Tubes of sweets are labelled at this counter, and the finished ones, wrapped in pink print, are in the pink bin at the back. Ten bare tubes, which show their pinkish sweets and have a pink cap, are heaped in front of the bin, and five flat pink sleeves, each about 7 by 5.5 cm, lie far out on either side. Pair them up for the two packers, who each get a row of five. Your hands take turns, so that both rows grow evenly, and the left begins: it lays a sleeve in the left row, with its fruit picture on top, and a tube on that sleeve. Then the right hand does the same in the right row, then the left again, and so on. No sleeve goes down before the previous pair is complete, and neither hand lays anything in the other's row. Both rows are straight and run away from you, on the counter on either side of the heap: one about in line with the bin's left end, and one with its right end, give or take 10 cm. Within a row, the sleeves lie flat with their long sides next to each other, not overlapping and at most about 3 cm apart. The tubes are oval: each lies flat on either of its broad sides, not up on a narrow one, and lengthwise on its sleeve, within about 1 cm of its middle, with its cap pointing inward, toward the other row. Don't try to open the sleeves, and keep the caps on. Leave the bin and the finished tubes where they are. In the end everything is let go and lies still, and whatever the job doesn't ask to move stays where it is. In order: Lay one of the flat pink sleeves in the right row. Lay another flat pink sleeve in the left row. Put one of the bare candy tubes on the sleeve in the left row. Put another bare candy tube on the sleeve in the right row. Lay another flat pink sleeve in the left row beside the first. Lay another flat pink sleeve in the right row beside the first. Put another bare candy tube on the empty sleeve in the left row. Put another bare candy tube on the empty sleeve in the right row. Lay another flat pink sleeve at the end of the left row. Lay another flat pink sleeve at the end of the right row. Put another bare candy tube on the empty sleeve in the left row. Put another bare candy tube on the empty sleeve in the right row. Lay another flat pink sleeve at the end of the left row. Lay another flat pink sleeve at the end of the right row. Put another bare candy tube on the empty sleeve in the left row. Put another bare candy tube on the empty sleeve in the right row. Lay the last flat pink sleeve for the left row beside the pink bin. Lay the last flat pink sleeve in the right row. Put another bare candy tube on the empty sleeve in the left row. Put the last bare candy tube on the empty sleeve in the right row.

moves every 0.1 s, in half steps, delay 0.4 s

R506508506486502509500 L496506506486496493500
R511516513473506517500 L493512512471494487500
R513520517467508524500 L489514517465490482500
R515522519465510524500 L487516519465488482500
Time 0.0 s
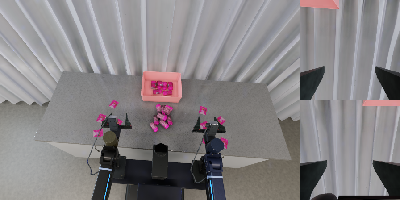C560 R580712345504503600400500504086 L456717352509511599401508509086

R517524521465512524500 L489520521465488482500
R517524521467514526500 L489522523465486482500
R517528523467516526500 L489524525465486480500
R519530523467516524500 L487526527467484482500
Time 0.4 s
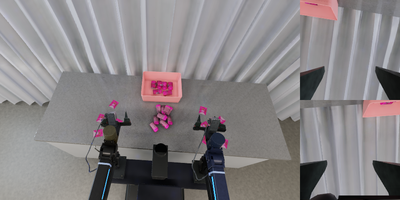C560 R583715348506524597401490509086 L455719355506531595402518500086

R521534525467516524500 L487530527467484482500
R519536525469518524500 L487532529467482482500
R517540525469518524500 L487536529467482482500
R519542525469520522500 L487540527465480484500
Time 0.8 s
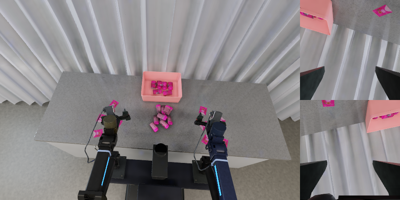C560 R586721352509546588404479521086 L453724360502552585405528486086

R521546523469520522500 L487546527465480484500
R521550521467522522500 L485550525467478486500
R519556519467522522500 L483554523467478486500
R519560519469522520500 L483556523467476486500
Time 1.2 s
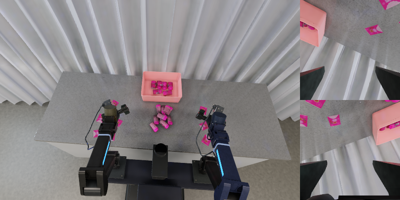C560 R589729357511566575411473537086 L450731366500570571411533468086

R521564515469524518500 L483562521467476488500
R521564515467524518500 L485566517467476488500
R518566509469524518500 L485566513467476490500
R518568505471524515500 L484564509469478490500
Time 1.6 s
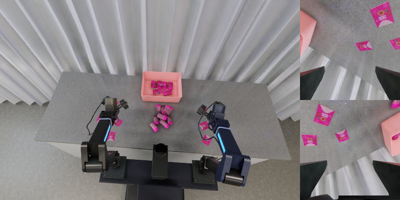C560 R593740361510582557420472554086 L448741371498584554420531449086

R514564501473522513500 L486562503472480491500
R514558499475520511500 L488558501474480493500
R512554495476518509500 L490552499478482495500
R510552494478518509500 L488550495480484495500
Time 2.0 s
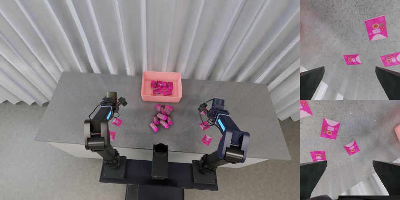C560 R597752364508592538432477570086 L445753375498593536431524432086

R510548492480516507500 L488546493480486497500
R509544490482514507500 L492544492482488497500
R507540490482512505500 L494540490484488497500
R505538490484512505500 L491538488484490497500
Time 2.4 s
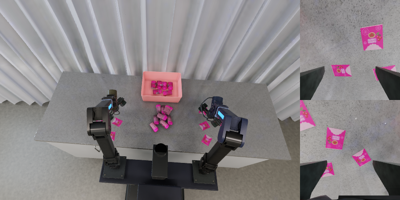C560 R599762364505597523441484579086 L443763376499598522440517422086

R505534488484512505500 L494534490484490499500
R505532488486510505500 L493532488486492499500
R505530488486510505500 L493530486486492499500
R503530486486508503500 L493528486488492499500
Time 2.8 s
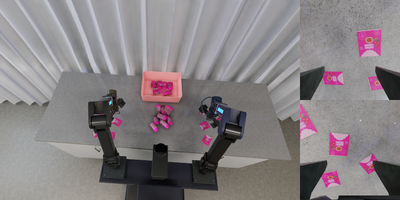C560 R600769364503599514447489584086 L442769377499599514446511417086

R501526486488508503500 L495526486488494499500
R501524486490508502500 L497524486488494499500
R503518490492506502500 L497518488490496501500
R503518490492506502500 L497516486492496500500
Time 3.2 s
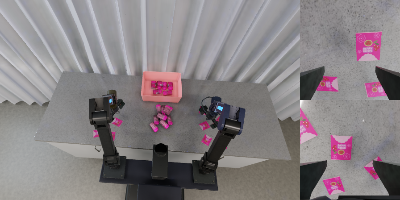C560 R601774363501600508452493587086 L441774376500600508450507414086

R501518488490506502500 L495518486490496501500
R499520486490506502500 L495520486490496501500
R501520486490506502500 L495520486490496501500
R501516488492504500500 L495514486492496500500
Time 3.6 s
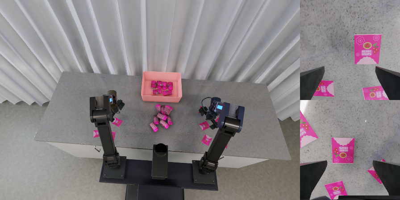C560 R601776363500600505454495589086 L441777376500600505452504412086

R499510490494502500500 L495510488494498500500
R499506490 L497508488
R499506490 L497508488
R499508490 L497508488
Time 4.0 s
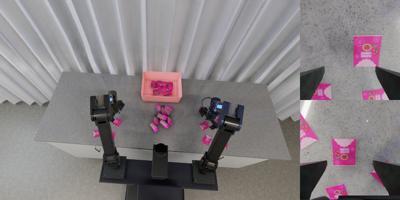C560 R602779362499600502456498590086 L441779376501600502454502411086

R499508490 L497508488
R500506492 L498504490
R502502496 L500502494
hold
hold
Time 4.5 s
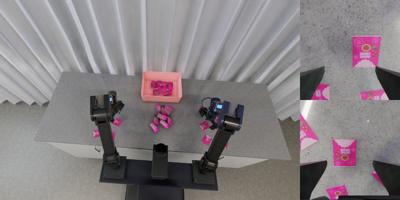C560 R601779362499600501456498590086 L440779375501600501454501411086

hold
hold
R500508494 L497504486
R501514490 L499506474
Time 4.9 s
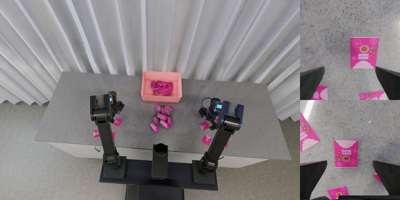C560 R602780361499600500457500590086 L440780374501600500454500411086

R501518490 L497506472
R504518492 L495502480
R502520496 L495508488504498502500
R502520498 L496514494
R502520502 L498516500
R502520502 L498520502
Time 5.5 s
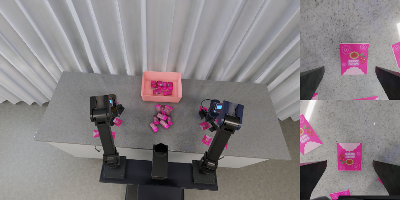C560 R601782359499600499457500590086 L440782368501600498454498411086

R502518502 L498518504
R502516502 L498516504
R502510502 L498510504
R500508502 L498510504
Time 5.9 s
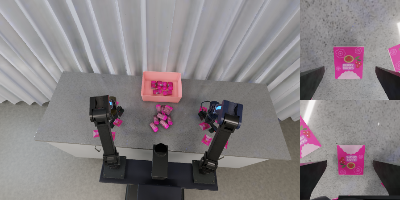C560 R602786358499600499458500591086 L440785366500600499455499411086

R500510502 L498512504
R500510500 L498512504
R500508500 L498512504
R500508500 L498510502
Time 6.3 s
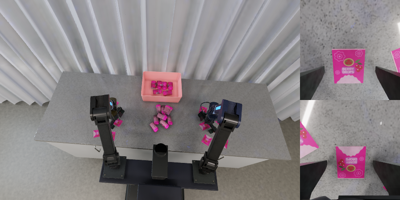C560 R602788358499600499458500591086 L440788366500600499455499411086

R500508500 L498510502
R500508500 L498508504
R500508500 L498508504
R500508500 L498508502
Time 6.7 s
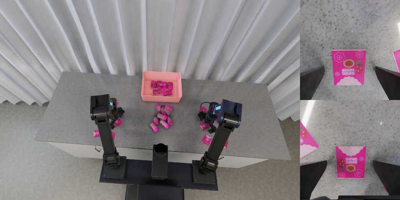C560 R602788358499600499457500590086 L440788366501600498455499411085

R500508500 L498508502
R500508500 L498508504
R500508500 L498508504
R500508500 L498508504
R500508500 L498510502
R500508500 L498510502
R500508500 L498508504
R500508500 L498508504
R500508500 L498508502
R500506500 L498506502
R500506500500498500460 L498506504502498500460
R500506500500498500460 L498506502502498500460
R500506496498498500474 L496504498500498502474
R498506496498498500493 L498504496498500500492
R498504496498498500493 L498506496498500500493
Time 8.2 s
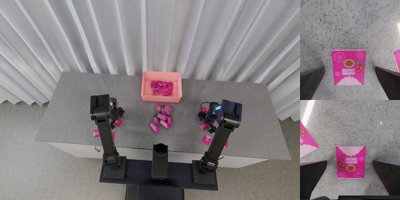C560 R602788359499600500457499590072 L440789367501600500455500411071

R498506494498498500493 L498504496498500500493
R498506494 L498504498
R498504496 L498504498
R498482494 L500482494
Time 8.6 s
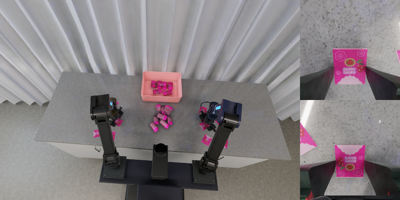C560 R602788359499600500457500590053 L440789367501600500455500411053

R496460492 L502458492
R481454473498502500490 L515452473500498502490
R468458464 L526458463502496502490
R460474452500508500504 L534476452502492500490
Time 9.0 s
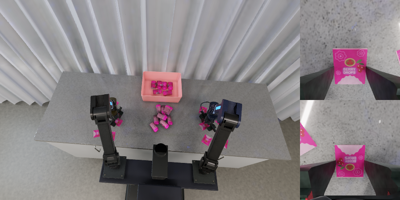C560 R602788359499600500457500590053 L440788367501600499455500411053

R460482456502510500500 L532484458502490500490
R464488464504514500490 L528488467504488500490
R468490470506516500490 L527490471504486500490
R471492473506520500504 L525492473504484500490
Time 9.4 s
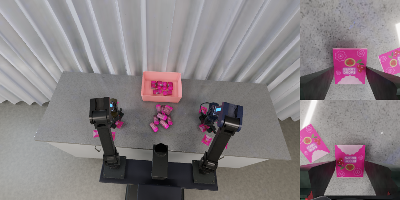C560 R597782351499600498458502591053 L444782358500600498456498410053

R471494475504520500500 L523492477504482500490
R473494479504522500490 L521494481506480500490
R477494481504522500490 L519494483506480500490
R479494485504524500504 L517494485504480498490
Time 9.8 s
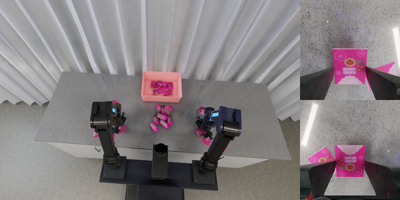C560 R590781342500600498466502594053 L449781350500600497463497407053

R479496485504524500500 L517494487504482498490
R481496487504524500490 L517496487504482498490
R483496487504522500490 L517496489504482498490
R486496491504522500504 L516496491504484498490
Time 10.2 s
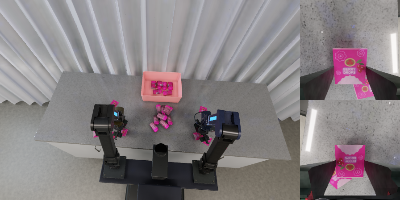C560 R585781337500600498478502598053 L452781344500600498475498403053

R486496491504520502500 L516496491504484498490
R488496493502520502490 L514496493502486498490
R488496493502516502490 L512494495502490498490
R490496499502512500504 L510494499504494498490
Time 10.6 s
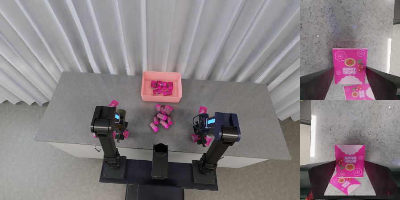C560 R582781333500600498490502599053 L454781341500600498484498401053

R490496499504510500500 L510496499
R490496497504510500490 L510496498502496498490
R492496494502508500490 L508494502
R492496496502506500504 L506494504
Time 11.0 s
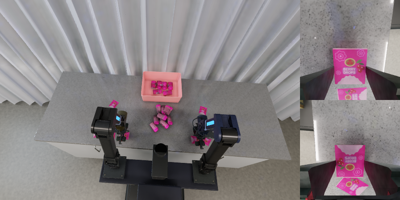C560 R580781330500600498501502600053 L456782339499600499491499400053

R494496500 L506494504
R498496504502502502490 L506494502
R500496506 L504494502
R498496504502502500504 L504494504
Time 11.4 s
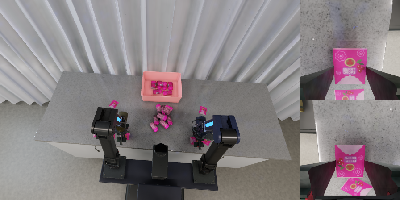C560 R579781329500600498505502600053 L456782338499600499493499400053

R496496504 L504498502
R498496504502500502490
R500496502
R498498502502500500504
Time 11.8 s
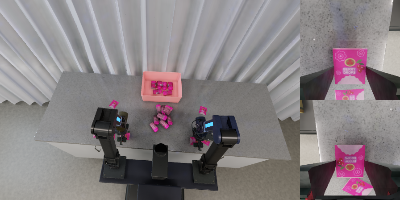C560 R578781329500600499506501600053 L457781338500600499493499400053

hold
R500500500500500500490
hold
R500500500500500500504
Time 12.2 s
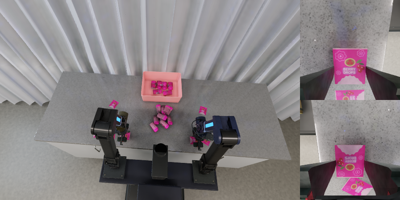C560 R578781329500600499506501600053 L457781338500600499493499400053

R500500500
R500500500500500500490
L518502491
R500500500500500500504 L537506480
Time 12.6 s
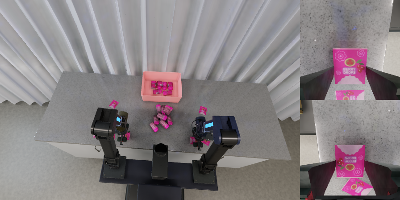C560 R578781329500600499506501600053 L457781338500600499493499400053

L537516482
R500500500500500500490 L525524489
L512526497
R500500500500500500504 L504522500
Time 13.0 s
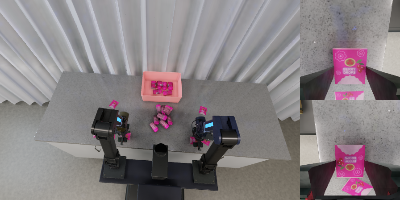C560 R578781329500600500506501600053 L459781337500600499493499400053

L500518502
R500500500500500500490 L500514502
L500508502
R500500500500500500504 L500506502
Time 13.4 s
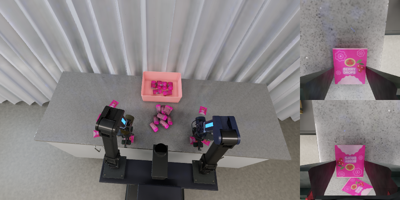C560 R578781329500600500506501600053 L464786334501600499493499400053

L500504500500500500514
R500500500500500500490 L498504498500500500510
L500486498500504500505
R500500500500500500504 L500470498500510500500
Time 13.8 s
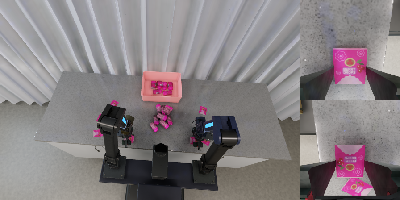C560 R578781329500600500506500600053 L464787335501600500493500400053

L500466498500524500500
R500500500500500500490 L500474494498536502500
L502478496496544502500
R500500500500500500504 L502478498498546502500
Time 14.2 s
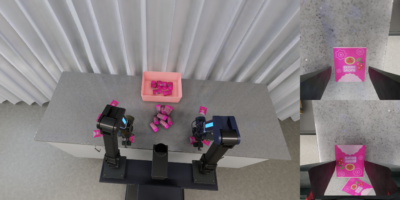C560 R578781329500600500506500600053 L464785335501600501491501400062

L504480500498546502500
R500500500500500500490 L506480502498546502500
L508482504498546500500
R500500500500500500504 L510484503500546500500
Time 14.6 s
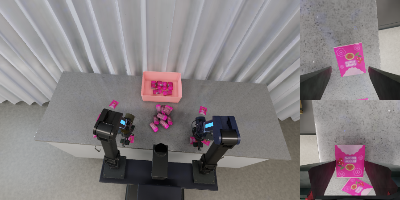C560 R578781329500600500506500600053 L465780335501600500468501405062

L514486505500546500504
R500500500500500500490 L516486507500546500500
L518488509500546500506
R500500500500500500504 L518490509500546500500
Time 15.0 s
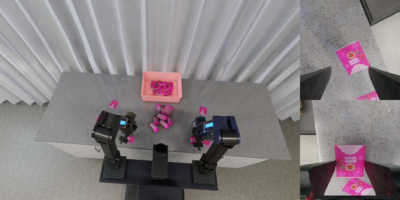C560 R578781329500600500506500600053 L466776336501600500443500418062

L518494509500544500505
R500500500500500500490 L518496509498544502500
L518498509498546502505
R500500500500500500504 L518498509500546500500
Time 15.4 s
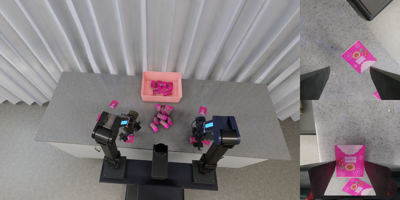C560 R578781329500600500506500600053 L470774338501600500422501437068

L518498509500546500505
R500500500500500500490 L521498511500546500500
L521500513500546500505
R500500500500500500504 L521502511500544500500
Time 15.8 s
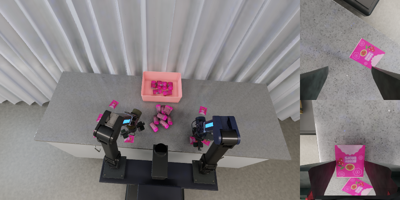C560 R578781329500600500506500600053 L474773339500600499408500461074

L521502511500546500505
R500500500500500500490 L521502511500546500500
L521502511500546500500
R500500500500500500504 L521502511500546500500
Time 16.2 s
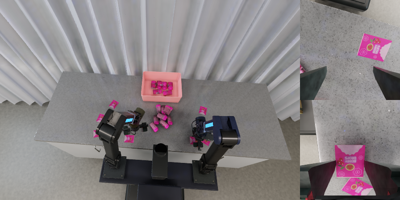C560 R578781329500600500506500600053 L478773341500600499401500488079

L521500513500546500500
R500500500500500500490 L521500513500544500500
L521502511500544500500
R500500500500500500504 L518502509500546500500
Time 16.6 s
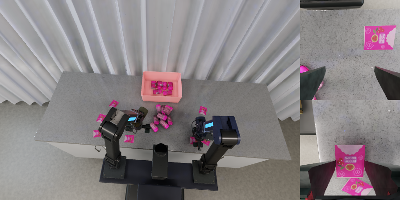C560 R578781329500600500506500600053 L482773343500600499401500516082

L516502509500546500500
R500500500500500500490 L516500509500544500500
L510502507500530500500
R500500500500500500504 L508500506500530500500
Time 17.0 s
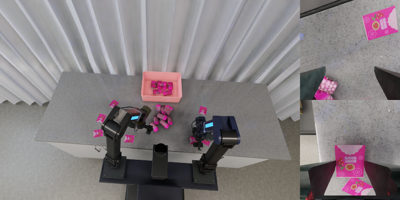C560 R578781329500600500506500600053 L486773345500600499410500543082

L510500507500538500500
R500500500500500500490 L514500507500544500500
L512500507500546500500
R500500500500500500504 L506500504500530500500
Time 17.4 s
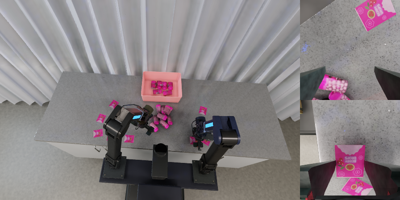C560 R578781329500600500506500600053 L488772346500600499421500561082

L504502502500514500500
R500500500500500500490
hold
R500500500500500500504
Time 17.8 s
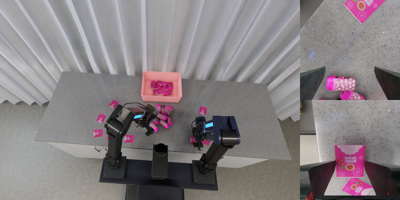C560 R578781329500600500506500600053 L490772347499600499438500578082

hold
R500500500500500500490
hold
R500500500500500500504
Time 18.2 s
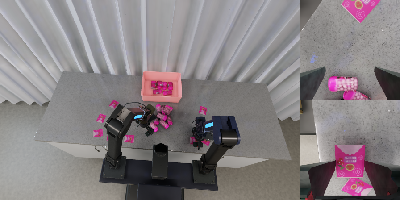C560 R578781329500600500506500600053 L490772347499600499439500579082

L521504511504500496500
R500500500500500500490 L539506518506500492500
L555508523509498488500
R500500500500500500504 L563508525511498483500
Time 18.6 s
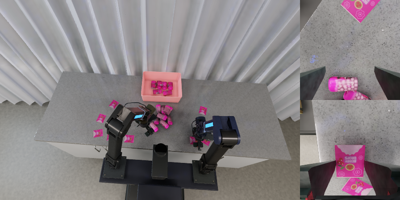C560 R578781329500600500506500600053 L490772347499600499439500580082

L563518527511498481500
R500500500500500500490 L559530525511498481500
L543542520507496486500
R500500500500500500504 L531550514505498490500
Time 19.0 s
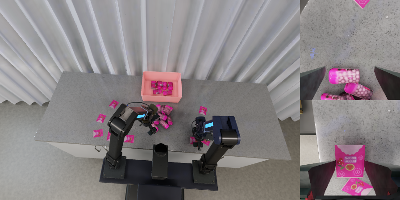C560 R578781329500600500506500600053 L498774351504600504440499580082

L519542511502498494500
R500500500500500500490 L512532507
L508522506
R500500500500500500504 L506516502
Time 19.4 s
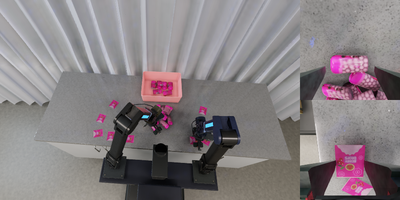C560 R578781329500600500506500600053 L506782355512599509440500580082

L506508502
R500500500500500500490 L504504500
L504504500500498498477
R500500500500500500504 L504504498500498498477
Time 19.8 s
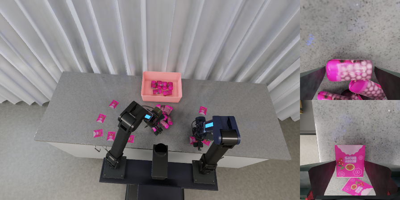C560 R578781329500600500506500600053 L507787356512599510440500580082

L502502498500500498487
R500500500500500500490 L502502500500500498487
L502480500500500498487
R500500500500500500504 L502458498
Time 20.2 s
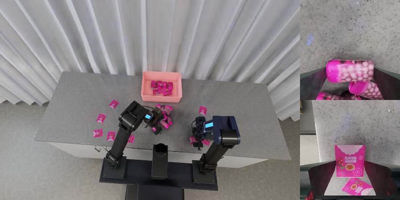C560 R578781329500600500506500600053 L508787356513599510440500580073

L481454487498498500490
R500500500500500500490 L461464476
L442482467494492500490
R500500500500500500504 L440492465494488500490
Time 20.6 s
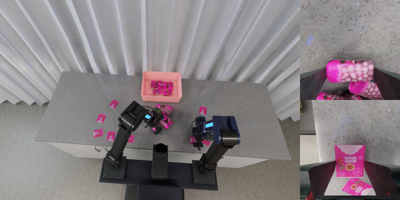C560 R578781329500600500506500600053 L508786356513599510439500580073

L444496469494484498490
R500500500500500500490 L449496473492482498490
L453498476490478499490
R500500500500500500504 L457498476490474501490
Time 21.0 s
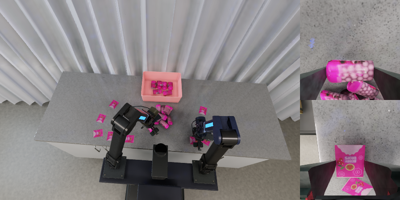C560 R578781329500600500506500600053 L499780351511599508437501577073

L461498476488472503490
R500500500500500500490 L463498478488470503490
L465500478486468503490
R500500500500500500504 L467500478486466505490
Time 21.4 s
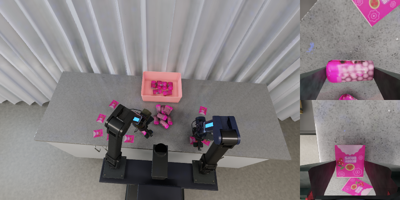C560 R578781329500600500506500600053 L489780345510599504428504569073

L471498481486466507490
R500500500500500500490 L471498481486466507490
L473498483486466507490
R500500500500500500504 L473498481486468509490
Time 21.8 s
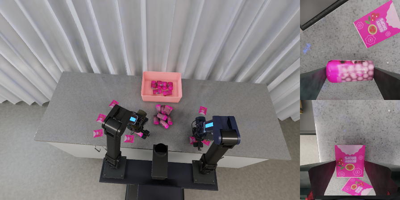C560 R578781329500600500506500600053 L482781341507600498416507554073

L475500483488470509490
R500500500500500500490 L477500483488470509490
L479500485488472509490
R500500500500500500504 L479498487490476508490
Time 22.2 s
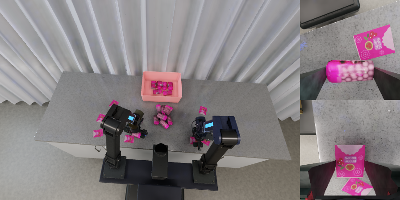C560 R578781329500600500506500600053 L476781338504600491406506533073

L486498491494484506490
R500500500500500500490 L486498491494486506490
L483498489494486508490
R500500500500500500504 L481498489494488506490
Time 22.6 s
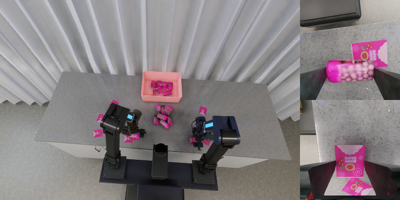C560 R578781329500600500506500600053 L473781336502599486402504518073

L481500489496492506490
R500500500500500500490 L488500493496496504490
L492498496
R500500500500500500504 L494498496
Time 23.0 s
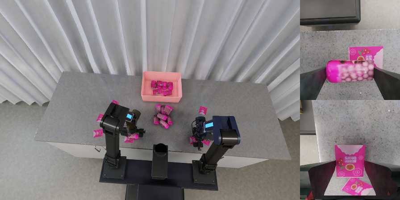C560 R578781329500600500506500600053 L471781335500598483400502509073

L494498494
R500500500500500500490 L496498496
L496498496
R500500500500500500504 L496498496
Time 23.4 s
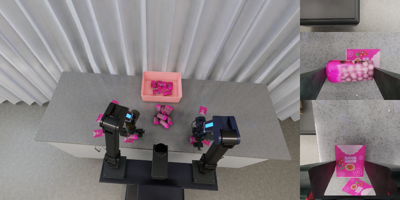C560 R578781329500600500506500600053 L470781334500598482400501507073

L496498498
R500500500500500500490
hold
R500500500500500500504
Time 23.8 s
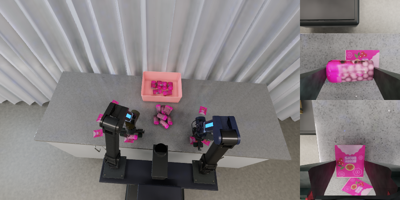C560 R578781329500600500506500600053 L470781333499598481400500507073

hold
R500500500500500500490 L482506501
L462514504
R500500500500500500504 L468522506
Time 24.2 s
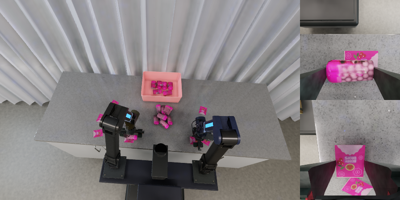C560 R578781329500600500506500600053 L469781333499598481400500507073

L484526503
R500500500500500500490 L496522502
L500518504
R500500500500500500504 L500512504
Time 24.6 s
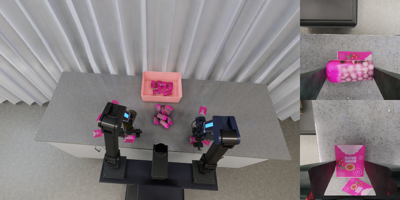C560 R578781329500600500506500600053 L464783334499598480400500505073

L500508502
R500500500500500500490 L500506500502500500514
L500506500502500500513
R500500500500500500504 L498480500500500500509
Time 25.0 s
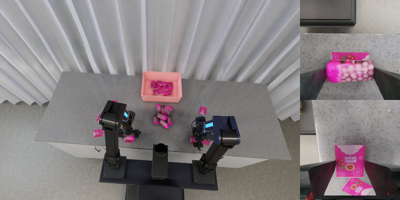C560 R578781329500600500506500600053 L464786334499598481400500506073

L496454500
R500500500500500500490 L466428500510498499500
L440416501520498499500
R500500500500500500504 L428414502524498501500
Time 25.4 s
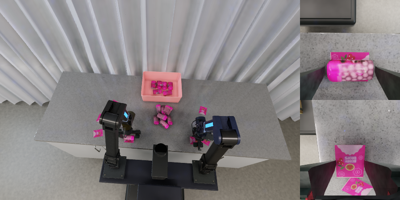C560 R578781329500600500506500600053 L464786334499598482400500506084

L432418503524500499500
R500500500500500500490 L460452500512502499500
L488484497
R500500500500500500504
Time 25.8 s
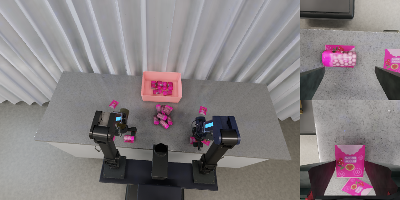C560 R578781329500600500506500600053 L454769336500600494400500502084

L504500502
R500500500500500500490 L504500504
L504500504
R500500500500500500504 L502500504
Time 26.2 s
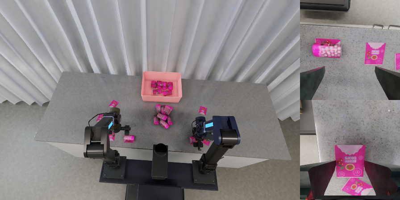C560 R578781329500600500506500600053 L449763335499600499400499502084

L502500504
R500500500500500500490
hold
R500500500500500500504
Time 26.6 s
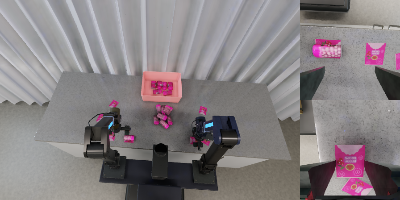C560 R578781329500600500506500600053 L449763335499600499400499503084

hold
R480502493500500500490 L486512499
R457506488 L474524499
R457514488500502500504 L466528500
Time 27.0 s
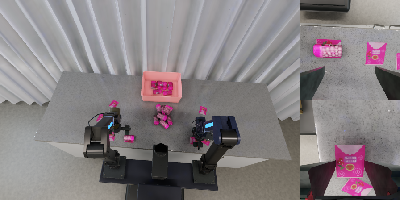C560 R578781329500600500506500600053 L449763335500600499400500503084

R468522492 L466528502
R484526497502504500490 L468528502502502500493
R494524500 L470526500502502500493
R498518504502502500504 L472522501502502500491
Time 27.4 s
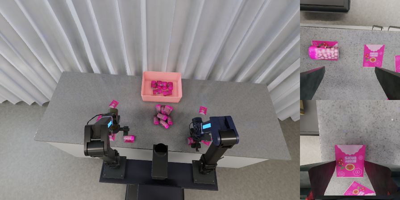C560 R572782327500600499504501600053 L445767335500600498400500502084

R500514502 L476520501500502500494
R500510500500502500490 L478520501500502500492
R500506500 L480518501500502500495
R500504500500502500514 L482516499502502500495
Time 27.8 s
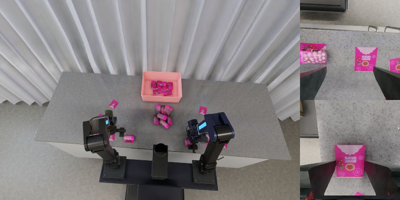C560 R570786326500600500505500600053 L439772335500600499400500502076

R500504500500502500511 L482516499
R500478500500500500506 L484514499
R500450500 L486512499
R493438510498498500500 L490510499
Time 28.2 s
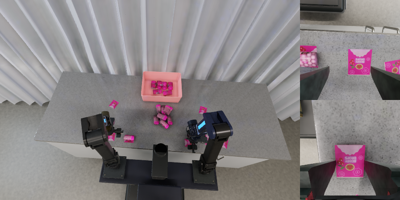C560 R570787327500600500506500600056 L435775335500600499400500503068

R485440519496496500500 L492510498
R485452517496496500500 L494508498
R479464525496492500500 L494508498
R472472537496486500500 L492508498
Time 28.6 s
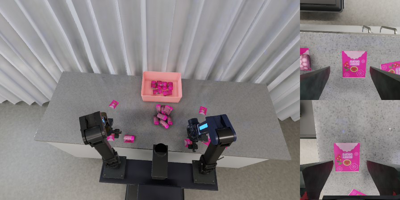C560 R569780329500600502505498600063 L433778334500600499400500503067

R467478554498480500500 L496506498
R467486554498478500500
R467492554500474500500
R465494556500470500500
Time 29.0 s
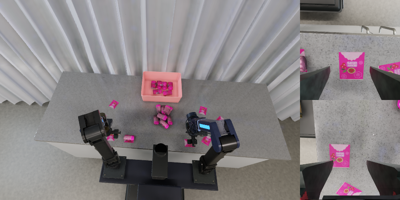C560 R566772335500600502501498600063 L431779334500600499400500503067

R465496558500466500500
R467500556500464500500
R470502550502464500495
R472502545502462500495
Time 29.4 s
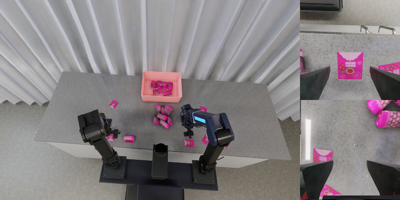C560 R558769349499600503484497599063 L431779335500600499400500504067

R474502541502460500500
R474504539502458500500
R478504535502458498500
R480502533504460498500
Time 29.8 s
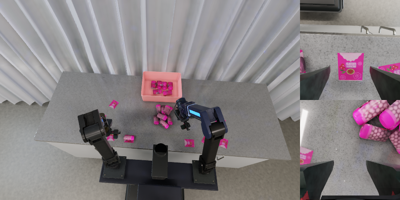C560 R552769360498600505462494593058 L431779334501600499400501504067

R481502529504460498495
R483502529504460498495
R485504527504462498500
R487504525504464498500
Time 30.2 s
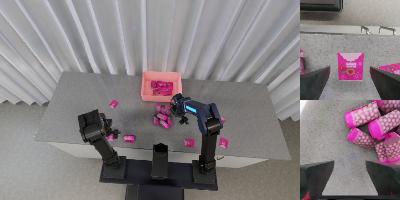C560 R548769367497600507440492580058 L431779334501600499400501503067

R487502521504466498500
R487502521504468498500
R487502519504470498500
R489502517502476498500
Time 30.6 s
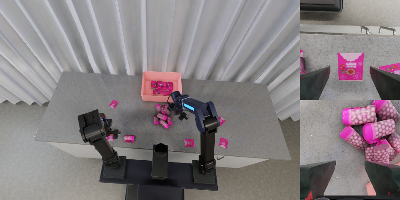C560 R545769373496599509424491564054 L431779334501600499400501503067

R493502510502484498500
R494504508500486498500
R493502512502486498500
R493502514502488498500
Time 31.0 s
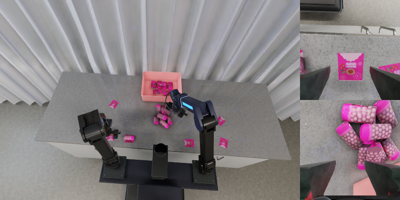C560 R543769376495599511414490550054 L431779334501600499400501503067

R493502514502490498500
R496504508
R500504504
R500504502
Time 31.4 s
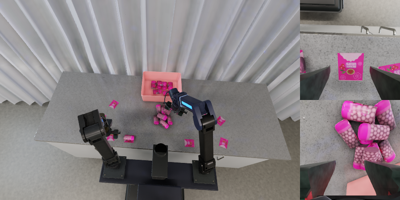C560 R541768378494599512410490542054 L431779334501600499400501503067

R500504502
R500504502
R500504502
hold
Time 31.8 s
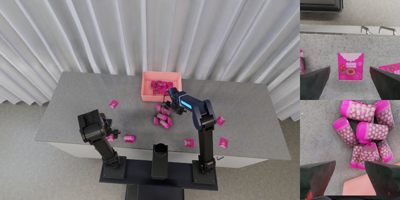C560 R541768379495599512409490540054 L431779334501600499400501503067

hold
hold
hold
R485502511 L498506508
R467502522 L501512518500502500500
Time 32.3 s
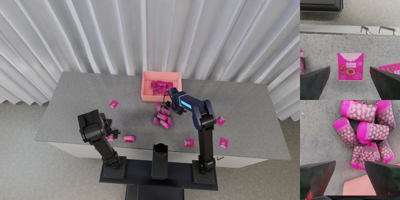C560 R541768379495599511409491540054 L431779334501600499400501503067

R457508526 L501516522500504500500
R451516526 L501518522500504502500
R471532517 L503520518500504502500
R488544509 L501522512500504502500
R500540506 L498522506
R498528508 L498522502
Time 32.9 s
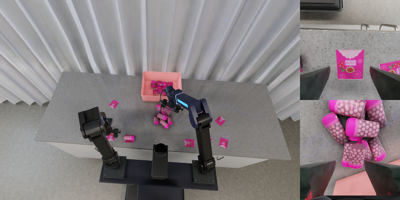C560 R533770385495599512408490538054 L431782338501600499400501506067

R498518508 L498518502
R500514506 L498514502
R500510504 L498508500
R500504504 L498506500
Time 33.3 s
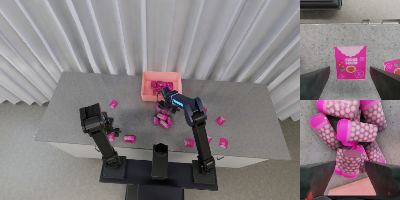C560 R531777385495599511408492538054 L431787340501600499400501507067

R502504504500504502468 L498504500500500500478
R502504504500504502468 L498502498498500500478
R502502502500502502481 L500502498498502500489
R500502500500502502488 L500502498500502500493
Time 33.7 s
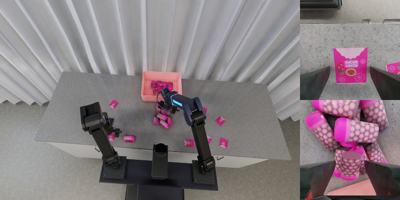C560 R531779385495599511408491538054 L431788340500600499400501507067

R500482500500500502488 L500482498500498502493
R502460498498498502488 L502464496498494500493
R515462485500482502490 L508462500498478500490
R529476475500468502490 L516470503498464500490
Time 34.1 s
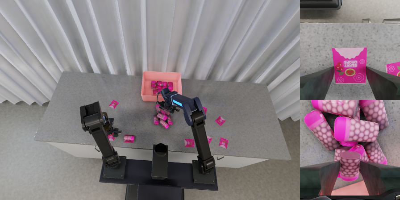C560 R531779386495599512408491539035 L431789340500600499400501507053

R537496470500460502490 L526478505498456500490
R535500470502456504490 L528482509498454500490
R533498472504454506490 L531488510498454500490
R531498474506454506490 L531492512500454502490
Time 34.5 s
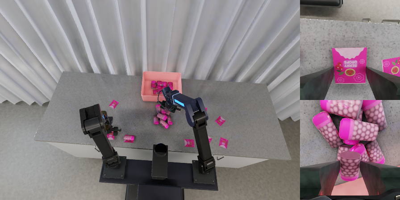C560 R535775383494599510405491531035 L432783341500600500400500496053

R531500474506454508490 L531494512500452502490
R531502474506454508490 L531494512500452502490
R531502474508454508490 L531496512500452500490
R529502475508452508490 L531496512500452500490
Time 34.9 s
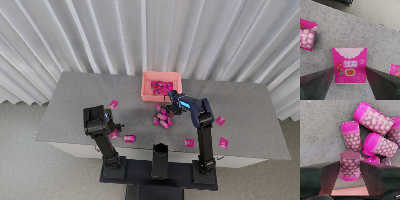C560 R543776376490599507401490505034 L439781343501600499405500470053

R527500475508452508490 L529498513498452502490
R529502475508454508490 L526500509498452502490
R527502477508454508490 L522502507498452502490
R525500479510454507490 L520500507498452502490
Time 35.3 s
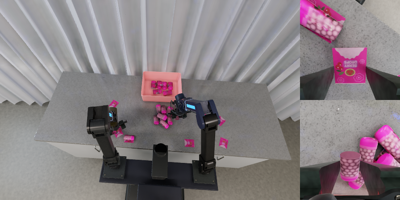C560 R550778369486599506403487477034 L445780345501600500417501444053

R519500479510452509490 L518500509498452502490
R517500481510454509490 L518502505498452502490
R515498483510454509490 L516502503498452502490
R513498485510454509490 L514502505498454502490
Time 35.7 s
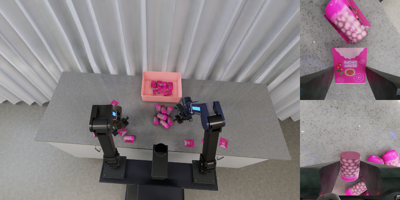C560 R557779363482598504414486452034 L451780348501600500436501423053

R511498485513454511490 L510500505500454502490
R509498486513454511490 L510500503498454502490
R505496488513454511490 L508502504498454502490
R503496490513454511490 L508502502498454504490
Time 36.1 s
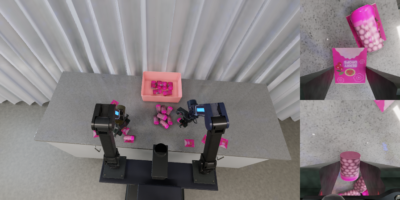C560 R562780359478597503431486429034 L455781349502600500460501408053

R503496490513454511490 L504502498498470504490
R501494490513458511490 L498500498500486504490
R496494492508472510490 L494500498500494504490
R496494492509470512490 L494498500
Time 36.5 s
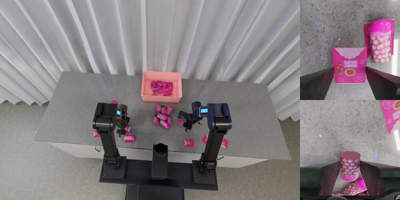C560 R566781357473596502453489412034 L457781350502600500487500401053

R498494492511464513490 L494498502
R499496488513458513490 L494498500
R497496486513456511490 L494500498
R493496488506472510490 L496500498
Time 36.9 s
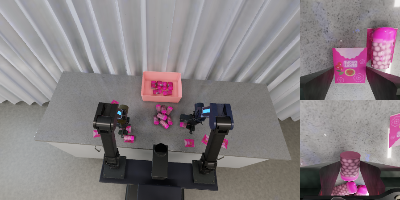C560 R567781355471596502471493405034 L458781350502600500493500400053

R490496493502488510490
R488496495500496508490
R488494497498498508490
R488494497498500508490
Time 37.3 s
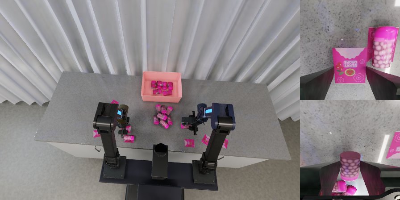C560 R569781354467594501496500400034 L458781350501600500494500400053

R488494495498500508490
R492496494
R496496498
hold
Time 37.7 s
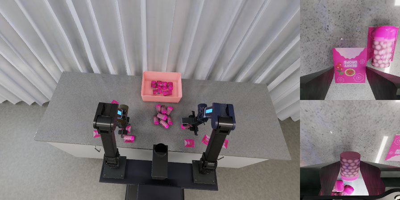C560 R569781354465594501497500400034 L457781350500600500494500400053

hold
hold
hold
hold
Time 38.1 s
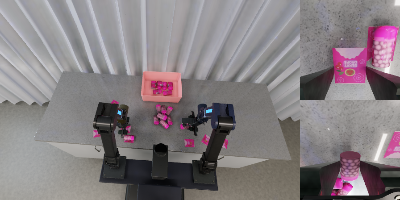C560 R568781353463593500498499400034 L457781350500600500494500400053

R505502474
R509502447
R513502435
R515502439
R515502439
R515504437
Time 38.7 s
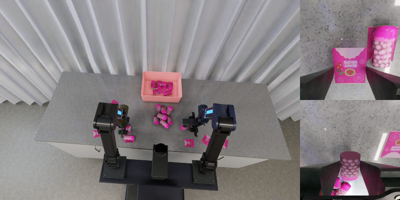C560 R568781348463593499497498400034 L457781350500600500494500400053

R513508441
R513512445
R510518463
R509522482
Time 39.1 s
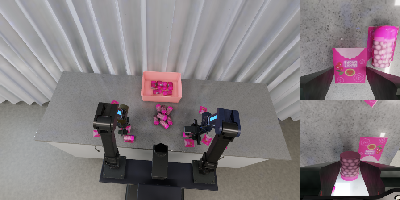C560 R571781336462593500497498400034 L457781350500600500494500400053

R506522494
R504520498
R504512500
R504506500
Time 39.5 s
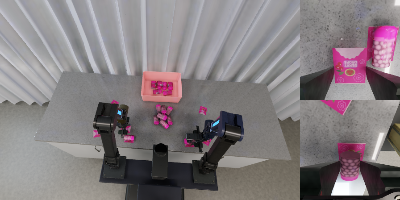C560 R572783327462593500497499400034 L457781350500600500494500400053

R502504498500500498515
R502506498500500498515
R502488498500500498511
R502470496
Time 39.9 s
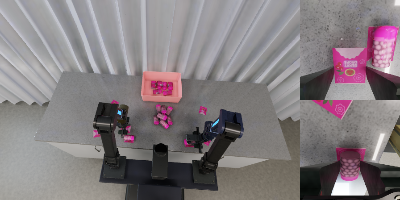C560 R573786327462593501497500400034 L457781350500600500494500400053

R518454491496502498500
R531448488494506496500
R523468487494504496500
R509492486492500498500
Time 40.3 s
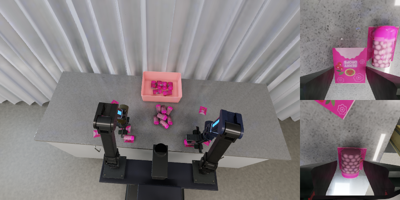C560 R573784327463593502497502400048 L457781350500600500494500400053

R503502488494500498500
R504502494
R504502494
R504502494
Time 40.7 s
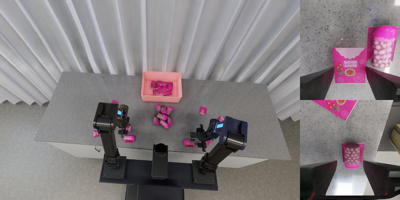C560 R576776327463593502494500400049 L457781350500600500494500400053

R504502496
hold
hold
hold
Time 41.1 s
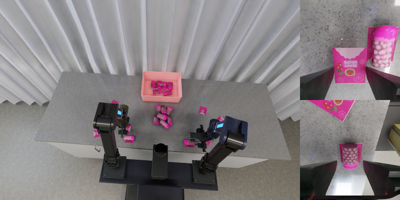C560 R577776326463593501494499400049 L457781350500600500494500400053

hold
R518502497494514498500 L522502501
R536502494490528495500 L542506504
R550502492486536493500 L544518504
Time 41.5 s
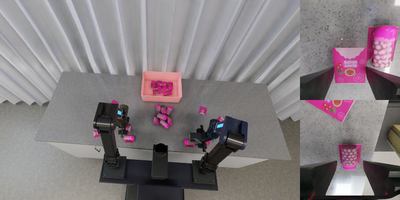C560 R577776326464593501494499400049 L457781350500600500494500400053

R556502489486540493500 L534526504
R560504489486540493500 L518526503
R557504487486540493500 L508524504
R557504487486540493506 L502518502
R557504487486540495506 L502514502
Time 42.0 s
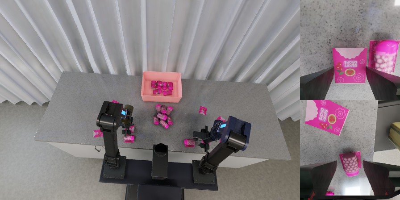C560 R586777325468595502474493404049 L465784351500600500493500400053

R560504489488540495506 L502510502
R558502489488540493500 L502506502
R554502489490540493500 L500504500500500498514
R552504489490542493500 L500504500500500498510
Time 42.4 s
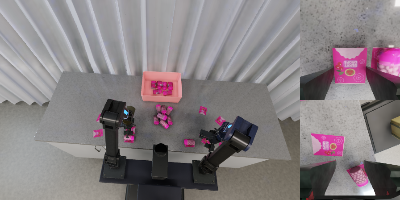C560 R597777323472596501450486415054 L465787351500600500493500400053

R548504492490542493506 L502478500500502498505
R546504494490542493506 L504452500
R540502494492540494506 L522440509
R534502492492540494500 L539442514496504500500
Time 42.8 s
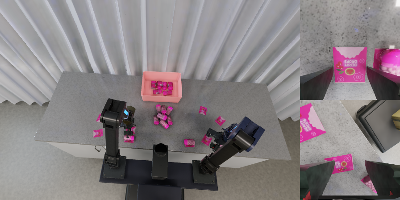C560 R608778321477597501429484431057 L465788351500600500494500400062

R522502495494528496500 L534460506
R522502497494530494500 L539474510496504500500
R528502497494536492500 L549482518498504498500
R532502496494542492500 L561486527500508498500
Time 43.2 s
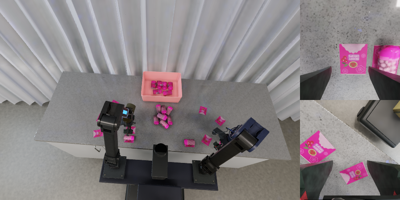C560 R615778320481598501415484450064 L468779354500600501493501400062

R532504498496544490500 L561492525498510498500
R528504501496544490500 L557498523498512498495
R528502501496544490500 L553500519500512498495
R526502501498544490500 L549502518500512498494
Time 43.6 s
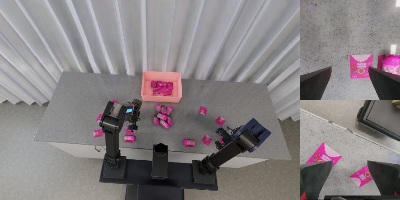C560 R620778319484599500406485469065 L477774358500600501489502401062

R526502501498544490500 L545502518500514498500
R524502501498544490500 L539504516498516500495
R522502501498544490500 L537504514498518500500
R520502501499546488500 L533502510500518500495
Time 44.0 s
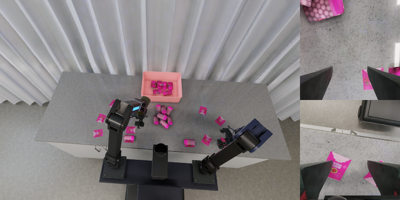C560 R625779318490599500401490499065 L489773364501600503479503402056

R520502501499546488500 L529502511500518498500
R516500501502530492500 L527502511500518498495
R514500503502514494500 L526504509500518500500
R510500503 L524504507500516500500
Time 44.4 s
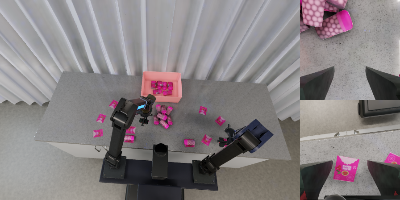C560 R627779317495600499403495525065 L496773367502600503470504405051

R508500506 L522502507500516500500
R508500506 L518502507500514500500
R508500504 L514502507500512500500
R506500504 L510504503500508500500
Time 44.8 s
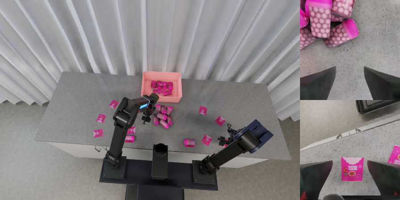C560 R629779317497600499407497537065 L501773370503600504461505408046

R504500502 L510502501500508500500
L512502503500508500500
L508502504500506500500
L508502504
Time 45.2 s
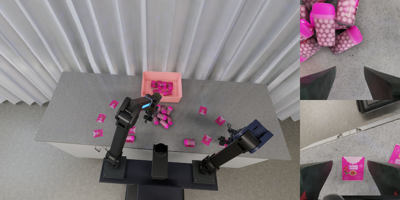C560 R629779317498600500407498538065 L504772371503600505454506411046

L508502504498504500500
L506504502
L502504498
L502504498
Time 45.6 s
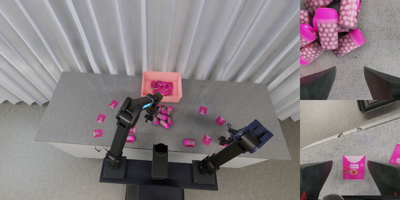C560 R630779318498600500407499538065 L506772372503600505452506413046

L502504498
L502504498
hold
hold
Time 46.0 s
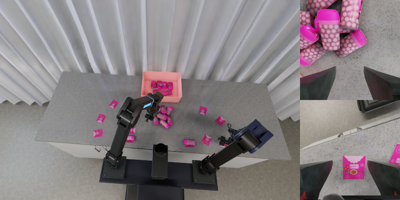C560 R630779318498600500407499538065 L507772372503600505451506413046

hold
hold
hold
R501504522 L522502505498500500500
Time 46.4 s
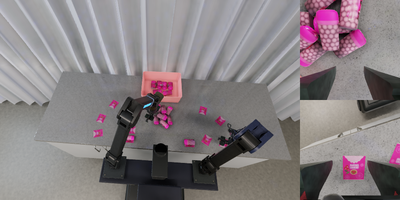C560 R630779318498600500407499538065 L507772372503600504450506413046

R502508542 L545502510496500502500
R501518550 L560504507492500504500
R500526548 L564506505490498506500
R499532528 L546524502492496506500
R501534514 L528540499494496504500
R500526504 L508544498496496504500
R500520504 L500536500
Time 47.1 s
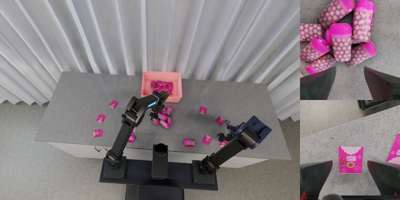C560 R630783326498600499407498537065 L518773375502600502449503414046

R500510502 L500524502
R500506500 L500518502
R500504500500500500480 L498512502
R500504500500500500480 L498506502
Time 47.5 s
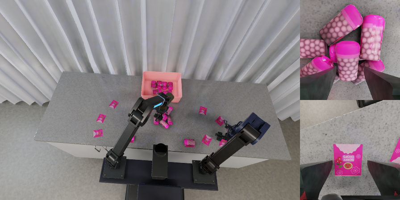C560 R630788327498600499407499538065 L522781374500600499450499414046

R496504500500500502489 L498502500500498500475
R496504500500500502493 L498502500500498500474
R494482500500500502493 L498502500500498500486
R492460502500500502493 L498502500500500500486
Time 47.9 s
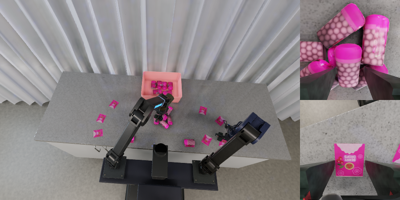C560 R630788327499600499407499538053 L522783375500600499450499413046

R466456510502504502490 L498480500500500500486
R443466515500508502490 L498456500
R427480516500514502504 L478452491
R429486518500518502500 L459458484
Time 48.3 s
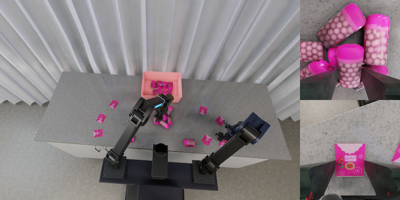C560 R630787328499600499407499538053 L522783375500600499450500413036

R431490519500526500490 L443480477500498500490
R431492521502530500490 L441492477500496500490
R435494519502534500504 L441498479502494500490
R441496519502538500500 L441500479504494500490
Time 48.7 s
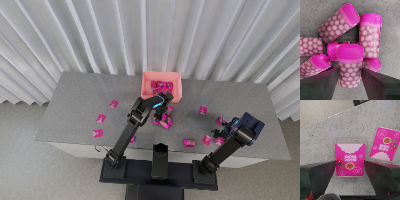C560 R620781330499600499409499542053 L519778373500600499450499413036

R445498519502542500490 L441502481504494500490
R449498519502544500490 L441502483504492500490
R453498516500546500504 L441500483504490502490
R457498514500546498500 L443500483504490502490
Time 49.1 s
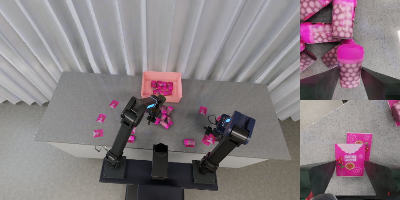C560 R606780333498600499418499557053 L507777367498600497454496411036

R463498512500546498490 L449500487504490504490
R466498510502548498490 L453502488502488504490
R470498509502548498504 L457500488502486504490
R470498509500546498500 L459500488504486504490
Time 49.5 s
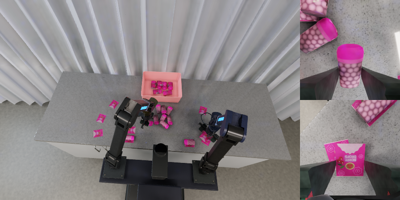C560 R595780337498600499437500578053 L493779360498600496461496408036

R474498509500544500490 L464498492504486504490
R476500507500542500490 L466498494504486504490
R480500503498540498504 L468498496502486504490
R480500505500538498500 L470500494502486504490
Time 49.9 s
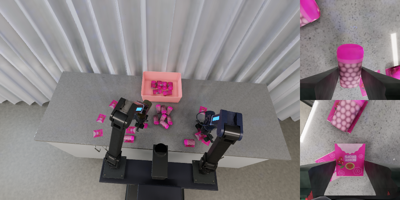C560 R589780339499600500461499592053 L484780356496600496469494405036

R484500505500534498490 L474498495502486504490
R486500503498532498490 L474498495504486506490
R488500503498526498504 L476496497504488504490
R488500501498522498500 L478496497502488504490
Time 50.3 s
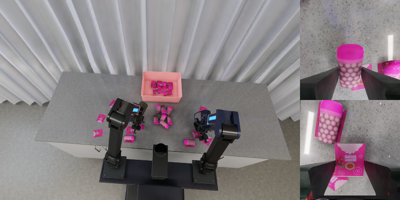C560 R584780340499600500482499598053 L479781354494600495477494403036

R490500499498516498490 L480496499502490504490
R490500499498510498490 L482496497502492504490
R496500498498506498504 L488496501504494504490
L490496502504496502490
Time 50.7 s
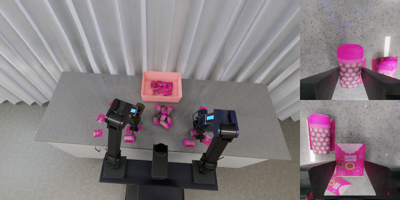C560 R581781342499600501501499600053 L474781352492600494486493401036

R502500496498500498490 L488496501502496502490
R502500496 L486496499
R502498496500500498504 L486496499502496502490
R504498496 L490496502
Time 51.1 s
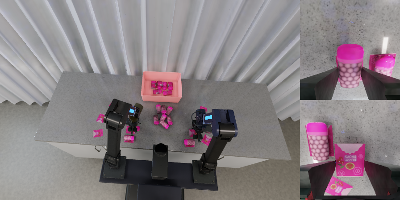C560 R579781342499600501506500600053 L472782351491599494490493401036

R504498498500500498490 L494494504
L496494504
R502500500500500498504 L498494504
L498494504
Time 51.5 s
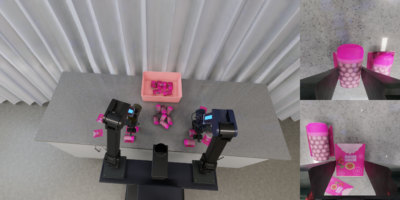C560 R579781342499600500506500600053 L469782350491599494493493400036

R500500500500500500490 L498494504
L498496502
R500500500500500500504
hold
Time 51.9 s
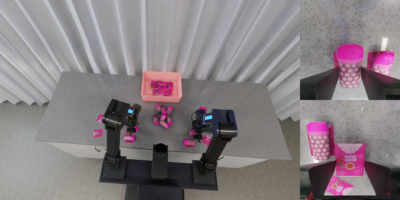C560 R579781341500600500506500600053 L469782351491599494493494400036

R500500500500500500490
L482508501
R500500500500500500504 L464516504
L468522506
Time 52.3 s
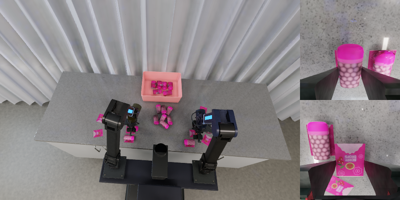C560 R579781341500600500506500600053 L469781351491599495493494400036

R500500500500500500490 L484526505
L496522502
R500500500500500500504 L500518502
L500512502
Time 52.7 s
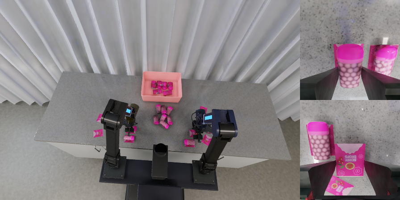C560 R579781341500600500506500600053 L464783351490599495495494400036

R500500500500500500490 L500508502
L502506502500502500514
R500500500500500500504 L500506500500502500514
L498482500500502500510
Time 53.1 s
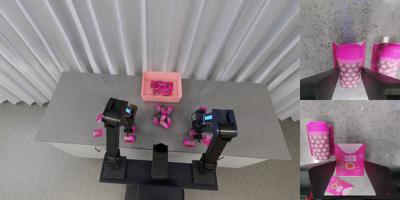C560 R579781341500600500506500600053 L464786351490599495494494400036

R500500500500500500490 L494456502
L468432498502494498500
R500500500500500500504 L443422491502488496500
L459452488500492496500
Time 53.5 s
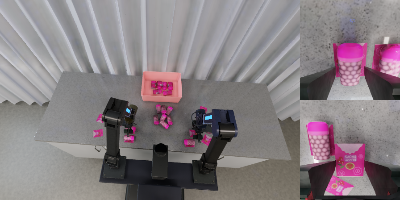C560 R579781341500600500506500600053 L464786352490599495494495400047

R500500500500500500490 L490486491
L506502494
R500500500500500500504 L506502500
L506502502
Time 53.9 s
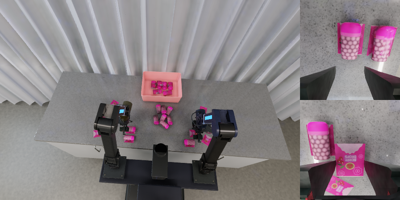C560 R579781341500600500506500600053 L456773352492600498500498400048

R500500500500500500490 L506500502
hold
R500500500500500500504
hold
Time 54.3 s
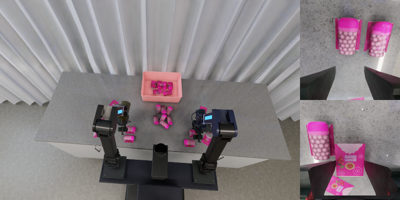C560 R579781341500600500506500600053 L456773351492600497499497400048

R500500500500500500490
R480504503 L480504497
R460508506500500500504 L460508494
R460518508 L440508495500498500500
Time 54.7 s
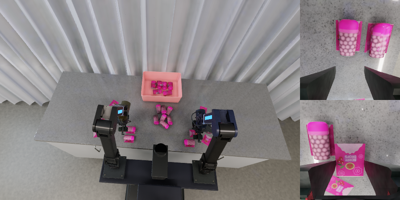C560 R579781341500600500506500600053 L457773351493600497499497400048

R470526505500502500490 L432508497502498500500
R486526505 L430508496502498500500
R494522504502502500504 L430508496504498500500
R498518504 L436508497504498500508
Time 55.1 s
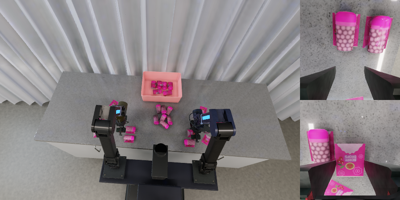C560 R574782342500600500505500600053 L450774350493600496500496400048

R500514502500500500490 L442510497504496498508
R500510500 L448508499504496498507
R500506500500500500504 L450508499502496498500
R500504500500500500514 L456506498502496498506
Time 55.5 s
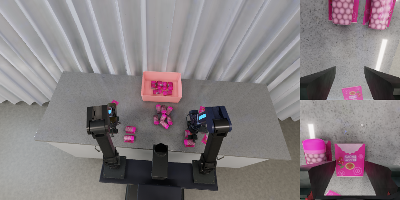C560 R572786343500600500506500600053 L438775348494600496503496400049

R500504498500500500510 L460506498504494498505
R500486498500496502505 L464504500504494498506
R500466500500490502500 L466504500504494498500
R496456502500474504500 L470504500504494498500
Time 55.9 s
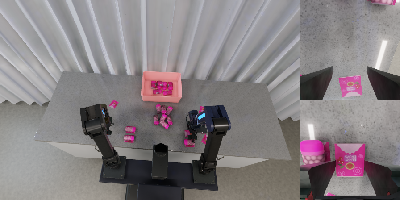C560 R572787343500600500506500600056 L427777347496600497507497400059

R492458500498462506500 L472504499502492498500
R484464503496456506500 L474504501502492498500
R480468507496454506500 L476504499502494498500
R475474513498454508500 L478504497502494498500
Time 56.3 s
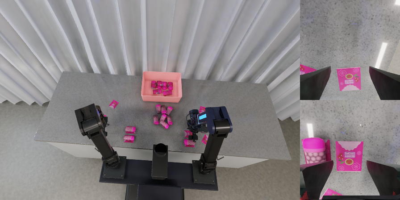C560 R572783343500600501502499600062 L422778346498600498511498401065

R469478516500454508500 L480504499
R467484520500454508500 L482502501502496498500
R465488522500454508500 L484502501
R465494522500454508494 L484502499
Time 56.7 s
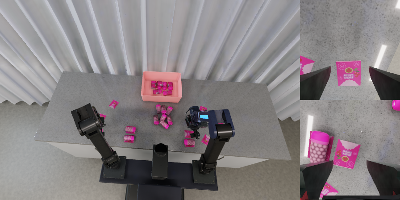C560 R570777345497600500477499597062 L417779346499600499516499401065

R465498520502454508494 L486502499500498500500
R465498522502454508494 L492502498
R465500524502452508500
R467500522502452508500
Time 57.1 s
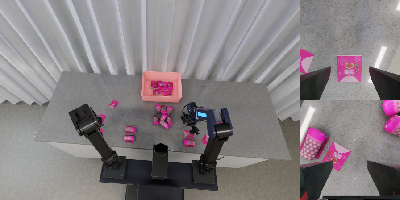C560 R564773351493600499448497585060 L413779346500600499518499402065

R471500517504454508500
R473500517504454510495
R473502517504454510495
R475500515504454510500
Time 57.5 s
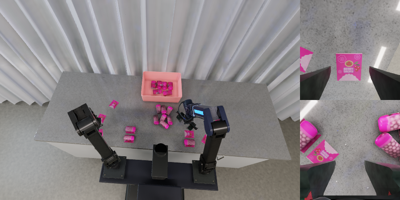C560 R558773355489599499426493567054 L412779346501600499519499402065

R475500513506452510500
R479500513506452510500
R479500511506456508500
R484500507504470506500
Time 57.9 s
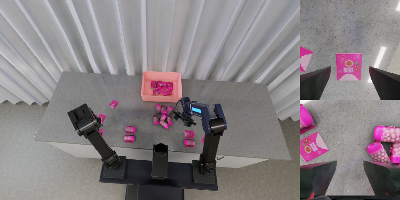C560 R554773358485599498411488544050 L412779346501600499519499402065

R484498507504468508500
R484498509506462510500
R486498507504472508500
R486498507504472508500
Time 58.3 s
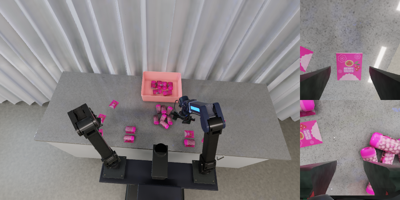C560 R551773360483599498404484522050 L412779346500600500519499402065

R484498507506464510500
R486498505504472508500
R490500502502486506500
R492500500500494504500
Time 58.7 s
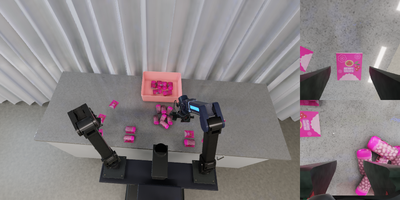C560 R550773362481598497402481502050 L412780346500600500519499402065

R492500500
R492500500
R492500502
R494500502
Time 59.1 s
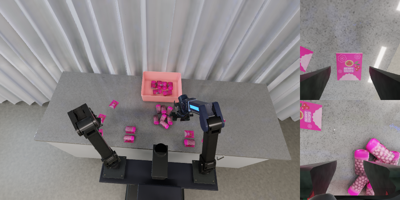C560 R549772362479598497403479491050 L412780346500600500519499402065

R496500500
hold
hold
hold
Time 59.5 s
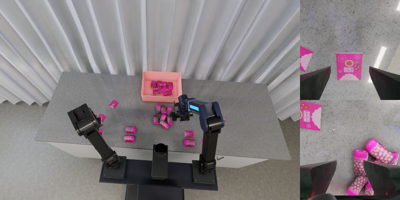C560 R548773362478598496403478490050 L412780346500600500519499402065

hold
R483502513 L492506500
R467504524 L484514499
R457514530 L480518499
R453526526 L482518499502502500500
R467542514 L486518499
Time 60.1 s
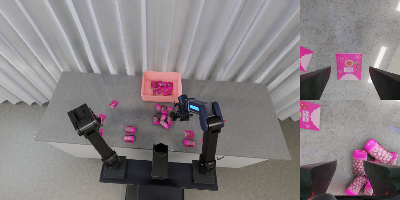C560 R547773363478597496403477489050 L412780346500600499519499402065

R482552505 L488522501
R492546504 L494522502
R494536504 L498522502
R494524504 L500518502
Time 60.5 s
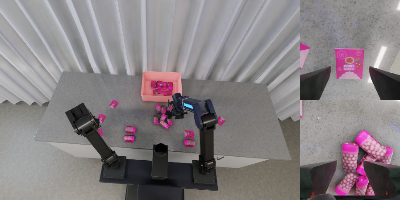C560 R539778367478597495403477488050 L408784345500600500519500402065

R496518502 L500514502
R498510502 L502508502
R500506500 L502504502
R500504500500502500472 L502502502500502500480
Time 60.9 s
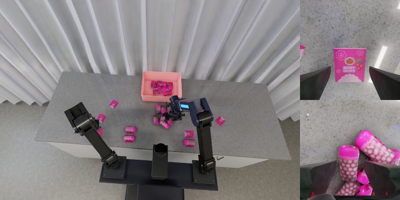C560 R537785367478597495403477488050 L407788345500600500519500402065

R500504500500502500472 L502504502500502498480
R500504502500502500484 L502504500500502498489
R500504502500502500485 L504502498500500498493
R500480500500502500485 L506480500500500500493
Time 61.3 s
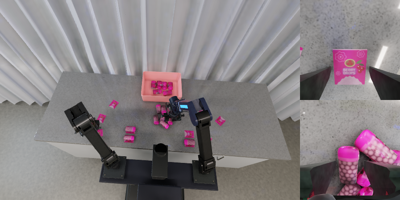C560 R537786367478597496403477488037 L407789345500600500518500402056

R500458500 L508458504500500500493
R508442496498512498490 L533456512
R512440491496520496490 L555468519
R523464481490532495490 L571482522498502498490
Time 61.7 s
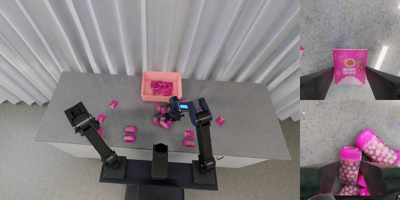C560 R537786367477597496403477488037 L407788345500600500518500402053

R535486474488538493490 L569486527
R539500470488542491490 L567492527500500500490
R537500474490544491490 L569494527500502500490
R535500478492544490490 L567494525500502500490
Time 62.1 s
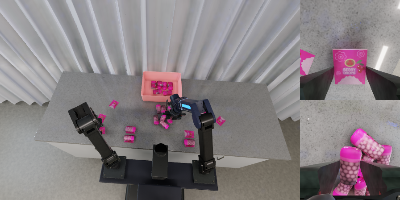C560 R537777367477597496403477496037 L414782348500600500516500401053

R535502478492544490490 L563494525500502500490
R535502478492544490490 L559496523500504500490
R535502478491544488490 L555498521500504498490
R535504480493544488490 L551502515498504498490
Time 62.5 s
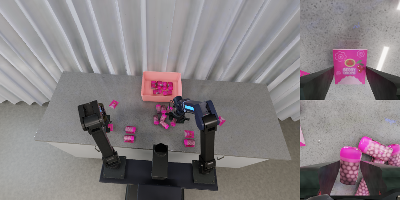C560 R543777360481598493404483522037 L428781354500600500512500401053

R535504478493544488490 L547502514498504498490
R535502480493544488490 L545502512498506498490
R535502480493544488490 L541502510498506500490
R533502482495544488490 L536502508498506500490
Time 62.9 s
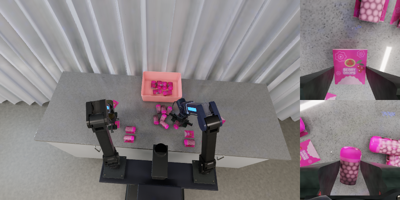C560 R550778354484598491414491551037 L440780359500600501508501400053

R531502482495546486490 L532502508498506500490
R529502485495546486490 L528502507498506500490
R527502485493544486490 L528502505498506500490
R525502487493544486490 L524502503498506500490
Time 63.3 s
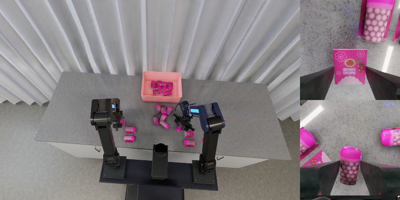C560 R555779350487599489431498572037 L448780362500600501502501400053

R525500487495544486490 L522500505498506500490
R525500487495546484490 L520500503
R523500489495542484490 L518502501498504500490
R518498493497530488490 L510502498
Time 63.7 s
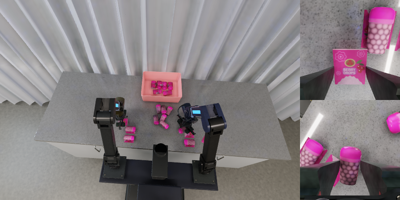C560 R559780347490599488452506588037 L453781364500600501497501400053

R518498491495530488490 L510502499
R518498491495536486490 L514502501498502500490
R516498491495528488490 L510502499
R517498489495530488490 L510500498
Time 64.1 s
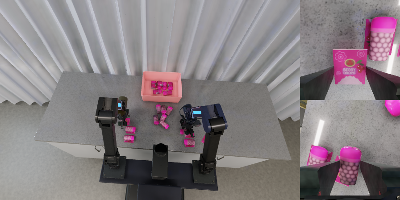C560 R561780345493599487473510596037 L456781365500600501495501400053

R519498487495536486490 L510500499
R517498489495526488490 L508502498
R512498493498512492490 L504502496
R510496496498504494490 L502502494
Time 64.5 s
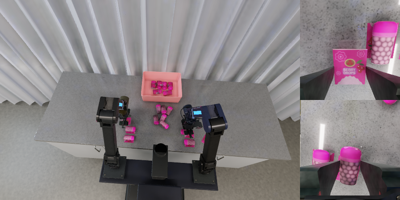C560 R563780344495599487493513599037 L458781366500600501493501400053

R510496496498502494490 L500500496
R510496496498502494490 L500500496
R510498494498502494490 L502500496
R508498496
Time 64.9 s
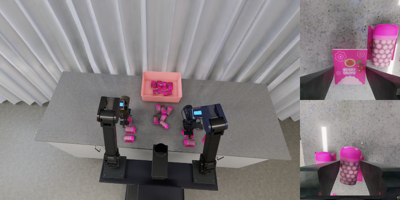C560 R564781343497599486504514599037 L459781367500600501493501400053

R504498498
hold
hold
hold
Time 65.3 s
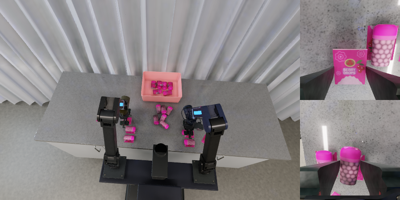C560 R564780343498599485504515599037 L459781366500600500493500400053

hold
R516508501
R532516502
R528524503
R514526501
R502522502
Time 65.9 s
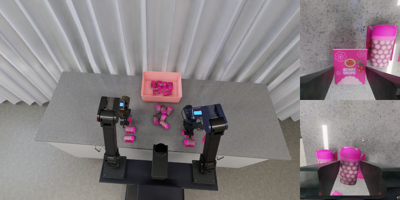C560 R565780343499599485506515599037 L459781366500600500493500400053

R500518504
R498512502
R498506502
R500506502502498502514
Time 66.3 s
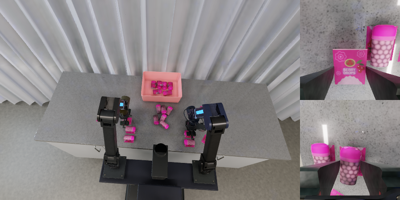C560 R569784343499599484506516599037 L459781366500600500493500400053

R500506500500498502513
R502482502500498500509
R502458504
R526436495502492502500
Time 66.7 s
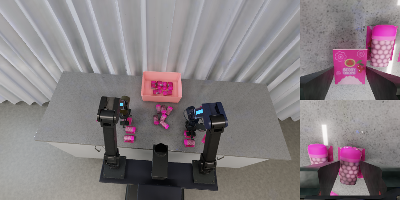C560 R569786343499599485506515599039 L459781366500600500493500400053

R549426482500484502500
R537454482498486502500
R511486489498490500500
R500502494
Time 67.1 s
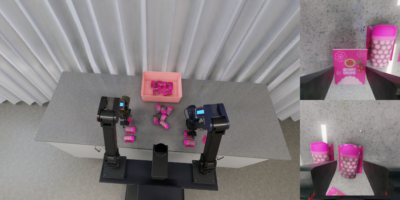C560 R571778344499599487505513599048 L459781366500600500493500400053

hold
hold
hold
hold
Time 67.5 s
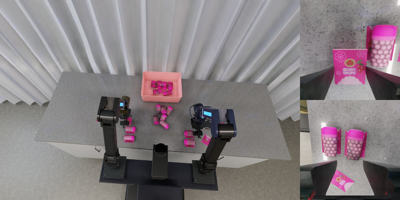C560 R576773341499599486500514599048 L459781366500600500493500400053

R516504503502494502500 L520506503
R532508502502490502500 L540510508
R542512502502484502500 L540518508
R544514502502478502500 L528522507
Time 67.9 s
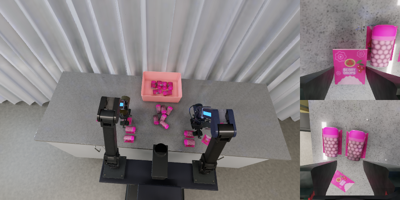C560 R576773341499599486499514599048 L459781366500600500493500400053

R542514502504472504506 L512524503
R540512502504468504506 L504522504
R536510502506464504507 L500516504
R534510502506460504505 L500512506
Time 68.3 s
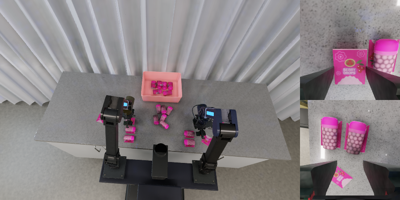C560 R583774342499599487491513599048 L465784367500600499493499400053

R530510502506458504507 L500506504
R528510505508458502505 L500504504
R526510503508458502507 L500502502500500500514
R524508505508456502505 L500502502500500500510
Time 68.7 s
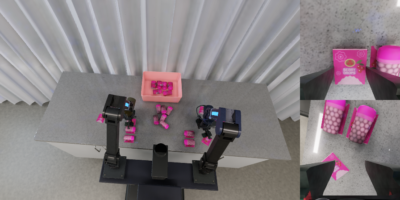C560 R590776342498599490471509595058 L466788367500600499493499400053

R522506505506458502500 L502478500500500500505
R520506505506458502500 L502452500
R518506505506462502500 L524438499500502500500
R516506505506466502500 L544440496500504500500
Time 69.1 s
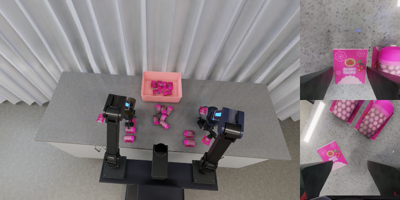C560 R595777341499600493450505587065 L466788367500600500493500400059

R510506505506478502500 L538462492
R508506506504480502500 L542474492498504500500
R508504506506478502500 L556480491498506500500
R510504505506480502500 L570482490500510498500
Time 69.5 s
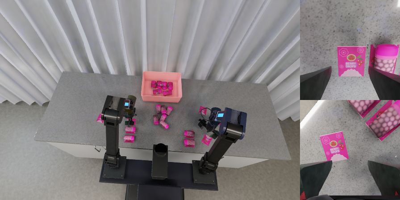C560 R599778342499600496431502572067 L469780367500600500493500400062

R510504507506484502500 L568486491500512498500
R504502508504492502500 L562492491500514500500
R500502506 L558496493500514500500
R498502506 L550500492498516500495
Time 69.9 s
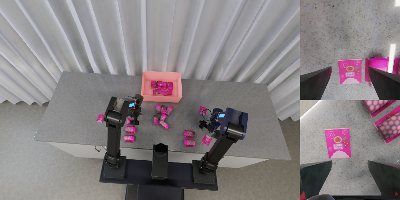C560 R601779341499600497422501562067 L479775366500600499488499401062

R498502506 L546500494500516500495
R498502506 L542500492500518500500
R498502506 L540500494498520500500
R498500506 L536500494498522500500
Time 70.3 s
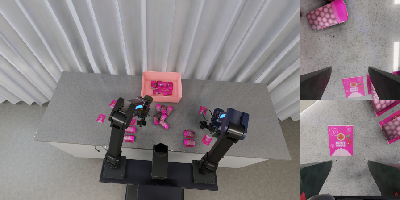C560 R602779341500600498419501558067 L493774364500600500476500403060

R498500504 L532500494498522500500
L530500495498520500495
L528500495500520500495
L524500495500520500500
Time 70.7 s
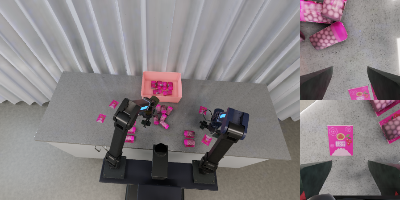C560 R602779342499600499419500558067 L500774363500600500465500406058

L522500495498518500500
L520498497498516500500
L518498497498514500500
L512500497500510500500
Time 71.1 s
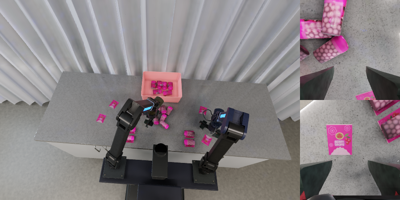C560 R602779342499600499419500558067 L506774362500600500454500411054

L512500495500508500500
L514498497500510500500
L514498499500508500500
L512498497498506500500
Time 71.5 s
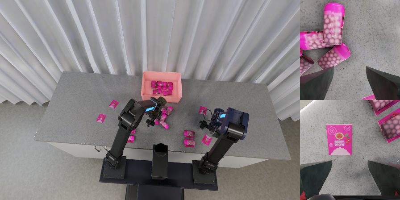C560 R602779342499600499419500558067 L509773362500600500447500415054

L508500498
hold
hold
hold
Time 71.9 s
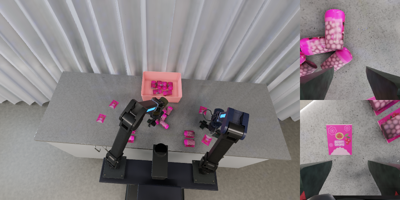C560 R602779342499600499419500558067 L512773362500600500443500418054

hold
R499502488 L518500497
R497506476 L536502496
R499506472 L552504493
R499504474 L560504491
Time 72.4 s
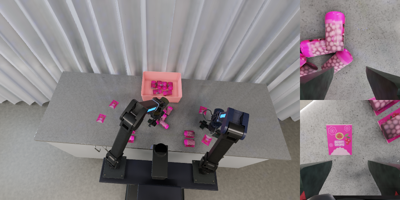C560 R602779342499600499419500558067 L512773362500600499443499418054

R501506476502498500500 L554516491
R501508476 L546528492
R501516484 L524540495
R499522490 L506544500
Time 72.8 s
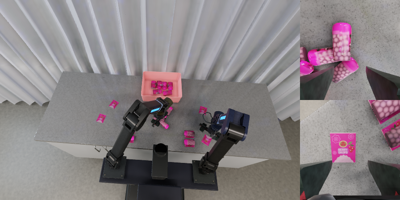C560 R601781336499600498419500558067 L521774361500600499442500419054

R500524498 L500536504
R502524500 L500528504
R502520504 L502520504
R502514502 L500516504
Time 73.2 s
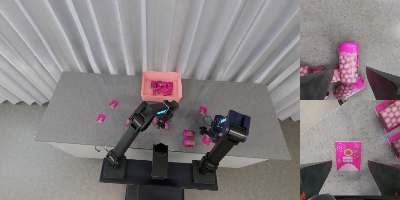C560 R601783332498600499418499558067 L527779359500600498442498419054

R500508502 L500510504
L500506504
R500502500500500500478 L500504504502498500467
R500502500500498500479 L500504502502498500467
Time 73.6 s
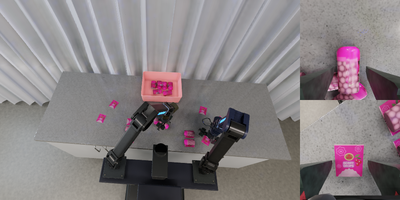C560 R601788332498600499418499558067 L527785359500600498442499419054

R498502500500500500489 L500502502502498500481
R498502500500500500493 L498502502502498500486
R498480502500500500493 L498480502500500500486
R496456502500500500493 L498458502500500500486
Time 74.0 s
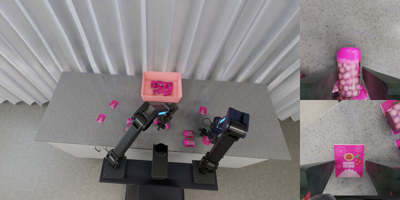C560 R601788332499600499418499557053 L527785359500600499442499418036

R481452519500506500490 L474456503
R466464532498512500490 L452464506502498498490
R458480536498522500504 L432484507500494498490
R462486536498528500500 L434492509502494496490
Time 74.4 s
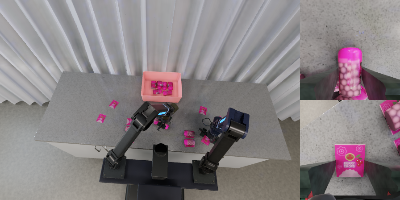C560 R601785333499600500418499557053 L527783359499600498442498418036

R468492534498534500490 L438496511502494492490
R470496532498538500490 L438498511503494490490
R471498527498542500504 L438498511503490490490
R473498525498544500500 L441498513501490490490
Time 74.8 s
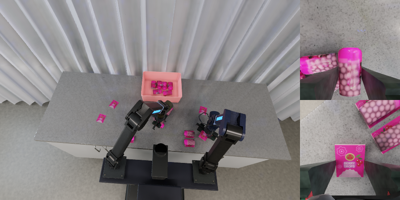C560 R595780339499600501422499562053 L516779359499600498445498417036

R477498521498546500490 L445498513501488488490
R479500519498548498490 L446498511501488488490
R483500519498548498504 L454498510501486488490
R485500517498548498500 L458498510501486488490
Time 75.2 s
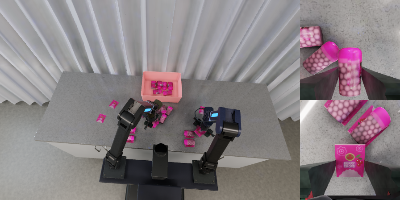C560 R589780346498600501437499578053 L503780360504600497450499413036

R487500515498548498490 L460498510501484488490
R489500513498546498490 L462496510501484488490
R491500510498542498504 L468496510501484486490
R491500510498538498500 L470496509499484486490
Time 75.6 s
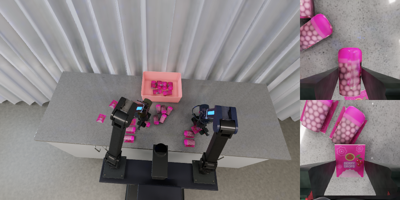C560 R584780351498600501464498593053 L491781361511599497460501408036

R490500508496534498490 L474496509499484488490
R492500508496530498490 L476496507499486488490
R494500504498524498504 L478496507499486488490
R494500504498518498500 L478494507499484488490
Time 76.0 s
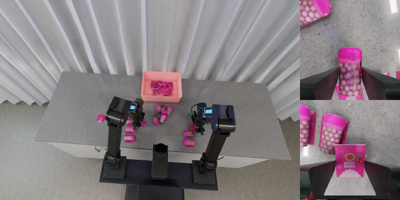C560 R581781354499600501489499599053 L483782361518598497471502404036

R498500502498512498490 L482494507499486490490
R502500498498506498490 L484494507499486490490
R504500496498502498504 L486496507499488490490
R502500496 L486496507498490492490
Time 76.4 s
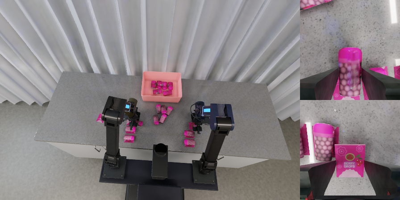C560 R579781356499600501503499600053 L478782362524597496481501402036

R504500496498502498490 L492496506500494494490
R504500496 L492496502500494494490
R504500496498502498504 L492498500498494494490
R504500498 L490498502500496496490
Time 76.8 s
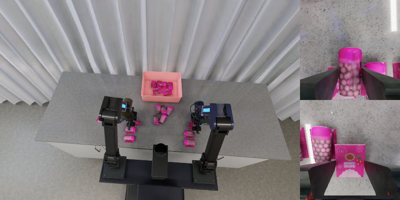C560 R579781356499600501505499600053 L475782362528596497488500401036

R502500498498500498490 L490498502500498496490
L494498500
R502498500500500498504
hold
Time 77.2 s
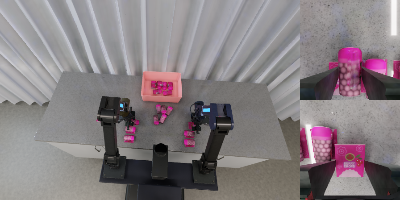C560 R579781356499600500506500600053 L473782363531595497493500400036

R500500500500500500490
hold
R498498500500500500504
R498500500
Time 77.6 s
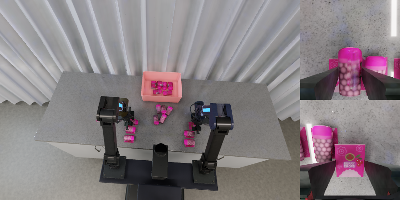C560 R579781356500600500506500600053 L471782363532595497493500400036

R500500500500500500490
hold
R500500502500500500504
L483504515
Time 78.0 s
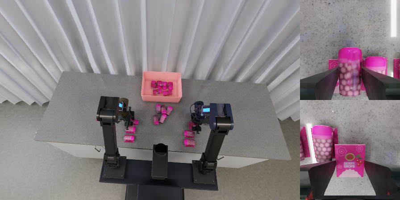C560 R579781356500600500506500600053 L472782363532595497493499400036

R500500500500500500490 L465510530
L467520524
R500500498500500500504 L482528509
L494526500
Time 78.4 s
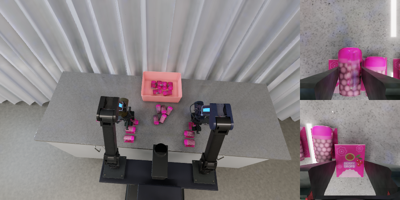C560 R579781356500600500506500600053 L471781364533594497493500400036

R500500500500500500490 L498520502
L498512504
R500500502500500500504 L498508502
L498504502500500502514
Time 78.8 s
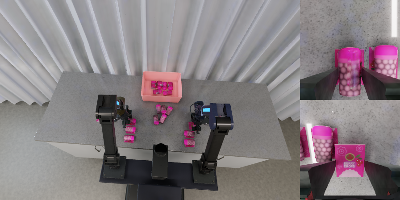C560 R579781356500600500506500600053 L467785367533594497493499400036

R500500500500500500490 L500506502500500502513
L500488500500500502509
R500500500500500500504 L500470498
L482452501498492504500
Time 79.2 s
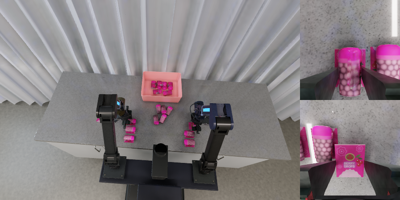C560 R579781356500600500506500600053 L467787367533594497493499400037

R500500500500500500490 L466444504494486506500
L470466500494488504500
R500500500500500500504 L486490495496494504500
L498502494
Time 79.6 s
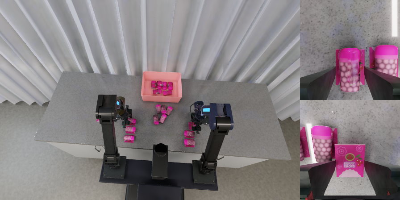C560 R579781356500600500506500600053 L466783367533594498493500400047

R500500500500500500490
hold
R500500500500500500504
hold
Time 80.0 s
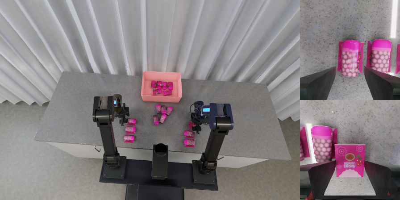C560 R579781356500600500506500600053 L463777368532595497499497400047

R500500500500500500490
hold
R500500500500500500504
R480504509 L480500499498496500500
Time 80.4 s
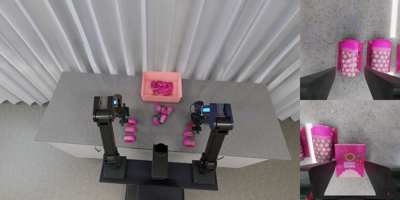C560 R579781356500600500506500600053 L463777368531595497499497400047

R463508518500500500490 L458502498498494502500
R461516516 L436504495496488504500
R470524509500502500504 L429504492494486504500
R486524507 L425506492492480504500
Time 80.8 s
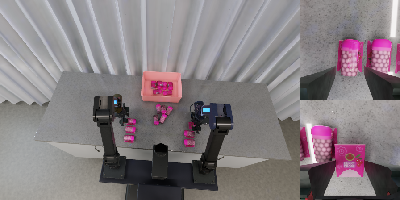C560 R579781356500600500506500600053 L462777368531595497500497400047

R494522506502502500490 L425508490490478506500
R500516506 L427508490490474508507
R500514504502500500504 L431508489490470508507
R500508502 L435508489490466508507
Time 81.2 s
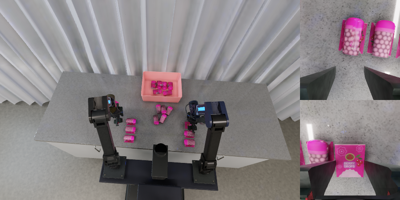C560 R573784358500600499506501600053 L450777368529596499510496401047

R500506502500500500490 L439506489488462509500
R500504502500500500514 L445506491488460509506
R500504500500500500511 L449506491490458508500
R500480500500498500506 L455508490491458510505
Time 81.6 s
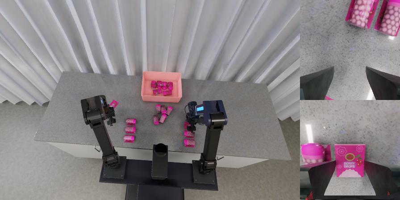C560 R572787359500600500506500600053 L436778367524597499528493404054

R498456500 L458508492491456510500
R478440505500490500500 L462506494493456510505
R460440508500482500500 L464506494495458510500
R468464504498486500500 L478506495496472506500
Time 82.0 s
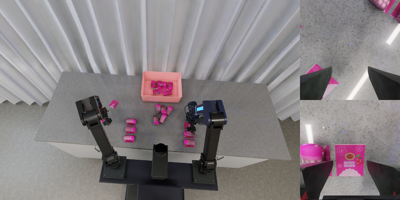C560 R572787359500600499506501600063 L425778366517599500555490417061

R466480504498482500500 L480506497496472506500
R458486506498476500500 L476504497496466508500
R448490511500468500500 L472506495496462508500
R450494508498466500500 L474506495496462508500
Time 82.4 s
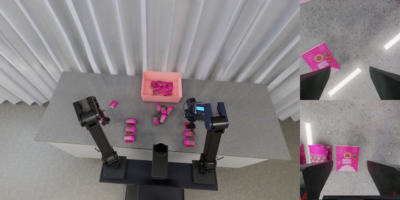C560 R567777361500600501499499600063 L418779366511599500573492433066

R456498506498464500494 L478506495496466508500
R458500508498462500494 L480506495498470506500
R462502506498460500495 L480506495498474506500
R466500506500458500500 L482506495498476504500
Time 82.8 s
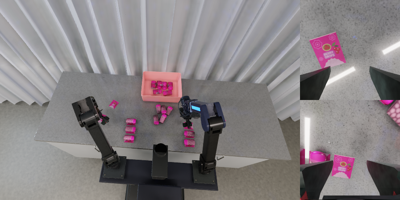C560 R560775363500600501485499599063 L414779366506600500585495448066

R468500506500456500500 L484506495498482504500
R470500507500456500500 L486506495498486502500
R474502505498456500494 L492506494498492500500
R476500505498456500494 L498506496
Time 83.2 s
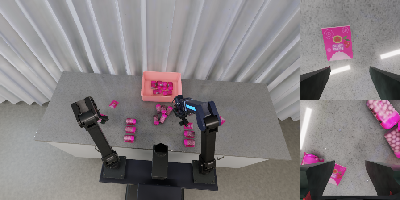C560 R551775364500600500459500591056 L410779366501600501594499465066

R476500505498458500500 L500506496
R476500505500458500500 L500506496
R480500503500460502500 L502504494
R484500503500464502500 L502506494
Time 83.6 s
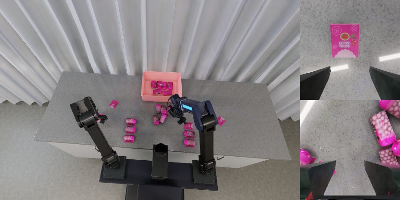C560 R547775366500600500439500579052 L408779366500600501596500471066

R488500503500476500500 L502504496
R486500503500478500500
R486500503500476500500
R486498505500476500500
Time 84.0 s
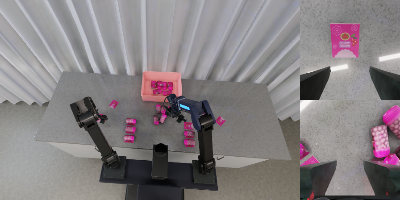C560 R543774366500600500421500562050 L408779365500600501596500471066

R486498505500478500500
R492500502500486500500
R496502500500494502500
hold
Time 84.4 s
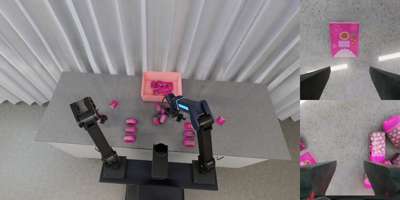C560 R541774367500600499413500550050 L408780365500600500596500471066

hold
R496500504
R496500504
R496500502
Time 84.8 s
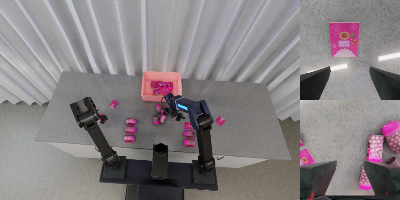C560 R540774367500600499410500544050 L408780365501600500596500471066

hold
hold
hold
hold
R478504505 L501504516
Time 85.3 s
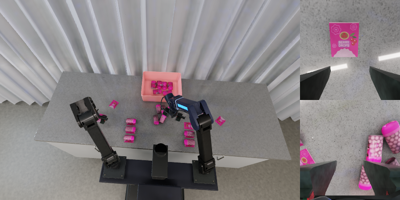C560 R539774367499600499410500544050 L408780365501600500596499471066

R459506512502500502500 L502508530
R441510513502500506500 L504512542
R433512513502500508500 L506514544
R448532511502502508500 L506522532
R468550508502504504500 L505530520
R484548505 L502530510
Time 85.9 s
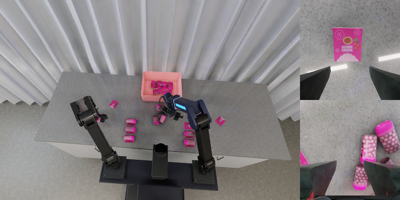C560 R533775369498600501409497542050 L408781370500600500596500472066

R490536502 L500524508
R494522504 L500516506
R496518504 L500514506
R498510502 L500508504
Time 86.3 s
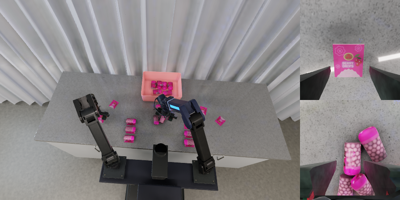C560 R526783370495600501410495542050 L409786374501600499596499472066

R498506500 L500504504
R498502500500500500471 L500506504502500502479
R500502500500500500471 L502506504502500502479
R500502500500500500484 L504506502500500500489
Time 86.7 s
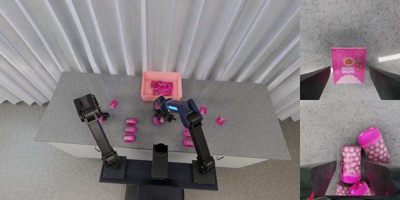C560 R525787371494600501410494543050 L409789374501600499596499472066

R500502500500500500487 L502506502500500500493
R500480498500500500487 L506484500500502500493
R500456500500500500487 L508462502500502500493
R514452495500486500490 L530456504500508500490
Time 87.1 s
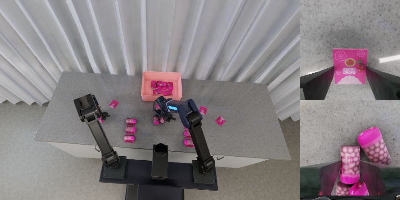C560 R525787371494600502410494543035 L408789375500600500596500472053

R526460495502472500490 L553462513502514500490
R539480488502462498490 L569476513500518500490
R541490488502458496490 L569482513500520500490
R540494492502454498490 L569486515502524500490
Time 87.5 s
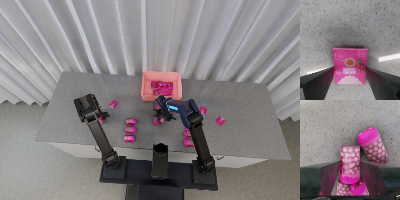C560 R525782371494600502409493541035 L410784375500600500596500471053

R542494494504454498490 L567488515502528500490
R542494494504454498490 L565490515502532500490
R542494494504454498490 L561492517502536500490
R542494494504452500490 L555492515502538500490
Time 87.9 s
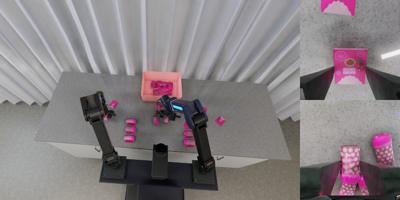C560 R533780368495600500402495517035 L424782377500600499591499458053

R542496494504452500490 L553494513502540500490
R540496496506454500490 L549496510502542500490
R540496494506454498490 L545496510502542500490
R540496496504454498490 L539496512502544500490
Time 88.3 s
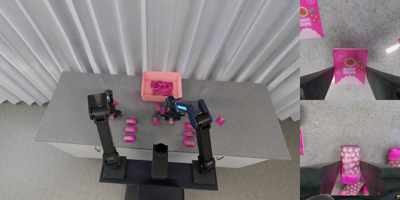C560 R541780365496600498401496490035 L437781379500600499579499439053

R540496496504452500490 L537496512502544500490
R538496494504452500490 L532498508500544500490
R536496494504452500490 L530500504498544500490
R530496496502452500490 L528500505500544500490
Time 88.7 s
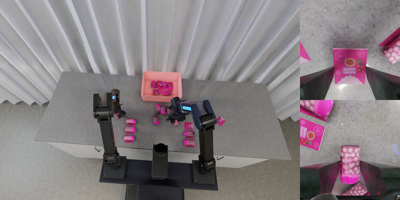C560 R548780363497600499406496466035 L445781380500600500563500422053

R530496496502454500490 L526498505500542500490
R526496497502454500490 L524498505500540500490
R524496497502454500490 L522498505500538500490
R520496497502454500490 L520500505500536500490
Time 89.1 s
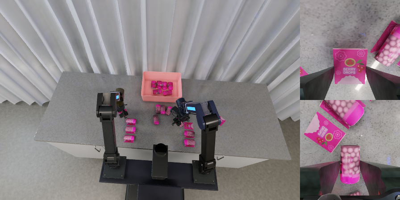C560 R557781361498600498422497438035 L452781381500600499537499407053

R520496497502454500490 L518500505500534500490
R518496497502452502490 L516500505500530500490
R516496497502456502490 L516498503500526500490
R508494500502470502490 L510498503502516500490
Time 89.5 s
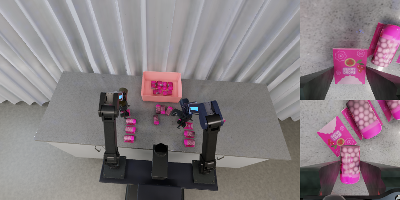C560 R562781360499600498442497419035 L456781382500600499514499401053

R506494502502468502490 L508498504502514500490
R508494500502462500490 L510498505502514498490
R510496498500458500490 L508498508502510498490
R510496498500456500490 L504498506
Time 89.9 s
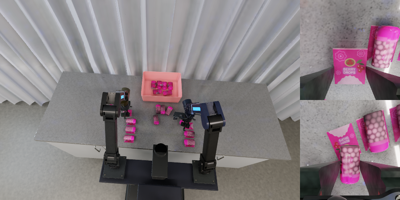C560 R565781359500600498464498407035 L459782382500600499499499400053

R506494498500470502490 L502498504
R502494498500486502490 L502498504
R498494500 L502498504
R496496500 L502498504
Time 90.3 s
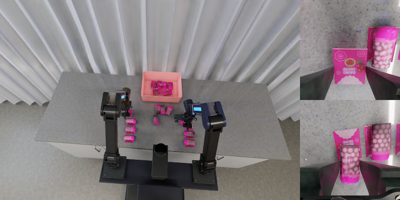C560 R567781359501600498488498401035 L460782382501600499494499400053

R496496500
R496496500
R496496500
R498498498
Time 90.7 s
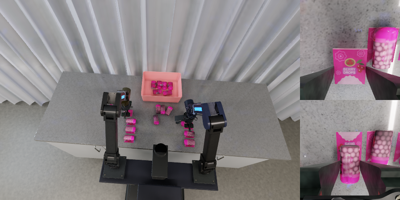C560 R568781359501600498493498400035 L460782383501600499494499400053

hold
hold
hold
R520504497
R542508498
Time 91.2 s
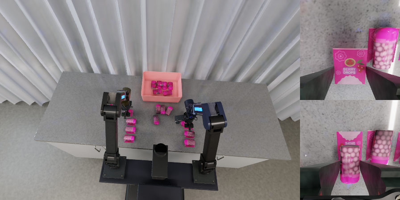C560 R568781359500600498494498400035 L460782383501600499493499400053

R538518500
R520524503
R506524502
R502520502
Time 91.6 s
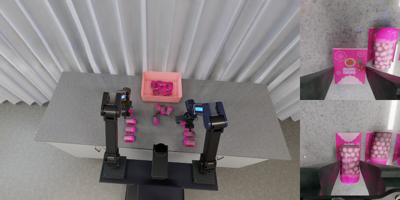C560 R571781358500600497493497400035 L460782383501600499493499400053

R500512502
R500508500
R500506500500500500515
R502506500500500500515
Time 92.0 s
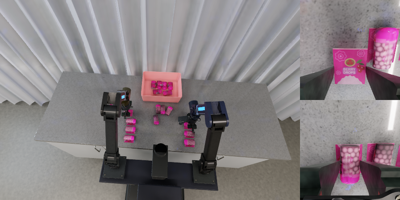C560 R574785359500600498493498400035 L460782383501600499493499400053

R500490500500500500510
R500476500
R508460508500508500500
R517452517500514500500
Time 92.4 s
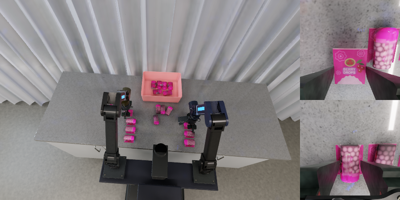C560 R574785359500600498494498400048 L460781383501600499493499400053

R515470511498512500500
R506490500498506500500
R500502492
hold
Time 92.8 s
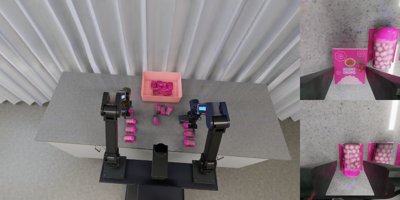C560 R575779361499600499490499400049 L460781383501600499493499400053

hold
hold
hold
R508500510500516500500 L520504501
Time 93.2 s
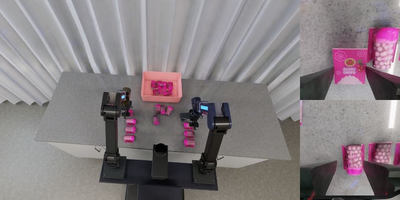C560 R576777361499600498488498401049 L460781383501600499493499400053

R519502521500532500500 L540508504
R525504525500542500500 L540518502
R525506521498544500500 L528526501
R525506521498542500500 L510526499
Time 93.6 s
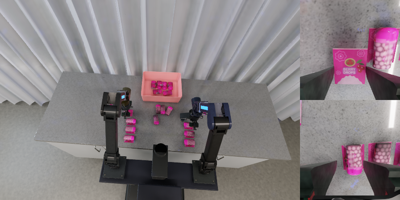C560 R576777361499600498485498401049 L460781383501600500494500400053

R525506523498542500500 L502524500
R525504523498544500507 L500518500
R525504523498544500507 L500514498
R525506523498544500507 L500510498
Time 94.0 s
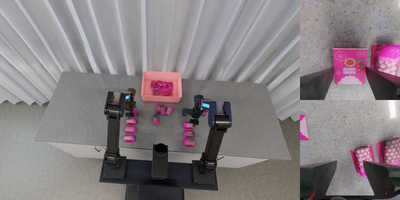C560 R581777367499600499460499408049 L467785383501600499492499400053

R525506521498544500500 L500506498
R525506521498544500505 L498506498500500502514
R525506523498544500500 L498506498500500502510
R525506523498544498505 L500480498498502502505
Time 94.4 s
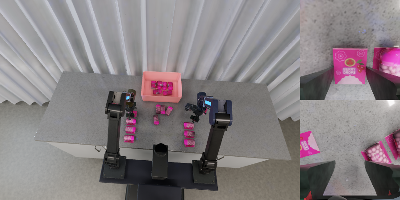C560 R586778372499600499436499423057 L467788384501600500493500400053

R525506523498544498500 L502456498498506502500
R525508521498544498500 L524448491500516502500
R525508519498544500500 L545454484500526502500
R523506515498544498500 L559472477498534502500
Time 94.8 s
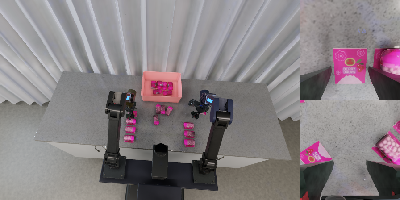C560 R590778376498600499420498440062 L467788383501600500493500400062

R521506515498544498500 L557482479498536502500
R519506515498544498500 L553490481498536502500
R521508513498544498500 L547492486500536502500
R519506511498544498500 L543494486500540502500
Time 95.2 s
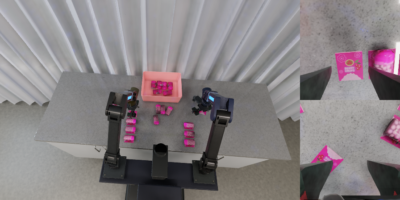C560 R594779381498600499407498464064 L473780382501600500481500402062

R517506511498544498500 L539496488500542502500
R515506511498544498500 L536498490500542502494
R514506509498544498500 L531500488500542502494
R514506507498544498500 L527502489498542502495
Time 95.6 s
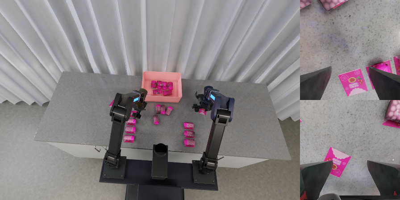C560 R597779384498600499400498491064 L485778379501600499458500409062

R514506507500544498500 L525502489498544502500
R510506503500528498500 L524502491500544502500
R508506502500512498500 L522502491500544502500
R506506502 L520502493500544502500
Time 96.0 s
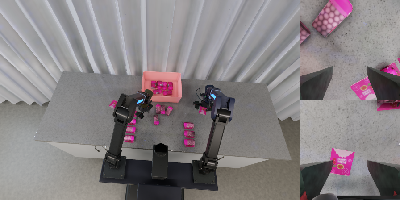C560 R599779386498600499402498518064 L492777377501600500435500424057

R506506502 L518502493500542502500
R506506502 L516502493498540502500
R506506500 L514502495498538502500
R506504500 L506502498500526502500
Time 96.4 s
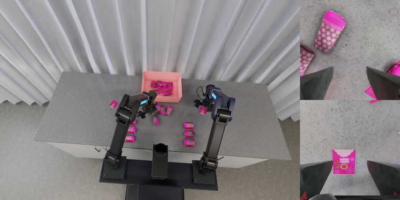C560 R599779387497600500406498533064 L498777375501600500415500447055

R506504500 L506502496500526502500
R504502500 L510500496500530502500
L512500497500532500500
L510500498500532502500
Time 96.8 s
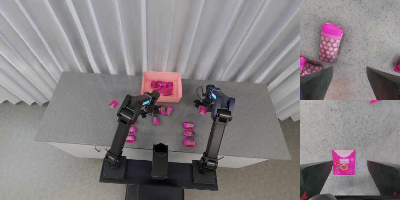C560 R600780387497600499406498533064 L501777374500600499405500467055

L506502498500520502500
L500502498500510502500
L496502500
hold
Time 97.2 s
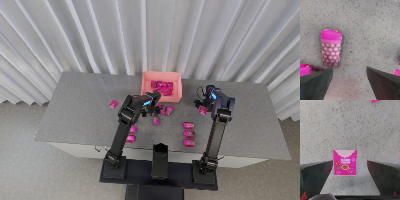C560 R600780386498600499406499533064 L503777373500600499401500486055

hold
hold
hold
hold
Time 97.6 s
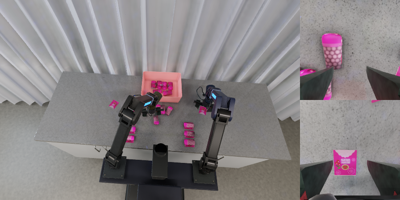C560 R600780386498600499406499533064 L503777373500600499401500490055

hold
R506508506 L516502495
R511514511 L534504490
R515520511 L547512486
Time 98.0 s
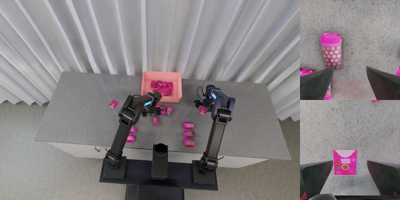C560 R600780386498600499406499533064 L503777373500600499401499490055

R515522511 L553520483
R512522509498500500500 L533532488
R510524505 L516540495
R506524502 L504536502
R502524500 L502528502
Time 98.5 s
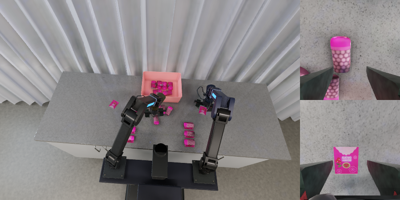C560 R602782389498600500406499534064 L509779372499600499400499491055

R500520500 L502518502
R500516500 L502514502
R500510500 L502508502
R500508498 L502506502
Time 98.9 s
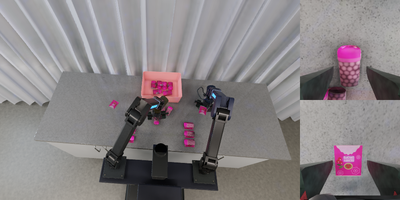C560 R603787390498600498406499535064 L512786370499600499400499491055

R500508498500500500481 L502504502500498498466
R500508498500500500481 L502504500500498498466
R500508496500500500490 L502502500500498498480
R498508496498498502493 L502500500500498498486
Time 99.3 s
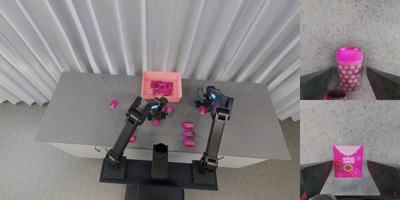C560 R603789390499600499406499535064 L512788370499600499400499491055

R496484496498502502493 L498480500500496498486
R496462494498506500493 L492460502500494498486
R479456485500520500490 L467462512500484498490
R463454480502534500490 L445474519500474498490
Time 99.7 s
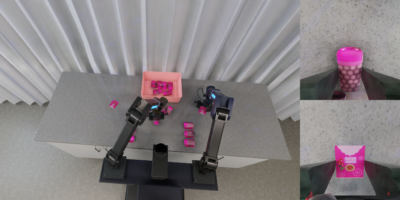C560 R604789390499600500406499535053 L512788370499600499400499491036

R457470480502542500504 L433488521500468500490
R457480482502544500500 L437490523502466498490
R461486486502546500490 L445490523502464498490
R467486488502548500490 L447492523502462498490
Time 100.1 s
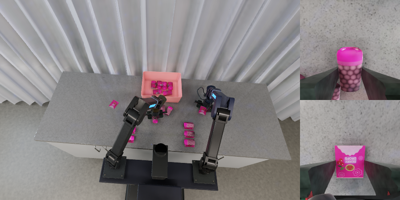C560 R602784388499600498409500542053 L508783372499600499401499484036

R469488488504548500504 L453492518502460500490
R471488489504548500500 L457492516502458500490
R474490491504548500490 L461492516504456500490
R476490493502548500490 L463494516504456500490
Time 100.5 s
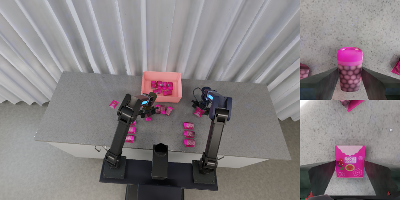C560 R593782383499600498425501566053 L493783376499600498409498459036

R478490495502548500504 L467494516504454500490
R480490493502548500500 L469492516502454500490
R482490493502548500490 L471492513502454500490
R484490495502548498490 L475492511502454500490
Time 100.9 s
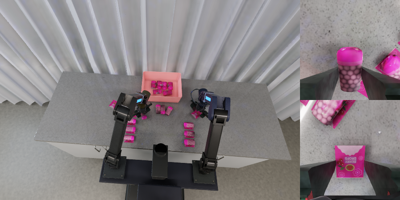C560 R587782380499600498447501585053 L485783378499600498423498436036

R486492497502548498504 L478494509502456500490
R488492497502546498500 L478494509502456500490
R490492497502544498490 L480492509502458500490
R492490496502542498490 L482492509502462500490
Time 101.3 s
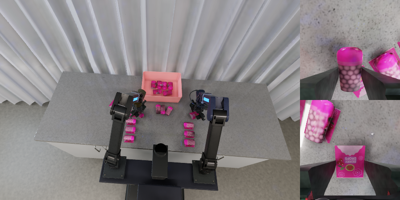C560 R584782377499600499473501596053 L479783380500600498444498417036

R494490498502530498504 L490492506502474500490
R500490500502514500500 L490494506502474500490
R502490502500506500490 L488494507502470502490
R502490502 L490492504502478502490
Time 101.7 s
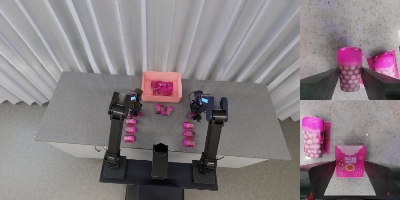C560 R581783376499600499499501600053 L475783381500600498467498405036

R502490502500502498504 L492492504502478502490
R502492498 L490492504502476500490
R500494498500500498490 L490494504500482500490
R500496500 L494494504500492500490
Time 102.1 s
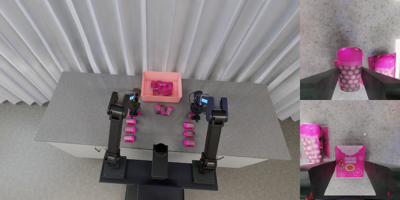C560 R581782377499600500505500600053 L474783382500600499482499402036

R502498500500500498504 L500494500
L500496496
R502498500500500500490 L500498496
L500496498
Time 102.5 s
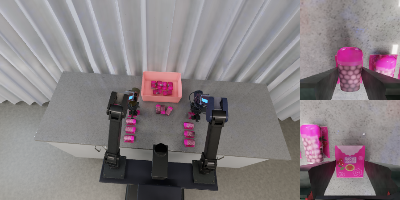C560 R581782376499600500506500600053 L472782383500600499492499400036

R500500502500500500504
hold
R500500500500500500490
hold
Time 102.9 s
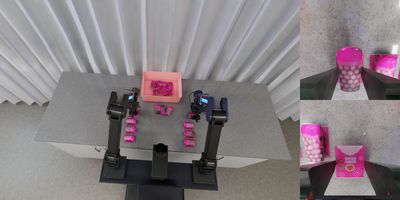C560 R581781376500600499506501600053 L472782383500600499492499400036

R500502498500500500504
hold
R500500500500500500490
hold
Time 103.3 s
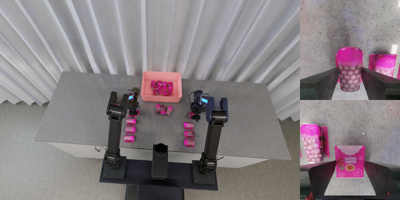C560 R581781377500600500506500600053 L472782383500600499493499400036

R500500502500500500504
L482506501
R500500500500500500490 L462514502
L466520504
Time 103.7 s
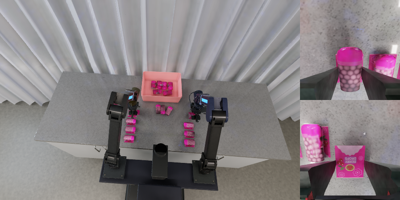C560 R581781376500600499506501600053 L472782383500600499493499400036

R500500498500500500504 L482526505
L494526502
R500500500500500500490 L498522500
L500516500
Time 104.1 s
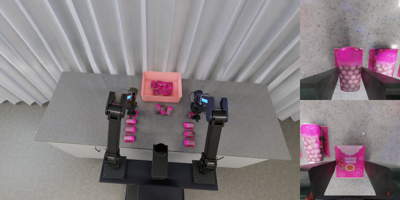C560 R581781377500600500506500600053 L467783384500600499494499400036

R500500502500500500504 L500512498
L500510498500500500514
R500500500500500500490 L500508498500500500513
L502492500500500500509
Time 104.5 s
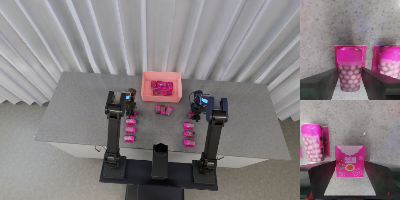C560 R581781376500600499506501600053 L467786384500600499493499400036

R500500498500500500504 L500476498
L488458505500494500500
R500500500500500500490 L475448513500486500500
L478468507498488500500
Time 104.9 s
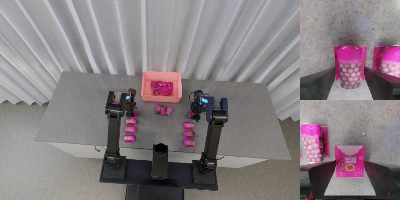C560 R581781376500600500506500600053 L467786384500600499493499400047

R500500502500500500504 L490490499498494500500
L500504494
R500500500500500500490 L500504496
hold
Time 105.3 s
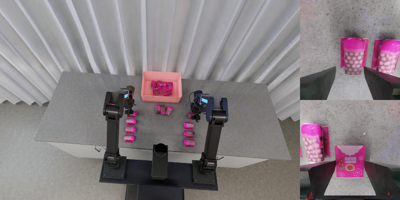C560 R581781376500600499506501600053 L464777386500600501499501400047

R500500500500500500504
hold
R500500498500500500490
hold
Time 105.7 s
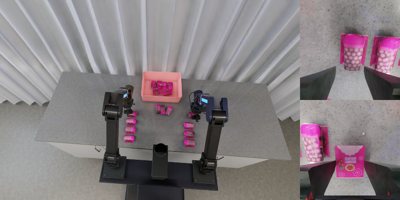C560 R581781376500600500506500600053 L464778385500600500500500400047

R500500500500500500504
hold
R500500502500500500490
R480504497 L482500505500498500500
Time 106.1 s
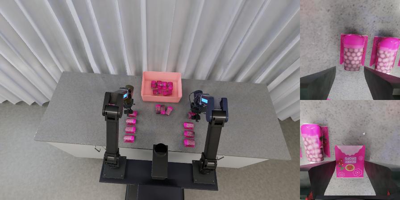C560 R581782376500600499506501600053 L464778385500600500500500400047

R458508492500500500504 L464502510500494500500
R456518492 L445504515498486500500
R466522498502500500490 L439508513498482500500
R486526499 L442508509498478500506
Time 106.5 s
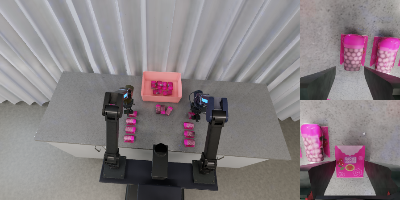C560 R581782376500600499506501600053 L463778386500600500500500400047

R496526498500502500504 L446506507498474500506
R498522500 L452506506496468500507
R500518500500502500490 L456508506496464500505
R500512498 L460508504496460500506
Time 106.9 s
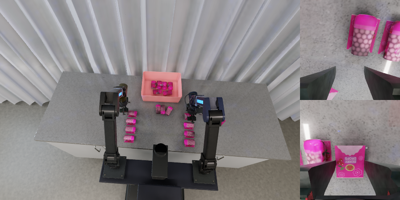C560 R574785375500600500505500600053 L452778389500600501511501401050

R500508498498500500504 L462506504498458500500
R500506498498500500514 L466506502498456500506
R500506496498500500510 L468506502498456500505
R498482496500496500505 L472506501496456498505
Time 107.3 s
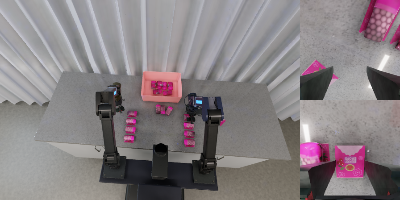C560 R574788375500600500506500600053 L444778392500600501533501406058

R496458496502492500500 L474506501496456498500
R482448505506480498500 L476508497496458498500
R467454514510468496500 L480508497496460498500
R461472512510462494500 L482506497498464498500
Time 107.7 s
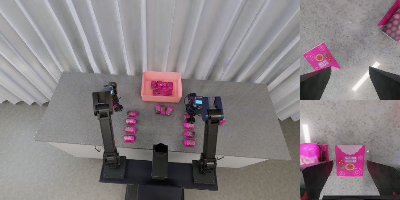C560 R574788375500600500506500600062 L437779394500600501557501418064

R459484514512460493500 L484506497498466498500
R465492516514460491494 L486506499498470498500
R469494518513462489494 L486506499496474498500
R471494519515460489493 L488506497496482498500
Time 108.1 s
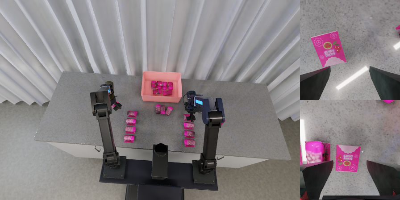C560 R570779377502600505493495600062 L433779395500600501574501432065

R473496517515460489500 L490506495496486498500
R475496519515460487495 L494506494496492498500
R475496519513460485500 L500506494
R479496517513460485494 L502506492
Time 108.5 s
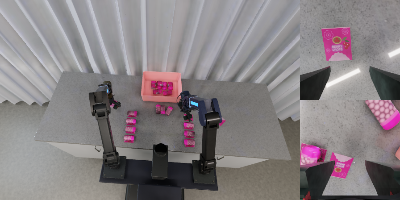C560 R562778379505599514466489593055 L430779396500600501585501447065

R481496515513460485495 L502506492
R483494515513460483500 L502506492
R483492517513462483500 L502506492
R489494515511474489500 L502504494
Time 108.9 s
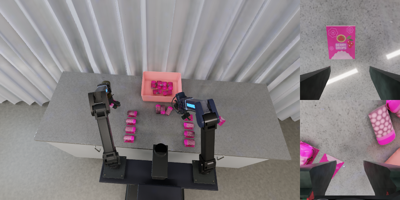C560 R557778381508597522443486581049 L429779396500600501587501450065

R491494512509474490500
R487492515511470485500
R485492515513466483500
R485490515513464483500
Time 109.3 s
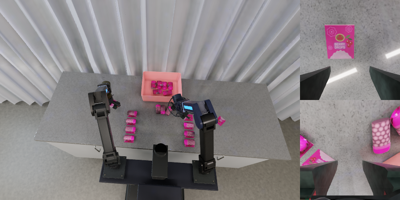C560 R555778382511595530426488566046 L429780395500600500587500450065

R491492512509476490500
R497492512506490494500
R498494508
R496494506
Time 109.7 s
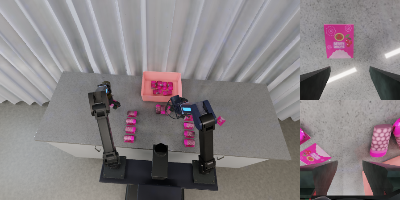C560 R552778383513592537414492550046 L429780395501600500587499450065

R496496504
R496496504
R498496504
R498498504
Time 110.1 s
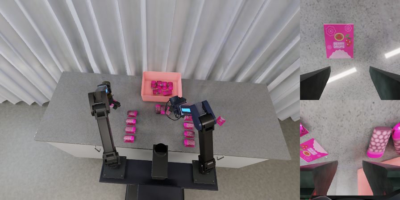C560 R552777384514591539412494546046 L429780395501600500587499450065

R498498504
hold
hold
hold
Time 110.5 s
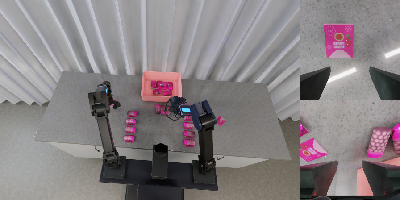C560 R552777384514591539411494546046 L429780395501600500587499450065

R478500503 L501504516
R456502506 L502508532
R440510505 L504512542
R436516499 L506512544
R456532504 L506522532500502500500
R479546511 L507530520
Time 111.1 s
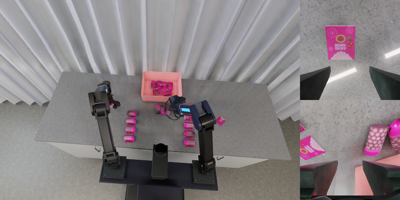C560 R548776386513590542411492545046 L429781398500600500587500451065

R501548512 L504530508
R505538512 L502524504
R507526512 L500516506
R506522506 L500514506
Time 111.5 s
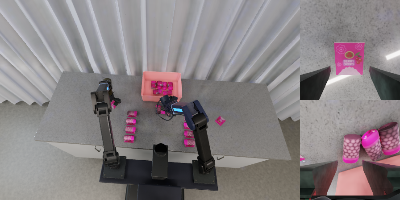C560 R538781388513590541410493544046 L430785405501600500587499450065

R504516502 L500508504
R504510500 L500506504
R504508500498500500475 L500508504500502502479
R504510498498500500475 L500508504500502502479
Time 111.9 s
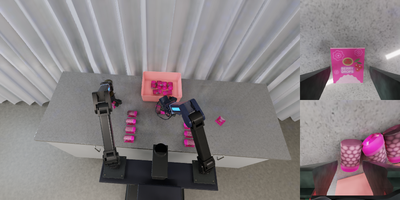C560 R538786390514590541411493545046 L430788405501600499587499450065

R504510496498500500486 L504508500500502500489
R504510498498500500486 L504506498500500500493
R502486498498500500486 L506484498500502500493
R502464496 L506462500500504500493
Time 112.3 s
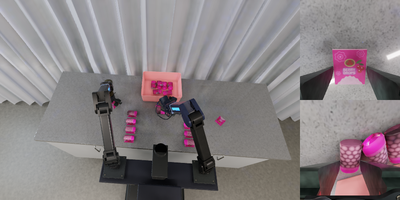C560 R538786391514590541411493545036 L429788405500600500587500450053

R508456494494490498490 L528456495500510500490
R508456496492478498490 L548454498502518500490
R515476489486466497490 L558470499502526500490
R519490483484460495490 L556480497502528500490
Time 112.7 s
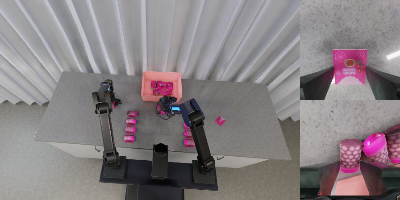C560 R539785390514591540411494545036 L430788404500600498586499450053

R519494483486458495490 L548484498502532500490
R517494485486456497490 L542484502504536500490
R515494489488456499490 L538486502504540500490
R515496487488456499490 L536486502504540500490
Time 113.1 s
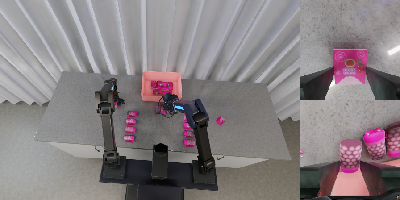C560 R542779389509593536405498530036 L440783403500600498578498438053

R515496487490454499490 L534488504504542500490
R513494485490454499490 L530488506504544500490
R513494487490454501490 L528488505504544500490
R513496487490454502490 L524488505504544500490
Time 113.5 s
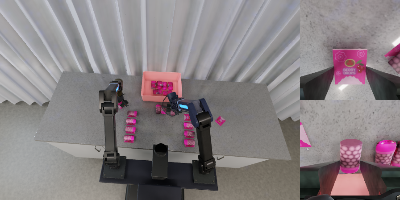C560 R546780387502596529400501504036 L448783401500600497562498421053

R515496487492454504490 L522488505504544500490
R515494487494454504490 L522488507504544500490
R513494485494454504490 L520488507506542500490
R511496485494454506490 L518488507506538500490
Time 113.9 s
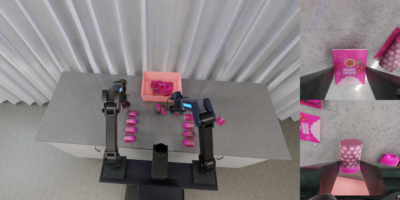C560 R550780385496597523403501477036 L454783400501600497538497408053

R511496485494452506490 L516488507504534500490
R511496485494452508490 L514488509504532500490
R511496485496454508490 L512488507504528500490
R511498483497454510490 L512490503504524500490
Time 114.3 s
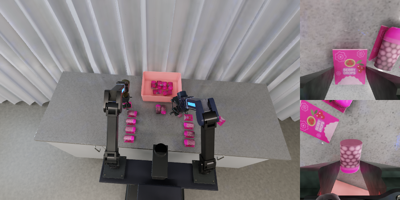C560 R555780382489598517413499451036 L458783399501600497513497401053

R511500483497454510490 L508490506504514502490
R509500484497452512490 L502488510504506502490
R507498484499452512490 L499486512
R507498484499454514490 L497488510
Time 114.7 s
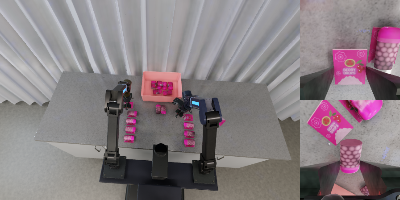C560 R558780381483598512427496432036 L460783399501600497498497400053

R505496484499454514490 L496488508
R503496484499458514490 L496490506
R495496486499470512490 L496492504
R495496488501470514490 L496494504
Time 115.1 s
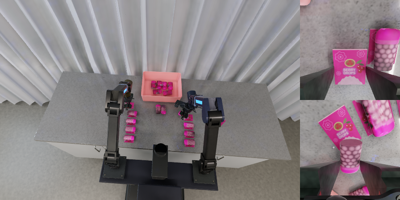C560 R563781379476597505452492413036 L461783399501600498494498400053

R497494488501464516490 L498496504
R501494486501458518490 L500498502
R499494484501456518490 L500498502
R493494486499472516490
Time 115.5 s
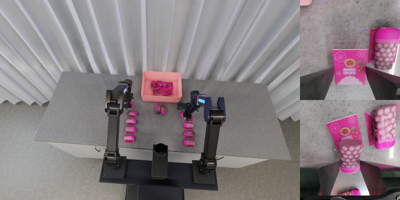C560 R565781378471596500472491404036 L461782400500600498493498400053

R487492489499488512490
R486492491498496508490
R486492493498498508490
R488492495498500506490
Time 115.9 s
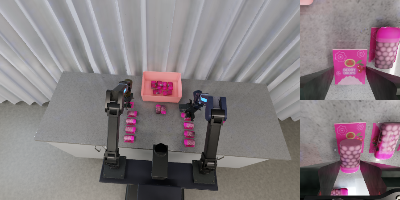C560 R567782377466594494496492400036 L461782400500600499493499400053

R488492497498500506490
R490492497
R494494496
R496496498
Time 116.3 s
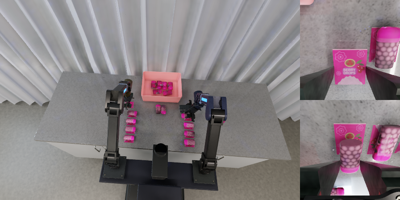C560 R567782376465593493497492400036 L461782400500600499493499400053

hold
hold
hold
hold
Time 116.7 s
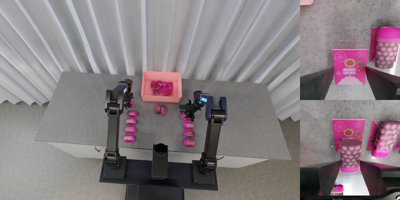C560 R565781376463593493497491400036 L461782400500600499493499400053

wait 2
R524504503
R548508506
R546520504
R526530497
R508528498
R504524502
R502516502
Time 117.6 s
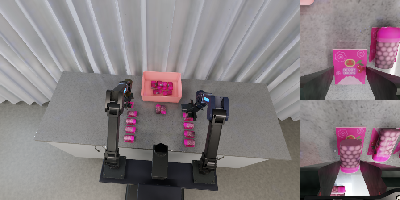C560 R570781377462592494496492400036 L461782400500600499493499400053

R504510502
R504508502500500498514
R504510500500500498514
R504494502500500498509
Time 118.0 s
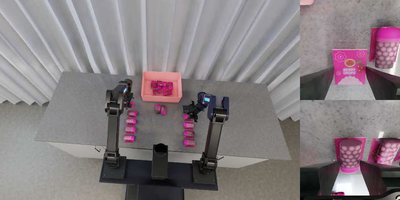C560 R572785376462592493497491400036 L461782400500600499493499400053

R504478502
R516460499496506498500
R530450498494512496500
R526470497494512496500
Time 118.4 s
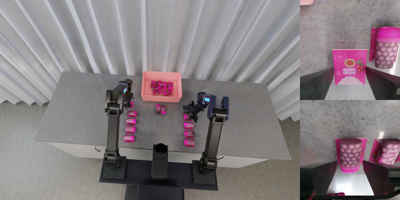C560 R572785376462592493497491400048 L461782400500600499493499400053

R514492495496506496500
R506504496
R504504496
R506504498
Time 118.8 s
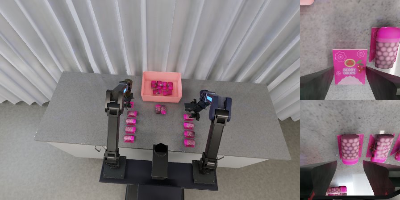C560 R574778377462592493493490401048 L461782400500600499493499400053

R506504498
R504502498
hold
hold
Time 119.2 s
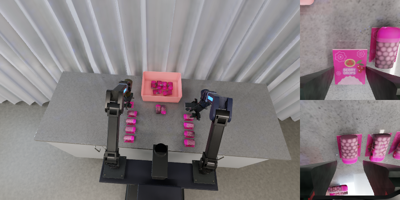C560 R575777376462592493492489401048 L461782400500600499493499400053

hold
hold
R516502497496516496500 L520504499
R532502496490530493500 L540510496
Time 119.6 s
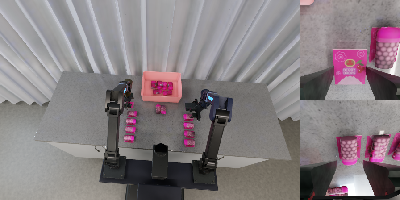C560 R575777376463593493491489401048 L461782400500600499493499400053

R542502498488540491500 L540518496
R542500500488542491500 L530528498
R542500496488542491500 L512532499
R542500496488544491500 L502528500
R544500496488544491500 L502520500
R542500496488544491500 L502518500
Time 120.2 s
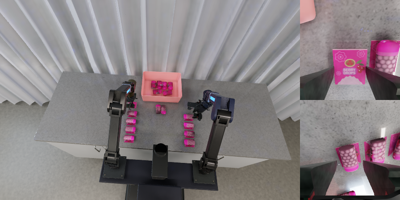C560 R582778375467594493470482406048 L468784400500600499492499400053

R542500498490544491507 L502514500
R542500498490542491507 L500510500
R544500498492542490506 L500508500500500498514
R544502498492544490500 L500508500500500498510
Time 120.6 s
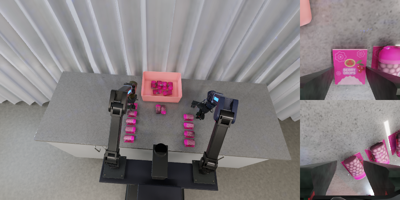C560 R590778374471595494444477420048 L468787400500600499493499400053

R544502498492544490500 L500484498500500498505
R544502500492544490500 L500460498
R544502500494544490506 L503454480504514498500
R542504496492544490506 L508462464508528498500
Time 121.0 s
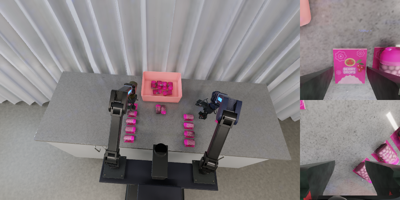C560 R598778373475597494423476440057 L468788400500600500493500400062

R542504496494544490506 L522478459510540499500
R544504498494544490500 L532484464512544499500
R546506498496546490500 L545488472516544499493
R546506500496546490500 L549490478516542501493
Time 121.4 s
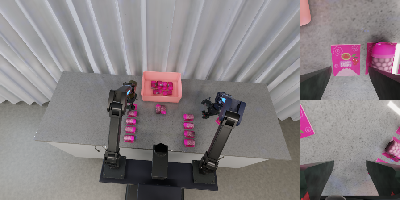C560 R606778372479598495409479465062 L467781395500600500487500401062

R542504500496544490500 L551492487516542501488
R538504500496544490500 L550492493516542503491
R536504500498544490500 L546494496516542503487
R534504500498546490500 L544494498516542505490
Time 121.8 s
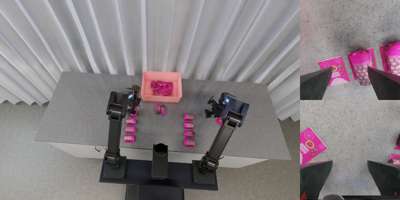C560 R614779371483599496402483493065 L476779387501600507460506408056

R532504502498546490500 L540494502514544505486
R530504502498546490500 L538494504514544505490
R528504503499546490500 L534494504516542507487
R528504503499546490500 L532494504516542507491
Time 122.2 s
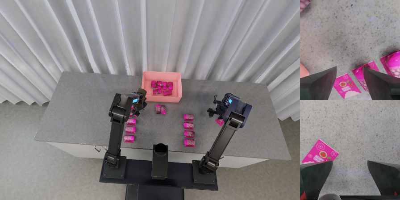C560 R619779370487599497402488518065 L484779384502599513440511421042

R526504503499546490500 L530492506516542507486
R524502503501546488500 L528492509516542509490
R522502503501546488500 L526492509516542509494
R524500503501546488500 L524492509516542509500
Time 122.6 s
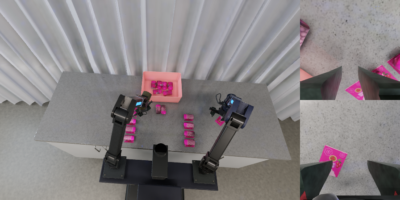C560 R624780369491600498413493548065 L491779382502598520419513443023

R520496505504530492500 L522492509518542509500
R514496505504514494500 L522492509517540511500
R508496506502504496500 L516492509512526507500
R508498506 L514492509512528507500
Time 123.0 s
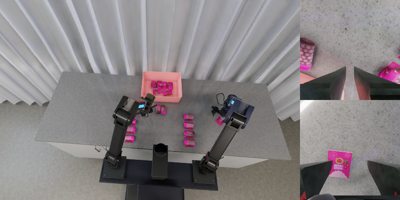C560 R626781369495600498427498568065 L495779382502597526407512464013

R508498506 L514492509514534509500
R506498506 L518490509517538511500
R506500504 L520490509519540513500
R504500504 L514490509512526507500
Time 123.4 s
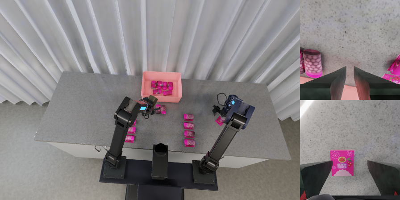C560 R627780369496600499434498575065 L498779382502595532401507485012

L511490511508512502500
L504490510506504498500
L504492510
L504492510
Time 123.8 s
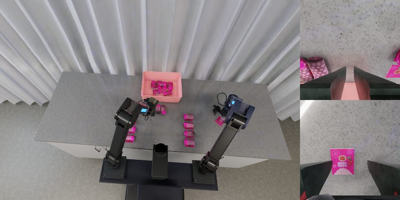C560 R628780369497600499434499575065 L500779382503592538400499509012

L504492510
L504494506
L504496504
hold
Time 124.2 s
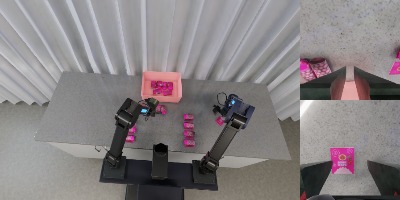C560 R628780369498600499434499575065 L500779382503592539401499511012

hold
hold
L522502493
L543504484
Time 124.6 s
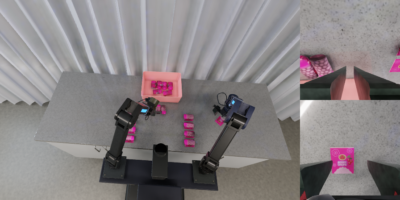C560 R628780369498600499434499575065 L501778383504591541401499511012

L559506475
L561512469
L559518473
L557524477498496502500
L532536492498496504500
L508546508498496504500
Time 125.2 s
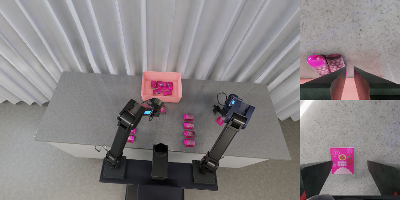C560 R628780369498600499434499575065 L512777380506591541401501513012

L493542514498496504500
L493532512
L489518513
L479510515
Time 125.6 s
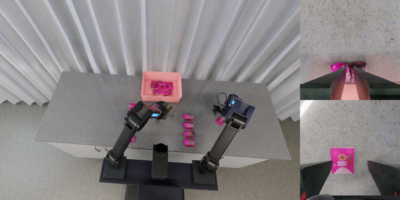C560 R628780369498600499434499575065 L521782378506591541401501513012

L467508522
L463508524
L477500513
L490494502
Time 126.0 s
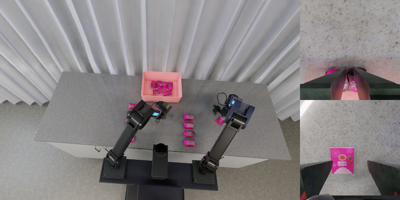C560 R628780369498600499434499575065 L519786381505591541401500511012

L498476498
L500460498
L500466504498502500506
L499480510498502502506
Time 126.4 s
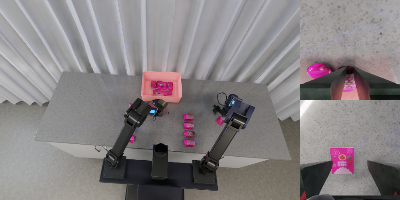C560 R628780369498600499434499575065 L513786385504591541401499510012

L495494512496504502518
L495498512496506502515
L497502510496508502521
L496506508496508502514
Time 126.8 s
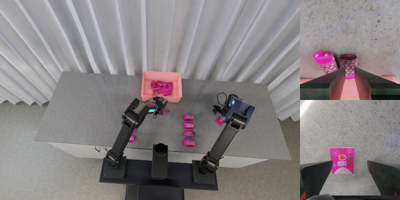C560 R628780369498600499434499575065 L514779386505591541401500512016

L496510506496508502510
L494510506496506502500
L496508506496506500500
L496506506
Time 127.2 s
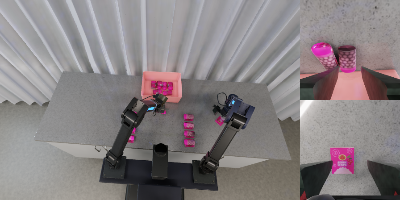C560 R628780369498600499434499575065 L514777390506591541401500516044

L498508502
L498510496
L498512492
L498510494
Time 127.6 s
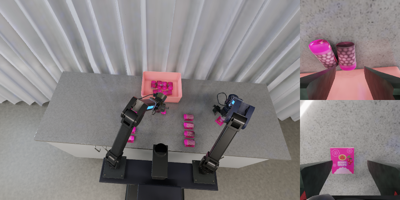C560 R628780369498600499434499575065 L514777392508591541402500519047

L498510494
L498510494
L498508496
L500504498
hold
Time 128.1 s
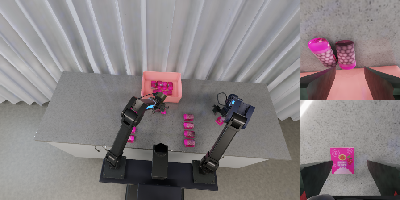C560 R628780369498600499434499575065 L514777392508591540402500519047

hold
hold
R512510497 L505510486500494500500
R526520495 L513518471500486500500
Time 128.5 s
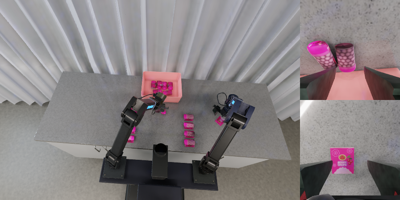C560 R628780369498600499434499575065 L514778392508592539402500519047

R528530493 L511528483502488502500
R524532495 L508534504502492500500
R512528499 L499528516504494500500
R506524502 L495522518504494500500
R502518502 L499514514
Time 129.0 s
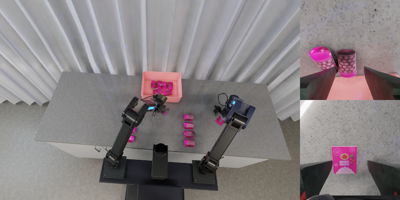C560 R632783369498600499435499576065 L516781388506592538401500516047

R502514500 L499510512
R500508500 L498504508
R500506500 L498500506
R502508500502500500480 L498500506502498502473
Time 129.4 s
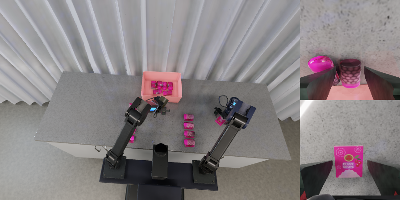C560 R633788369498600499435499576065 L516787390506592539401500514047

R500508500502500500480 L498502506502498502473
R498508500500500500489 L496502504502498502485
R498508498500498500493 L494502502500498502488
R496486500500498500493 L496478500500500502488
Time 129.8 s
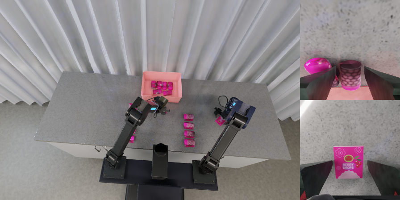C560 R633789369498600499435499576057 L516787391506592539401500513036

R492462502500500500493 L494456498500500502488
R466458510 L477456481500508502490
R447458523500504500490 L462466468500516502490
R431472527500508502490 L443484473496522504490
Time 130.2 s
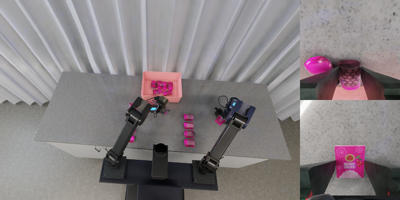C560 R633789369499600500435499576053 L516787391505592539401500513034

R429480526500514502504 L435486489496528504490
R431484525500518500500 L432486503498532504490
R433486527500520500490 L434490507498534504490
R435488527500524500490 L438492511498538502490
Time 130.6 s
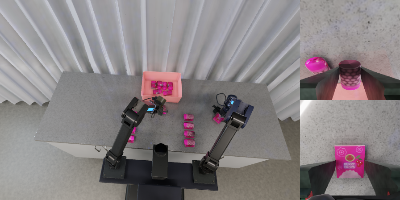C560 R625783372499600500435500576052 L509782384506593535402498521034

R437488527500526500504 L439492515496542502490
R443490525500528500500 L445492519496544502490
R447492521500528500490 L451492516496546502490
R451494516498530500490 L459494516496548500490
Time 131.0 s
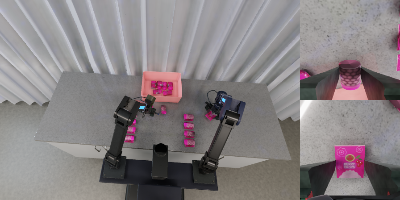C560 R611782378499600500443500582052 L494781385510595530408497540034

R455496514498530500504 L461498514496548500490
R459496514498530500500 L465502512496548500490
R465496512498530500490 L471502511496548498490
R468496510498530500490 L477500511496548496490
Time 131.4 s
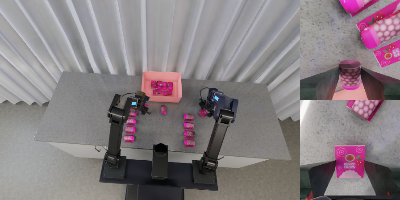C560 R601781383499600501456499590052 L484780389516596524422497563034

R468496508498530500504 L479498511496548496490
R472498507498530500500 L482498509496548494490
R474496507498528500490 L484500507496546494490
R476496505498526500490 L488500505496544492490
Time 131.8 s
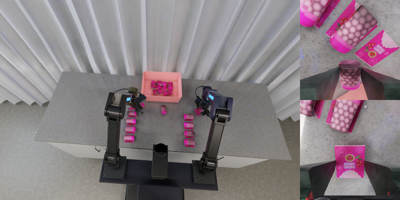C560 R594781386499600501472499596052 L476780393521596517443498582034

R478496503498526500504 L490500504498542492490
R480498503496524500500 L494498502498540490490
R484498503496520500490 L496498502498536490490
R490496499498512500490 L500498498498526492490
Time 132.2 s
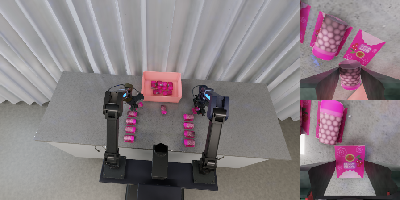C560 R588781388500600501488499599052 L472781397526596509467500594034

R490496497498510500504 L500498498498524492490
R488496501498512500500 L500498502498526490490
R490494501498508500490 L502498498498518492490
R490496499498506500490 L502498494498518492490
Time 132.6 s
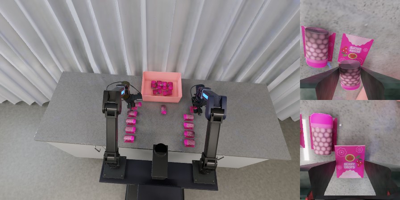C560 R585782389500600501500499600052 L470781399530595503488500599034

R488496499496506500504 L504496498498520490490
R494496498 L504498498498514492490
R498496494498502500490 L504498492496506494490
R500496494 L506498492496502494490
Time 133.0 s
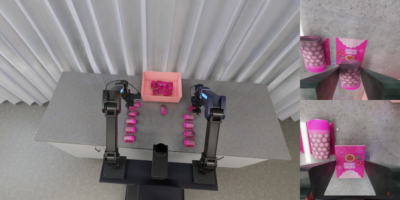C560 R584782390500600501504499600052 L469781400532595500499500600034

R500496496498502500504 L508498492496502494490
R500492498 L508498492498500494490
R500492498498502500490 L508498494
R500494496 L504496498
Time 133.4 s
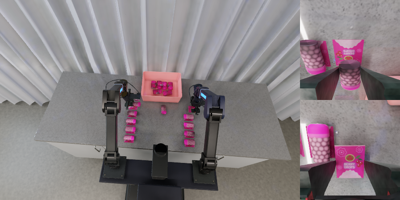C560 R583782390499600500505500600052 L468781401534594498507500600034

R500496498500500500504 L502494502
hold
R500498500500500498490
hold
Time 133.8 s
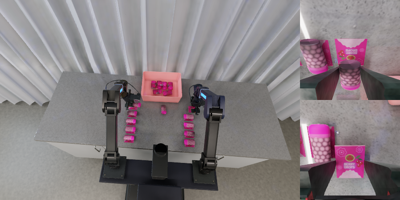C560 R583782390499600499506501600052 L469781400535593497507501600034

R502498502500500500504
hold
R502500500500500498490
hold
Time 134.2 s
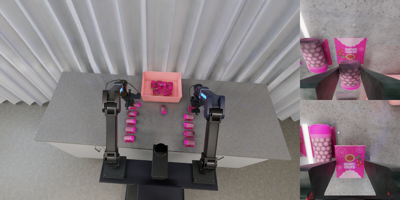C560 R582782389499600499506501600052 L469781400536593497507501600034

R500502500500500500504
hold
R500500500500500500490
L476506501
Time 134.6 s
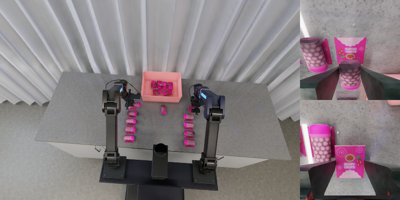C560 R583781390500600499506501600052 L469781400536593497507501600034

R500500500500500500504 L454510502
L456520502
R500500500500500500490 L476532497
L494532494
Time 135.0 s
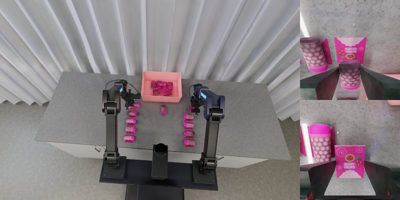C560 R582781390500600499506501600052 L468781400536593497507501600034

R500500500500500500504 L500526498
L502518500
R500500500500500500490 L502514500
L500512498498502502515
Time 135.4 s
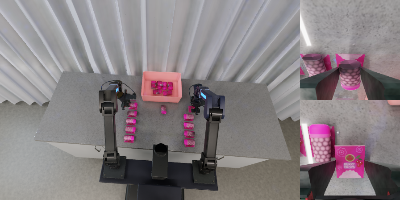C560 R582781390500600499506501600052 L462784400537593497505501600034

R500500500500500500504 L500512498498502502515
L500490496498502502511
R500500500500500500490 L500472496
L476448499501502514500
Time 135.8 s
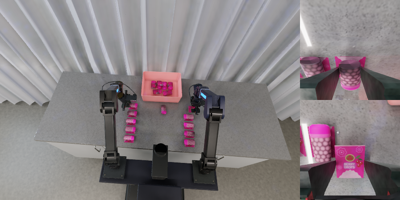C560 R582781390500600499506501600052 L462785401537593497506500600037

R500500500500500500504 L452432502503502526500
L432426501502502536500
R500500500500500500490 L424426500500502538500
L426430498498502538500
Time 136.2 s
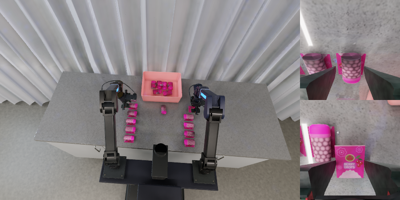C560 R582781390500600499506501600052 L462780400535594497506501600048

R500500500500500500504 L432434497498502538500
L458464496499502524500
R500500500500500500490 L480490495499502512500
L490504497498502506500
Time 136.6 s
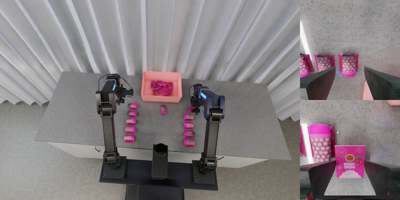C560 R583781390500600499506501600052 L449764402515599499506500600048

R500500500500500500504 L492504498
L494504498
R500500500500500500490 L494504498
L496502498
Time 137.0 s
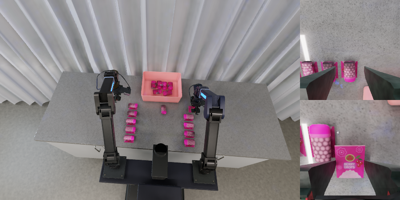C560 R582781390500600499506501600052 L445759402506600500506500600048

R500500500500500500504
hold
R500500500500500500490
hold
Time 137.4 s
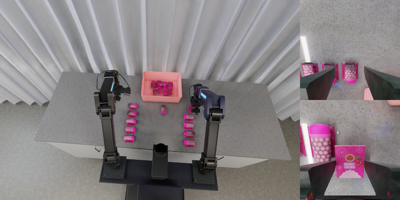C560 R582781390500600499506501600052 L444759402504600499507501600048

R480504505500500500504
R458508510
R456518510500500500490
R462528504
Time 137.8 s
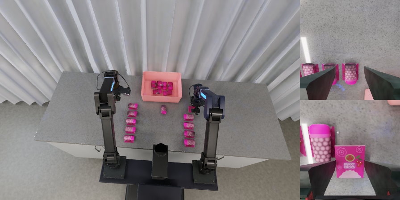C560 R582781390500600499506501600052 L444759402504600499507501600048

R482528503498502500504
R496526504
R500520502500500500490
R500516502
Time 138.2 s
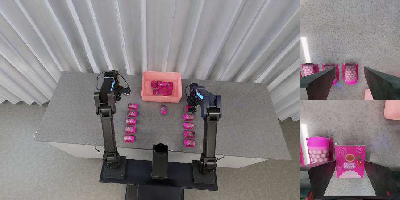C560 R576783391500600500505500600052 L444759402504600499507501600048

R500512500500500500504
R500510500
R500506500500500500514
R500506500500500500510
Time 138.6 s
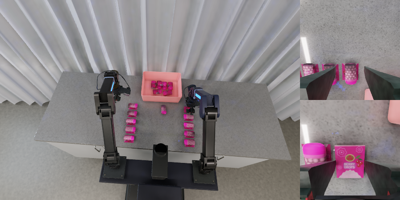C560 R575787391500600499506501600052 L444759402504600499507501600048

R500480500500500500505
R500456498
R500460498
R500480502
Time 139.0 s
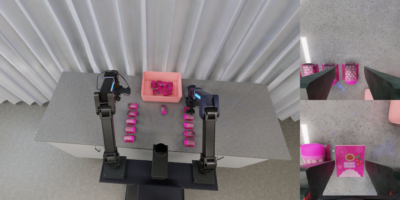C560 R575788392500600499506501600063 L444759402504600499507501600048

hold
hold
hold
hold
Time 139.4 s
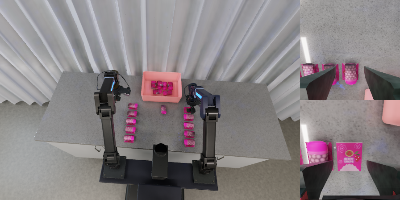C560 R575782392500600500506500600062 L444759402504600499507501600048

R500466496500496500500
R500432496500492500500
R498442494500478500500
R498474490500464500500
R497498482498458500500
R495496484500456500500
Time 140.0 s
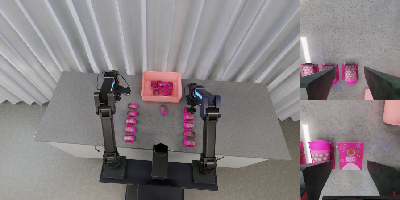C560 R575779391500600499505501600062 L444759402504600499507501600048

R494492492504454500500
R492492494504454500500
R492494494502454500500
R492494492502454500500
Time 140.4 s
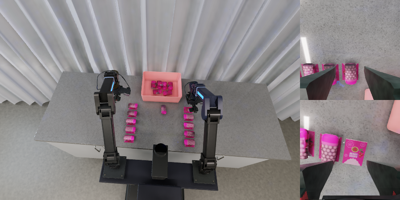C560 R575774388500600498482502598062 L444759402504600499507501600048

R490494493504454500500
R490494495504454500500
R490494499504454500500
R490496499504454500500
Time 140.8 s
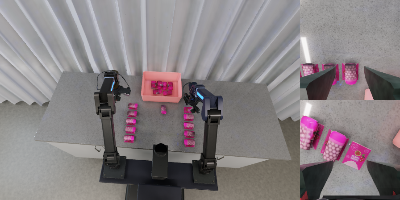C560 R573774386500600498456502590062 L444759402504600499507501600048

R488496499504454500500
R486496499504454502500
R486496501504454502500
R486496501504454502500
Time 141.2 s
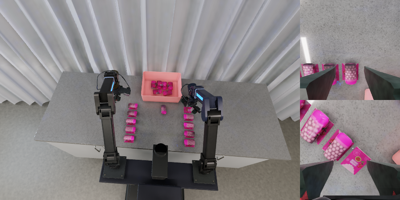C560 R572773384499600498433501574062 L444759402504600499507501600048

R484496501504454502500
R484496501504454502500
R482496503504452502500
R482496503504452502500
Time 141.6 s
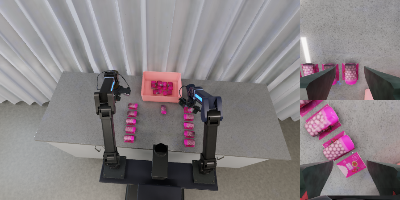C560 R570774383499600498417501556062 L444759402504600499507501600048

R482496503504452502500
R482496503504454502500
R482496505504454502500
R482496505504452502500
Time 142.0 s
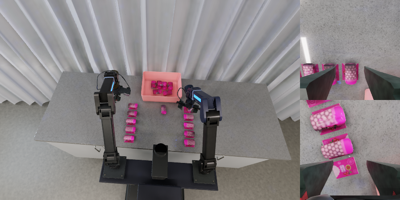C560 R567774381499600497404500526062 L444759402504600499507501600048

R482498505502452502500
R482498505502452502500
R482498505504452502500
R482500503502452502500
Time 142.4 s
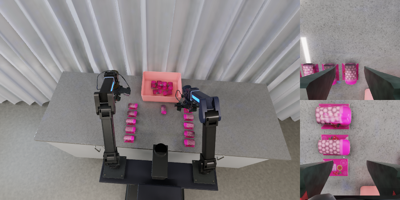C560 R564774381499600497400499498062 L444759402504600499507501600048

R480500505502454502495
R480500507502454502495
R480504505502452502500
R482504503502452502500
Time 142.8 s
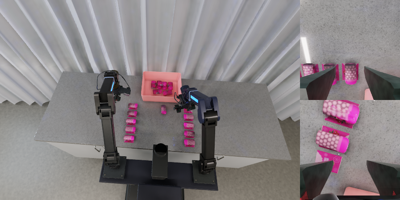C560 R562774380500600497405499470062 L444759402504600499507501600048

R480502505502452504500
R480502505500452504500
R478504505500452504500
R478502505500452504500
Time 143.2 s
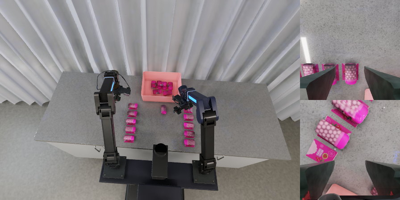C560 R560774381501600498415499447058 L444759402504600499507501600048

R478502503500452504500
R478502503500452504500
R478504503500452504500
R478504503500452504500
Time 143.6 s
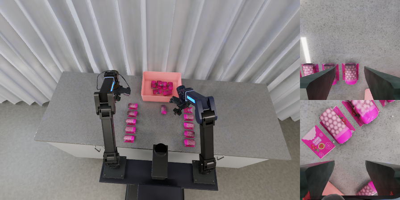C560 R557775381501600498437499423058 L444759402504600499507501600048

R480502505500454504500
R478502505500454504500
R478502503500452504500
R478502503500452504500
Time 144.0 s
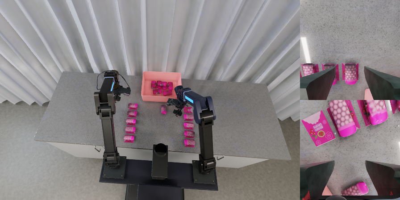C560 R554775382501600498458498409058 L444759402504600499507501600048

R480502505500452504495
R480504505498452504495
R480504503498452502500
R478504501498452502500
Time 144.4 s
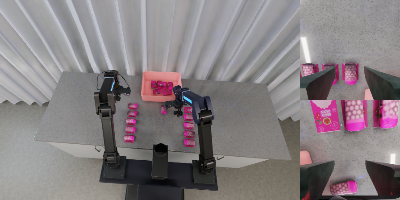C560 R552775382501600498486498401058 L444759402504600499507501600048

R478502503498454504500
R480502503498454504500
R480504503498454504500
R480504501498452504500
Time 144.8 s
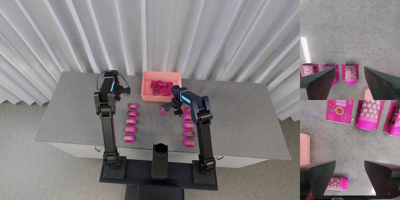C560 R549776384502600498518498402053 L444759402504600499507501600048

R478504501498452504500
R480504503498454504500
R480504503498454504500
R480504503496454504500
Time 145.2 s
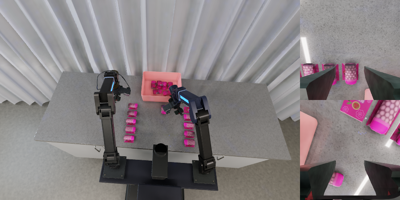C560 R547776385502600499545498411053 L444759402504600499507501600048

R480502503496454504500
R480504501496454504500
R480504501496454504500
R480504501496454504500
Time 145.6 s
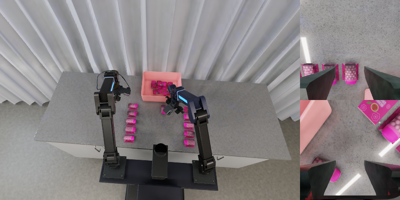C560 R544777387502600499568498426053 L444759402504600499507501600048

R480504501496454504500
R480504501496454504500
R482504503496454504500
R482504503496454504500
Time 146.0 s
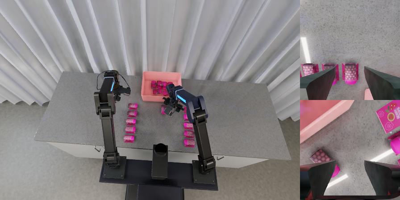C560 R542777388503600499585497448053 L444759402504600499507501600048

R482504501496454504500
R482504501496454502500
R482504503496456502500
R486504503496456502500
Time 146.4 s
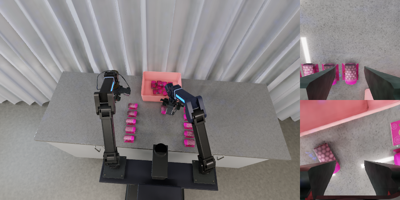C560 R540777390503600500595497470053 L444759402504600499507501600048

R490504497496470502500
R494504494496486504500
R494502492496496504500
R494502492
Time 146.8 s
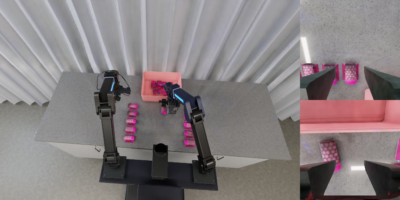C560 R538778392503600500600497496053 L444759402504600499507501600048

R494504494
R494502494
R496502494
R498502496
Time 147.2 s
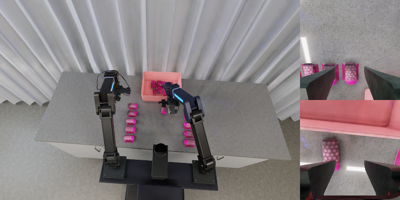C560 R538778392503600500600497505053 L444759402504600499507501600048

hold
hold
hold
R482500501
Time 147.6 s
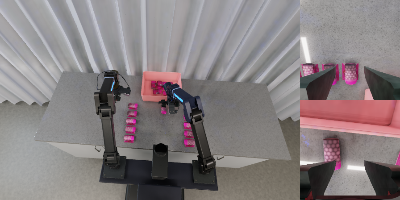C560 R537778392501600499600499505053 L444759402504600499507501600048

R466502500
R452510498
R444514497
R464528498
R486536499
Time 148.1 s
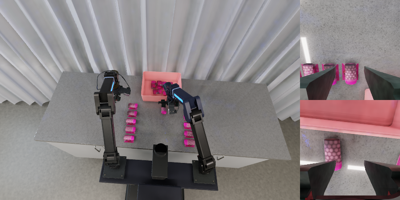C560 R535778392501600499600499506053 L444759402504600499507501600048

R502534504
R502526506
R500516504
R500514504
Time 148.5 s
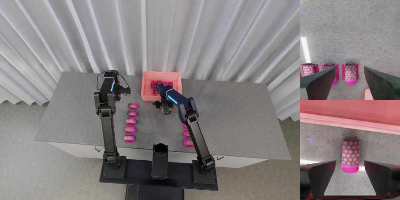C560 R527783391501600498600499507053 L444759402504600499507501600048

R500510504
R500506504
R500502504502502500468
R500502504502502498468
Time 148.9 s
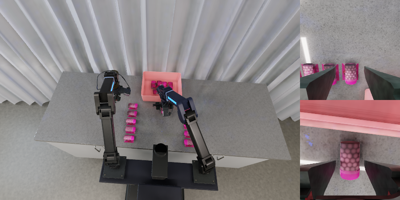C560 R527787391501600498600499507053 L444759402504600499507501600048

R500502502502502498482
R500502502502500498486
R502482498500504500486
R502462494500506500486
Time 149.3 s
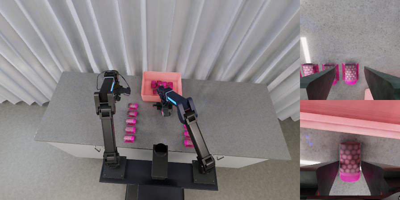C560 R527788391501600498600499506036 L444759402504600499507501600048

R521454479500520500490
R541454470502534500490
R559470475502542500490
R565480487502544500490
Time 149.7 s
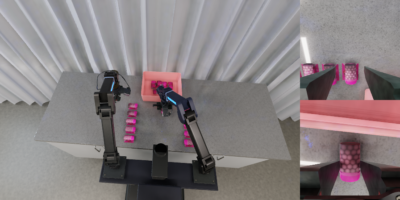C560 R528786390502600498600499504036 L444759402504600499507501600048

R566486495504542500490
R564488499504542500490
R558488503504542502490
R554490503502544502490
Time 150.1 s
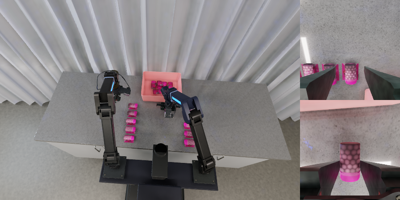C560 R536781385502600497599498485036 L444759402504600499507501600048

R548490504502544500490
R542492504502544500490
R538492506502544500490
R536492508504544502490
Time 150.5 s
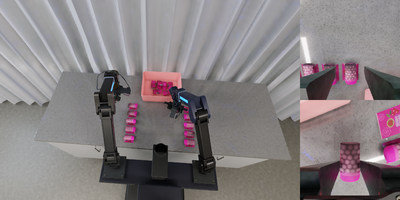C560 R550780384502600497589497455036 L444759402504600499507501600048

R534490508504544500490
R530490508502544500490
R526490509502544500490
R524492509502544502490
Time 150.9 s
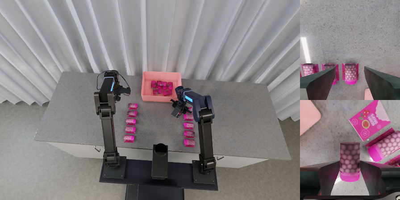C560 R557780384502600497576497435036 L444759402504600499507501600048

R522492507502544502490
R520492507502544502490
R516492509502544502490
R514492509502542500490
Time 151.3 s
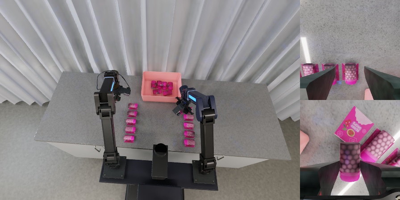C560 R564779385502600497552497415036 L444759402504600499507501600048

R508494506500528500490
R508496504500530500490
R510496503500536502490
R512494507500542502490
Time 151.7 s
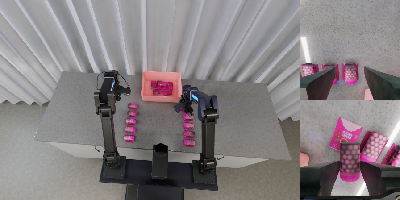C560 R567779386501600498530498405036 L444759402504600499507501600048

R512494507500542502490
R504496504500528502490
R500498502500512502490
R496498502
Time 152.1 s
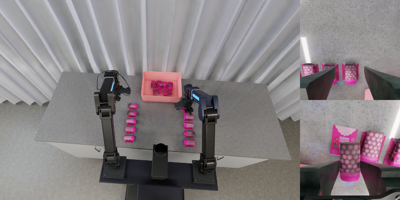C560 R570779387501600498506498400036 L444759402504600499507501600048

R496496502
R496496502
R496496502
R496496500
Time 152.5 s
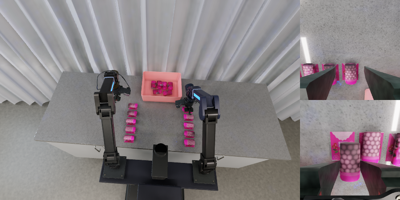C560 R571779388501600497494497400036 L444759402504600499507501600048

R498496500
hold
hold
hold
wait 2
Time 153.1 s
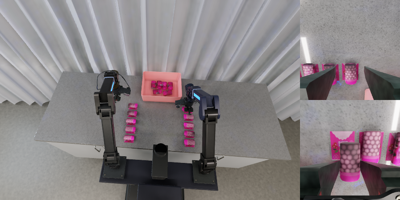C560 R570779388501600497494497400036 L444759402504600499507501600048

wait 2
R517516513
R535530524
R533540520
R521540511
R506530508
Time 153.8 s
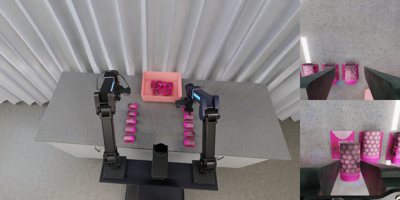C560 R570778388500600498494498400036 L444759402504600499507501600048

R500524506
R498516502
R498510502
R500508502500498498514
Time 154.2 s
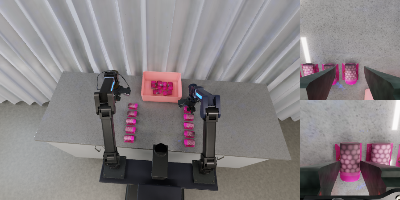C560 R576784391500600497492497400036 L444759402504600499507501600048

R500508500500498498514
R500488500500498498510
R500468500
R526440497
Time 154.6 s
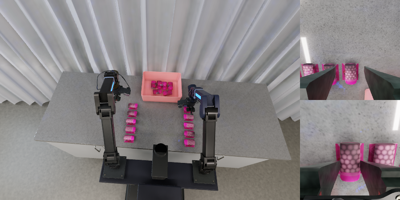C560 R576786391500600498493498400038 L444759402504600499507501600048

R550424497
R570418496
R570420492
R564422491498498500500
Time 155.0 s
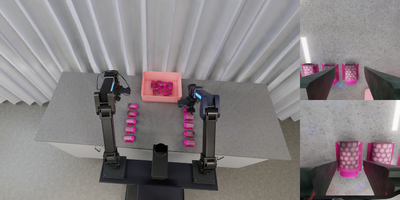C560 R576781391500600498494498400048 L444759402504600499507501600048

R560424491
R536454492
R512484491
R498502494
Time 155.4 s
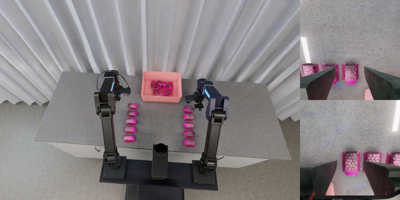C560 R589765391500600499493499400048 L444759402504600499507501600048

R496502498
hold
hold
hold
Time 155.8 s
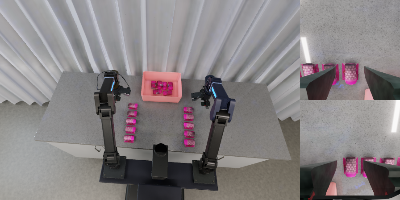C560 R594759391500600498493498400048 L444759402504600499507501600048

hold
hold
hold
hold
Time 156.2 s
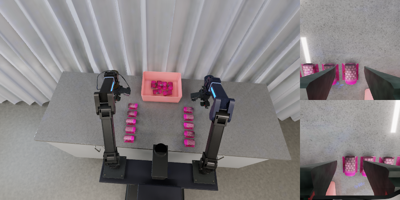C560 R594759391500600498494498400048 L444759402504600499507501600048

hold
hold
hold
hold
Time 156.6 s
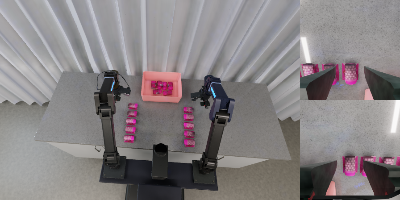C560 R594759391500600498494498400048 L444759402504600499507501600048

hold
hold
hold
hold
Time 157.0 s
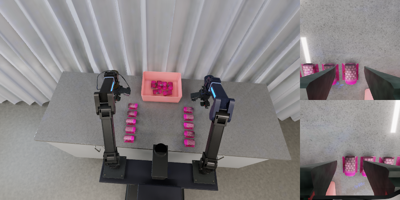C560 R594759391500600498494498400048 L444759402504600499507501600048

done
